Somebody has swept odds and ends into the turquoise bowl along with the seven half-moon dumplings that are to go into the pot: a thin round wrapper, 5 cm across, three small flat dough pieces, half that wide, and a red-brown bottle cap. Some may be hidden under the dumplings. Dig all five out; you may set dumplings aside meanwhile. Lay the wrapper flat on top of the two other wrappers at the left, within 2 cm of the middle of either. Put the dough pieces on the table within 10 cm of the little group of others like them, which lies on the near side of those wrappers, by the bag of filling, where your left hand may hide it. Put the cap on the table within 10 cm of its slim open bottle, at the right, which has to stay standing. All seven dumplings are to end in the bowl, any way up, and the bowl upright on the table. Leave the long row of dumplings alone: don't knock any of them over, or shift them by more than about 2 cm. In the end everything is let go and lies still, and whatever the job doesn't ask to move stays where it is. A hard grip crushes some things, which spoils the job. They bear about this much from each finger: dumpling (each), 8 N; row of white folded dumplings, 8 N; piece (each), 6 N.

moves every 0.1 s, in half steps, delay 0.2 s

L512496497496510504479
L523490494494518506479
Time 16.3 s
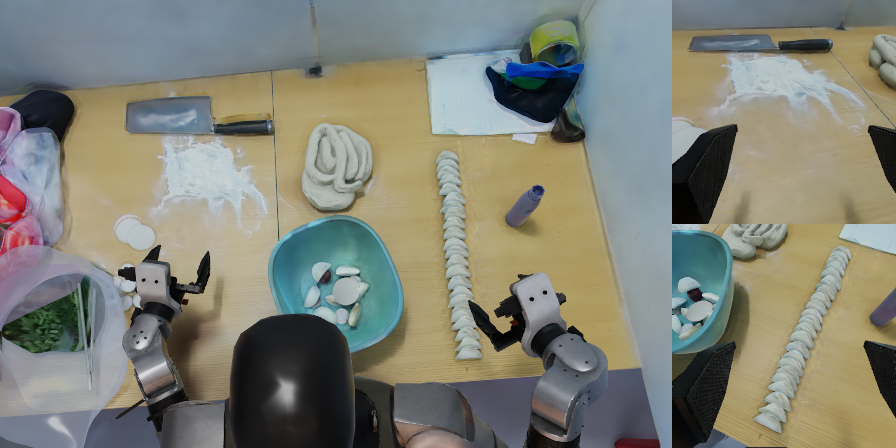C571 R550717295462560570589504545083e557708228 L427743318516532593599494485083e440731235

L545482487485538513488
L562478483479550516500
L572474480474560520500
L578474476475562518500
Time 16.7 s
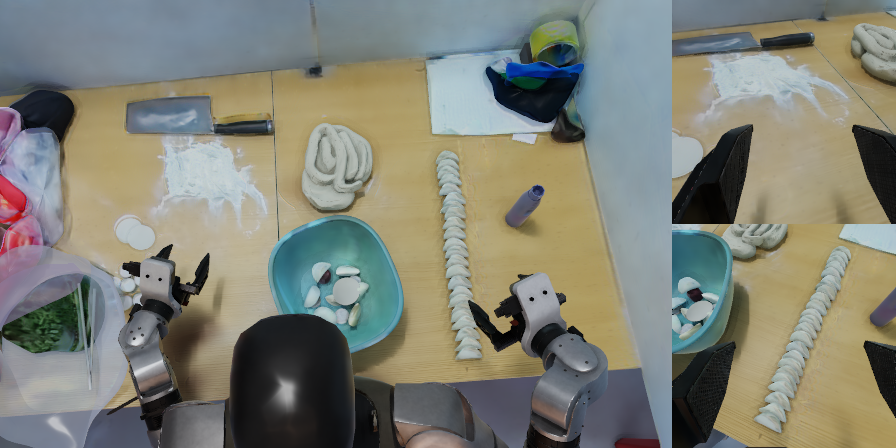C571 R550717295462560570589504545083e557708228 L432741317527538588596499471062e436730235

L580476472473562518500
L580478472472562520500
L581482470472560522500
L579488468472560526500
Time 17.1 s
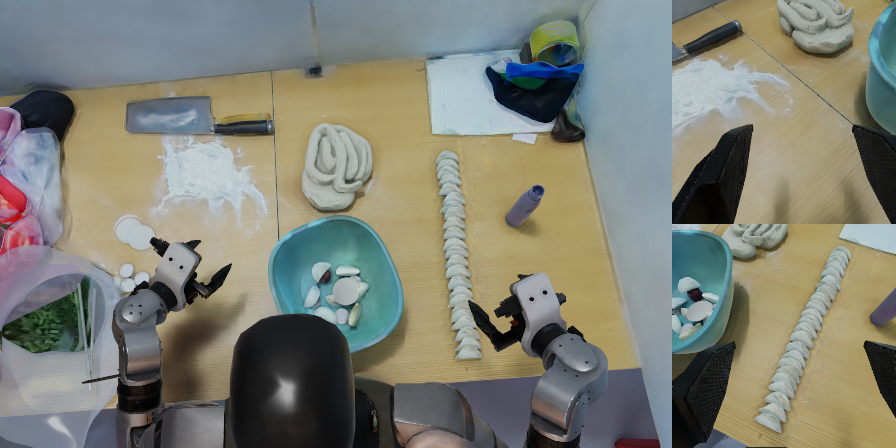C571 R550717295462560570589504545083e557708228 L445735314551554567577505437062e423723243

L581494466472558530500
L583500464471556534500
L583506464475554538500
L581514462477552542500
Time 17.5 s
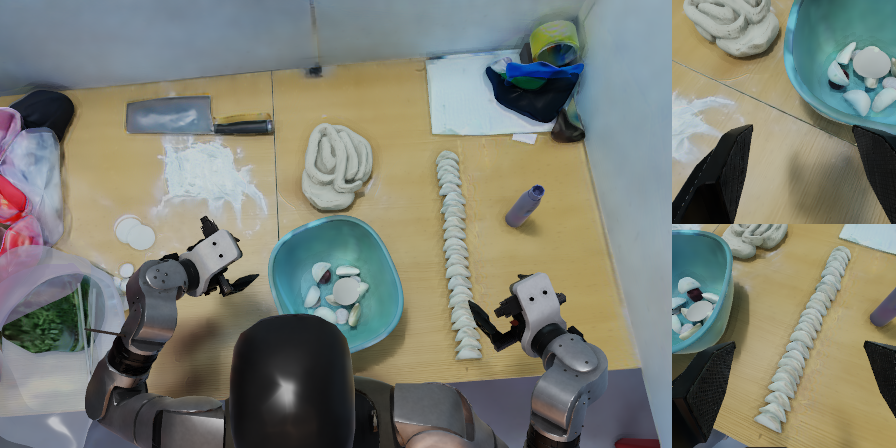C571 R550717295462560570589504545083e557708228 L460730310560571537546507412062e416713259

L579520464480548547500
L577526466482546549500
L562524475486536545500
L552522480489530539500
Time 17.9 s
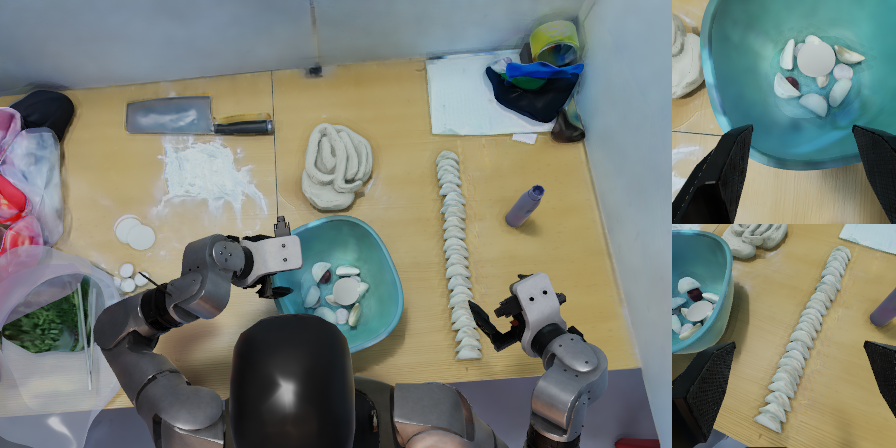C571 R550717295462560570589504545083e557708228 L477730304548587510510506401062e423702279

L535514489492518529500
L524506498494512520500
L512500505497502510500
L507494511
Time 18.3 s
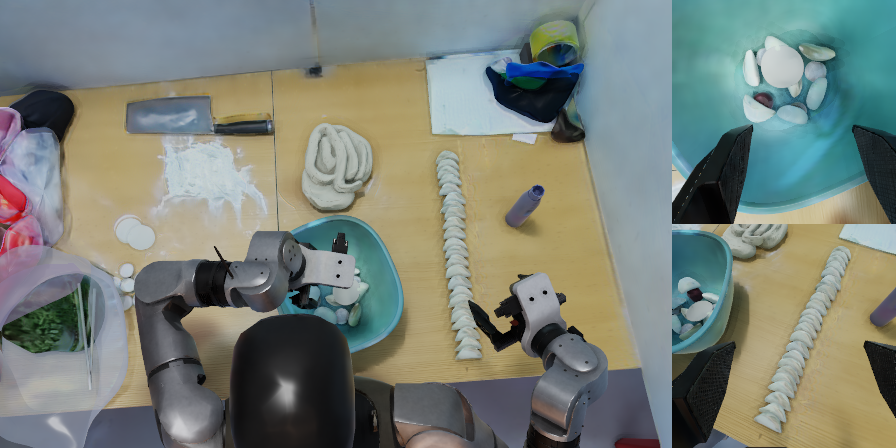C571 R550717295462560570589504545083e557708228 L486734299528596497488500401062e437695290

L503490510
L505488512
L505488510
L505486512
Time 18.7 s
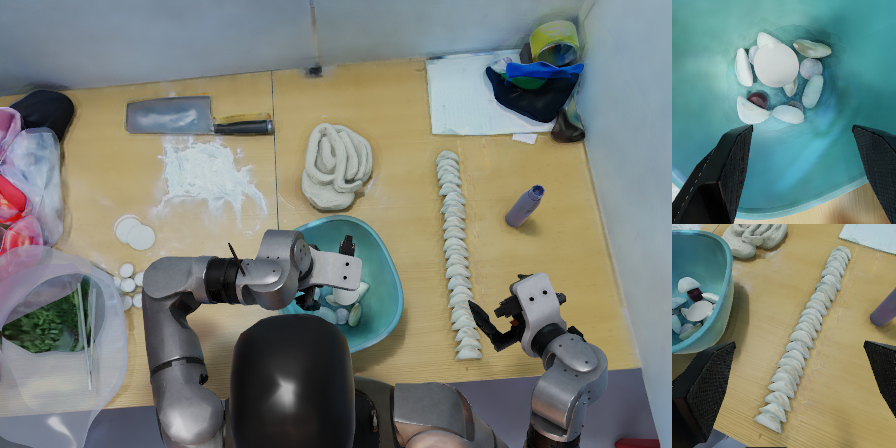C571 R550717295462560570589504545083e557708228 L487735298524597494486497401062e439694291

L505488510
L504492506
L502496502
hold
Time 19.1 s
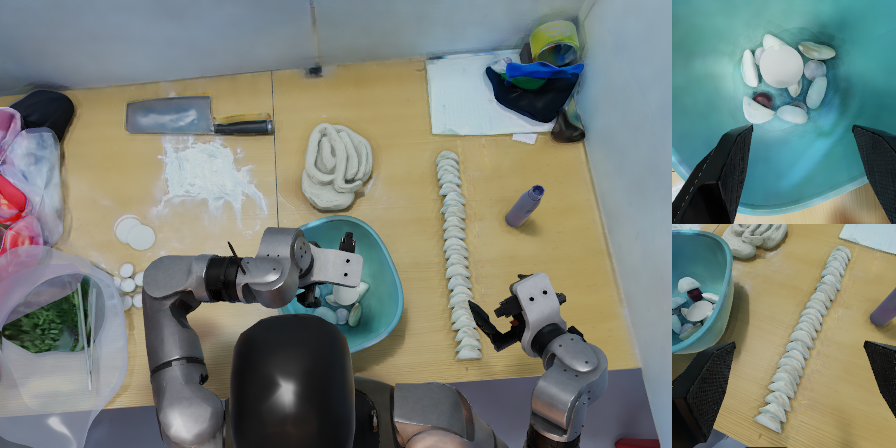C571 R550717295462560570589504545083e557708228 L487734300524597496487499401062e439693291

hold
hold
L514500503496512494495
L526500506493522489495
L549516510486540479500
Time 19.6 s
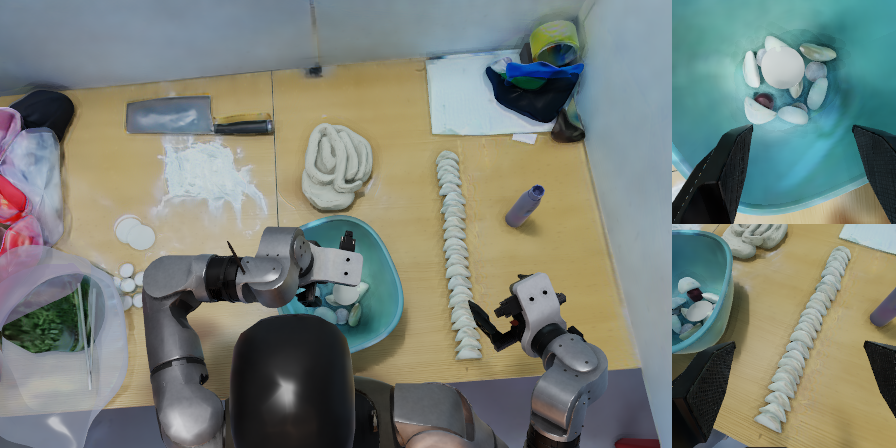C571 R550717295462560570589504545083e557708228 L487733300525597496487499401061e440693291

L565534511480552472500
L546574508484540479500
L517600507493520489500
L500592506e503536488
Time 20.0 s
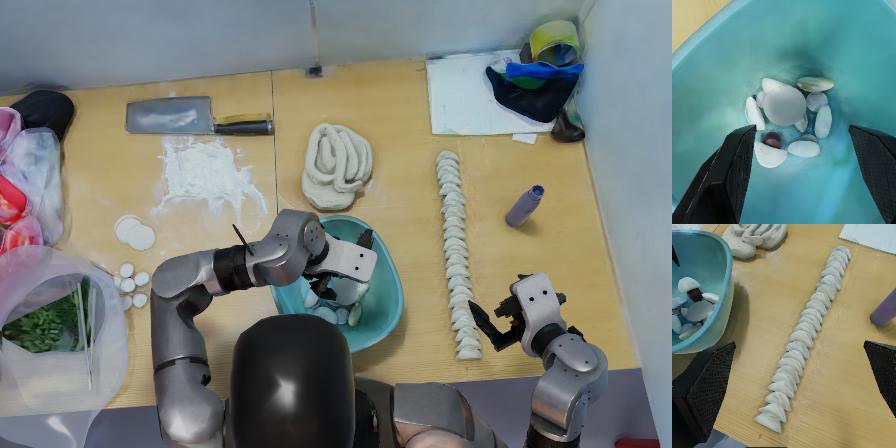C571 R550717295462560570589504545083e557708228 L496737301535592480465493407058e442696291

L500568506e505522492
L500538500
L500518496
L500508496
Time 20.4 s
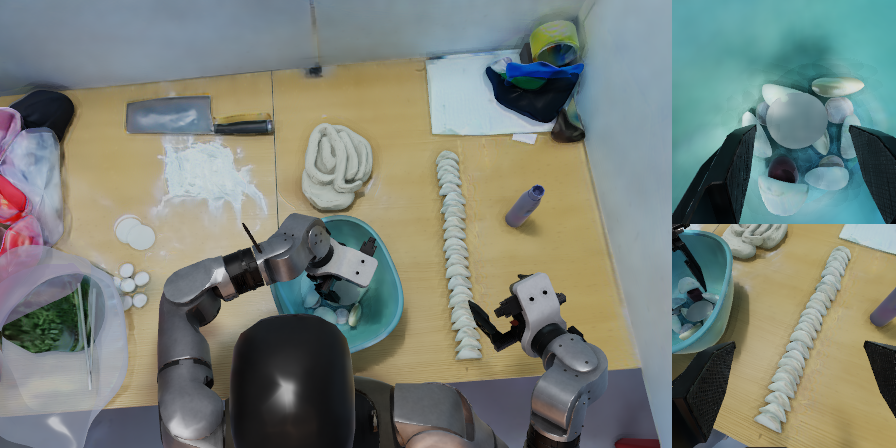C571 R550717295462560570589504545083e557708228 L497751302536590477460493409058e443703289

L498506496
L498504496
L500504496
L500504496
hold
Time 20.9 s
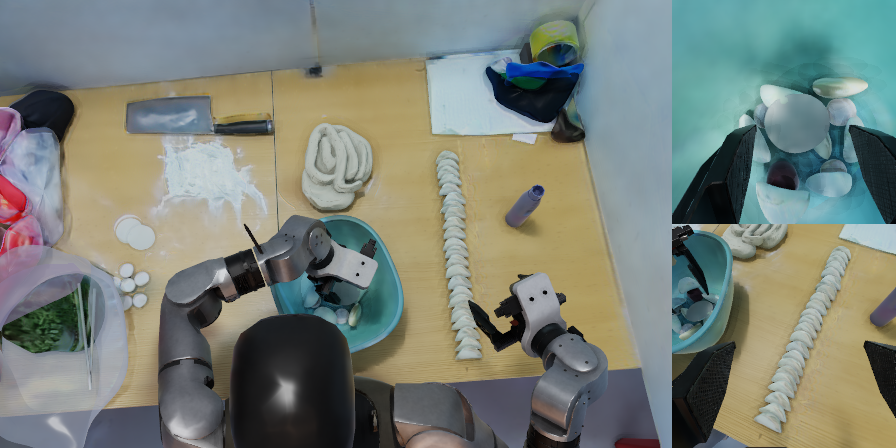C571 R550717295462560570589504545083e557708228 L497752302536590476459492409058e443703289

hold
hold
hold
L502506500
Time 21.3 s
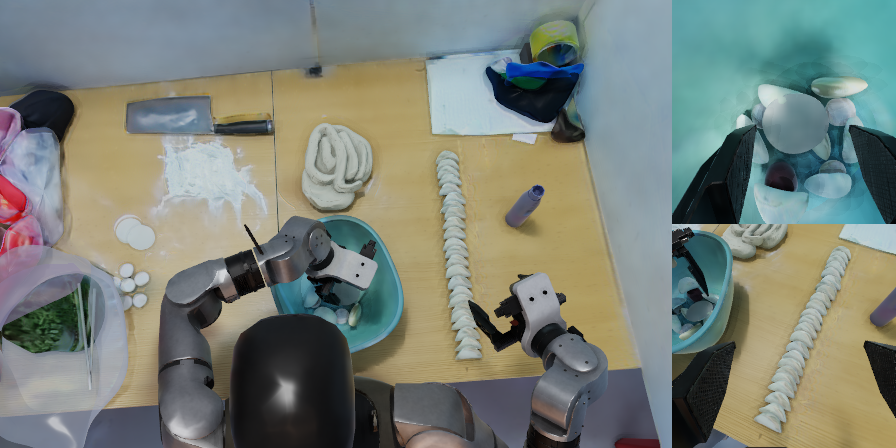C571 R550717295462560570589504545083e557708228 L497752301536590476459492409058e443704288

L502510502502500500500
L500512502
L500514502
L500516504502498500500
L498514506
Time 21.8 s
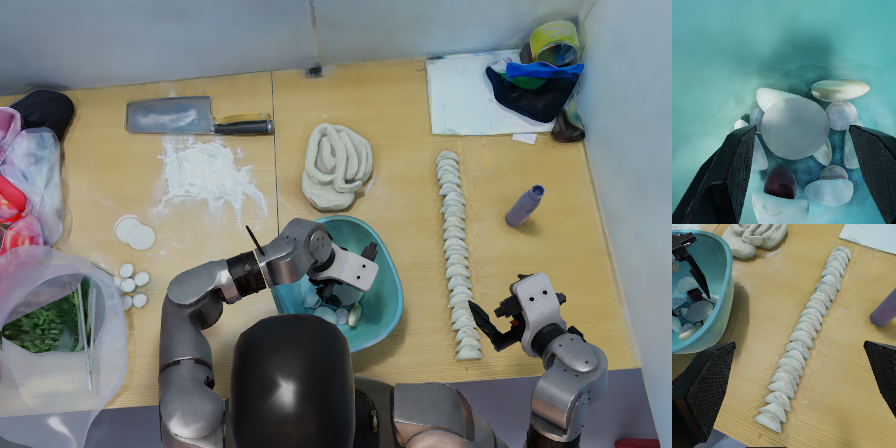C571 R550717295462560570589504545083e557708228 L498754301536590476459492409058e444704288

L498514504
L498516504
L498514504
L498512504
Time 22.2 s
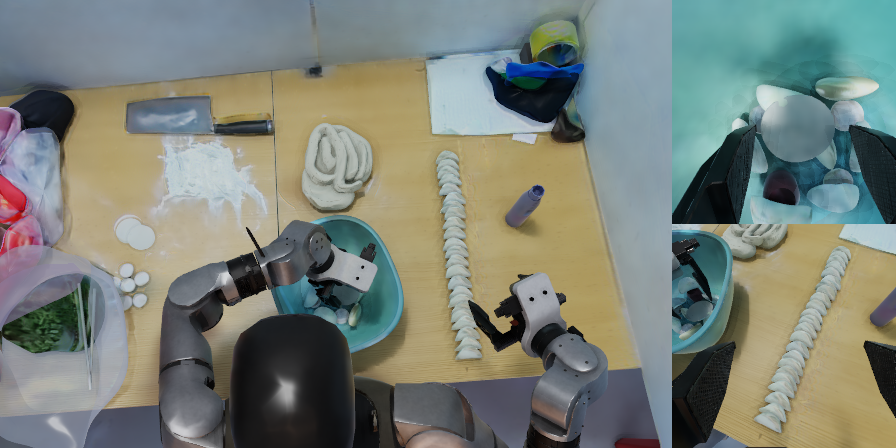C571 R550717295462560570589504545083e557708228 L497756301537590477460493409058e444705288

L498512504
L498514504
L498514504
L498510504
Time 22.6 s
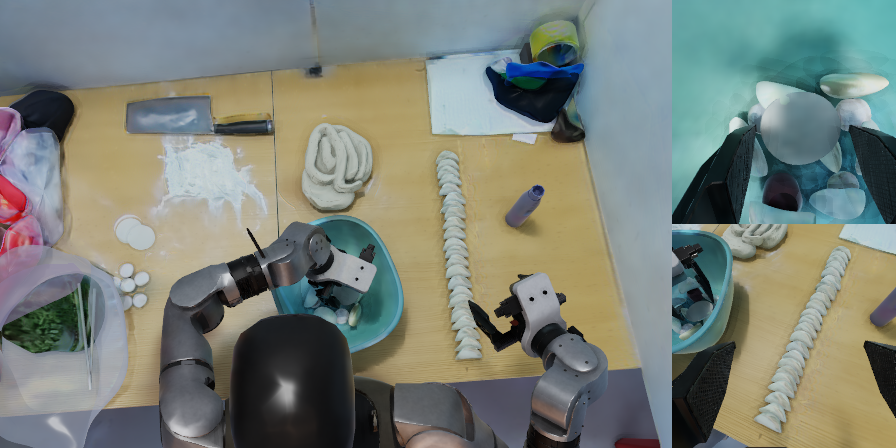C571 R550717295462560570589504545083e557708228 L497758301536590477460493409058e444706287

L498506504
L498502504
L496502502
L498502502
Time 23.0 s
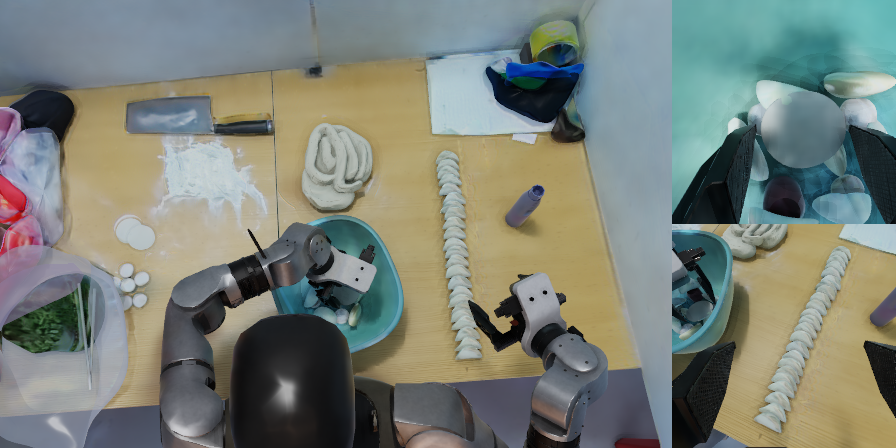C571 R550717295462560570589504545083e557708228 L497759302537590477460493409058e444707287

hold
hold
L496502502
hold
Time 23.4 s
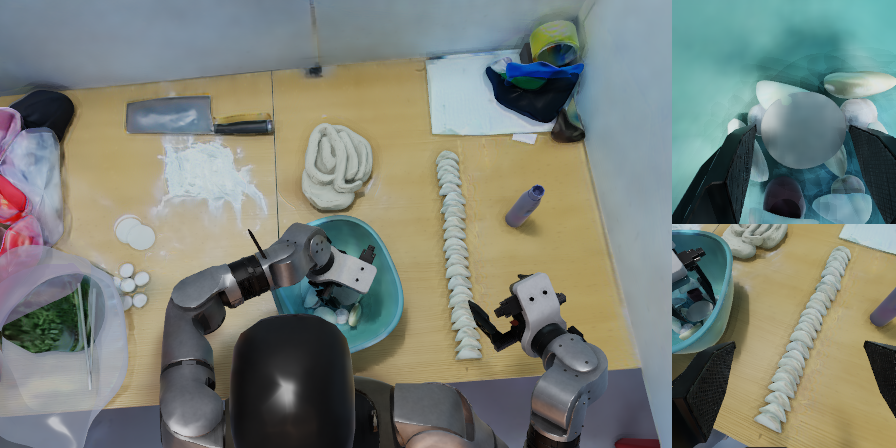C571 R550717295462560570589504545083e557708228 L497759302536590477460493409058e444707287

hold
L500500500500500500488
L500500500500500500488
L500500500500500500493
L500500500500500500495
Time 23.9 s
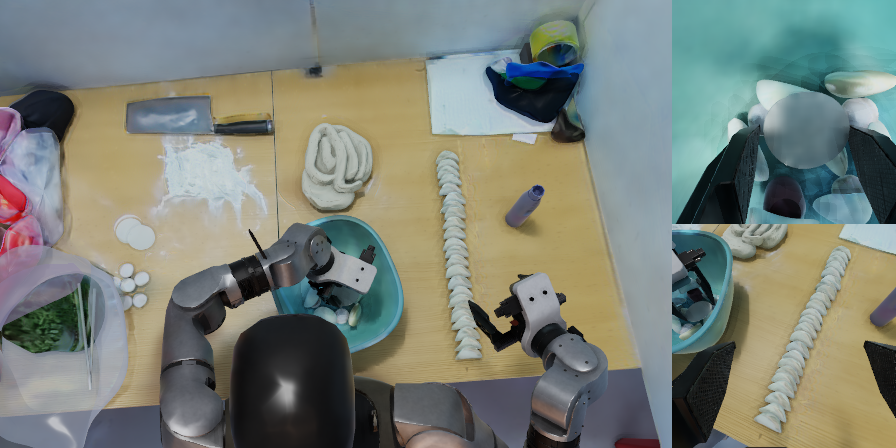C571 R550717295462560570589504545083e557708228 L497760302536590477460493409052e444707287

L500500500500500500495
L502500500500500500495
L502500500500500500505
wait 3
R492506505496492496495 L500480500500500500508
R483510509493484489495 L500462500
R467520517486468479495 L500420498502500496500
R456526525480456472495 L492392499
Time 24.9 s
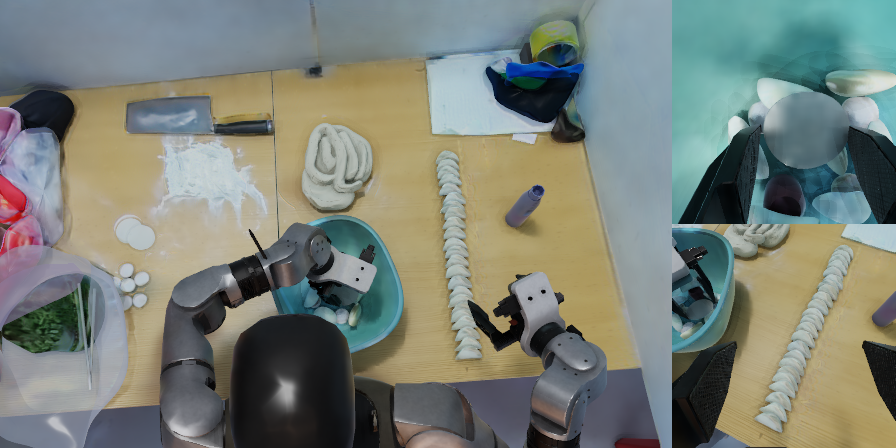C571 R549718295461562568588504547079e558707230 L497759302536591478460493408052e444706287

R448534528476446468495 L472374496504492494500
R448536528474446468495 L452372496504484496500
R444538528474446468495 L411410509504468498500
R440538527474446468495 L386446517500458500500
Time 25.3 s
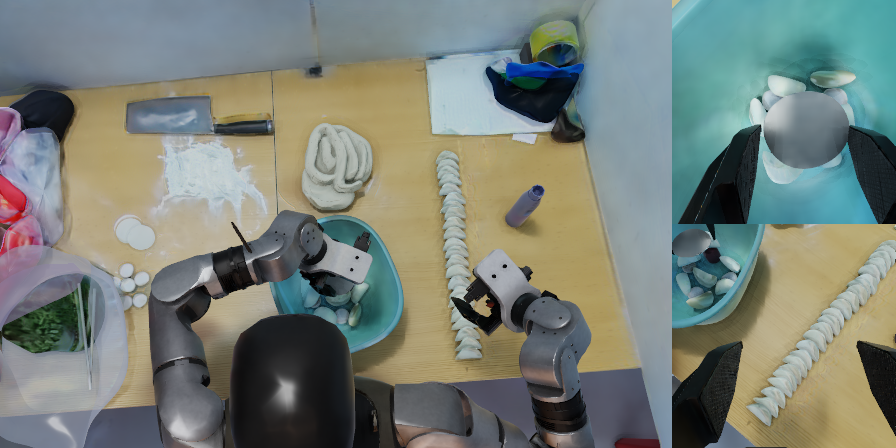C571 R541722299456576548571497570072e564700239 L493741303537592483464497407052e438698289

R420542522472444472495 L367478528500450500500
R404544517472444474495 L367486530500448500500
R387544503475456484495 L371496532502444500500
R381546489475466488495 L371502538504440500500
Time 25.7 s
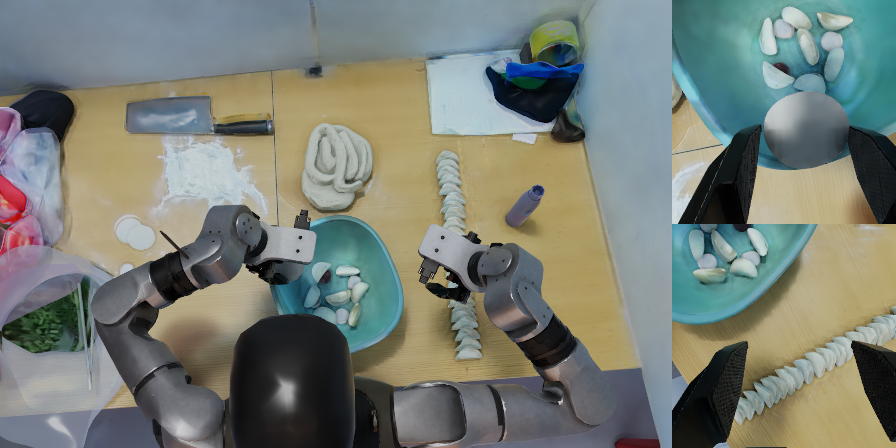C571 R528725307460588525540492592065e566690259 L471733308537593495491498400052e422693282

R379542481483478493495 L376512543504434500500
R378526493494484496495 L378516547504428500500
R402550502500510500495 L390520546506424500500
R417574514506530502495 L392522544506422500500
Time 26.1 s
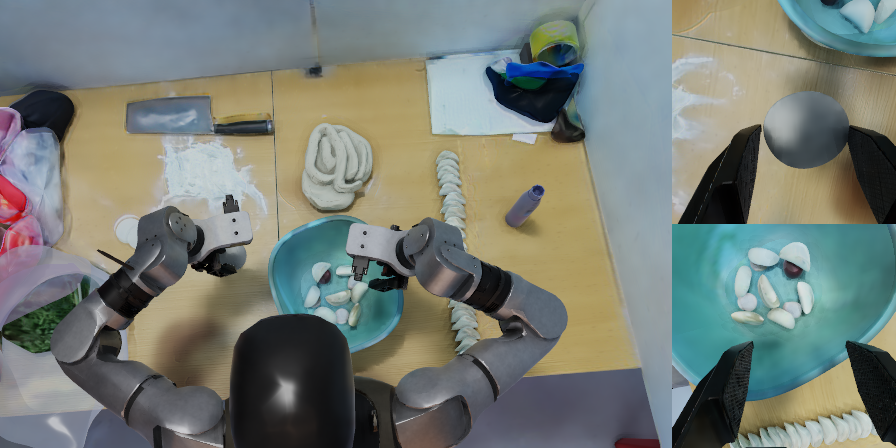C571 R506731306459591506518502598059e556693280 L451735312535594506523498403052e413692272

R451588508500542504495 L398526542506422500500
R467582505500542506495 L398526542506422502500
R491558517506538502495 L399528540504420502500
R488534519510526503495 L397530536504420500500
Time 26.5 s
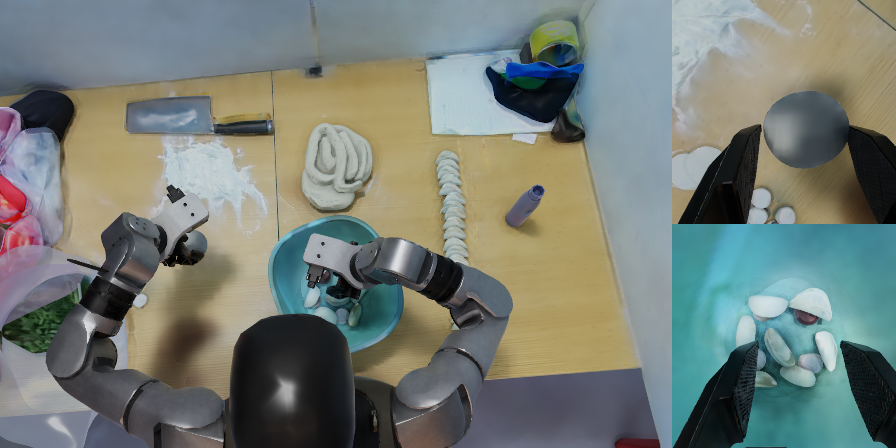C571 R490746306459591511533503594051e542707286 L430742320525594524567501426052e411695268

R494510520510514501495e506496500 L393538534504422500500
R495498518508506501495e513480511 L389542533504422502500
R494492506502500502495 L404558525502438502500
R484492499500496506495 L410566519502452504500
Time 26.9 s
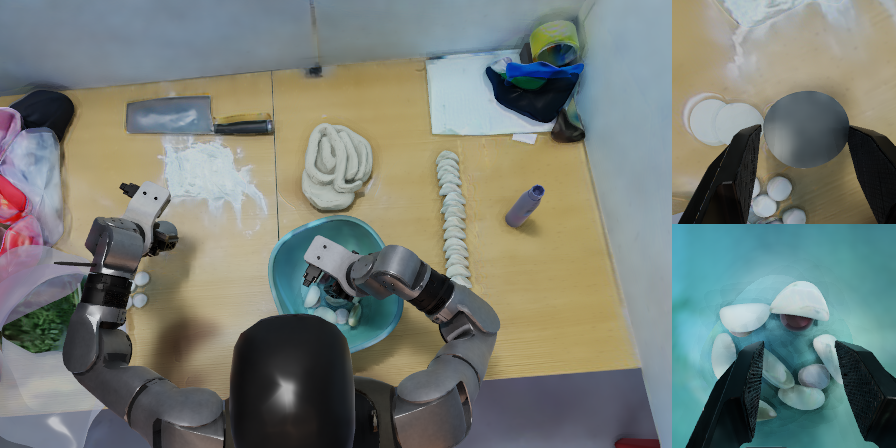C571 R490754308462590521548500588044e540714281 L415749327510594534593503464052e414700271

R492490505 L433560507502474504500
R494490506 L456550501502488504500
R494492506e507482511 L470524496502496506500
R496494504e507482509 L484506501
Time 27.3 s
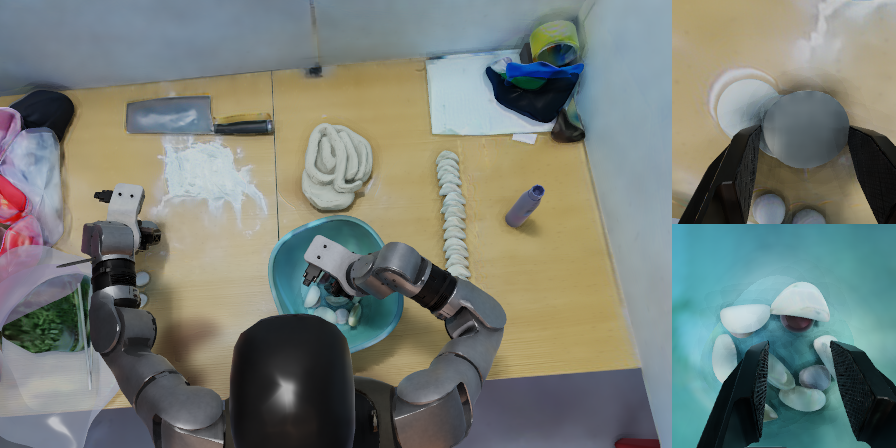C571 R490754308461590520548501588038e542712282 L403760330501593536599503489052e421703277

L488496501
R498502496 L490496499
L492496499
L494496500
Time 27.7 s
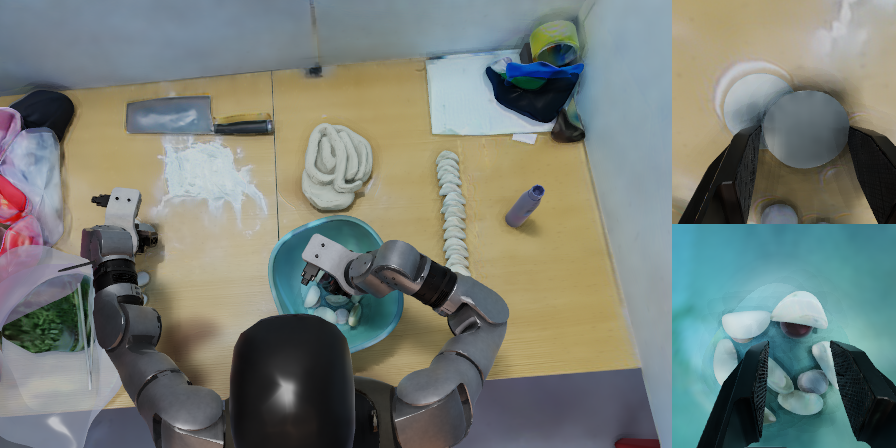C571 R489753308460589520547501588038e543710284 L402763330500593537599504490052e422703278

L494496500
L496496502
L496498500
hold
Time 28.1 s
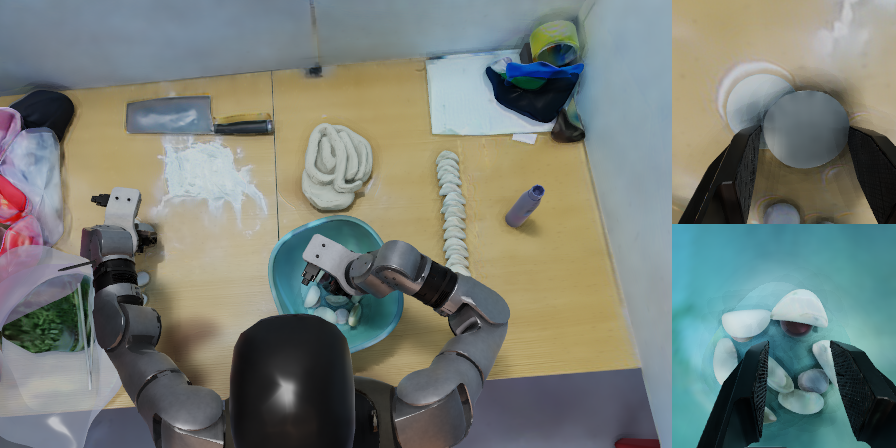C571 R489753308460589520547501588038e543710284 L401762330499593536599505490052e422703278

hold
hold
R498500502502504500495 L500500500500502500514
R494504504502508500495 L500500500500502500511
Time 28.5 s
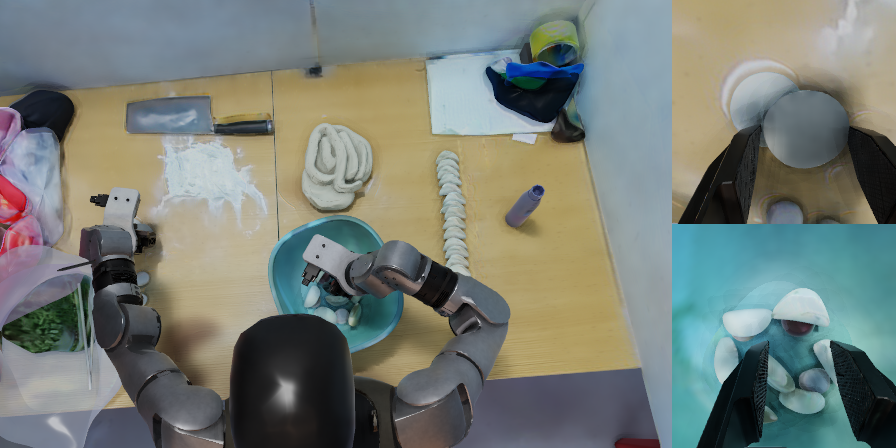C571 R489753308460590520547501588038e543710283 L401762330499593536599505490052e422703278

R492506503502512502500 L500500500500500500505
R496506502500508502500e504494502
R500506502500506502500e508488505
R498510498498506500500
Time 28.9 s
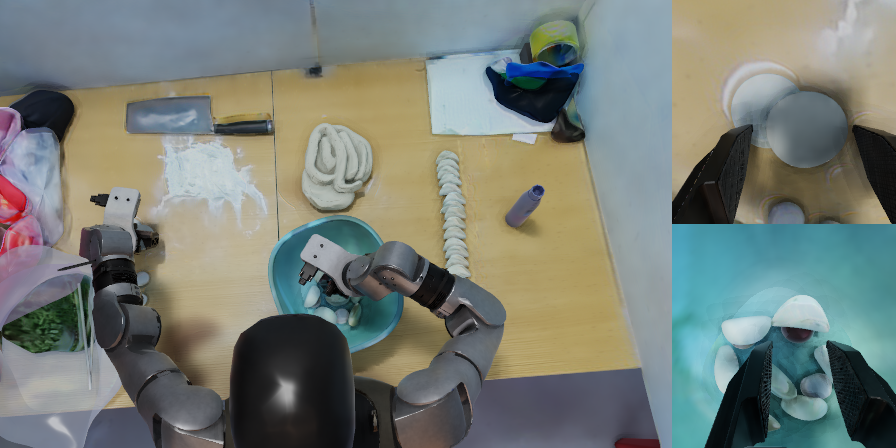C571 R488753308460589523550500586033e542711283 L401762330498593536599506489062e422703278

R492512497498506502500
R496514500500506500500
R498514498
R498514500
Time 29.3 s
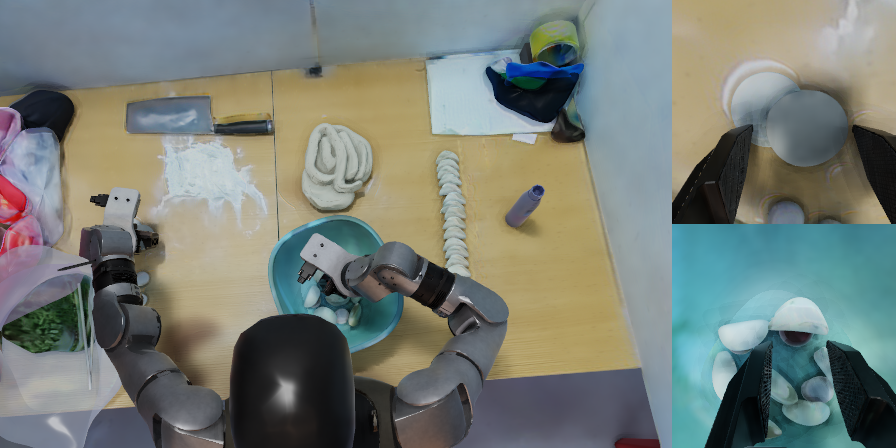C571 R488754309461589524553501585033e543710283 L401762330498593536599506490062e422703278

R500514502
R500514500e502496500
R500514500e502496502
R498512502
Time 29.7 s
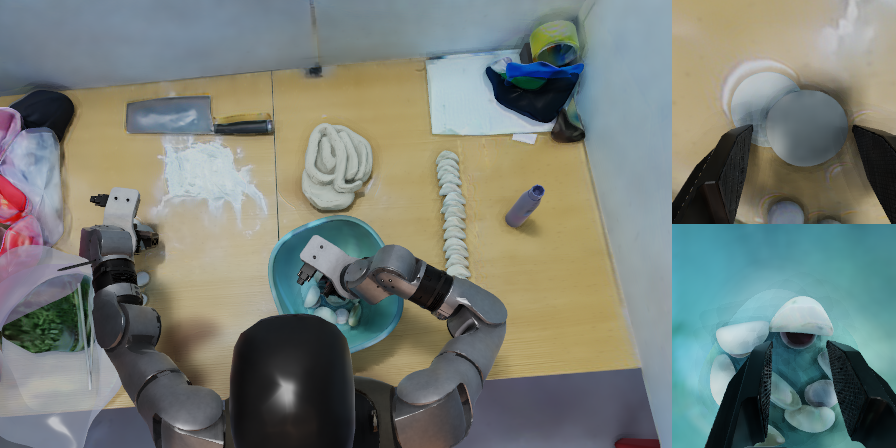C571 R487756309461589525554500584033e542711283 L401762330498593536599506490062e422703278

R496510504
R498506506
R496506506
R496508506
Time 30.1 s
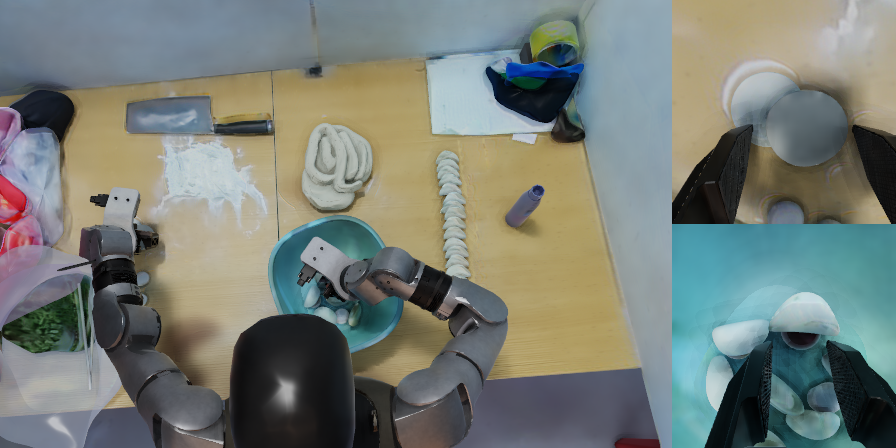C571 R487758308461589524554501584033e543711283 L401762330498593536599506490062e422703278

R494508506
R496510506
R498510504
R498508504
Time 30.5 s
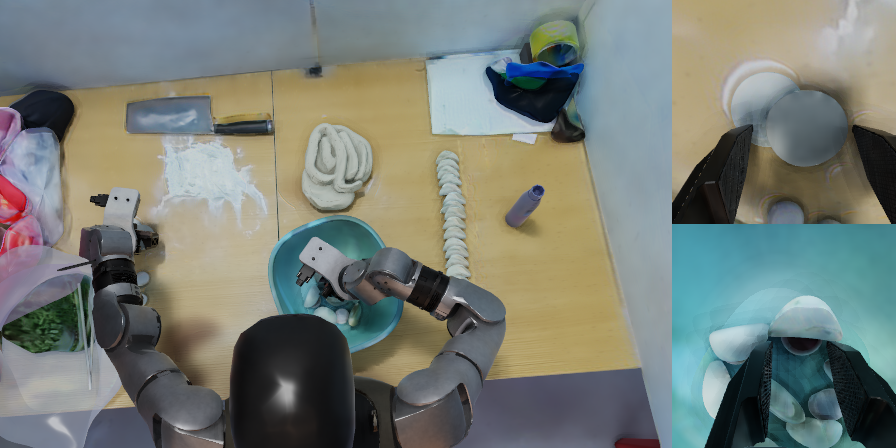C571 R487759309461589524554501584033e542711283 L401762330498593536599506490062e422703278

R498508502
R498510500
R500510500
R500508500
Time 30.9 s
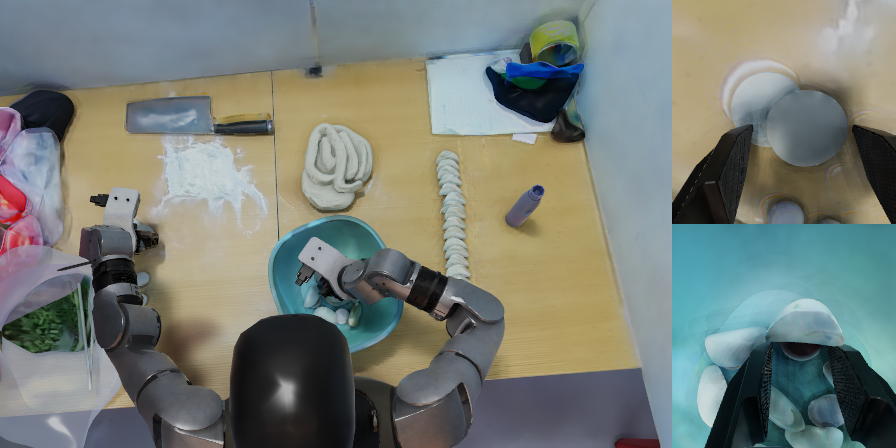C571 R486761309461589525554501584033e542711283 L401762330498593536599506490062e422703278

R500506500
R500504500
hold
hold
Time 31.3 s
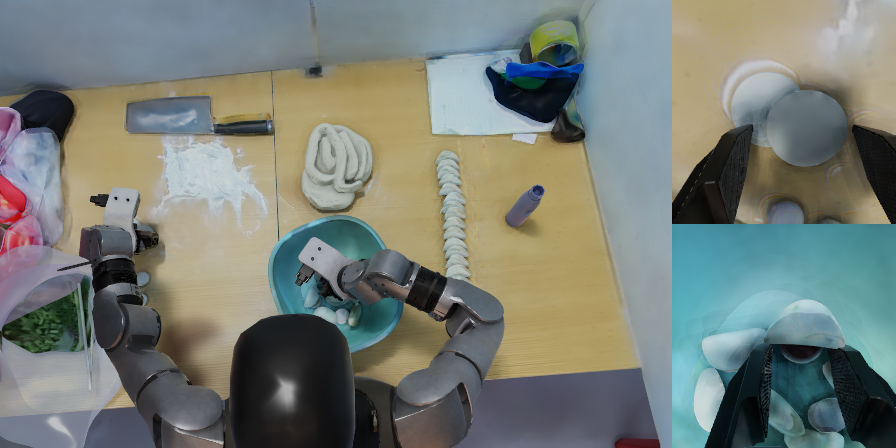C571 R486761309461589525554501584033e542711283 L401762330498593536599506490062e422703278

hold
hold
hold
hold
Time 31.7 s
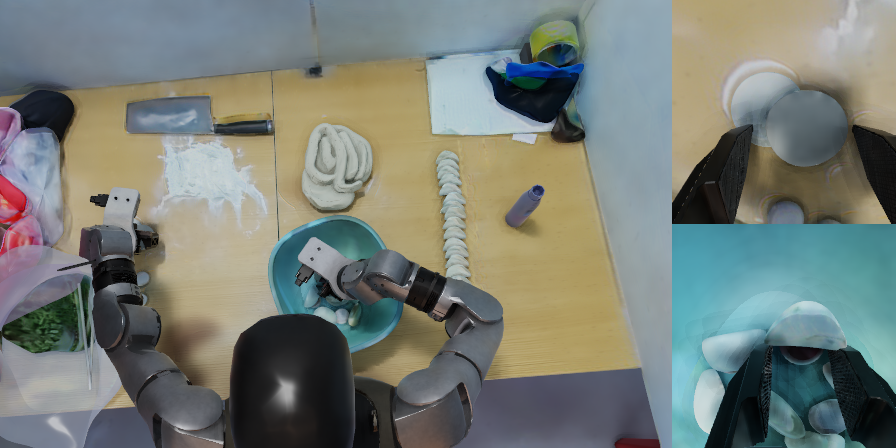C571 R486761309461589525554500584033e541712283 L401762330498593536599506490062e421703278

hold
R500500498498500500495 L502480498
R500500500500500500495 L506462494
R500500500500500500495 L513440493
R500500500500500502495 L525432490
R500500500500500502495 L523440490
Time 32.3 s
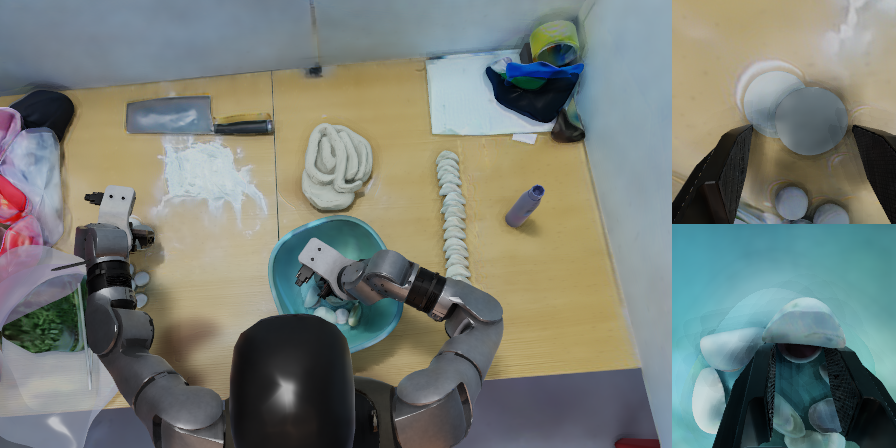C571 R486762309462589525554500584028e541712283 L400758329497593536599507490062e419702276

L521458492
L512480495
L506492496
L504496500
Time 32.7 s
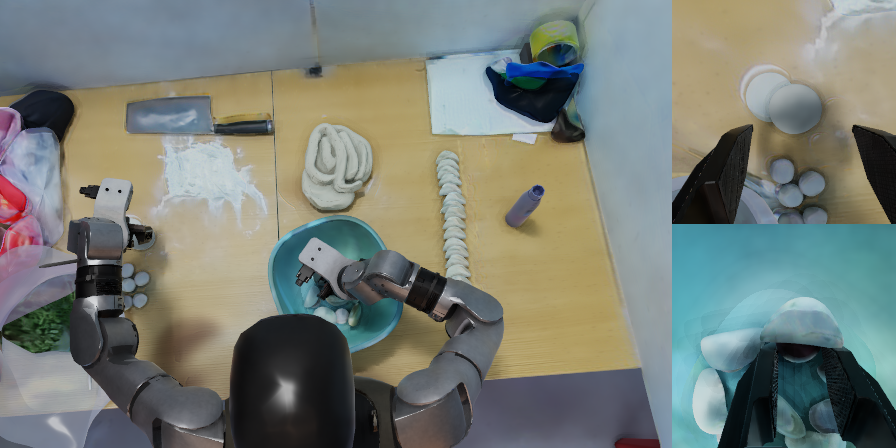C571 R486762309461589525554501584026e541712283 L402748328498593536599507490062e416699273

L504498502
hold
hold
hold
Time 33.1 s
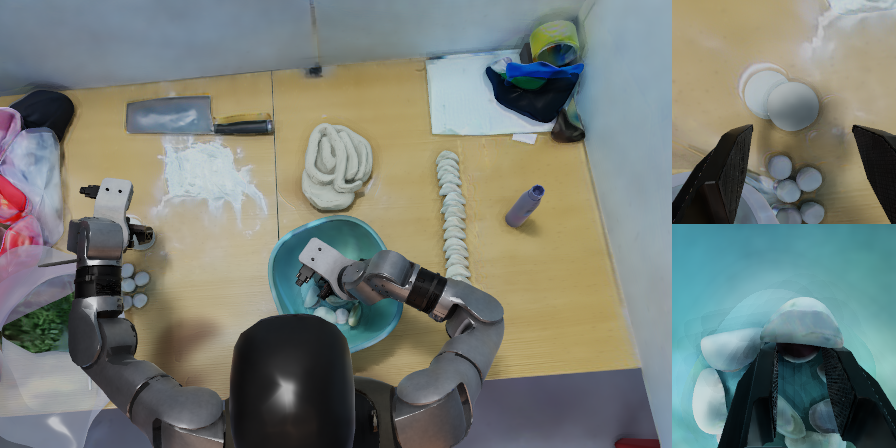C571 R486762309461589525554501584026e542712283 L403747328498593536599506490062e415699273

hold
hold
hold
R507492492500500500495 L516496495500512500495
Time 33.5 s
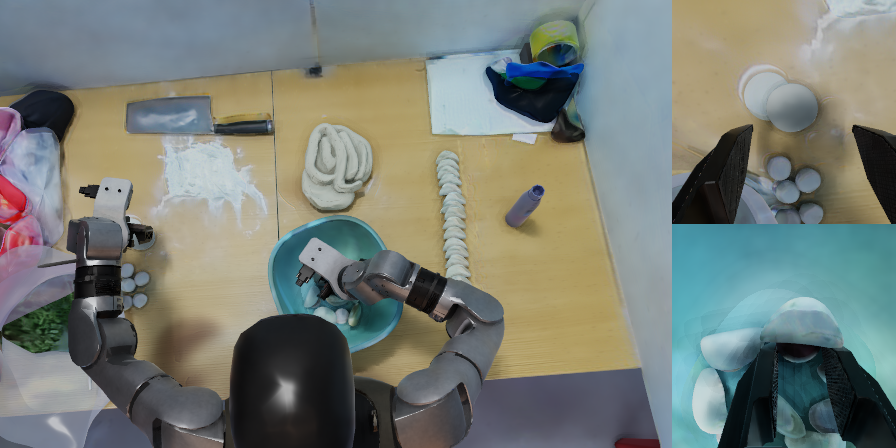C571 R486762309461589525554501584026e542712283 L403747328498593536599506490062e415699273

R515484483500500500508 L533492491500524498495
R518460477498492498500 L562480481498546498495
R516438475498486500500 L582474474498560498495
R505404484496464498500 L599472470496572498495
R498382494496448498500 L605472468496576496495
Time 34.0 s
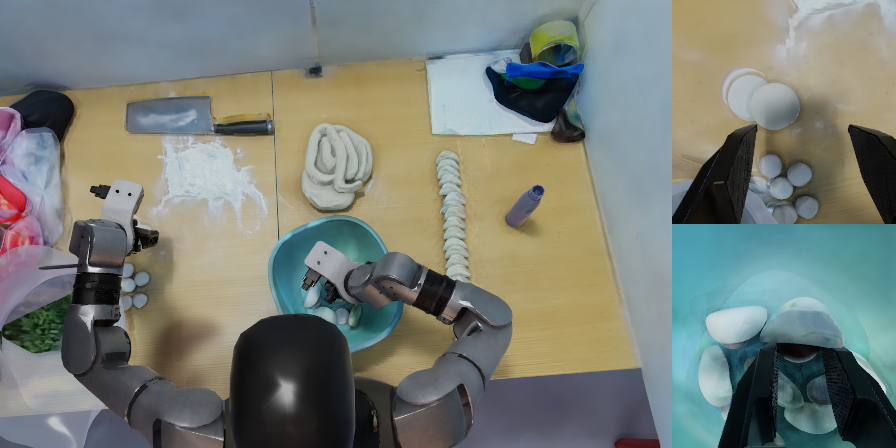C571 R490758307462589524553500585026e544709283 L409745326505593536596505473056e413698270

R520378506494442494500 L603472468496578498495
R551390510493448491500 L601470470498578498495
R598432526495476488500 L601472470498578498495
R616468525495496492500 L597474469498576500495
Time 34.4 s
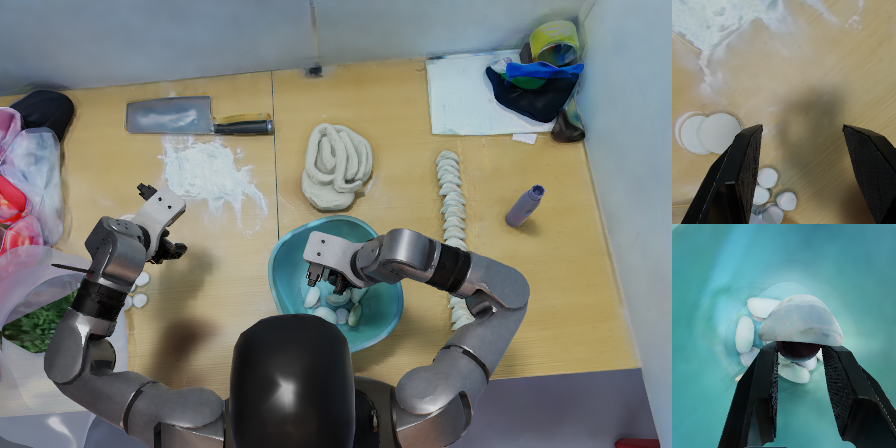C571 R492738307459591510526501597026e548695287 L427740320522593528575502434049e410694267

R630494526494512494500 L597476469498576502495
R632498532500516496500 L599480470498576504495
R634504536502524498500 L605484470500576506495
R637504541506532500500 L606488472501576510495
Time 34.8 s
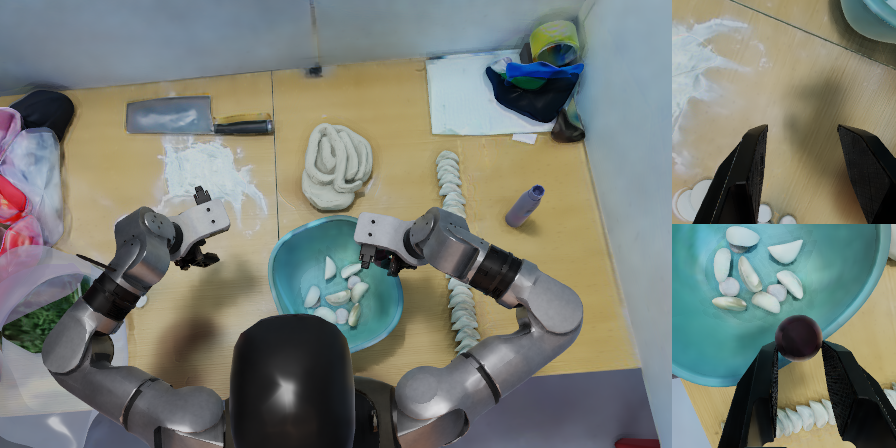C571 R514732311465593506524503597026e558681279 L445735315534593513537500407042e412691270

R637510541508542507500 L606494474503574512495
R641512541511550509500 L606496478503572514500
R639518543513556513500 L606502480505572516500
R639522545513558513500 L606504484507570519500
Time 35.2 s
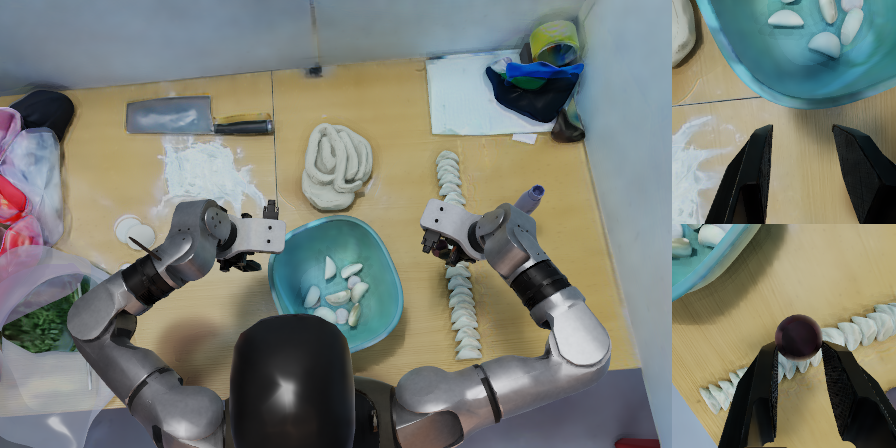C571 R539735315467593514544502590026e563678269 L465732310533594497490501401036e420690280

R619554537511548509500 L601510488509568519500e598472552
R598586530510536507500 L601514490509568517500e607470540
R565598517508520503500e486590523 L589552493509568509500
R545592512506512498500e478590524 L578586498512566501500
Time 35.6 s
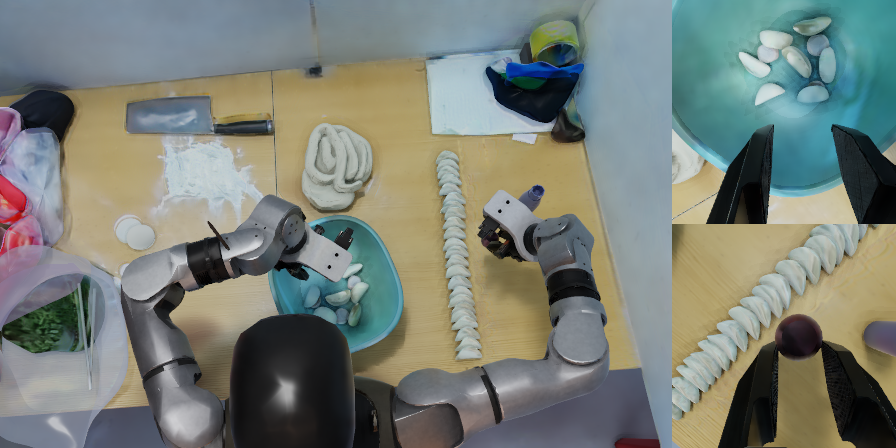C571 R558742320467591526566503575026e564681268 L483732306522597489450501413035e434688290

R542562507506508494500 L547602514515552493500
R535538513506506494500 L529602520517542489500
R528520502502504494500 L513578519513528491500
R520506504502504496500 L511556513511522493500
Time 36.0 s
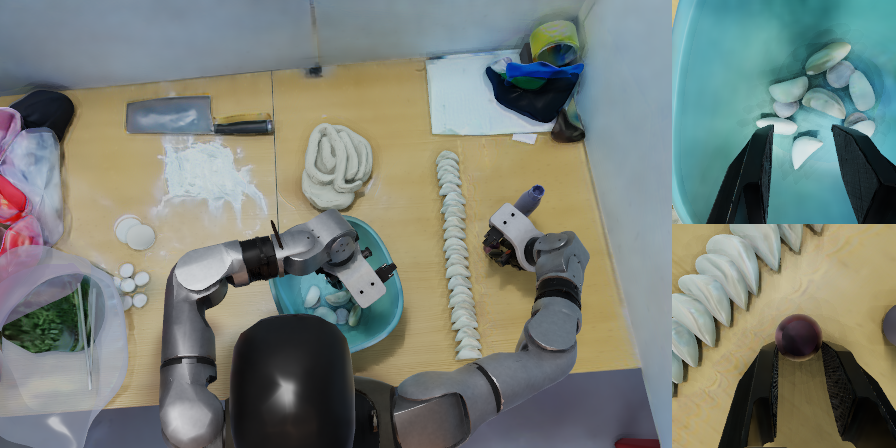C571 R563761322466589530572504570026e560697272 L498746304517598486419505441035e449692293

R518496501 L505528510508512497500
R514496501 L504512506504506498500
R508496501 L504502504
R510496501 L502502504
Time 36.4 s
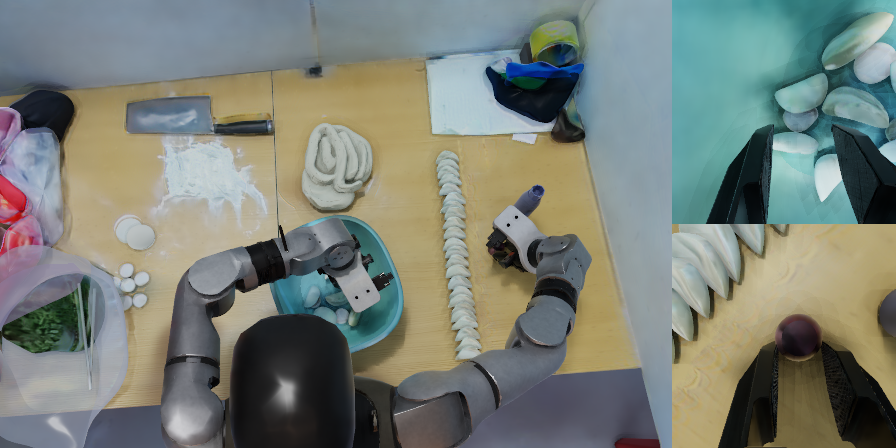C571 R565763323467589531572502569026e558700274 L500756306519597489414512451035e451698291

R510496501
R508498499
R504498500
hold
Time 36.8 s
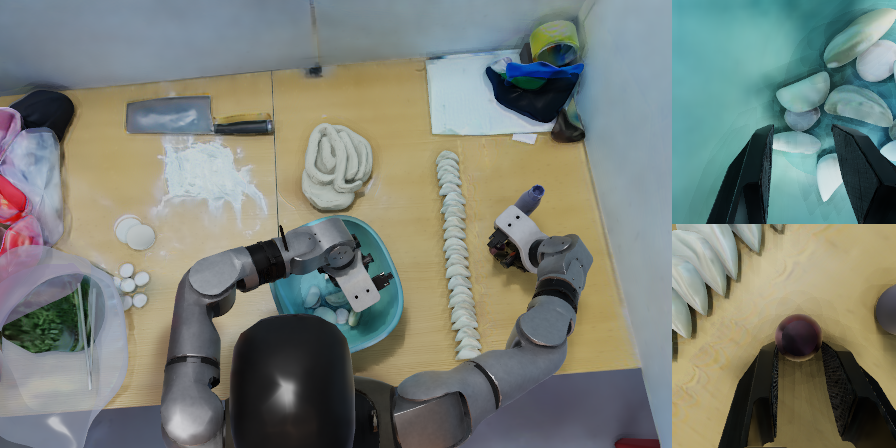C571 R566762323468589532573502569026e559700274 L500756306520597489414512451035e451698291

hold
hold
R500500500500500500519 L500502500500502500500
R500500500500500500519 L500506502498504502500
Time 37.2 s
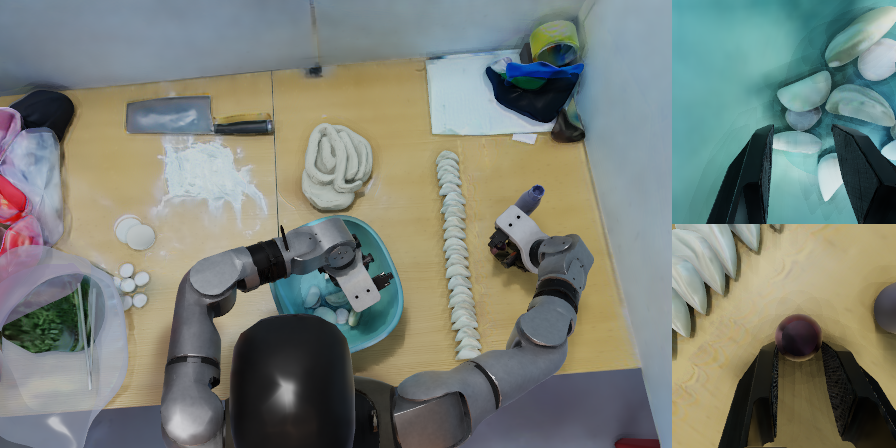C571 R566762323468589532573502569026e559699274 L500756306519598490413512451035e451698291

R500500500500500500511 L500510502
L498510504496502502500
L498510502496504502500
L498510502
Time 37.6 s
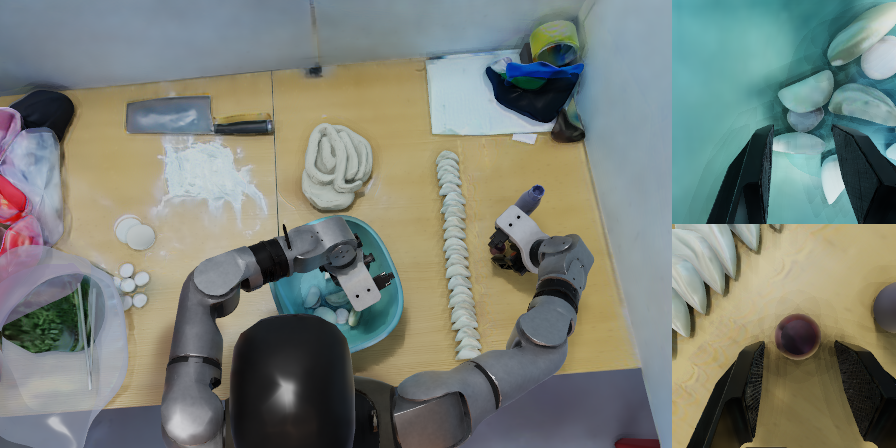C571 R566762323468589532573502569044e559699274 L500757306519598489413511453035e452698291

L496510502496502502500
L496510502496502502500
L498508502
L498508500
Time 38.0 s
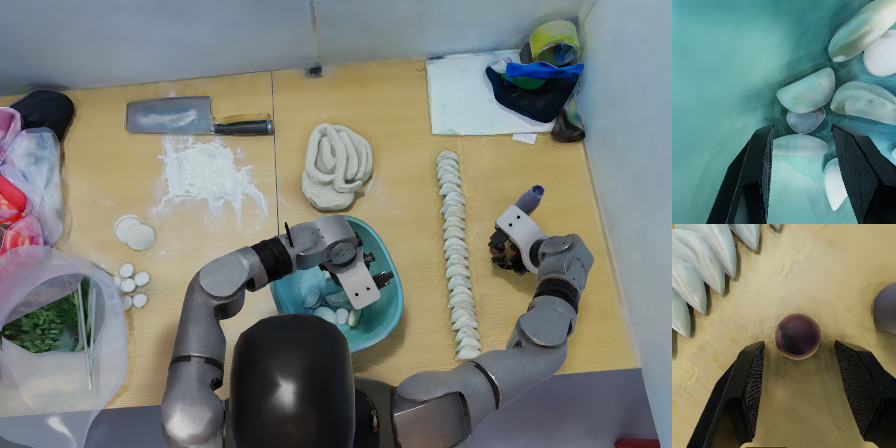C571 R566762323468589532573502569044e559699274 L500759307518597487412510454035e454699291

L496510500
L498512498
L498512500
L498512500
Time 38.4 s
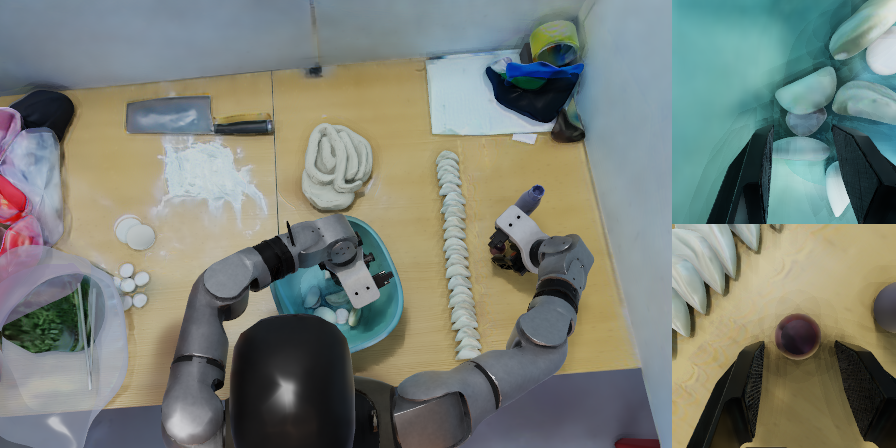C571 R566762323468589532573502569044e559699274 L500760307518597485411509455035e455700291

L498512500
L498510500
L498510500
L498512500
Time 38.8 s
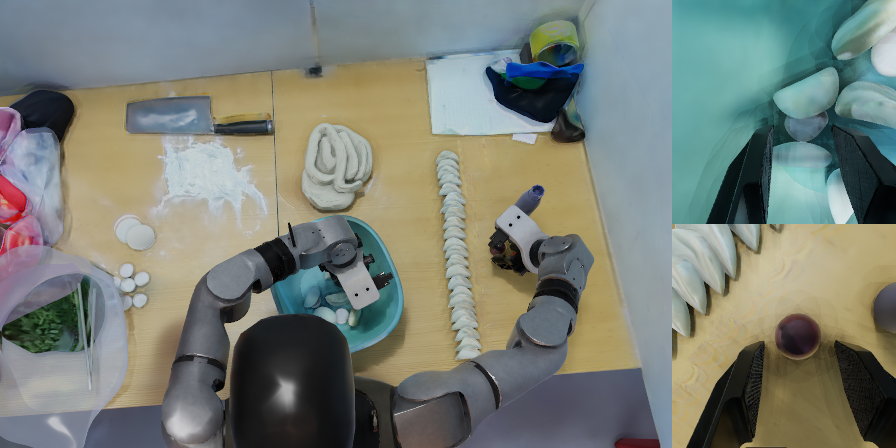C571 R566762323468589532573502569044e559699274 L500762307518597485411509455035e456701290

L498510500
L500500500
hold
L500498500
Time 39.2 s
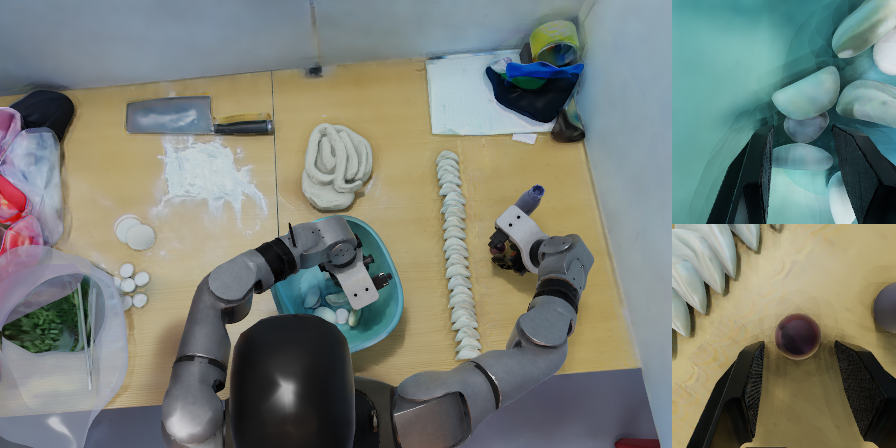C571 R566762323468589532573502569044e559699274 L500763307518597485411510455035e456701290

L500496498
hold
hold
hold
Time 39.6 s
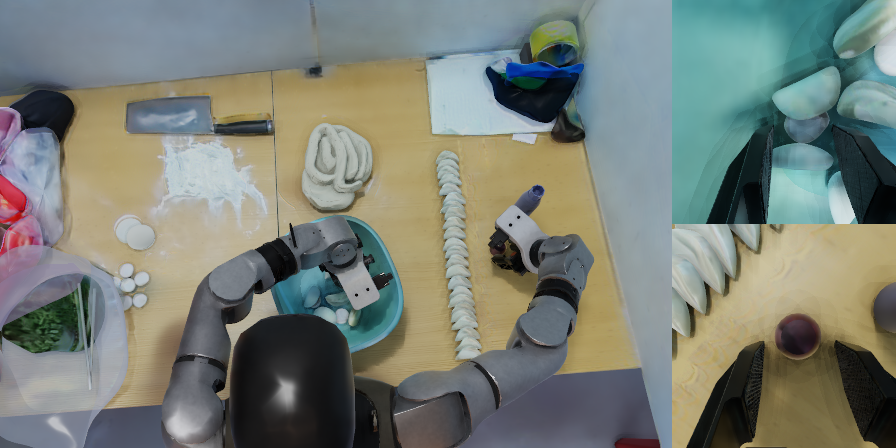C571 R566762323468589532573502569044e559699274 L500762307518597485411509455035e456701290

hold
R500482500 L496500502498502506500
R500464500 L494500500493504513500
R493434489 L492502503495502512489
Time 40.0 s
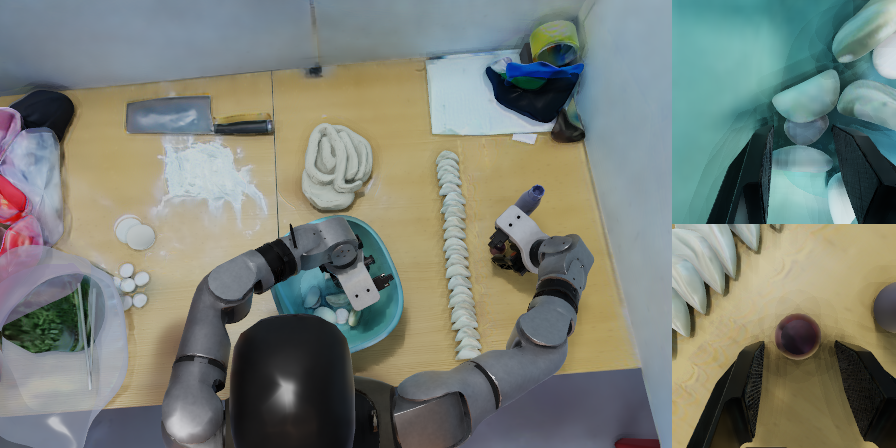C571 R567762323468590531573501569044e559698273 L500762307518597485411509455035e457701290

R490412479 L498500498496502504489
R478412474 L500500498498500500494
R470422476499498508500
R475444482500498506500
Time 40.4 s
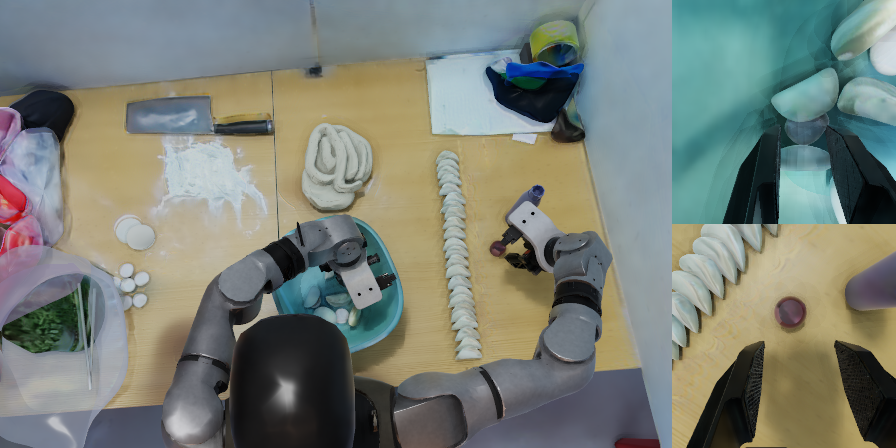C571 R569749320471590531574500568044e564689268 L500762307513598483410505457026e460701289

R485454489
R488478495
R494490500
R496496504
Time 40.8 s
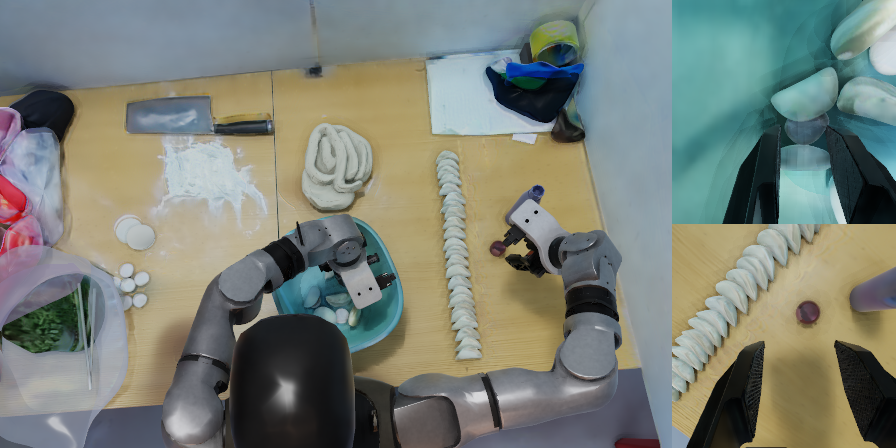C571 R566739316469590530573501569044e565680263 L500762307513598483410504457026e460701289

R498496504
R498496504
R498496504
hold
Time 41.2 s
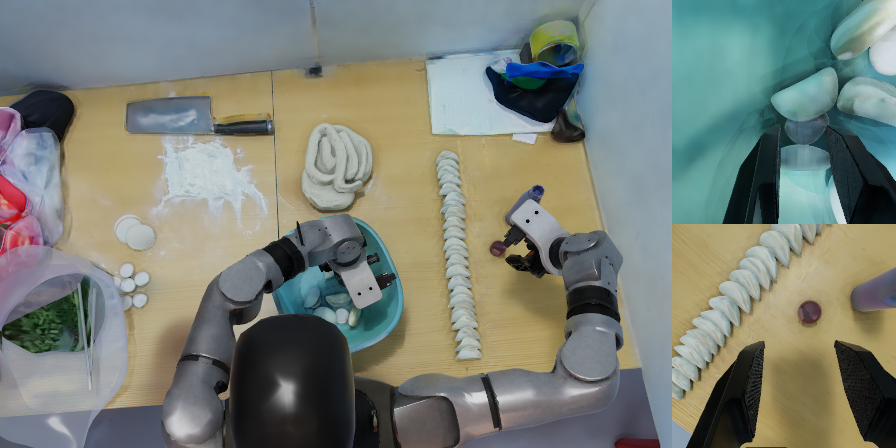C571 R566739316469590531573502569044e565679263 L500762307513598483410504457026e460701289

hold
hold
hold
L492482499500500500495
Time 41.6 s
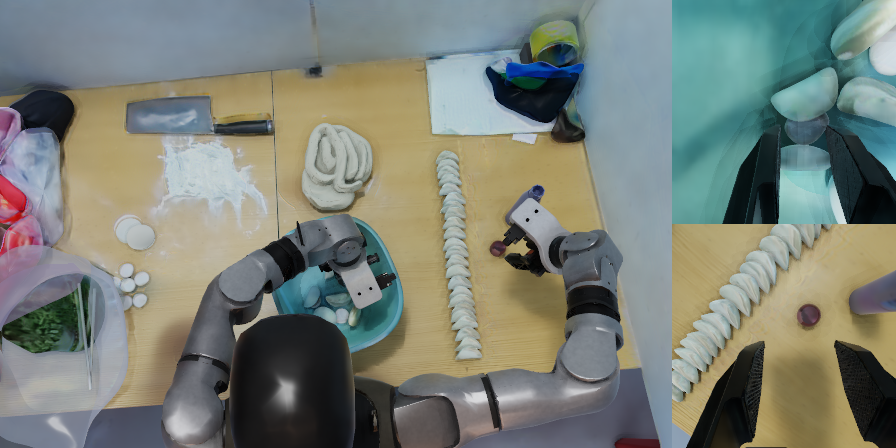C571 R566738316469590531573502569044e565679263 L500762307513598483410504457026e460701289

L482464499500500500495
L487432491498496498495
L493410487498490498508
R476496494500492498495 L495384486496468500500
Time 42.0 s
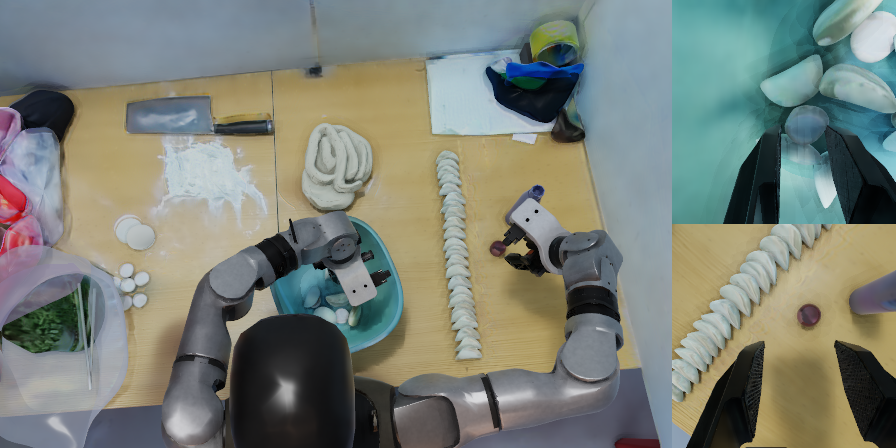C571 R566738316468590531573502569044e565679263 L497760308511598483410503456026e457699290

R453492490498482498495 L497368484496450500500
R407486481494464494495 L471390490494432496500
R377480476495452492495 L444418498493426491500
R358476471495440488495 L417456504493424487500e402470472
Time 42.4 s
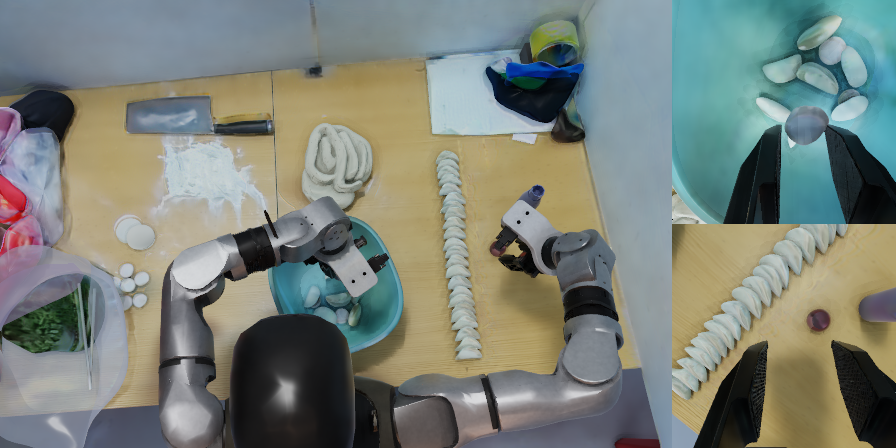C571 R561737315467590528568502573039e565677262 L493740306513598485422500438026e446689292

R352480466493436487495 L409476507495428484500e397482458
R362484469495432484495 L397490510497428484500
R372488470497428484495 L395496510497430484500
R392494474501426482500 L386500517499430486500
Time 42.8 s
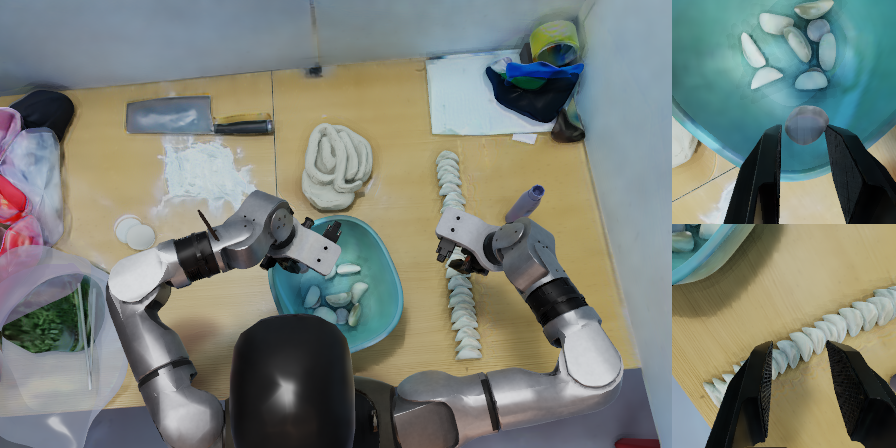C571 R539733312464592516544501590033e565675263 L479732307522597488454500411026e431683289

R406502475503424484500 L376506522501430488500
R417506480503426484500e461536569 L372518524504438494500
R419506482505424486500e451528568 L370526526506446500500
R419504486507422489500 L365540530505456508500
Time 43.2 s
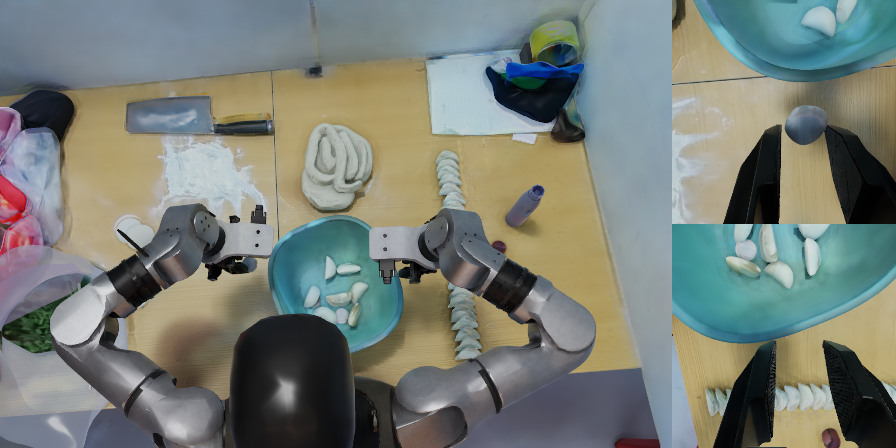C571 R515731306467595498494500600029e560683276 L454735309532595498503497400026e415684275

R423502486507422489500 L363550529505464512500
R419508486507422489500 L361564527505468518500
R419512488507424489500 L356570525504470522500
R419540488509424493500 L382578519505478518500e506548502
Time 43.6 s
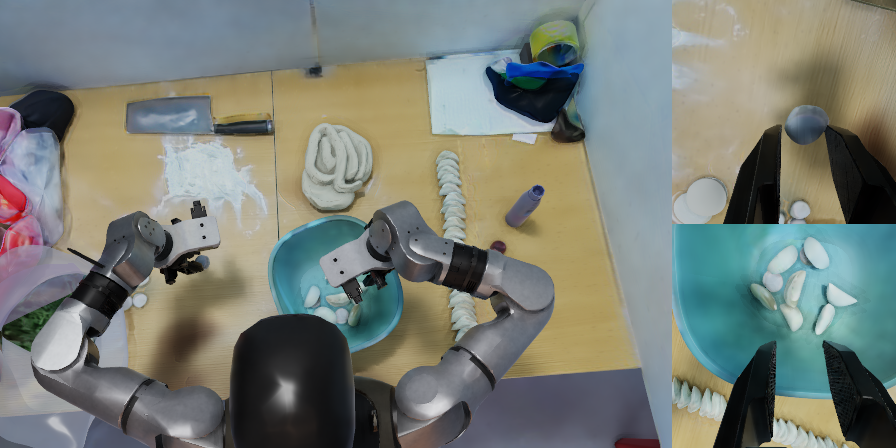C571 R500731302476596486449500586029e550687288 L433743312529596505529496404026e410686268

R423564490510424497500e419516536 L407582513505486514500e511556509
R442586497514440503500e442524520 L435564509505492510500
R460598501511454507500 L453542512507496509500
R476582500510470507500 L472522504506498506500
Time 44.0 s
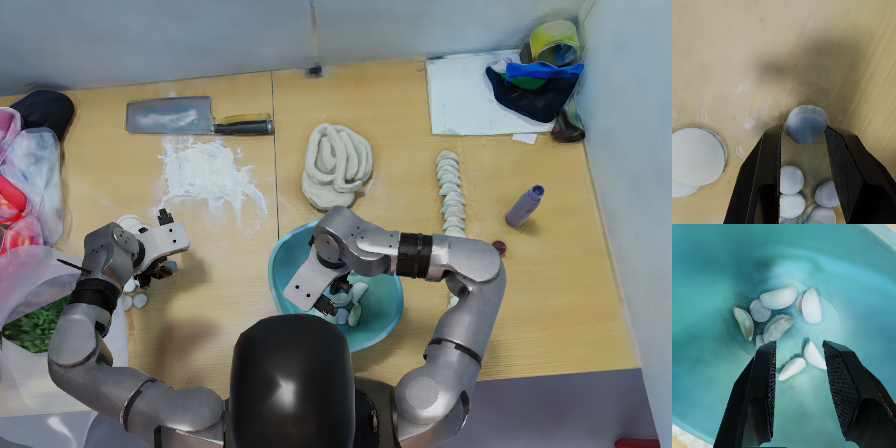C571 R487737299485597480420500560029e537690295 L418757313521597507540497408026e411694268

R480560500508476507500 L480510500
R488528503508484503500 L484500499
R490512501506490502500 L484498499
R492500499504494500500 L484498499
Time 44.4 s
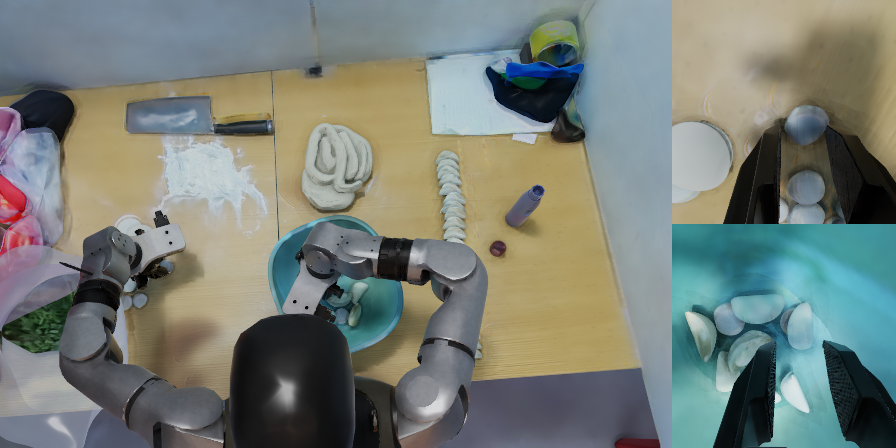C571 R483753300485597482410495543029e532695296 L414763315520598510541501409026e413697269

R492498497502494500500 L484498499
R492498497502494500500 L488500499
R490496497502494502500 L492500499
R492496499 L496500500
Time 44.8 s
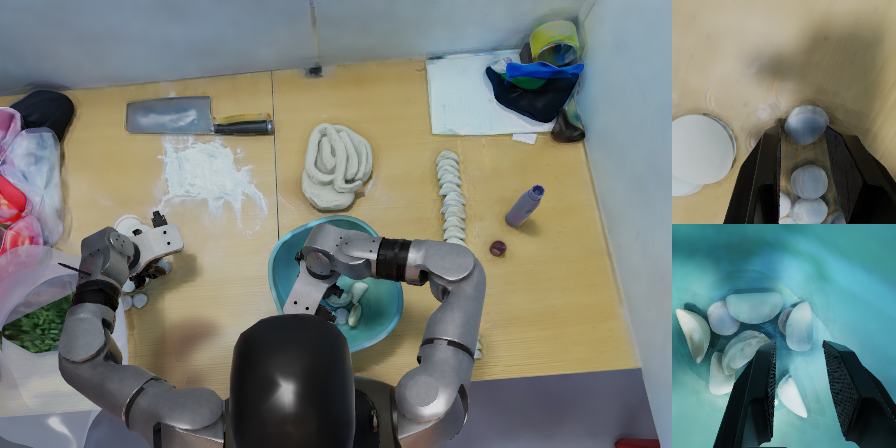C571 R482754300485597482409494542029e532696295 L413763315518598510542502409026e412697269

R496496500
hold
hold
hold
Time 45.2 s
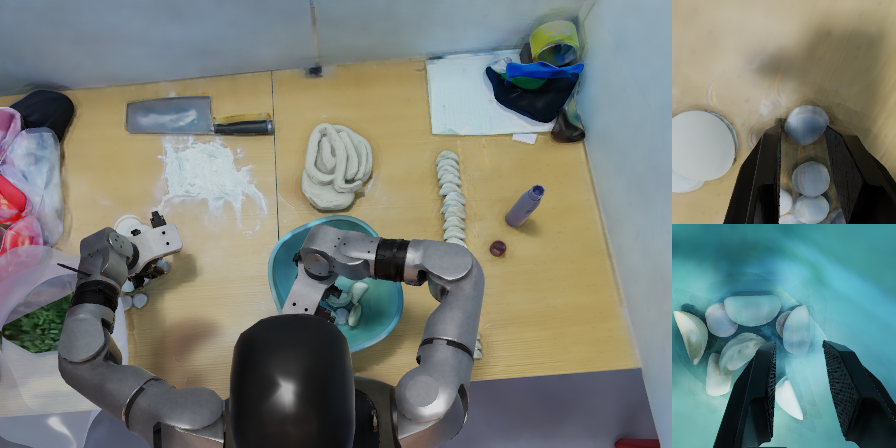C571 R482754300485597482408493540029e531696296 L412763315518598511542502409026e412697269

hold
R500504502 L500500500500500500514
R500508502 L500500500500500500510
R500510502 L500500500500500500505
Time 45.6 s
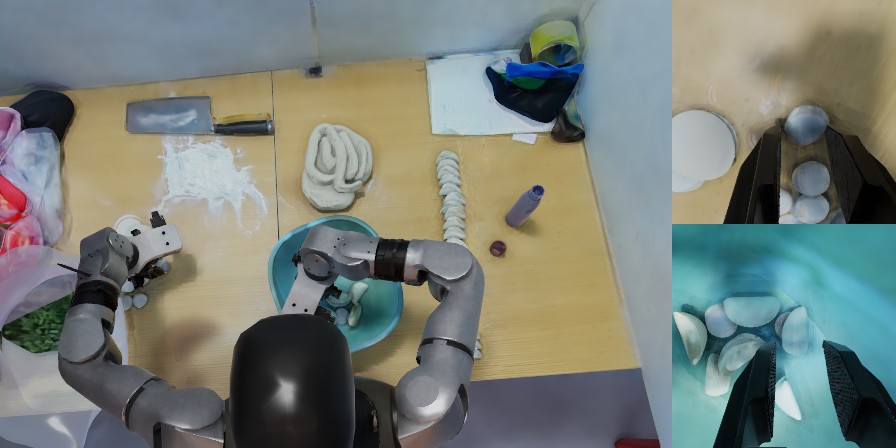C571 R481754300485597483408493539029e531696296 L412763315518598511542502409028e412697269

R502512498
R502512498
R502512496
R502514498
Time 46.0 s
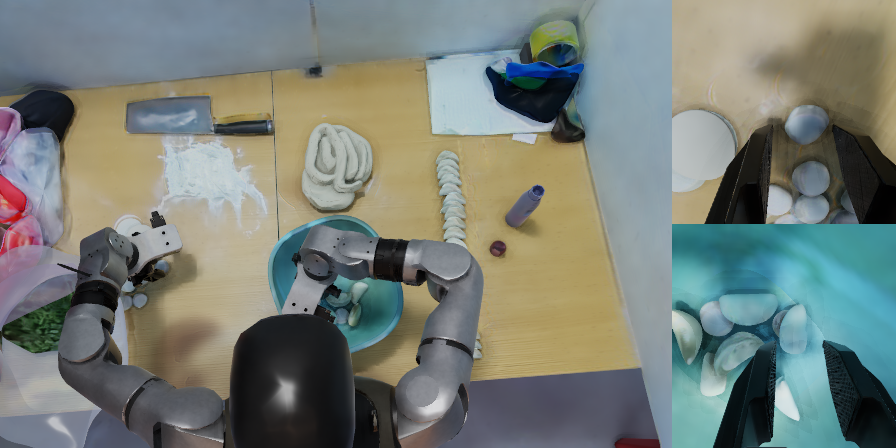C571 R481754300485597483408492539029e531696296 L412763315518598511542502409036e412697269

R502514496
R502516496
R502512496
R502512496
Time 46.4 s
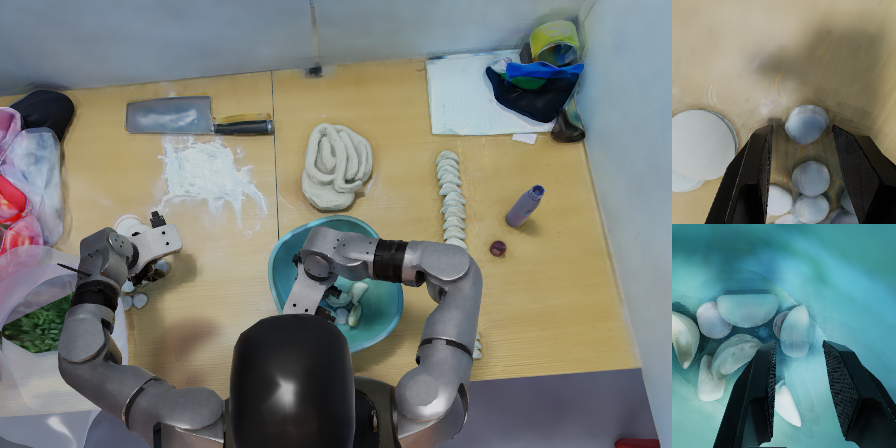C571 R481756300485597483408492539029e531697295 L412763315518598511542502409036e412697269

R500512498
R500516496
R502514496
R502512496
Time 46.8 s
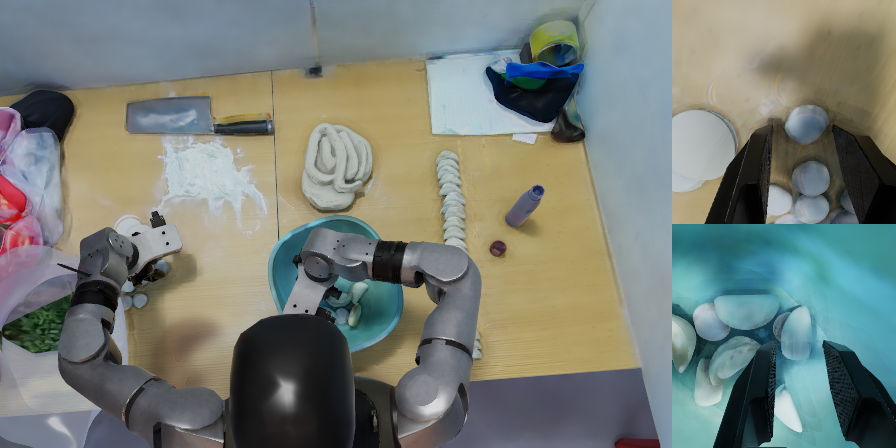C571 R481757300485597484408492539029e530698295 L412763315518598511542502409036e412697269

R502512496
R502512496
R502510496
R502506496
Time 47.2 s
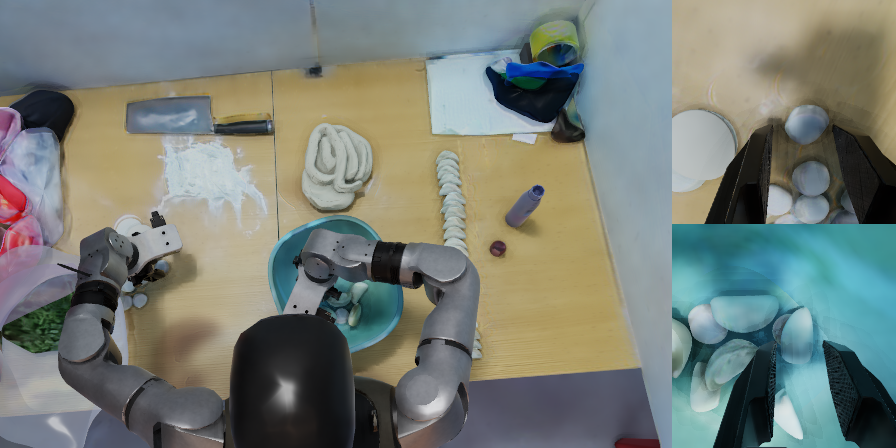C571 R481759300485597484408492539029e530698295 L412763315518598511542502409036e412697269

R502506496
R502506496
R502506496
R500504496
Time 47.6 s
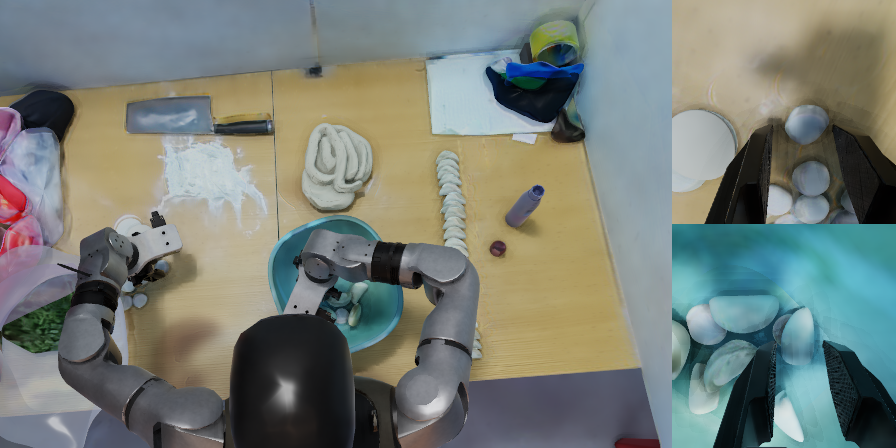C571 R481759300485597483408492539029e530699295 L412763315518598511542502409036e412697269

R500502498
hold
hold
hold
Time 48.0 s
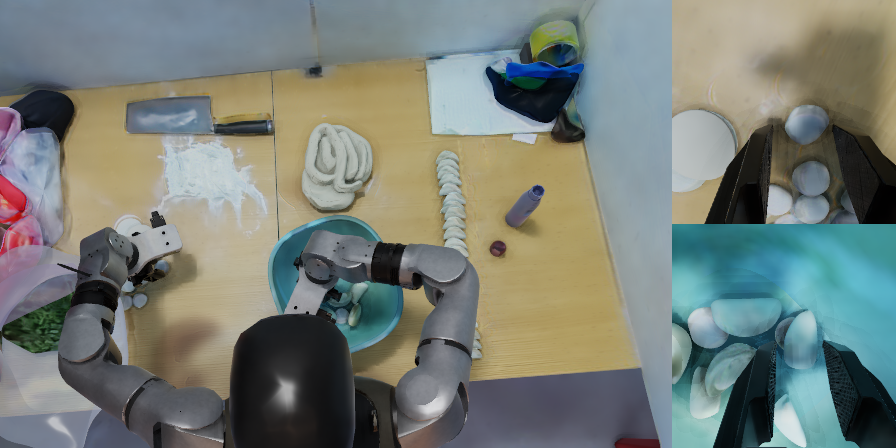C571 R482760300485597483408493539029e530699295 L412763315518598511542502409036e412697269

R500500500500500500495 L500480498
R500500500500500500495 L500460498
R500500500500500500495 L510434495
R500500500500500500495 L528422496
R500500500500500500495 L531434492
R500500500500500500495 L531452494
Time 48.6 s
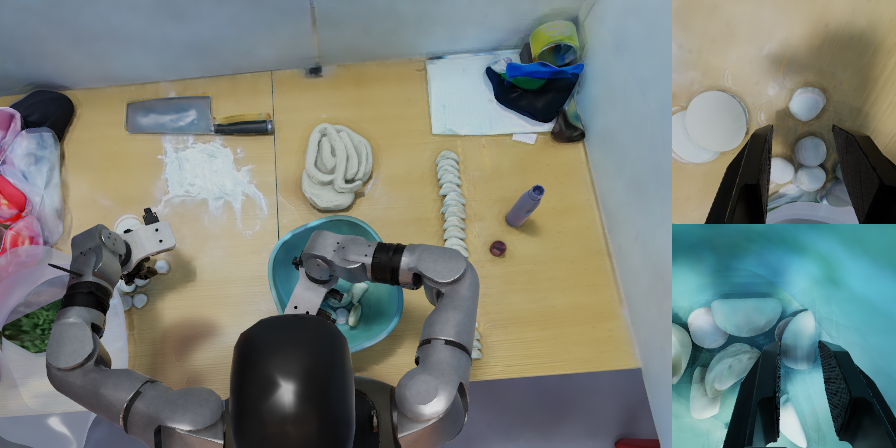C571 R482760300485597483408493539023e530699295 L410757314515598512542504409036e410694267

R500500500500500500495 L522474498
R500500500500500500495 L514486501
R500500500500500500495 L510494503
R500500500500500500495 L506494502
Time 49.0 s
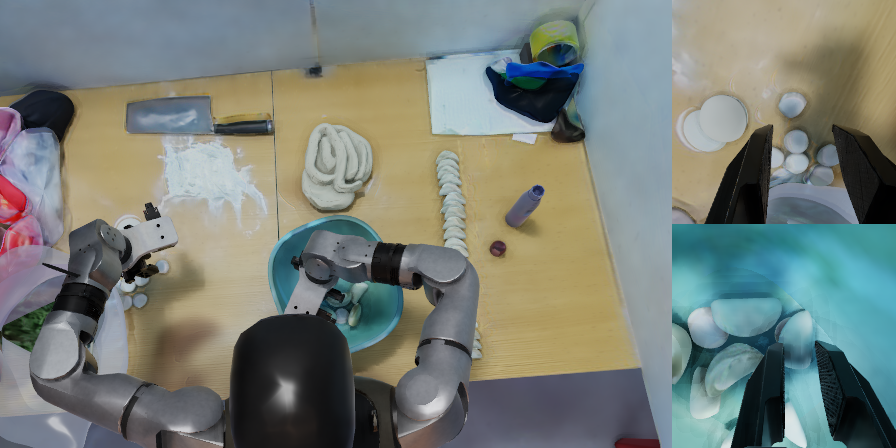C571 R482760300485597483408493539018e530699295 L414748313515598511542504409036e409688264

R500500500500500500508 L506494502
L506494504
L504496504
L502498502
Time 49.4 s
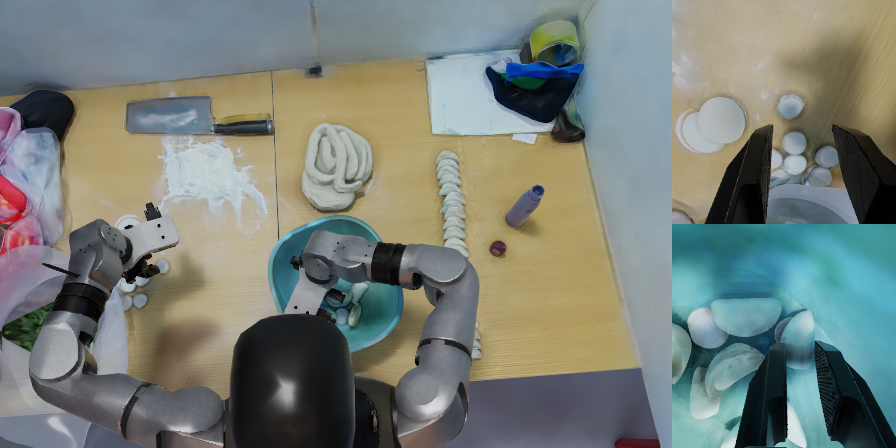C571 R482760300485597483408493539016e530699295 L414748313516598511542503409036e409688264

hold
hold
hold
hold
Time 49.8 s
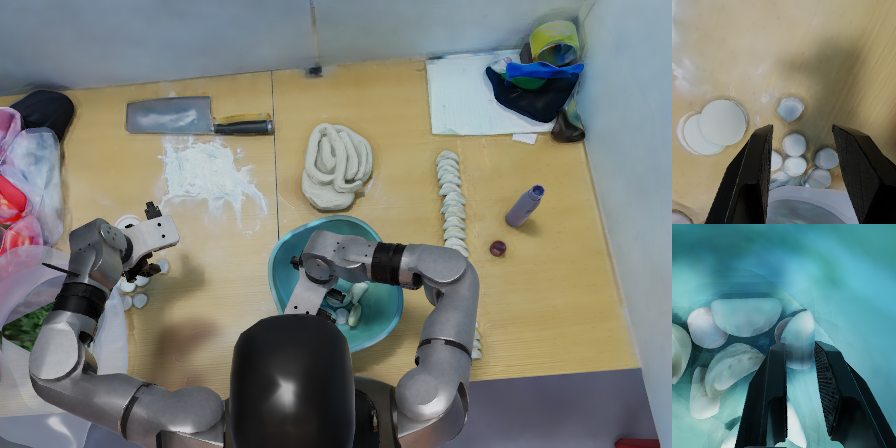C571 R482760300485597483408493539016e530699295 L415747313517598511542503409036e409688264

R504486500500506498500
R506472502500514498500
R513472509498536500500
R519478516498556500500
R525490516496570500500
R527494516496576498500
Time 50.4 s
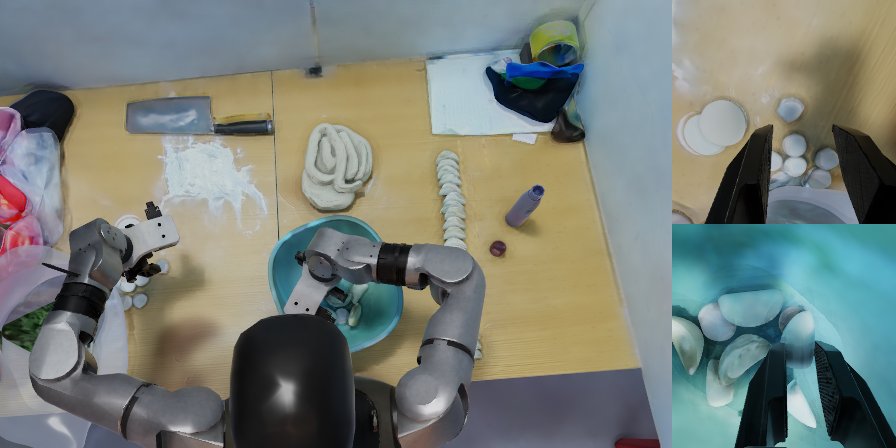C571 R484757301484598485414494551016e532698294 L415747313517598511542503409036e409688264

R527494518498576498500
R529494520498576498500
R527498516498564498500
R525504516498556498500
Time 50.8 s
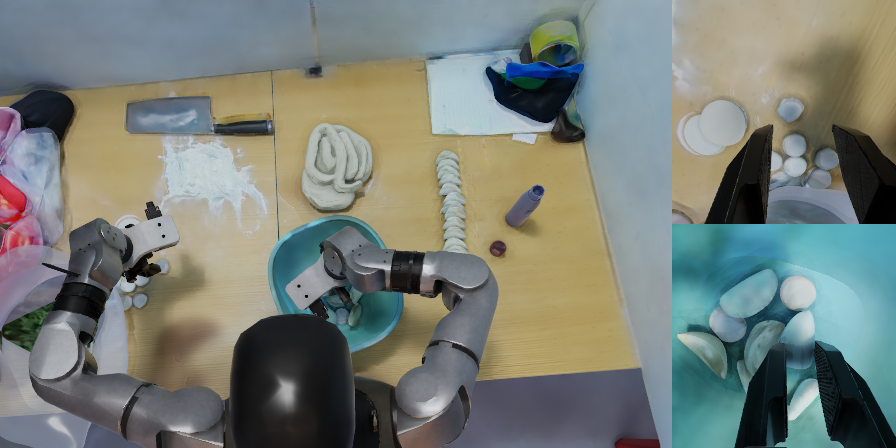C571 R489757304481598491444497583016e537700292 L415747313517598511542503409036e409688264

R515516511500536500500e505526484
R509524509500522500500e501528486
R501516508502508500514
R501506508504504500507
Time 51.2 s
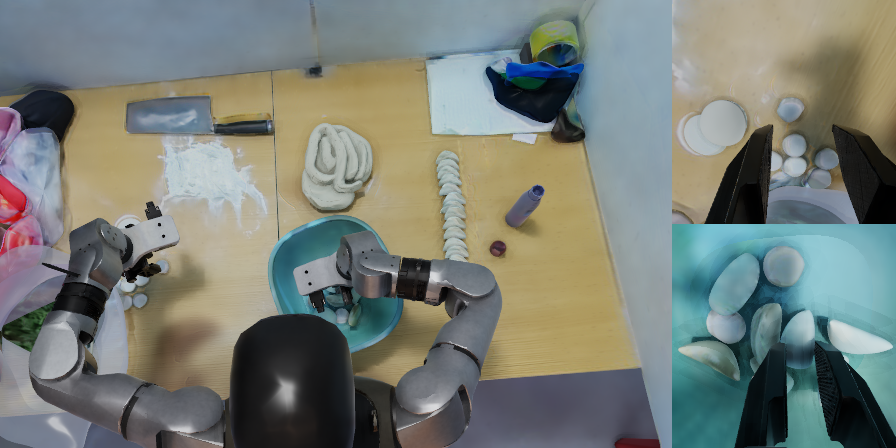C571 R492759305480598495471499596016e539703290 L415747313517598511542503409036e409688264

R500498506
R500498504
R500498504
R500498504
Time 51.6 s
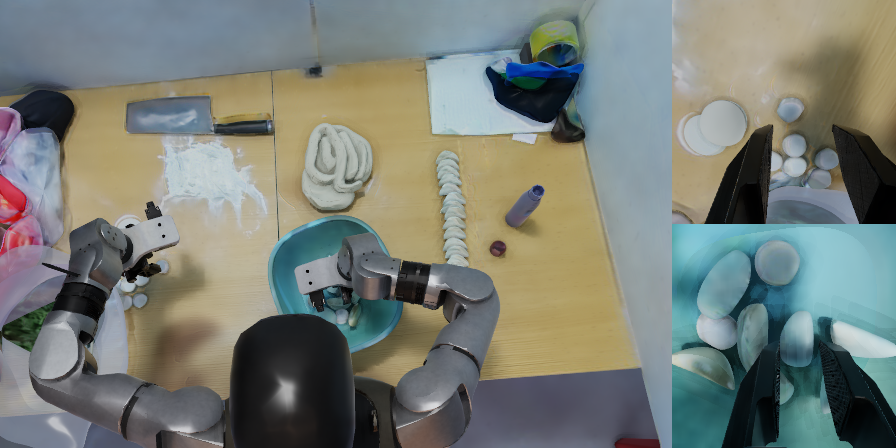C571 R492761305480598495474499596023e538705289 L415747313517598511542503409036e409688264

hold
R500496502
R500494500
R502472500 L520492496498504496500
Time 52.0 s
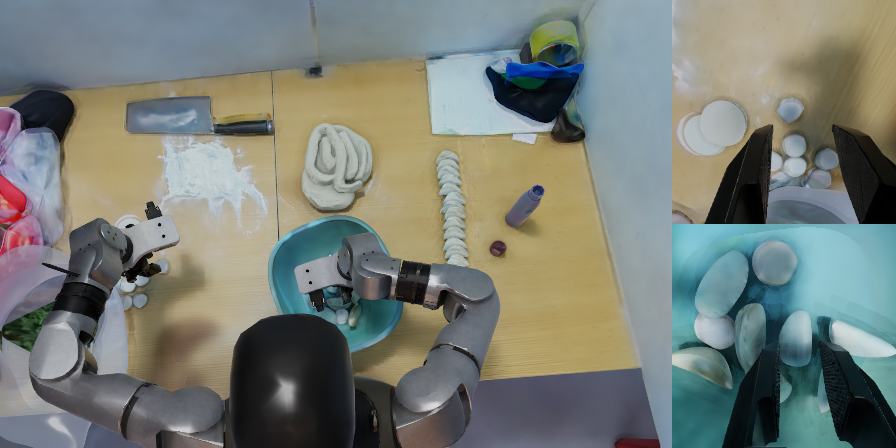C571 R492761305479598496474498596023e539705289 L415747313517598511542503409036e409688264

R502452500 L541484491500510494500
R504410496498498500517 L579466484501518488500
R507382489496498500517 L604454480503522486500
R533374487492512501510 L626448476501528484500
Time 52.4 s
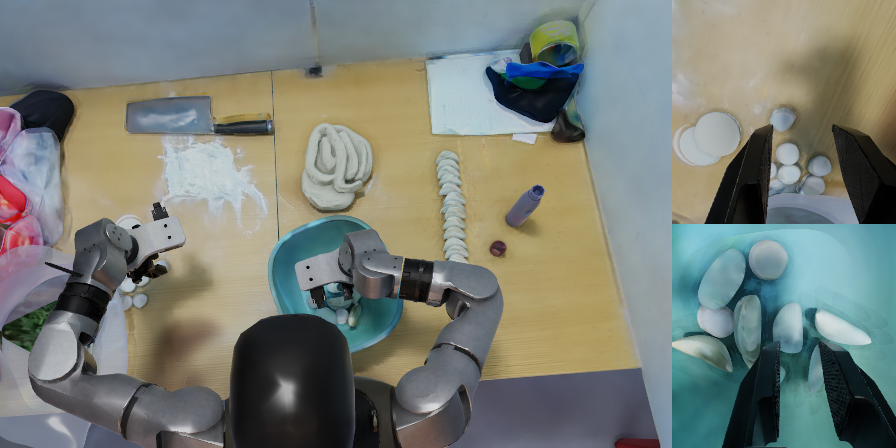C571 R493757307480598498474496596023e539703290 L418747313519598510540502408036e408688264

R559384485490524505500 L631448472501528484500
R601426492491548513500 L633454470501532490500
R625460498497560518500 L637462467498536494500
R638482501500568522500 L635474464500542504500
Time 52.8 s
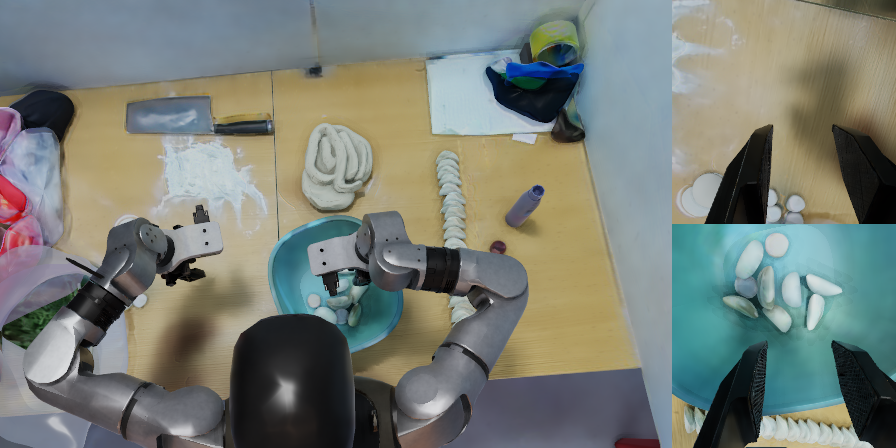C571 R502735306479598498484498599040e547691288 L441737309530595507523500403036e410685266

R632478508506564525500 L629484466499542512500
R631470514512560525500 L623502463500546522500e597510598
R634458526520558526500 L619516463500546530500e623504596
R620454525522550522500 L586556477507536539500
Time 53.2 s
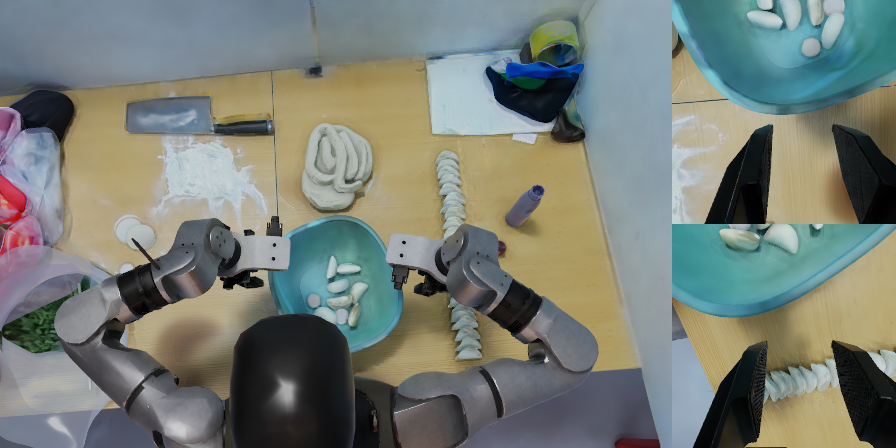C571 R528735302471596502526506596040e564689267 L467731303531595498494500400036e419686279

R610446535529544520500 L551592490510522547500
R586460525521532514500 L512610503513506543500
R573474516515526507500 L493604510515500537500
R540486507508514503500e501490488 L483580515514496527500
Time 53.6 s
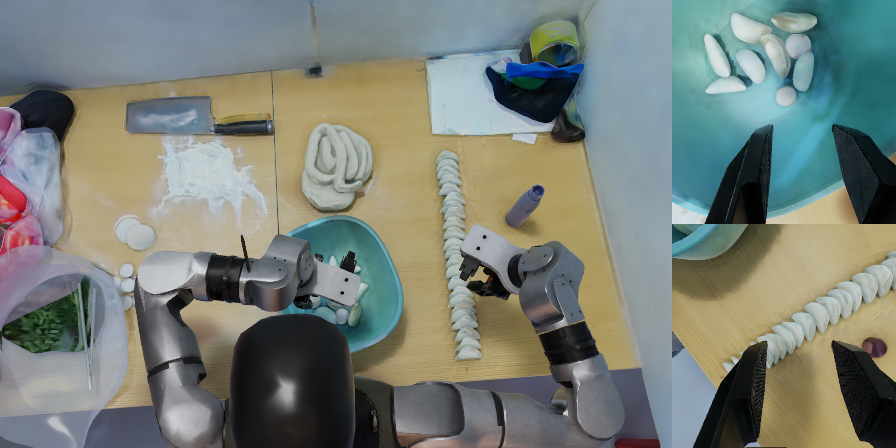C571 R549731304462590520554504584040e568687251 L484741296510599493470496405036e440689291

R520494504502508502500e500484494 L487558513511498519500
R504496500 L489530513509500511500
R500496502 L493514510506500506500
L498504506
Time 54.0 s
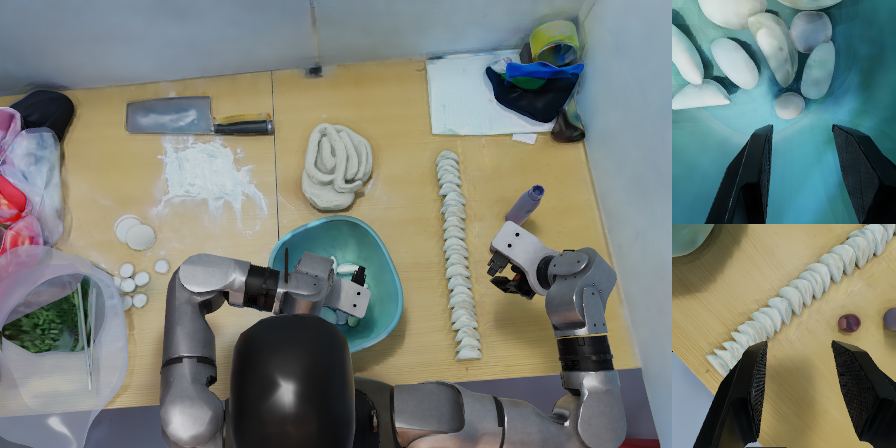C571 R556729305463589527560501580040e568687248 L483754297495600498472497404036e448695292

L500502504
L500500504
L500500504
hold
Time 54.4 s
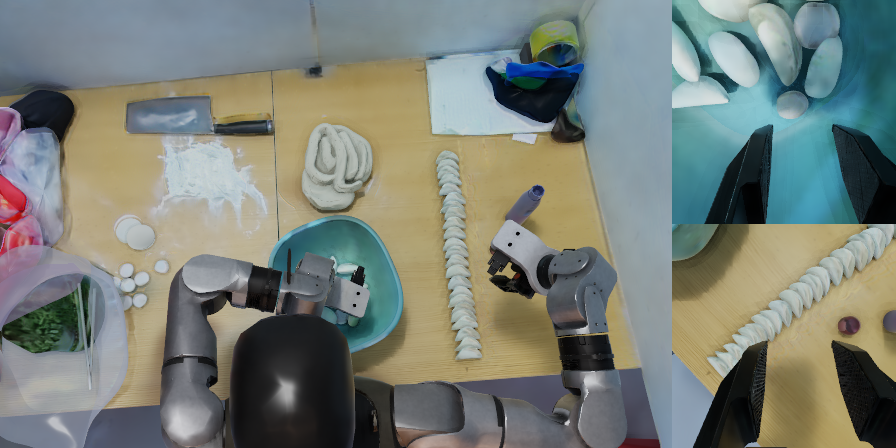C571 R555729305462589527560502580040e568687249 L482755297493600499472497404036e449696292

hold
hold
hold
hold
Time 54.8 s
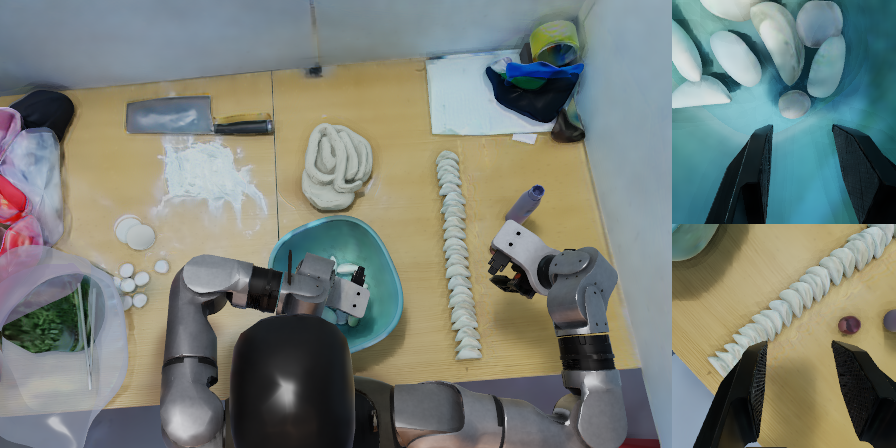C571 R555728305462588527561502580040e568687249 L482756297493600500471498404036e449696292

L502506502
L502512502500496500500
L500512504
L498514502
L498516502500496500500
L498518502
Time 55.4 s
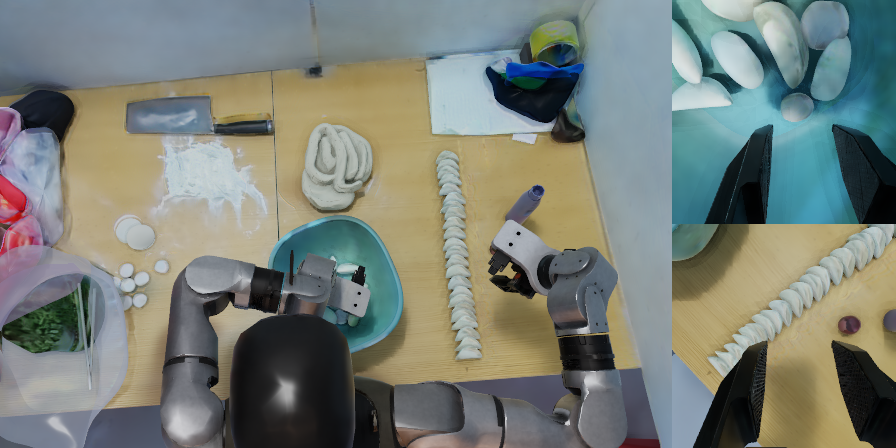C571 R556728305462588527561502580040e568687249 L482757298493600500472498404036e449697291

L500518500
L500518500
L500516500
L500516500
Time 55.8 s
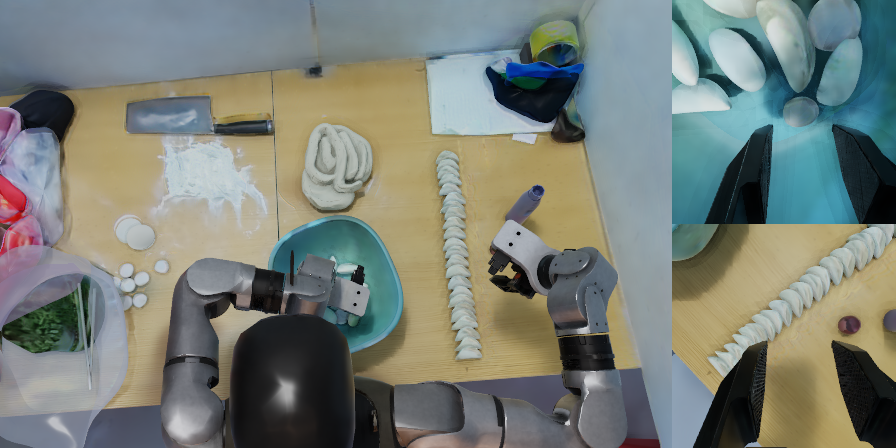C571 R556728305462588527561502580040e568687249 L482759298493600501474499403036e450699291

L500516500
L498516498
L498516498
L498512498
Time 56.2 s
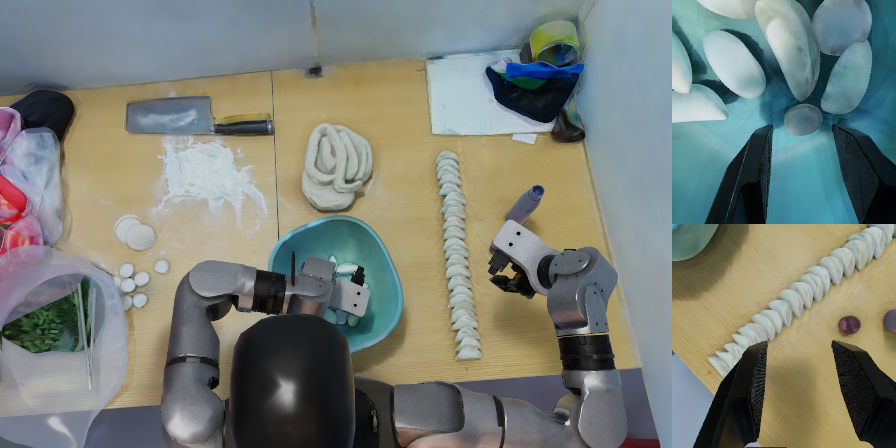C571 R556728305462588527561502580040e568687249 L482761298493600501474499403036e450700291

L500506498
hold
hold
hold
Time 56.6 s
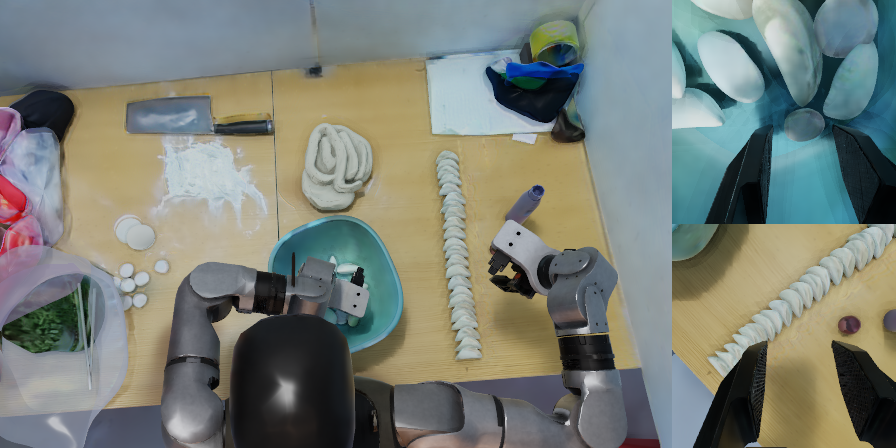C571 R556728305462588527561502580040e568687249 L482763298493600501474499403036e450701290

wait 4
L500502500500498500485
L500502500500498500485
L498502498498500500491
hold
hold
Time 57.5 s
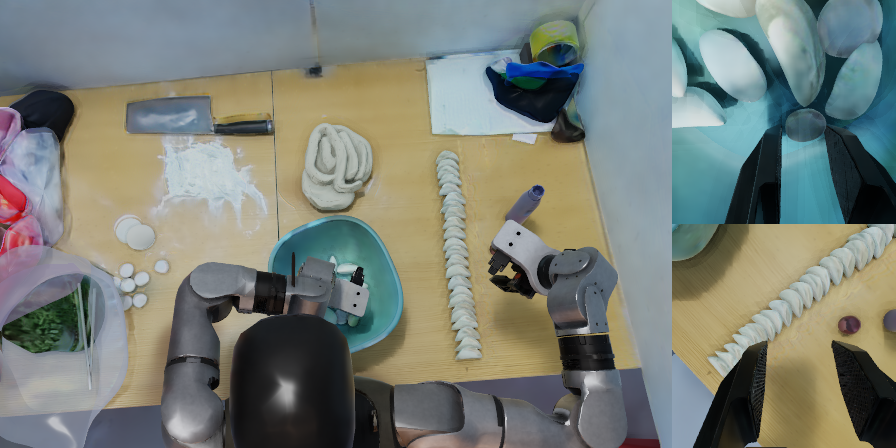C571 R556728305462588527561502580040e568687249 L482763299493600501475499403025e450701290

hold
L500502498500500500507
L500502498
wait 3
L498482498
L498462498
L504420498496500494500
L502388502497498488500
L498366500492496469500
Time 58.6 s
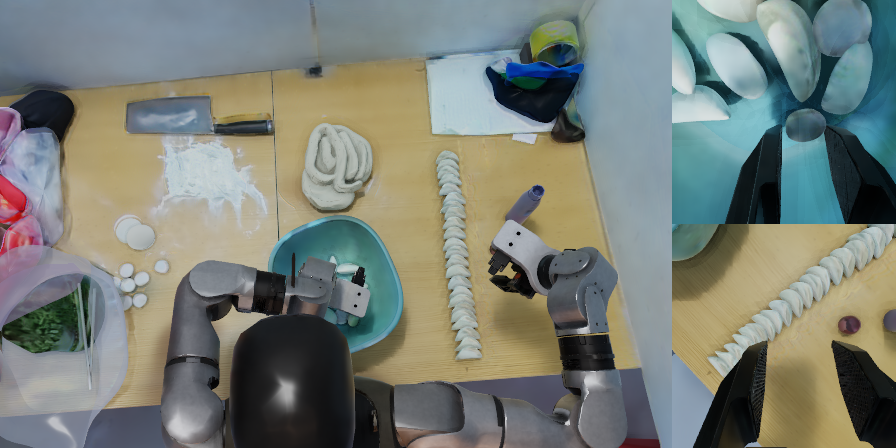C571 R556728305462588527561502580040e568687249 L482761299493600502473500404025e450700291

L490358497488494453500
L448392500492478447500
L411426503496466452500
L379468507499458466500
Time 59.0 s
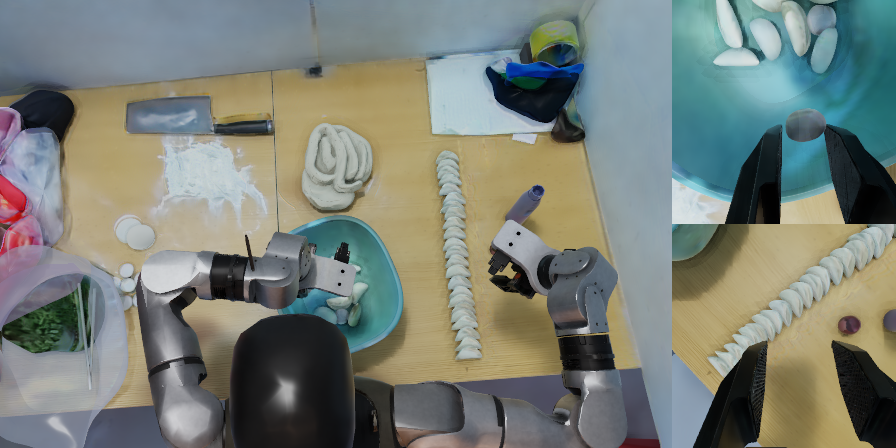C571 R556728305462588527561502580040e568687249 L478739300511599498481500402025e436688289

L373484514502458478500
L372506516502462496500
L370520520501466508500
L368540520498468524500
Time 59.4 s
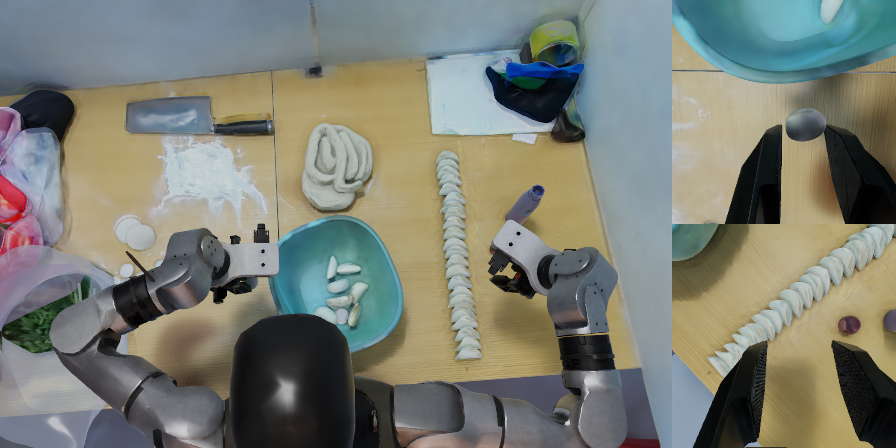C571 R556728305462588527561502580040e568687249 L455735301528596500510497401025e413688273

L360554521493470536500
L360566517491472543500
L358574515490472545500
L387582507491478533500
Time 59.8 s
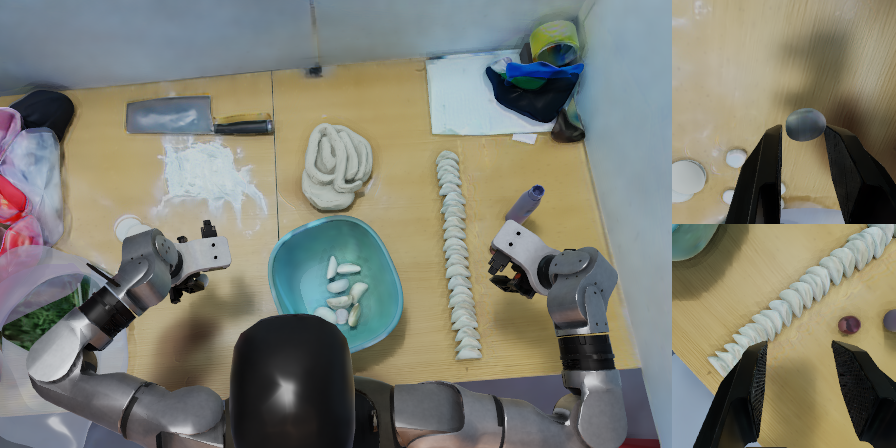C571 R556728305462588527561502580040e568687249 L433743303515599500529496404025e409687265

L411586507496484524500
L441568505501492514500
L463550505501496508500
L477522506
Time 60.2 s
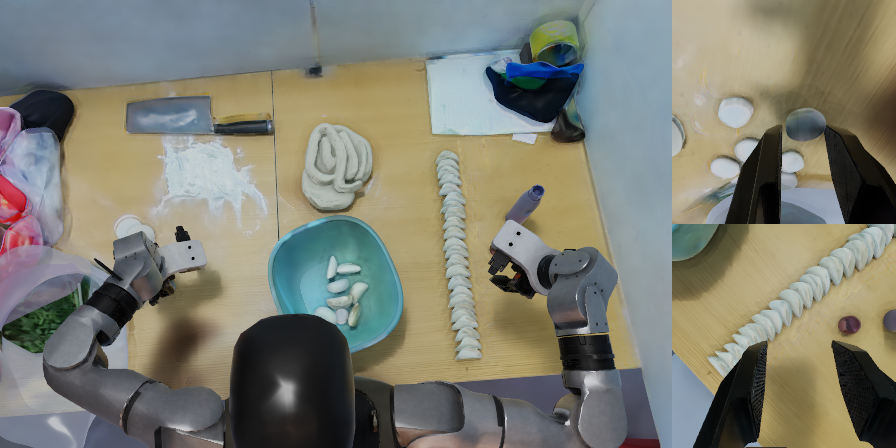C571 R556728305462588527561502580040e568687249 L418757304498600495539496408025e410692267

L484506505
L488498505
L488498503
L490498503
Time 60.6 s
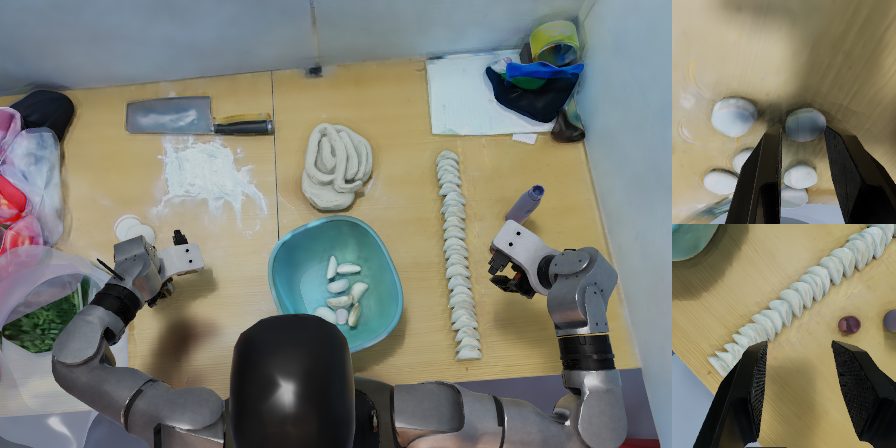C571 R556728305462588527561502580040e568687249 L415763304496600494540496408025e411696268

L490498503
L488498501
L490498501
L490496501504498502514
L490496501504498502510
L490494501502498502505
L494492502
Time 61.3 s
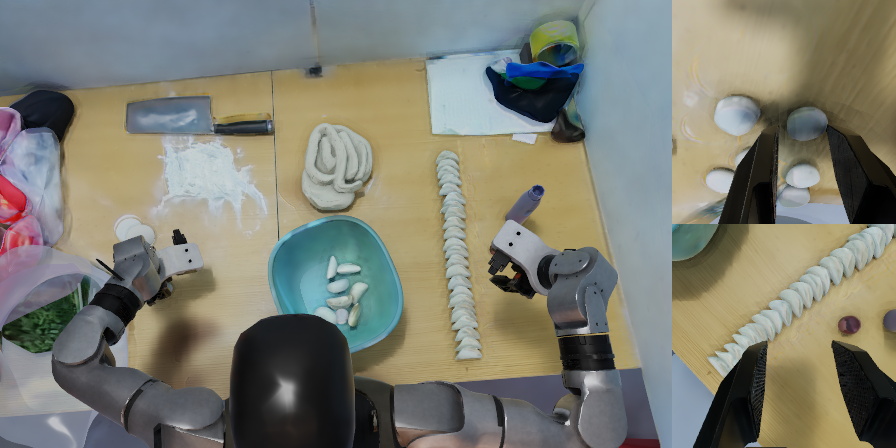C571 R556728305462588527561502580040e568687249 L414763304496600495540497408032e411696268

L500468502
L506446502
L536410501504504494500
L562390497505508484500
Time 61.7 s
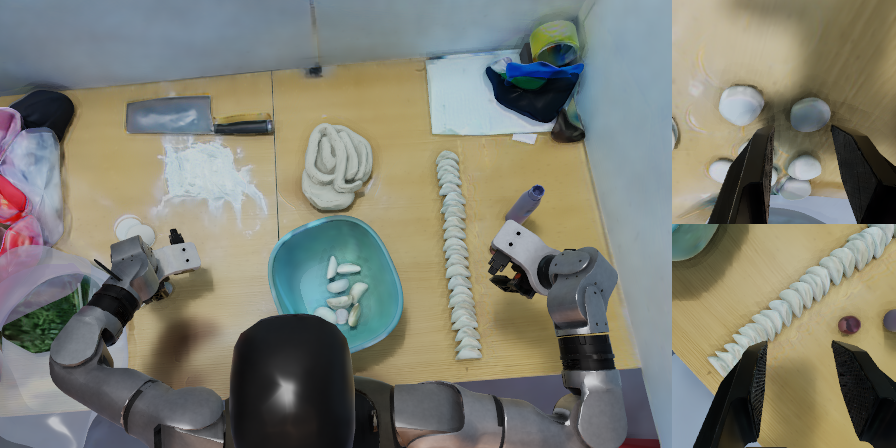C571 R556728305462588527561502580040e568687249 L413761305495600496541498409035e411694267

L603394490508518471500
L630414482511524459500
L648432477512530455500
L652438478514530455500
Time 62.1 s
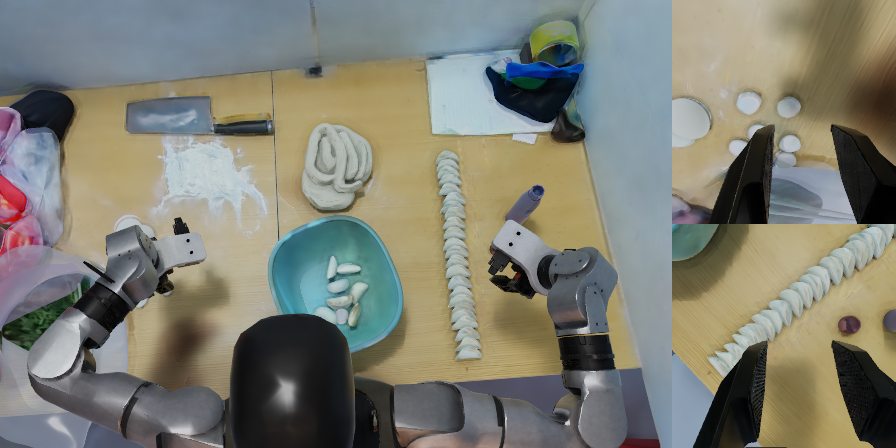C571 R556728305462588527561502580040e568687249 L424744304503600500535498406035e409686265

L656448478511530465500
L656454476508530475500
L652468476505528488500e566536599
L645482471502526500500e601534614
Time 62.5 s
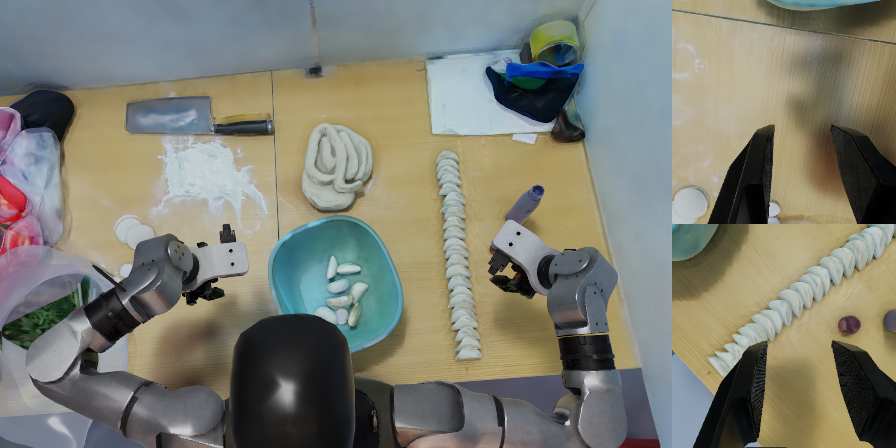C571 R556728305462588527561502580040e568687249 L447736300526597503520497402035e409686266

L641494473501524512500
L628500478500518520500
L605548464492514521500
L585592460489510517500
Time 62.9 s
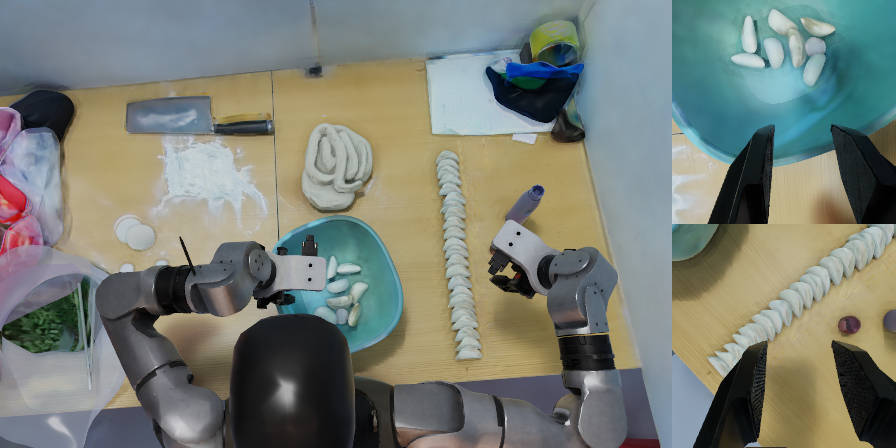C571 R556728305462588527561502580040e568687249 L480731297530595503496504400035e429691286

L546608475495502510500
L523604490
L508580501e506526494
L510558501e508506499
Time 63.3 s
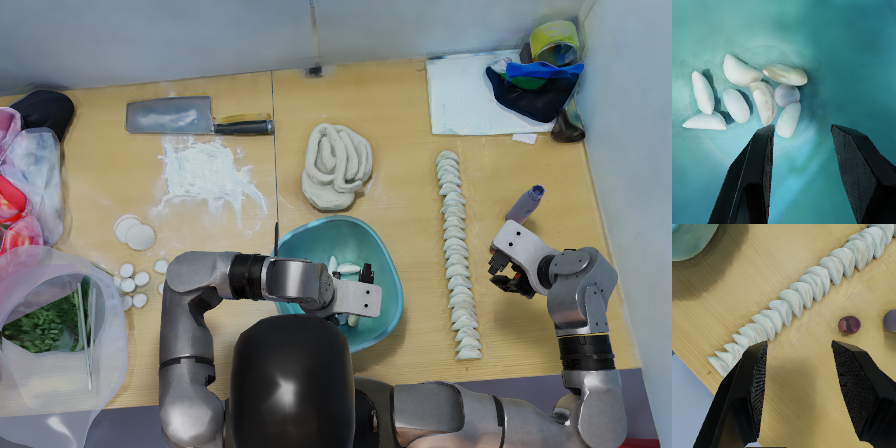C571 R556728305462588527561502580040e568687249 L493746290521598495490497401035e447694292

L508528499
L504510494
L504498494
L504496494
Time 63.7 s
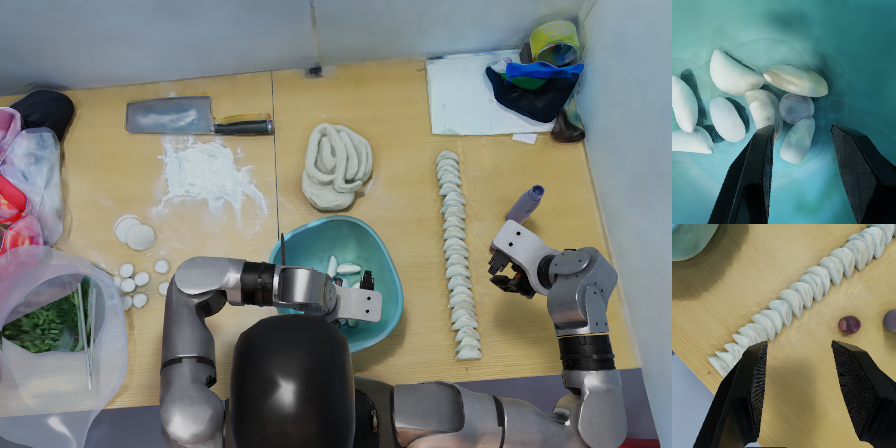C571 R556728305462588527561502580040e568687249 L494756291520598498491500400035e447697291

L504496494
L504496496
L504496496
L502496498
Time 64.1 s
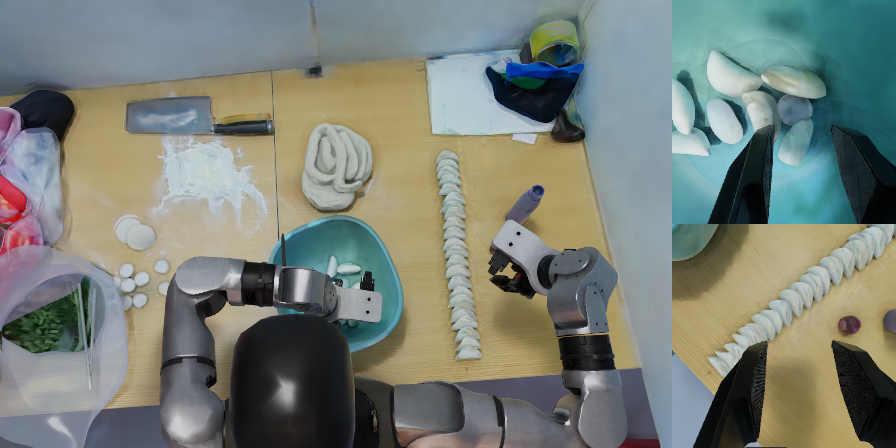C571 R556728305462588527561502580040e568687249 L494756290520598498491500400035e447697291

hold
hold
hold
hold
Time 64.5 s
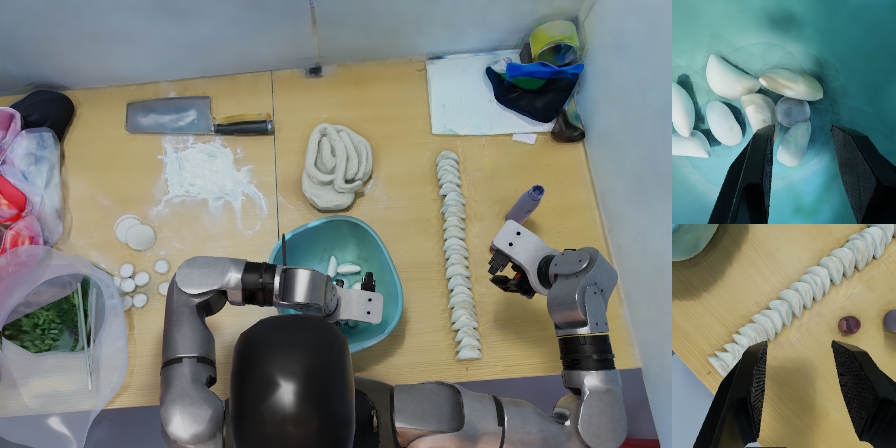C571 R556728305462588527561502580040e568687249 L494756290521598498490500400035e447697291

L502506500500500500506
L502512500500500500506
L502516502
L500518500
L500520500
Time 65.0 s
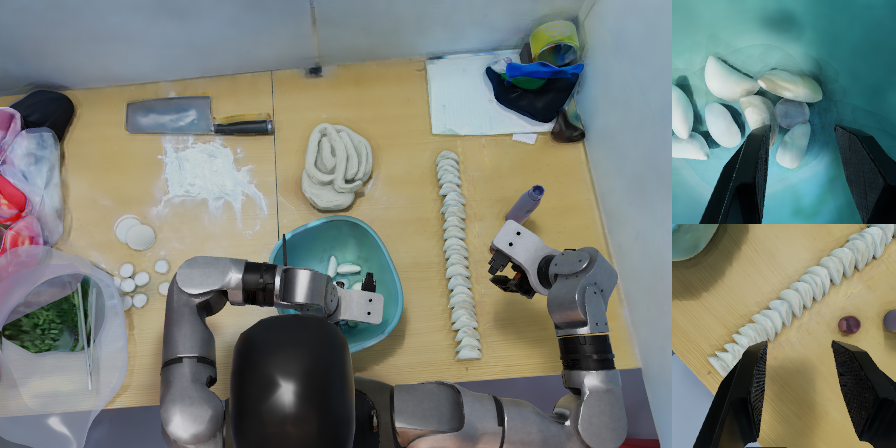C571 R556728305462588527561502580040e568687249 L495756290521598497490499401040e448697291

L500516500e504498500
L500516502e506494502
L500516500
L500514498
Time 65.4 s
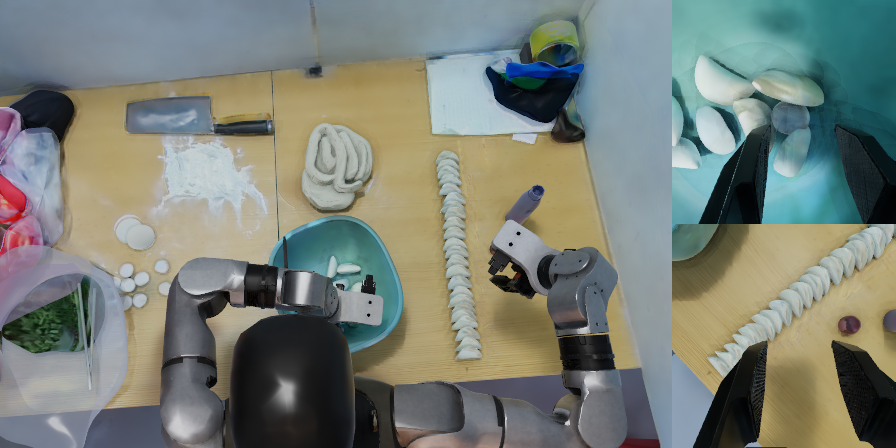C571 R556728305462588527561502580040e568687249 L495759290521598497490500401040e448698291

L500508504
L501506508
L501504512
L501504518
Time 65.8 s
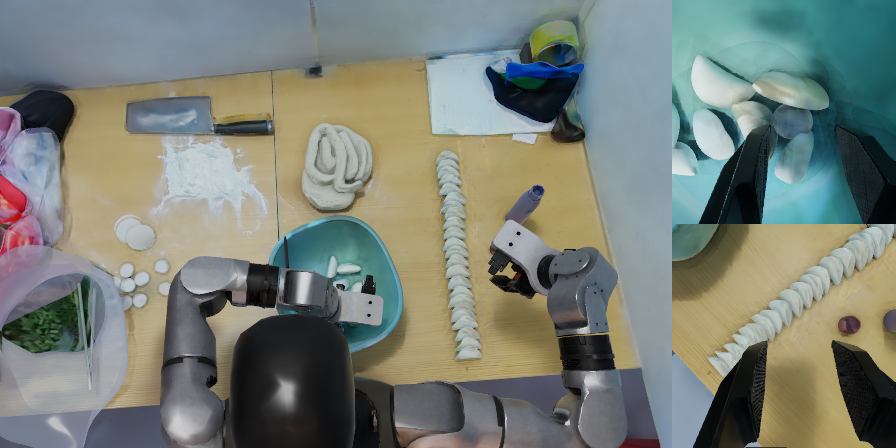C571 R556728305462588527561502580040e568687249 L495760290521598497490499401040e448697291

L501502518
L501502510
L500502500
L498504494
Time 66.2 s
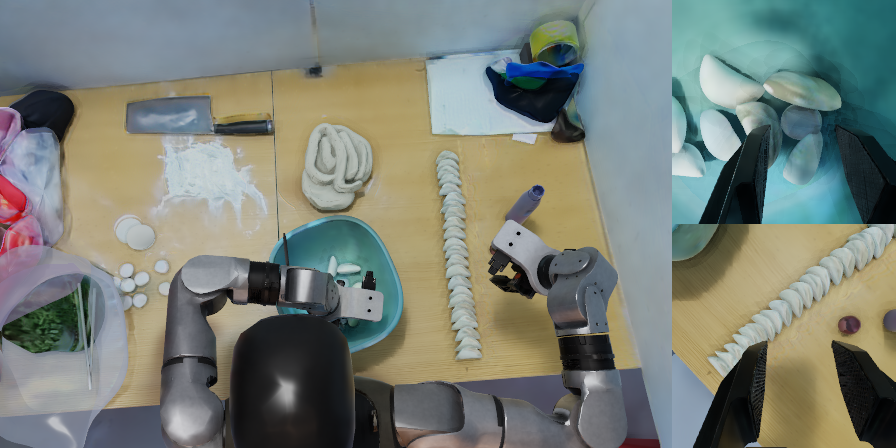C571 R556728305462588527561502580040e568687249 L495760292521598497490499400040e448697292

L499506488
L501508492
L500510494
L500514496
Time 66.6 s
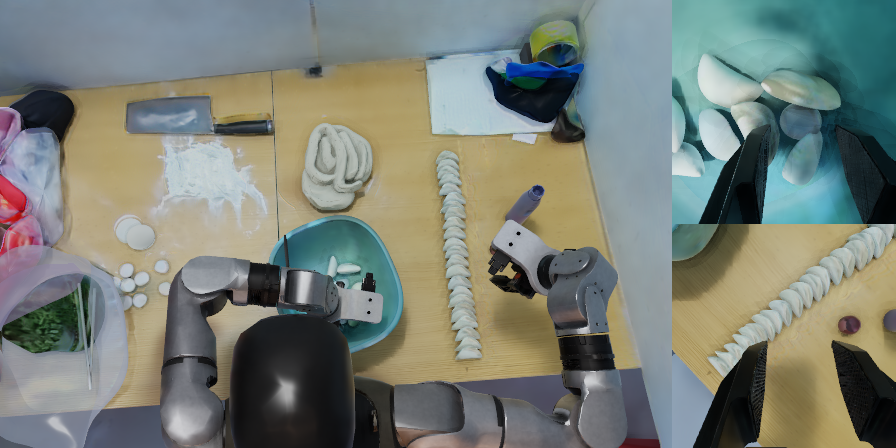C571 R556728305462588527561502580040e568687249 L495761291520598498490500401040e448697291

L500516498
L500512500
L500508504
L500506502
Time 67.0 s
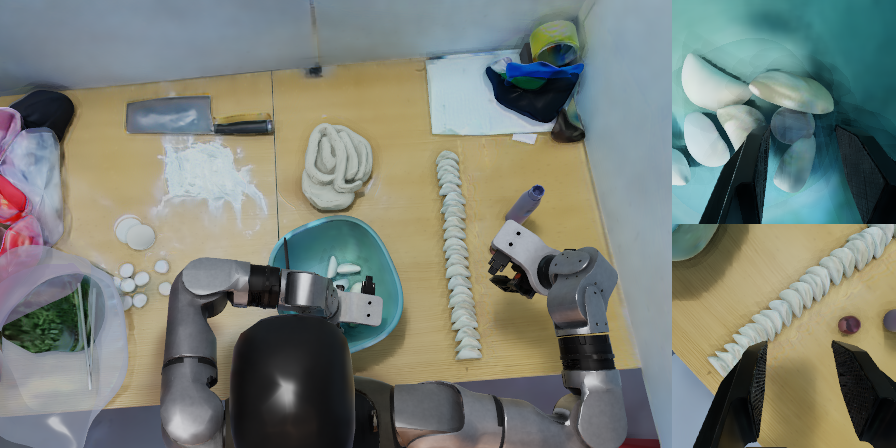C571 R556728305462588527561502580040e568687249 L495762290521598496490498401040e448698291

L500504502
L500504502
L500504502
hold
hold
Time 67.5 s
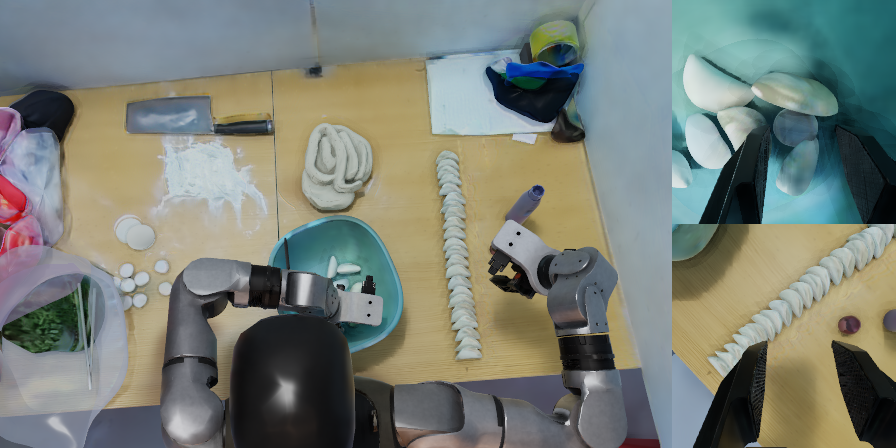C571 R556728305462588527561502580040e568687249 L495763290521598497490499400040e448698291

hold
L500502502
L500500506
L500500504500500502485
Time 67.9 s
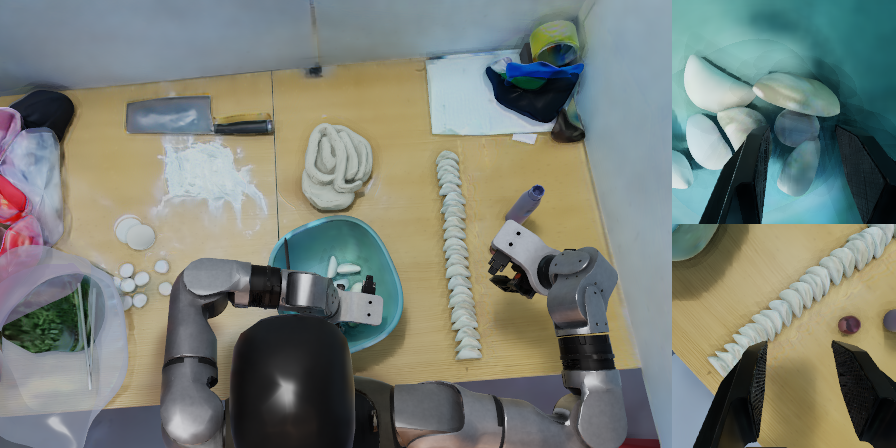C571 R556728305462588527561502580040e568687249 L495763290521598497490499401040e449698291

L500500502500500502485
L496500502500500502491
L494502498
L496502498
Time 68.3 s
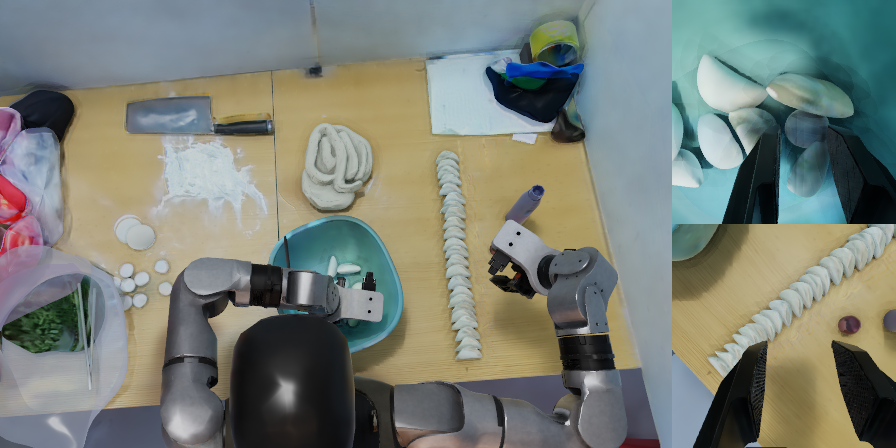C571 R556728305462588527561502580040e568687249 L495763292521598499491501400026e449698291

L498500496
L496500496
L496500498
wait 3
L500500498500500500506
L500500498500500500506
hold
hold
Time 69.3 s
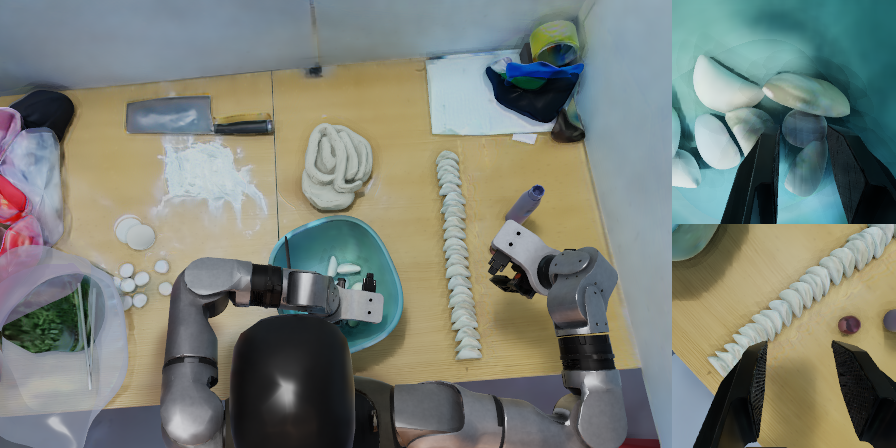C571 R556728305462588527561502580040e568687249 L495763291520598498490500401029e449698291

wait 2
L500500502500500500492
L500500502500500500492
L500500502500500500495
hold
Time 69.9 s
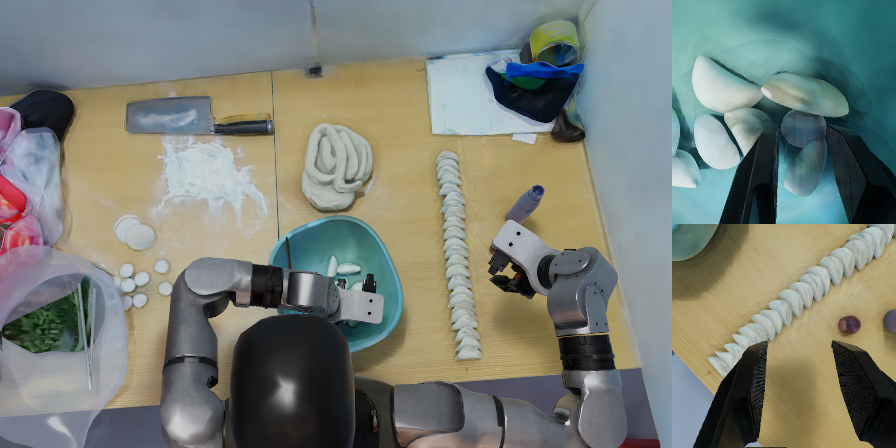C571 R556728305462588527561502580040e568687249 L495763292520598498490500401026e449698291

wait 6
L500500500500500500505
L500500500500500500505
hold
hold
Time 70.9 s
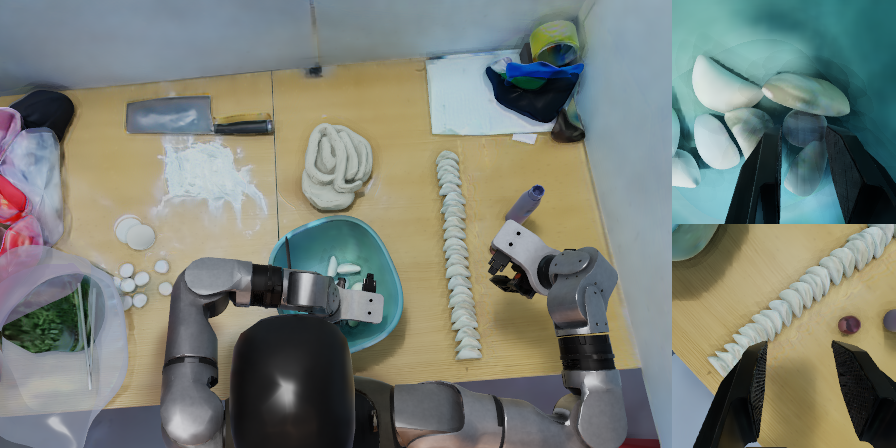C571 R556728305462588527561502580040e568687249 L495763291520598498490500401026e449698291

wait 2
L500500500500500500493
L500500500500500500493
L500500500500500500495
hold
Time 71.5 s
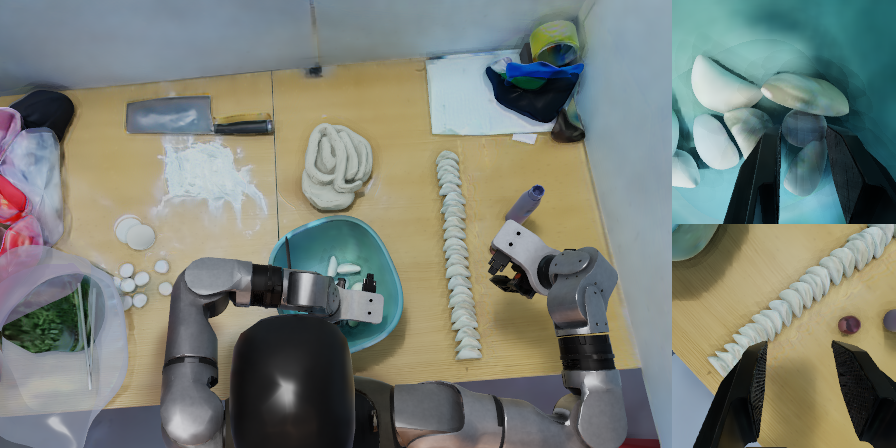C571 R556728305462588527561502580040e568687249 L495763292520598498490500401025e449698291

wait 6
L500482500500500500495
L500464500500500500508
L502424502
L504394506
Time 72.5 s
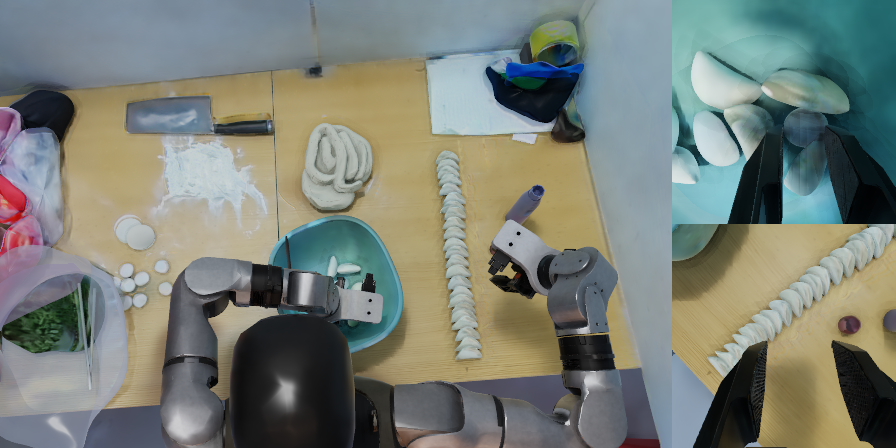C571 R556728305462588527561502580040e568687249 L494762291519598498490499401023e449697291

L491370511
L479360512498498494500
L437390513499490490500
L403426514499484484500e375440454
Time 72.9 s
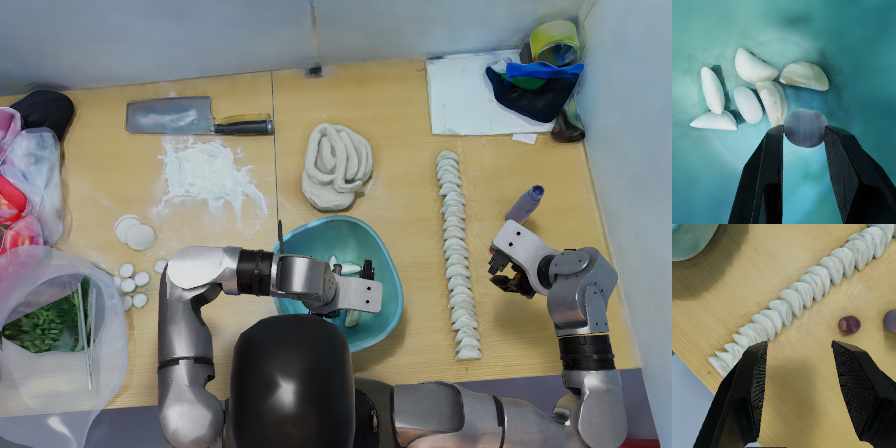C571 R556728305462588527561502580040e568687249 L493747293519598499490501400023e447688293

L379464511499482482500e353468424
L379484509502484480500
L375504510505484484500
L375512512507484489500
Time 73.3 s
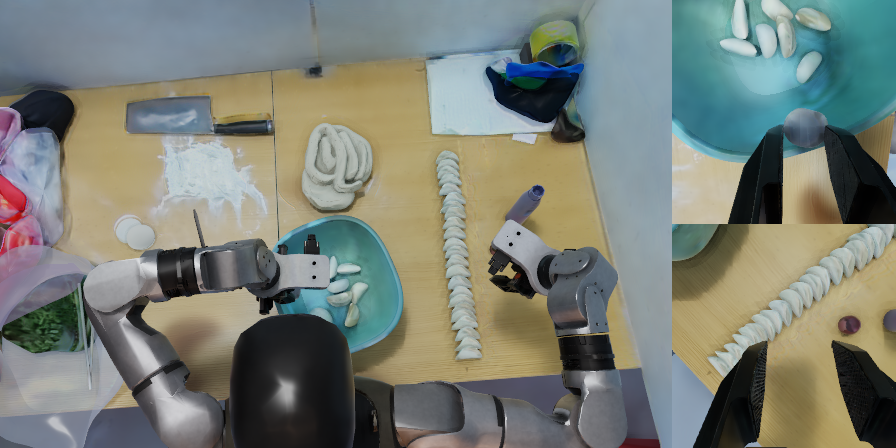C571 R556728305462588527561502580040e568687249 L476732296525597499503498400023e427677286

L373526510506484494500
L373536508504482500500
L371548506503480508500
L369556502503478514500
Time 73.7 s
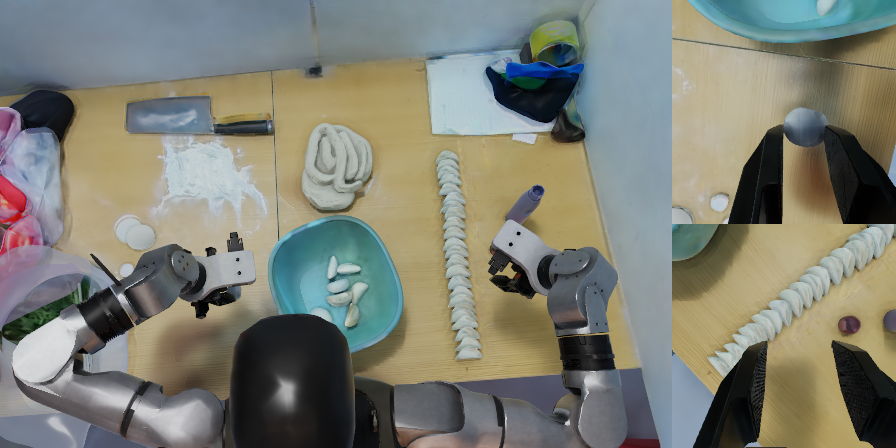C571 R556728305462588527561502580040e568687249 L452735297533594502519496402023e409676265

L372566500501478516500
L374574500501478518500
L398578502503484514500
L421580504503490510500
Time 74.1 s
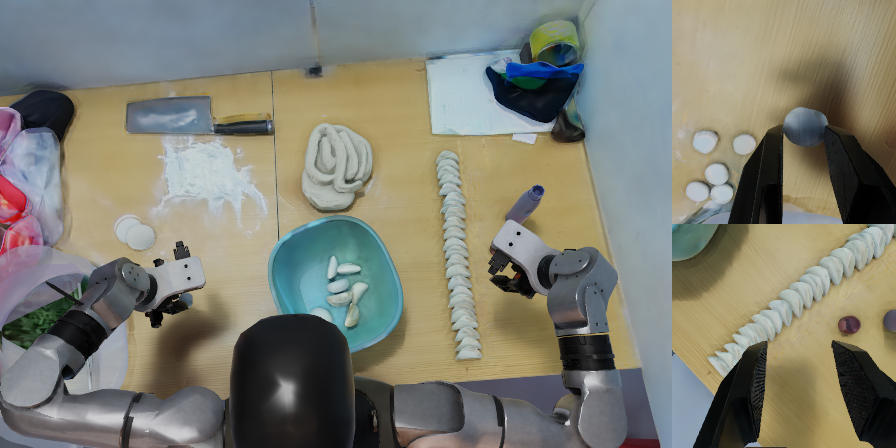C571 R556728305462588527561502580040e568687249 L427747295526596504535495406023e406678256

L451566506506494504500
L465550507506496504500e499536508
L479524506506498502500
L487502517508500503500
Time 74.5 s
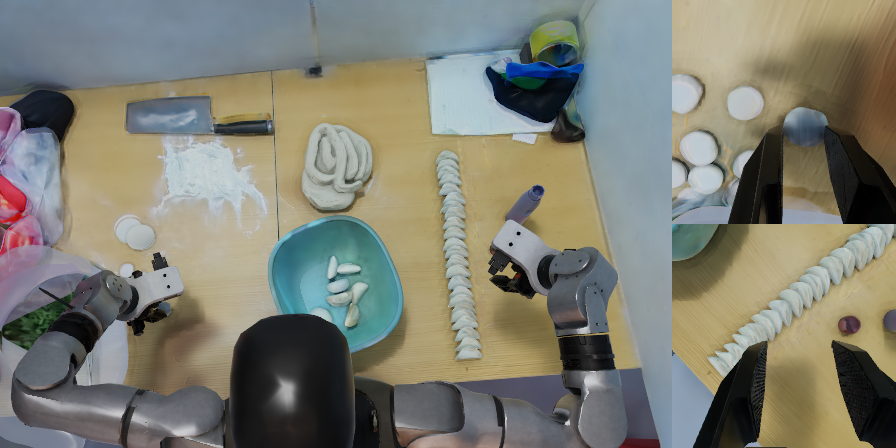C571 R556728305462588527561502580040e568687249 L416761294521598504541495409023e406683258

L493494515508500503500
L493496510
L493498508
L494498506
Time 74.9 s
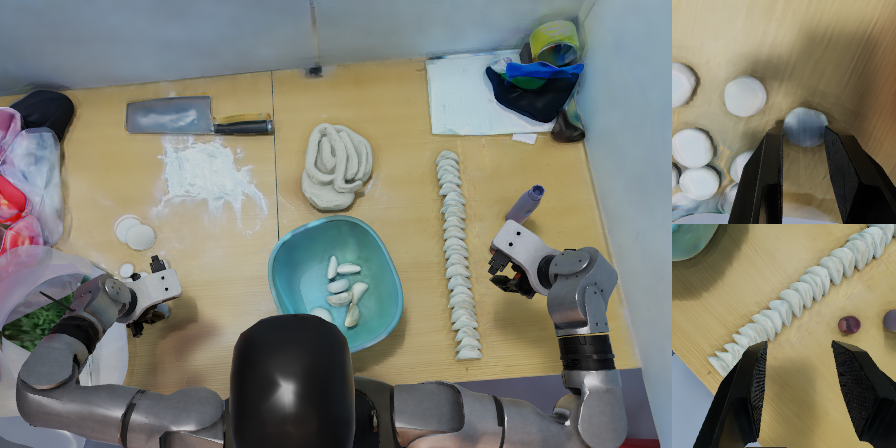C571 R556728305462588527561502580040e568687249 L415763294521598506541496409023e406686258

L494498504
L496498502
hold
hold
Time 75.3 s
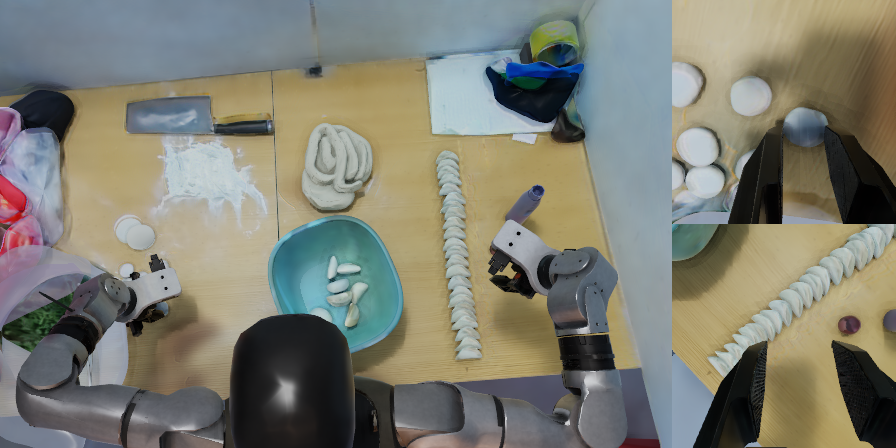C571 R556728305462588527561502580040e568687249 L414763295521598507541498409023e406686258

hold
hold
hold
hold
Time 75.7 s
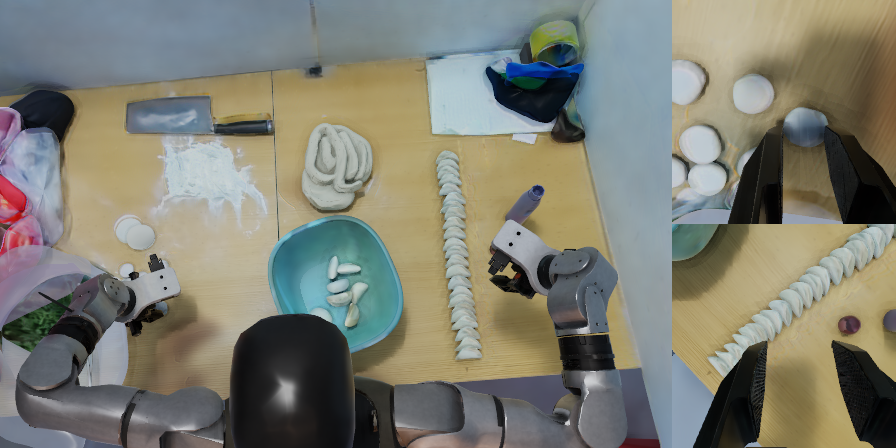C571 R556728305462588527561502580040e568687249 L414762295521598508541498409023e406686258

L500500500500500500514
L500500500498500500511
L500498500500500500506
hold
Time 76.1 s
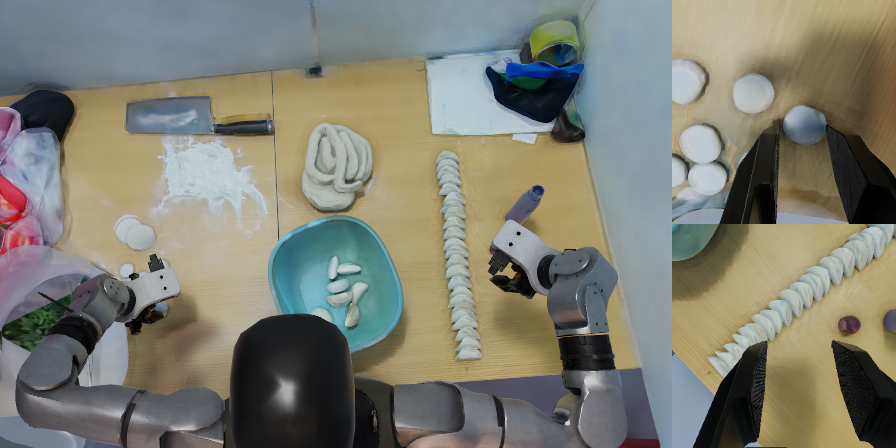C571 R556728305462588527561502580040e568687249 L414762295520598508541498409031e406686258

L502476502
L500456502
L502418504498500502500
L510396507
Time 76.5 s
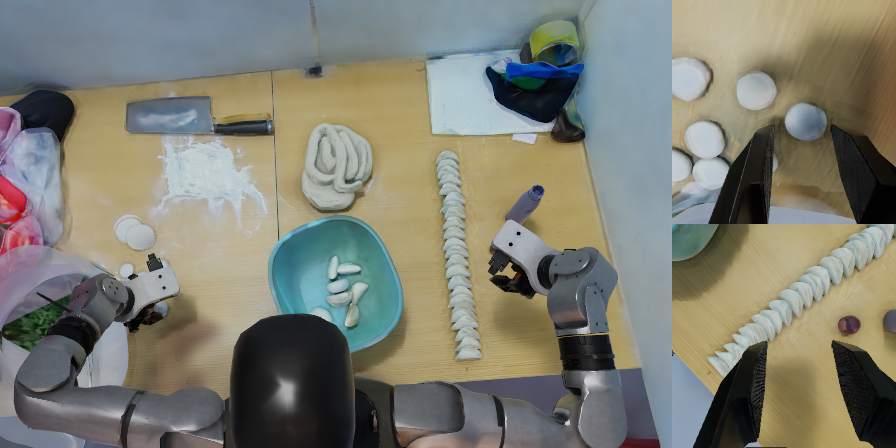C571 R556728305462588527561502580040e568687249 L413760296520598509542500409034e406684257

L517398519496502504500
L522416528493502508500
L520442530493502510500
L514458525495500510500
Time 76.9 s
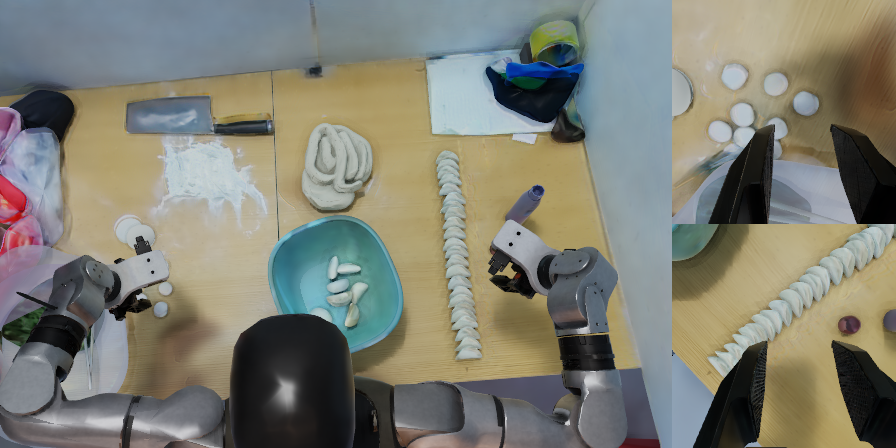C571 R556728305462588527561502580040e568687249 L414743298518598508542500409034e406678254

L507478515
L503490508
L502496504
L506496504
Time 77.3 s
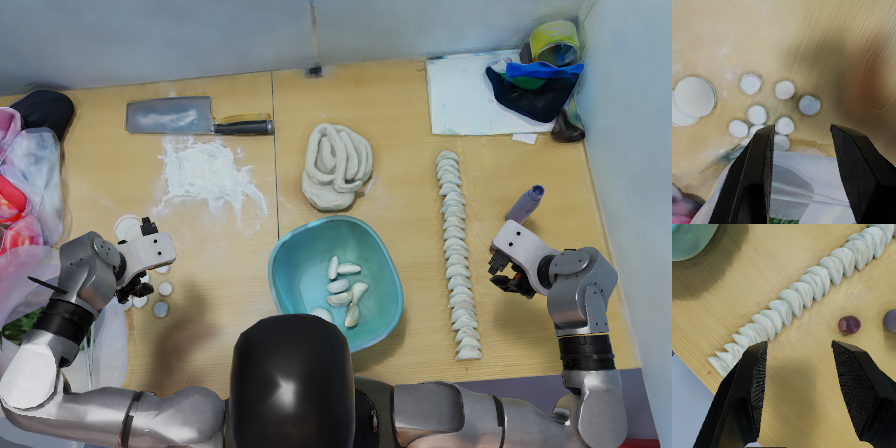C571 R556728305462588527561502580040e568687249 L416737302513599505542499409034e407677257

L506498504
L504498506
L502498504
L502498504
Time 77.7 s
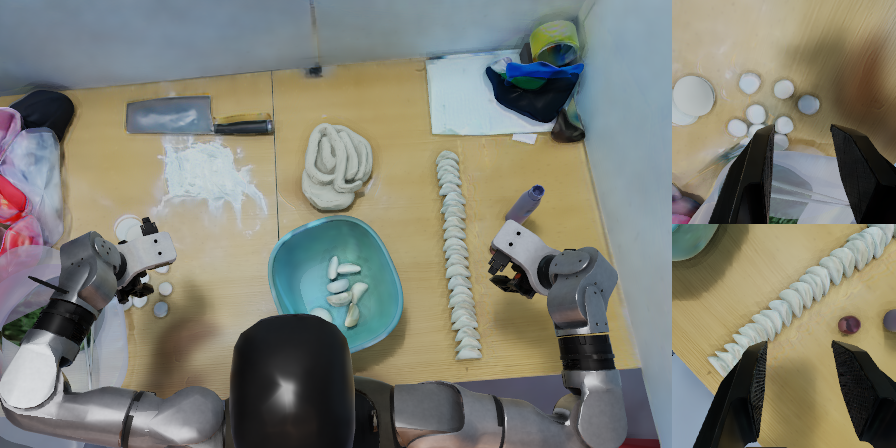C571 R556728305462588527561502580040e568687249 L416737302513599504542498409034e407677257

hold
hold
hold
hold
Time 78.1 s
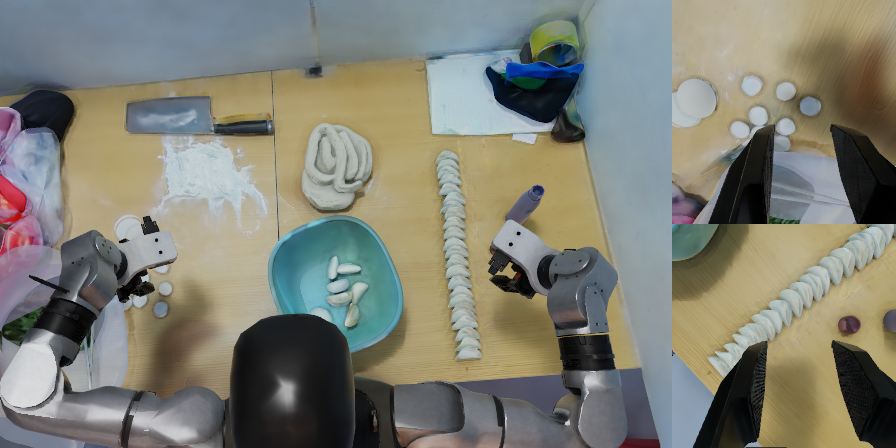C571 R556728305462588527561502580040e568687249 L417736302513599505541499409034e407677257

hold
hold
hold
hold
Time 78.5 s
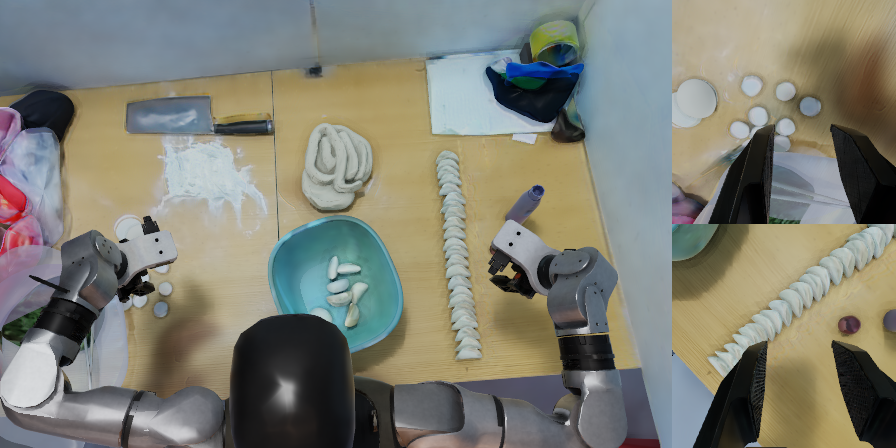C571 R556728305462588527561502580040e568687249 L417736302513599505541499409034e407677257

hold
hold
hold
hold
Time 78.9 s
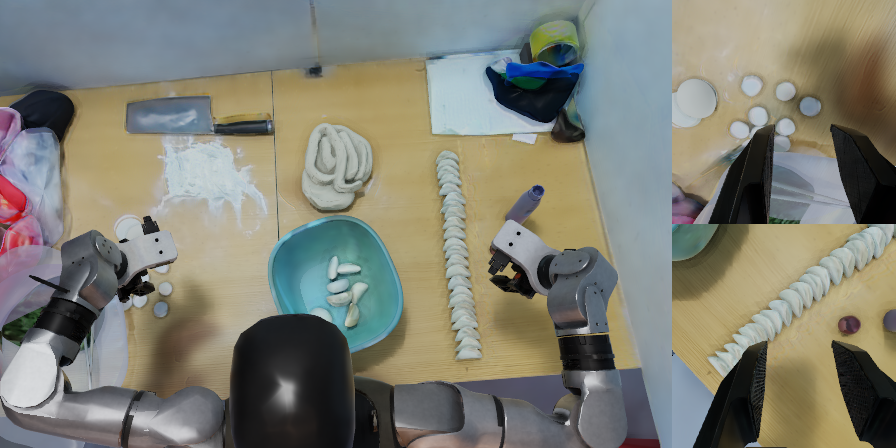C571 R556728305462588527561502580040e568687249 L417736302513599505541499409034e407677257

hold
hold
hold
hold
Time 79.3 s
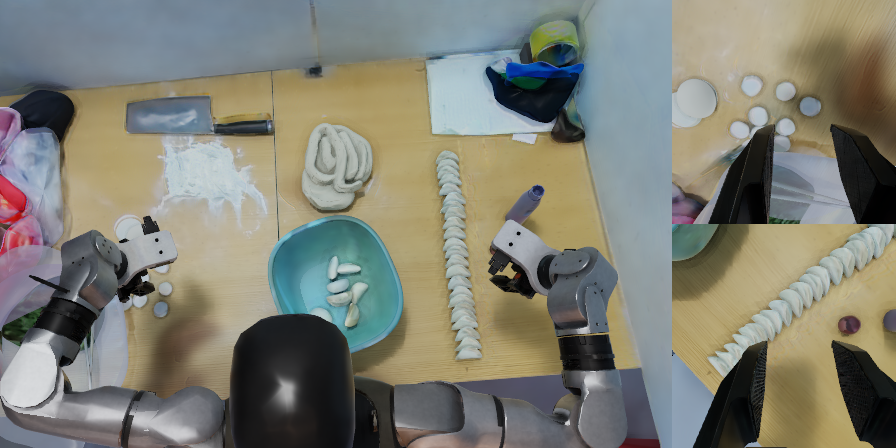C571 R556728305462588527561502580040e568687249 L417736302513599505541499409034e407677257

done
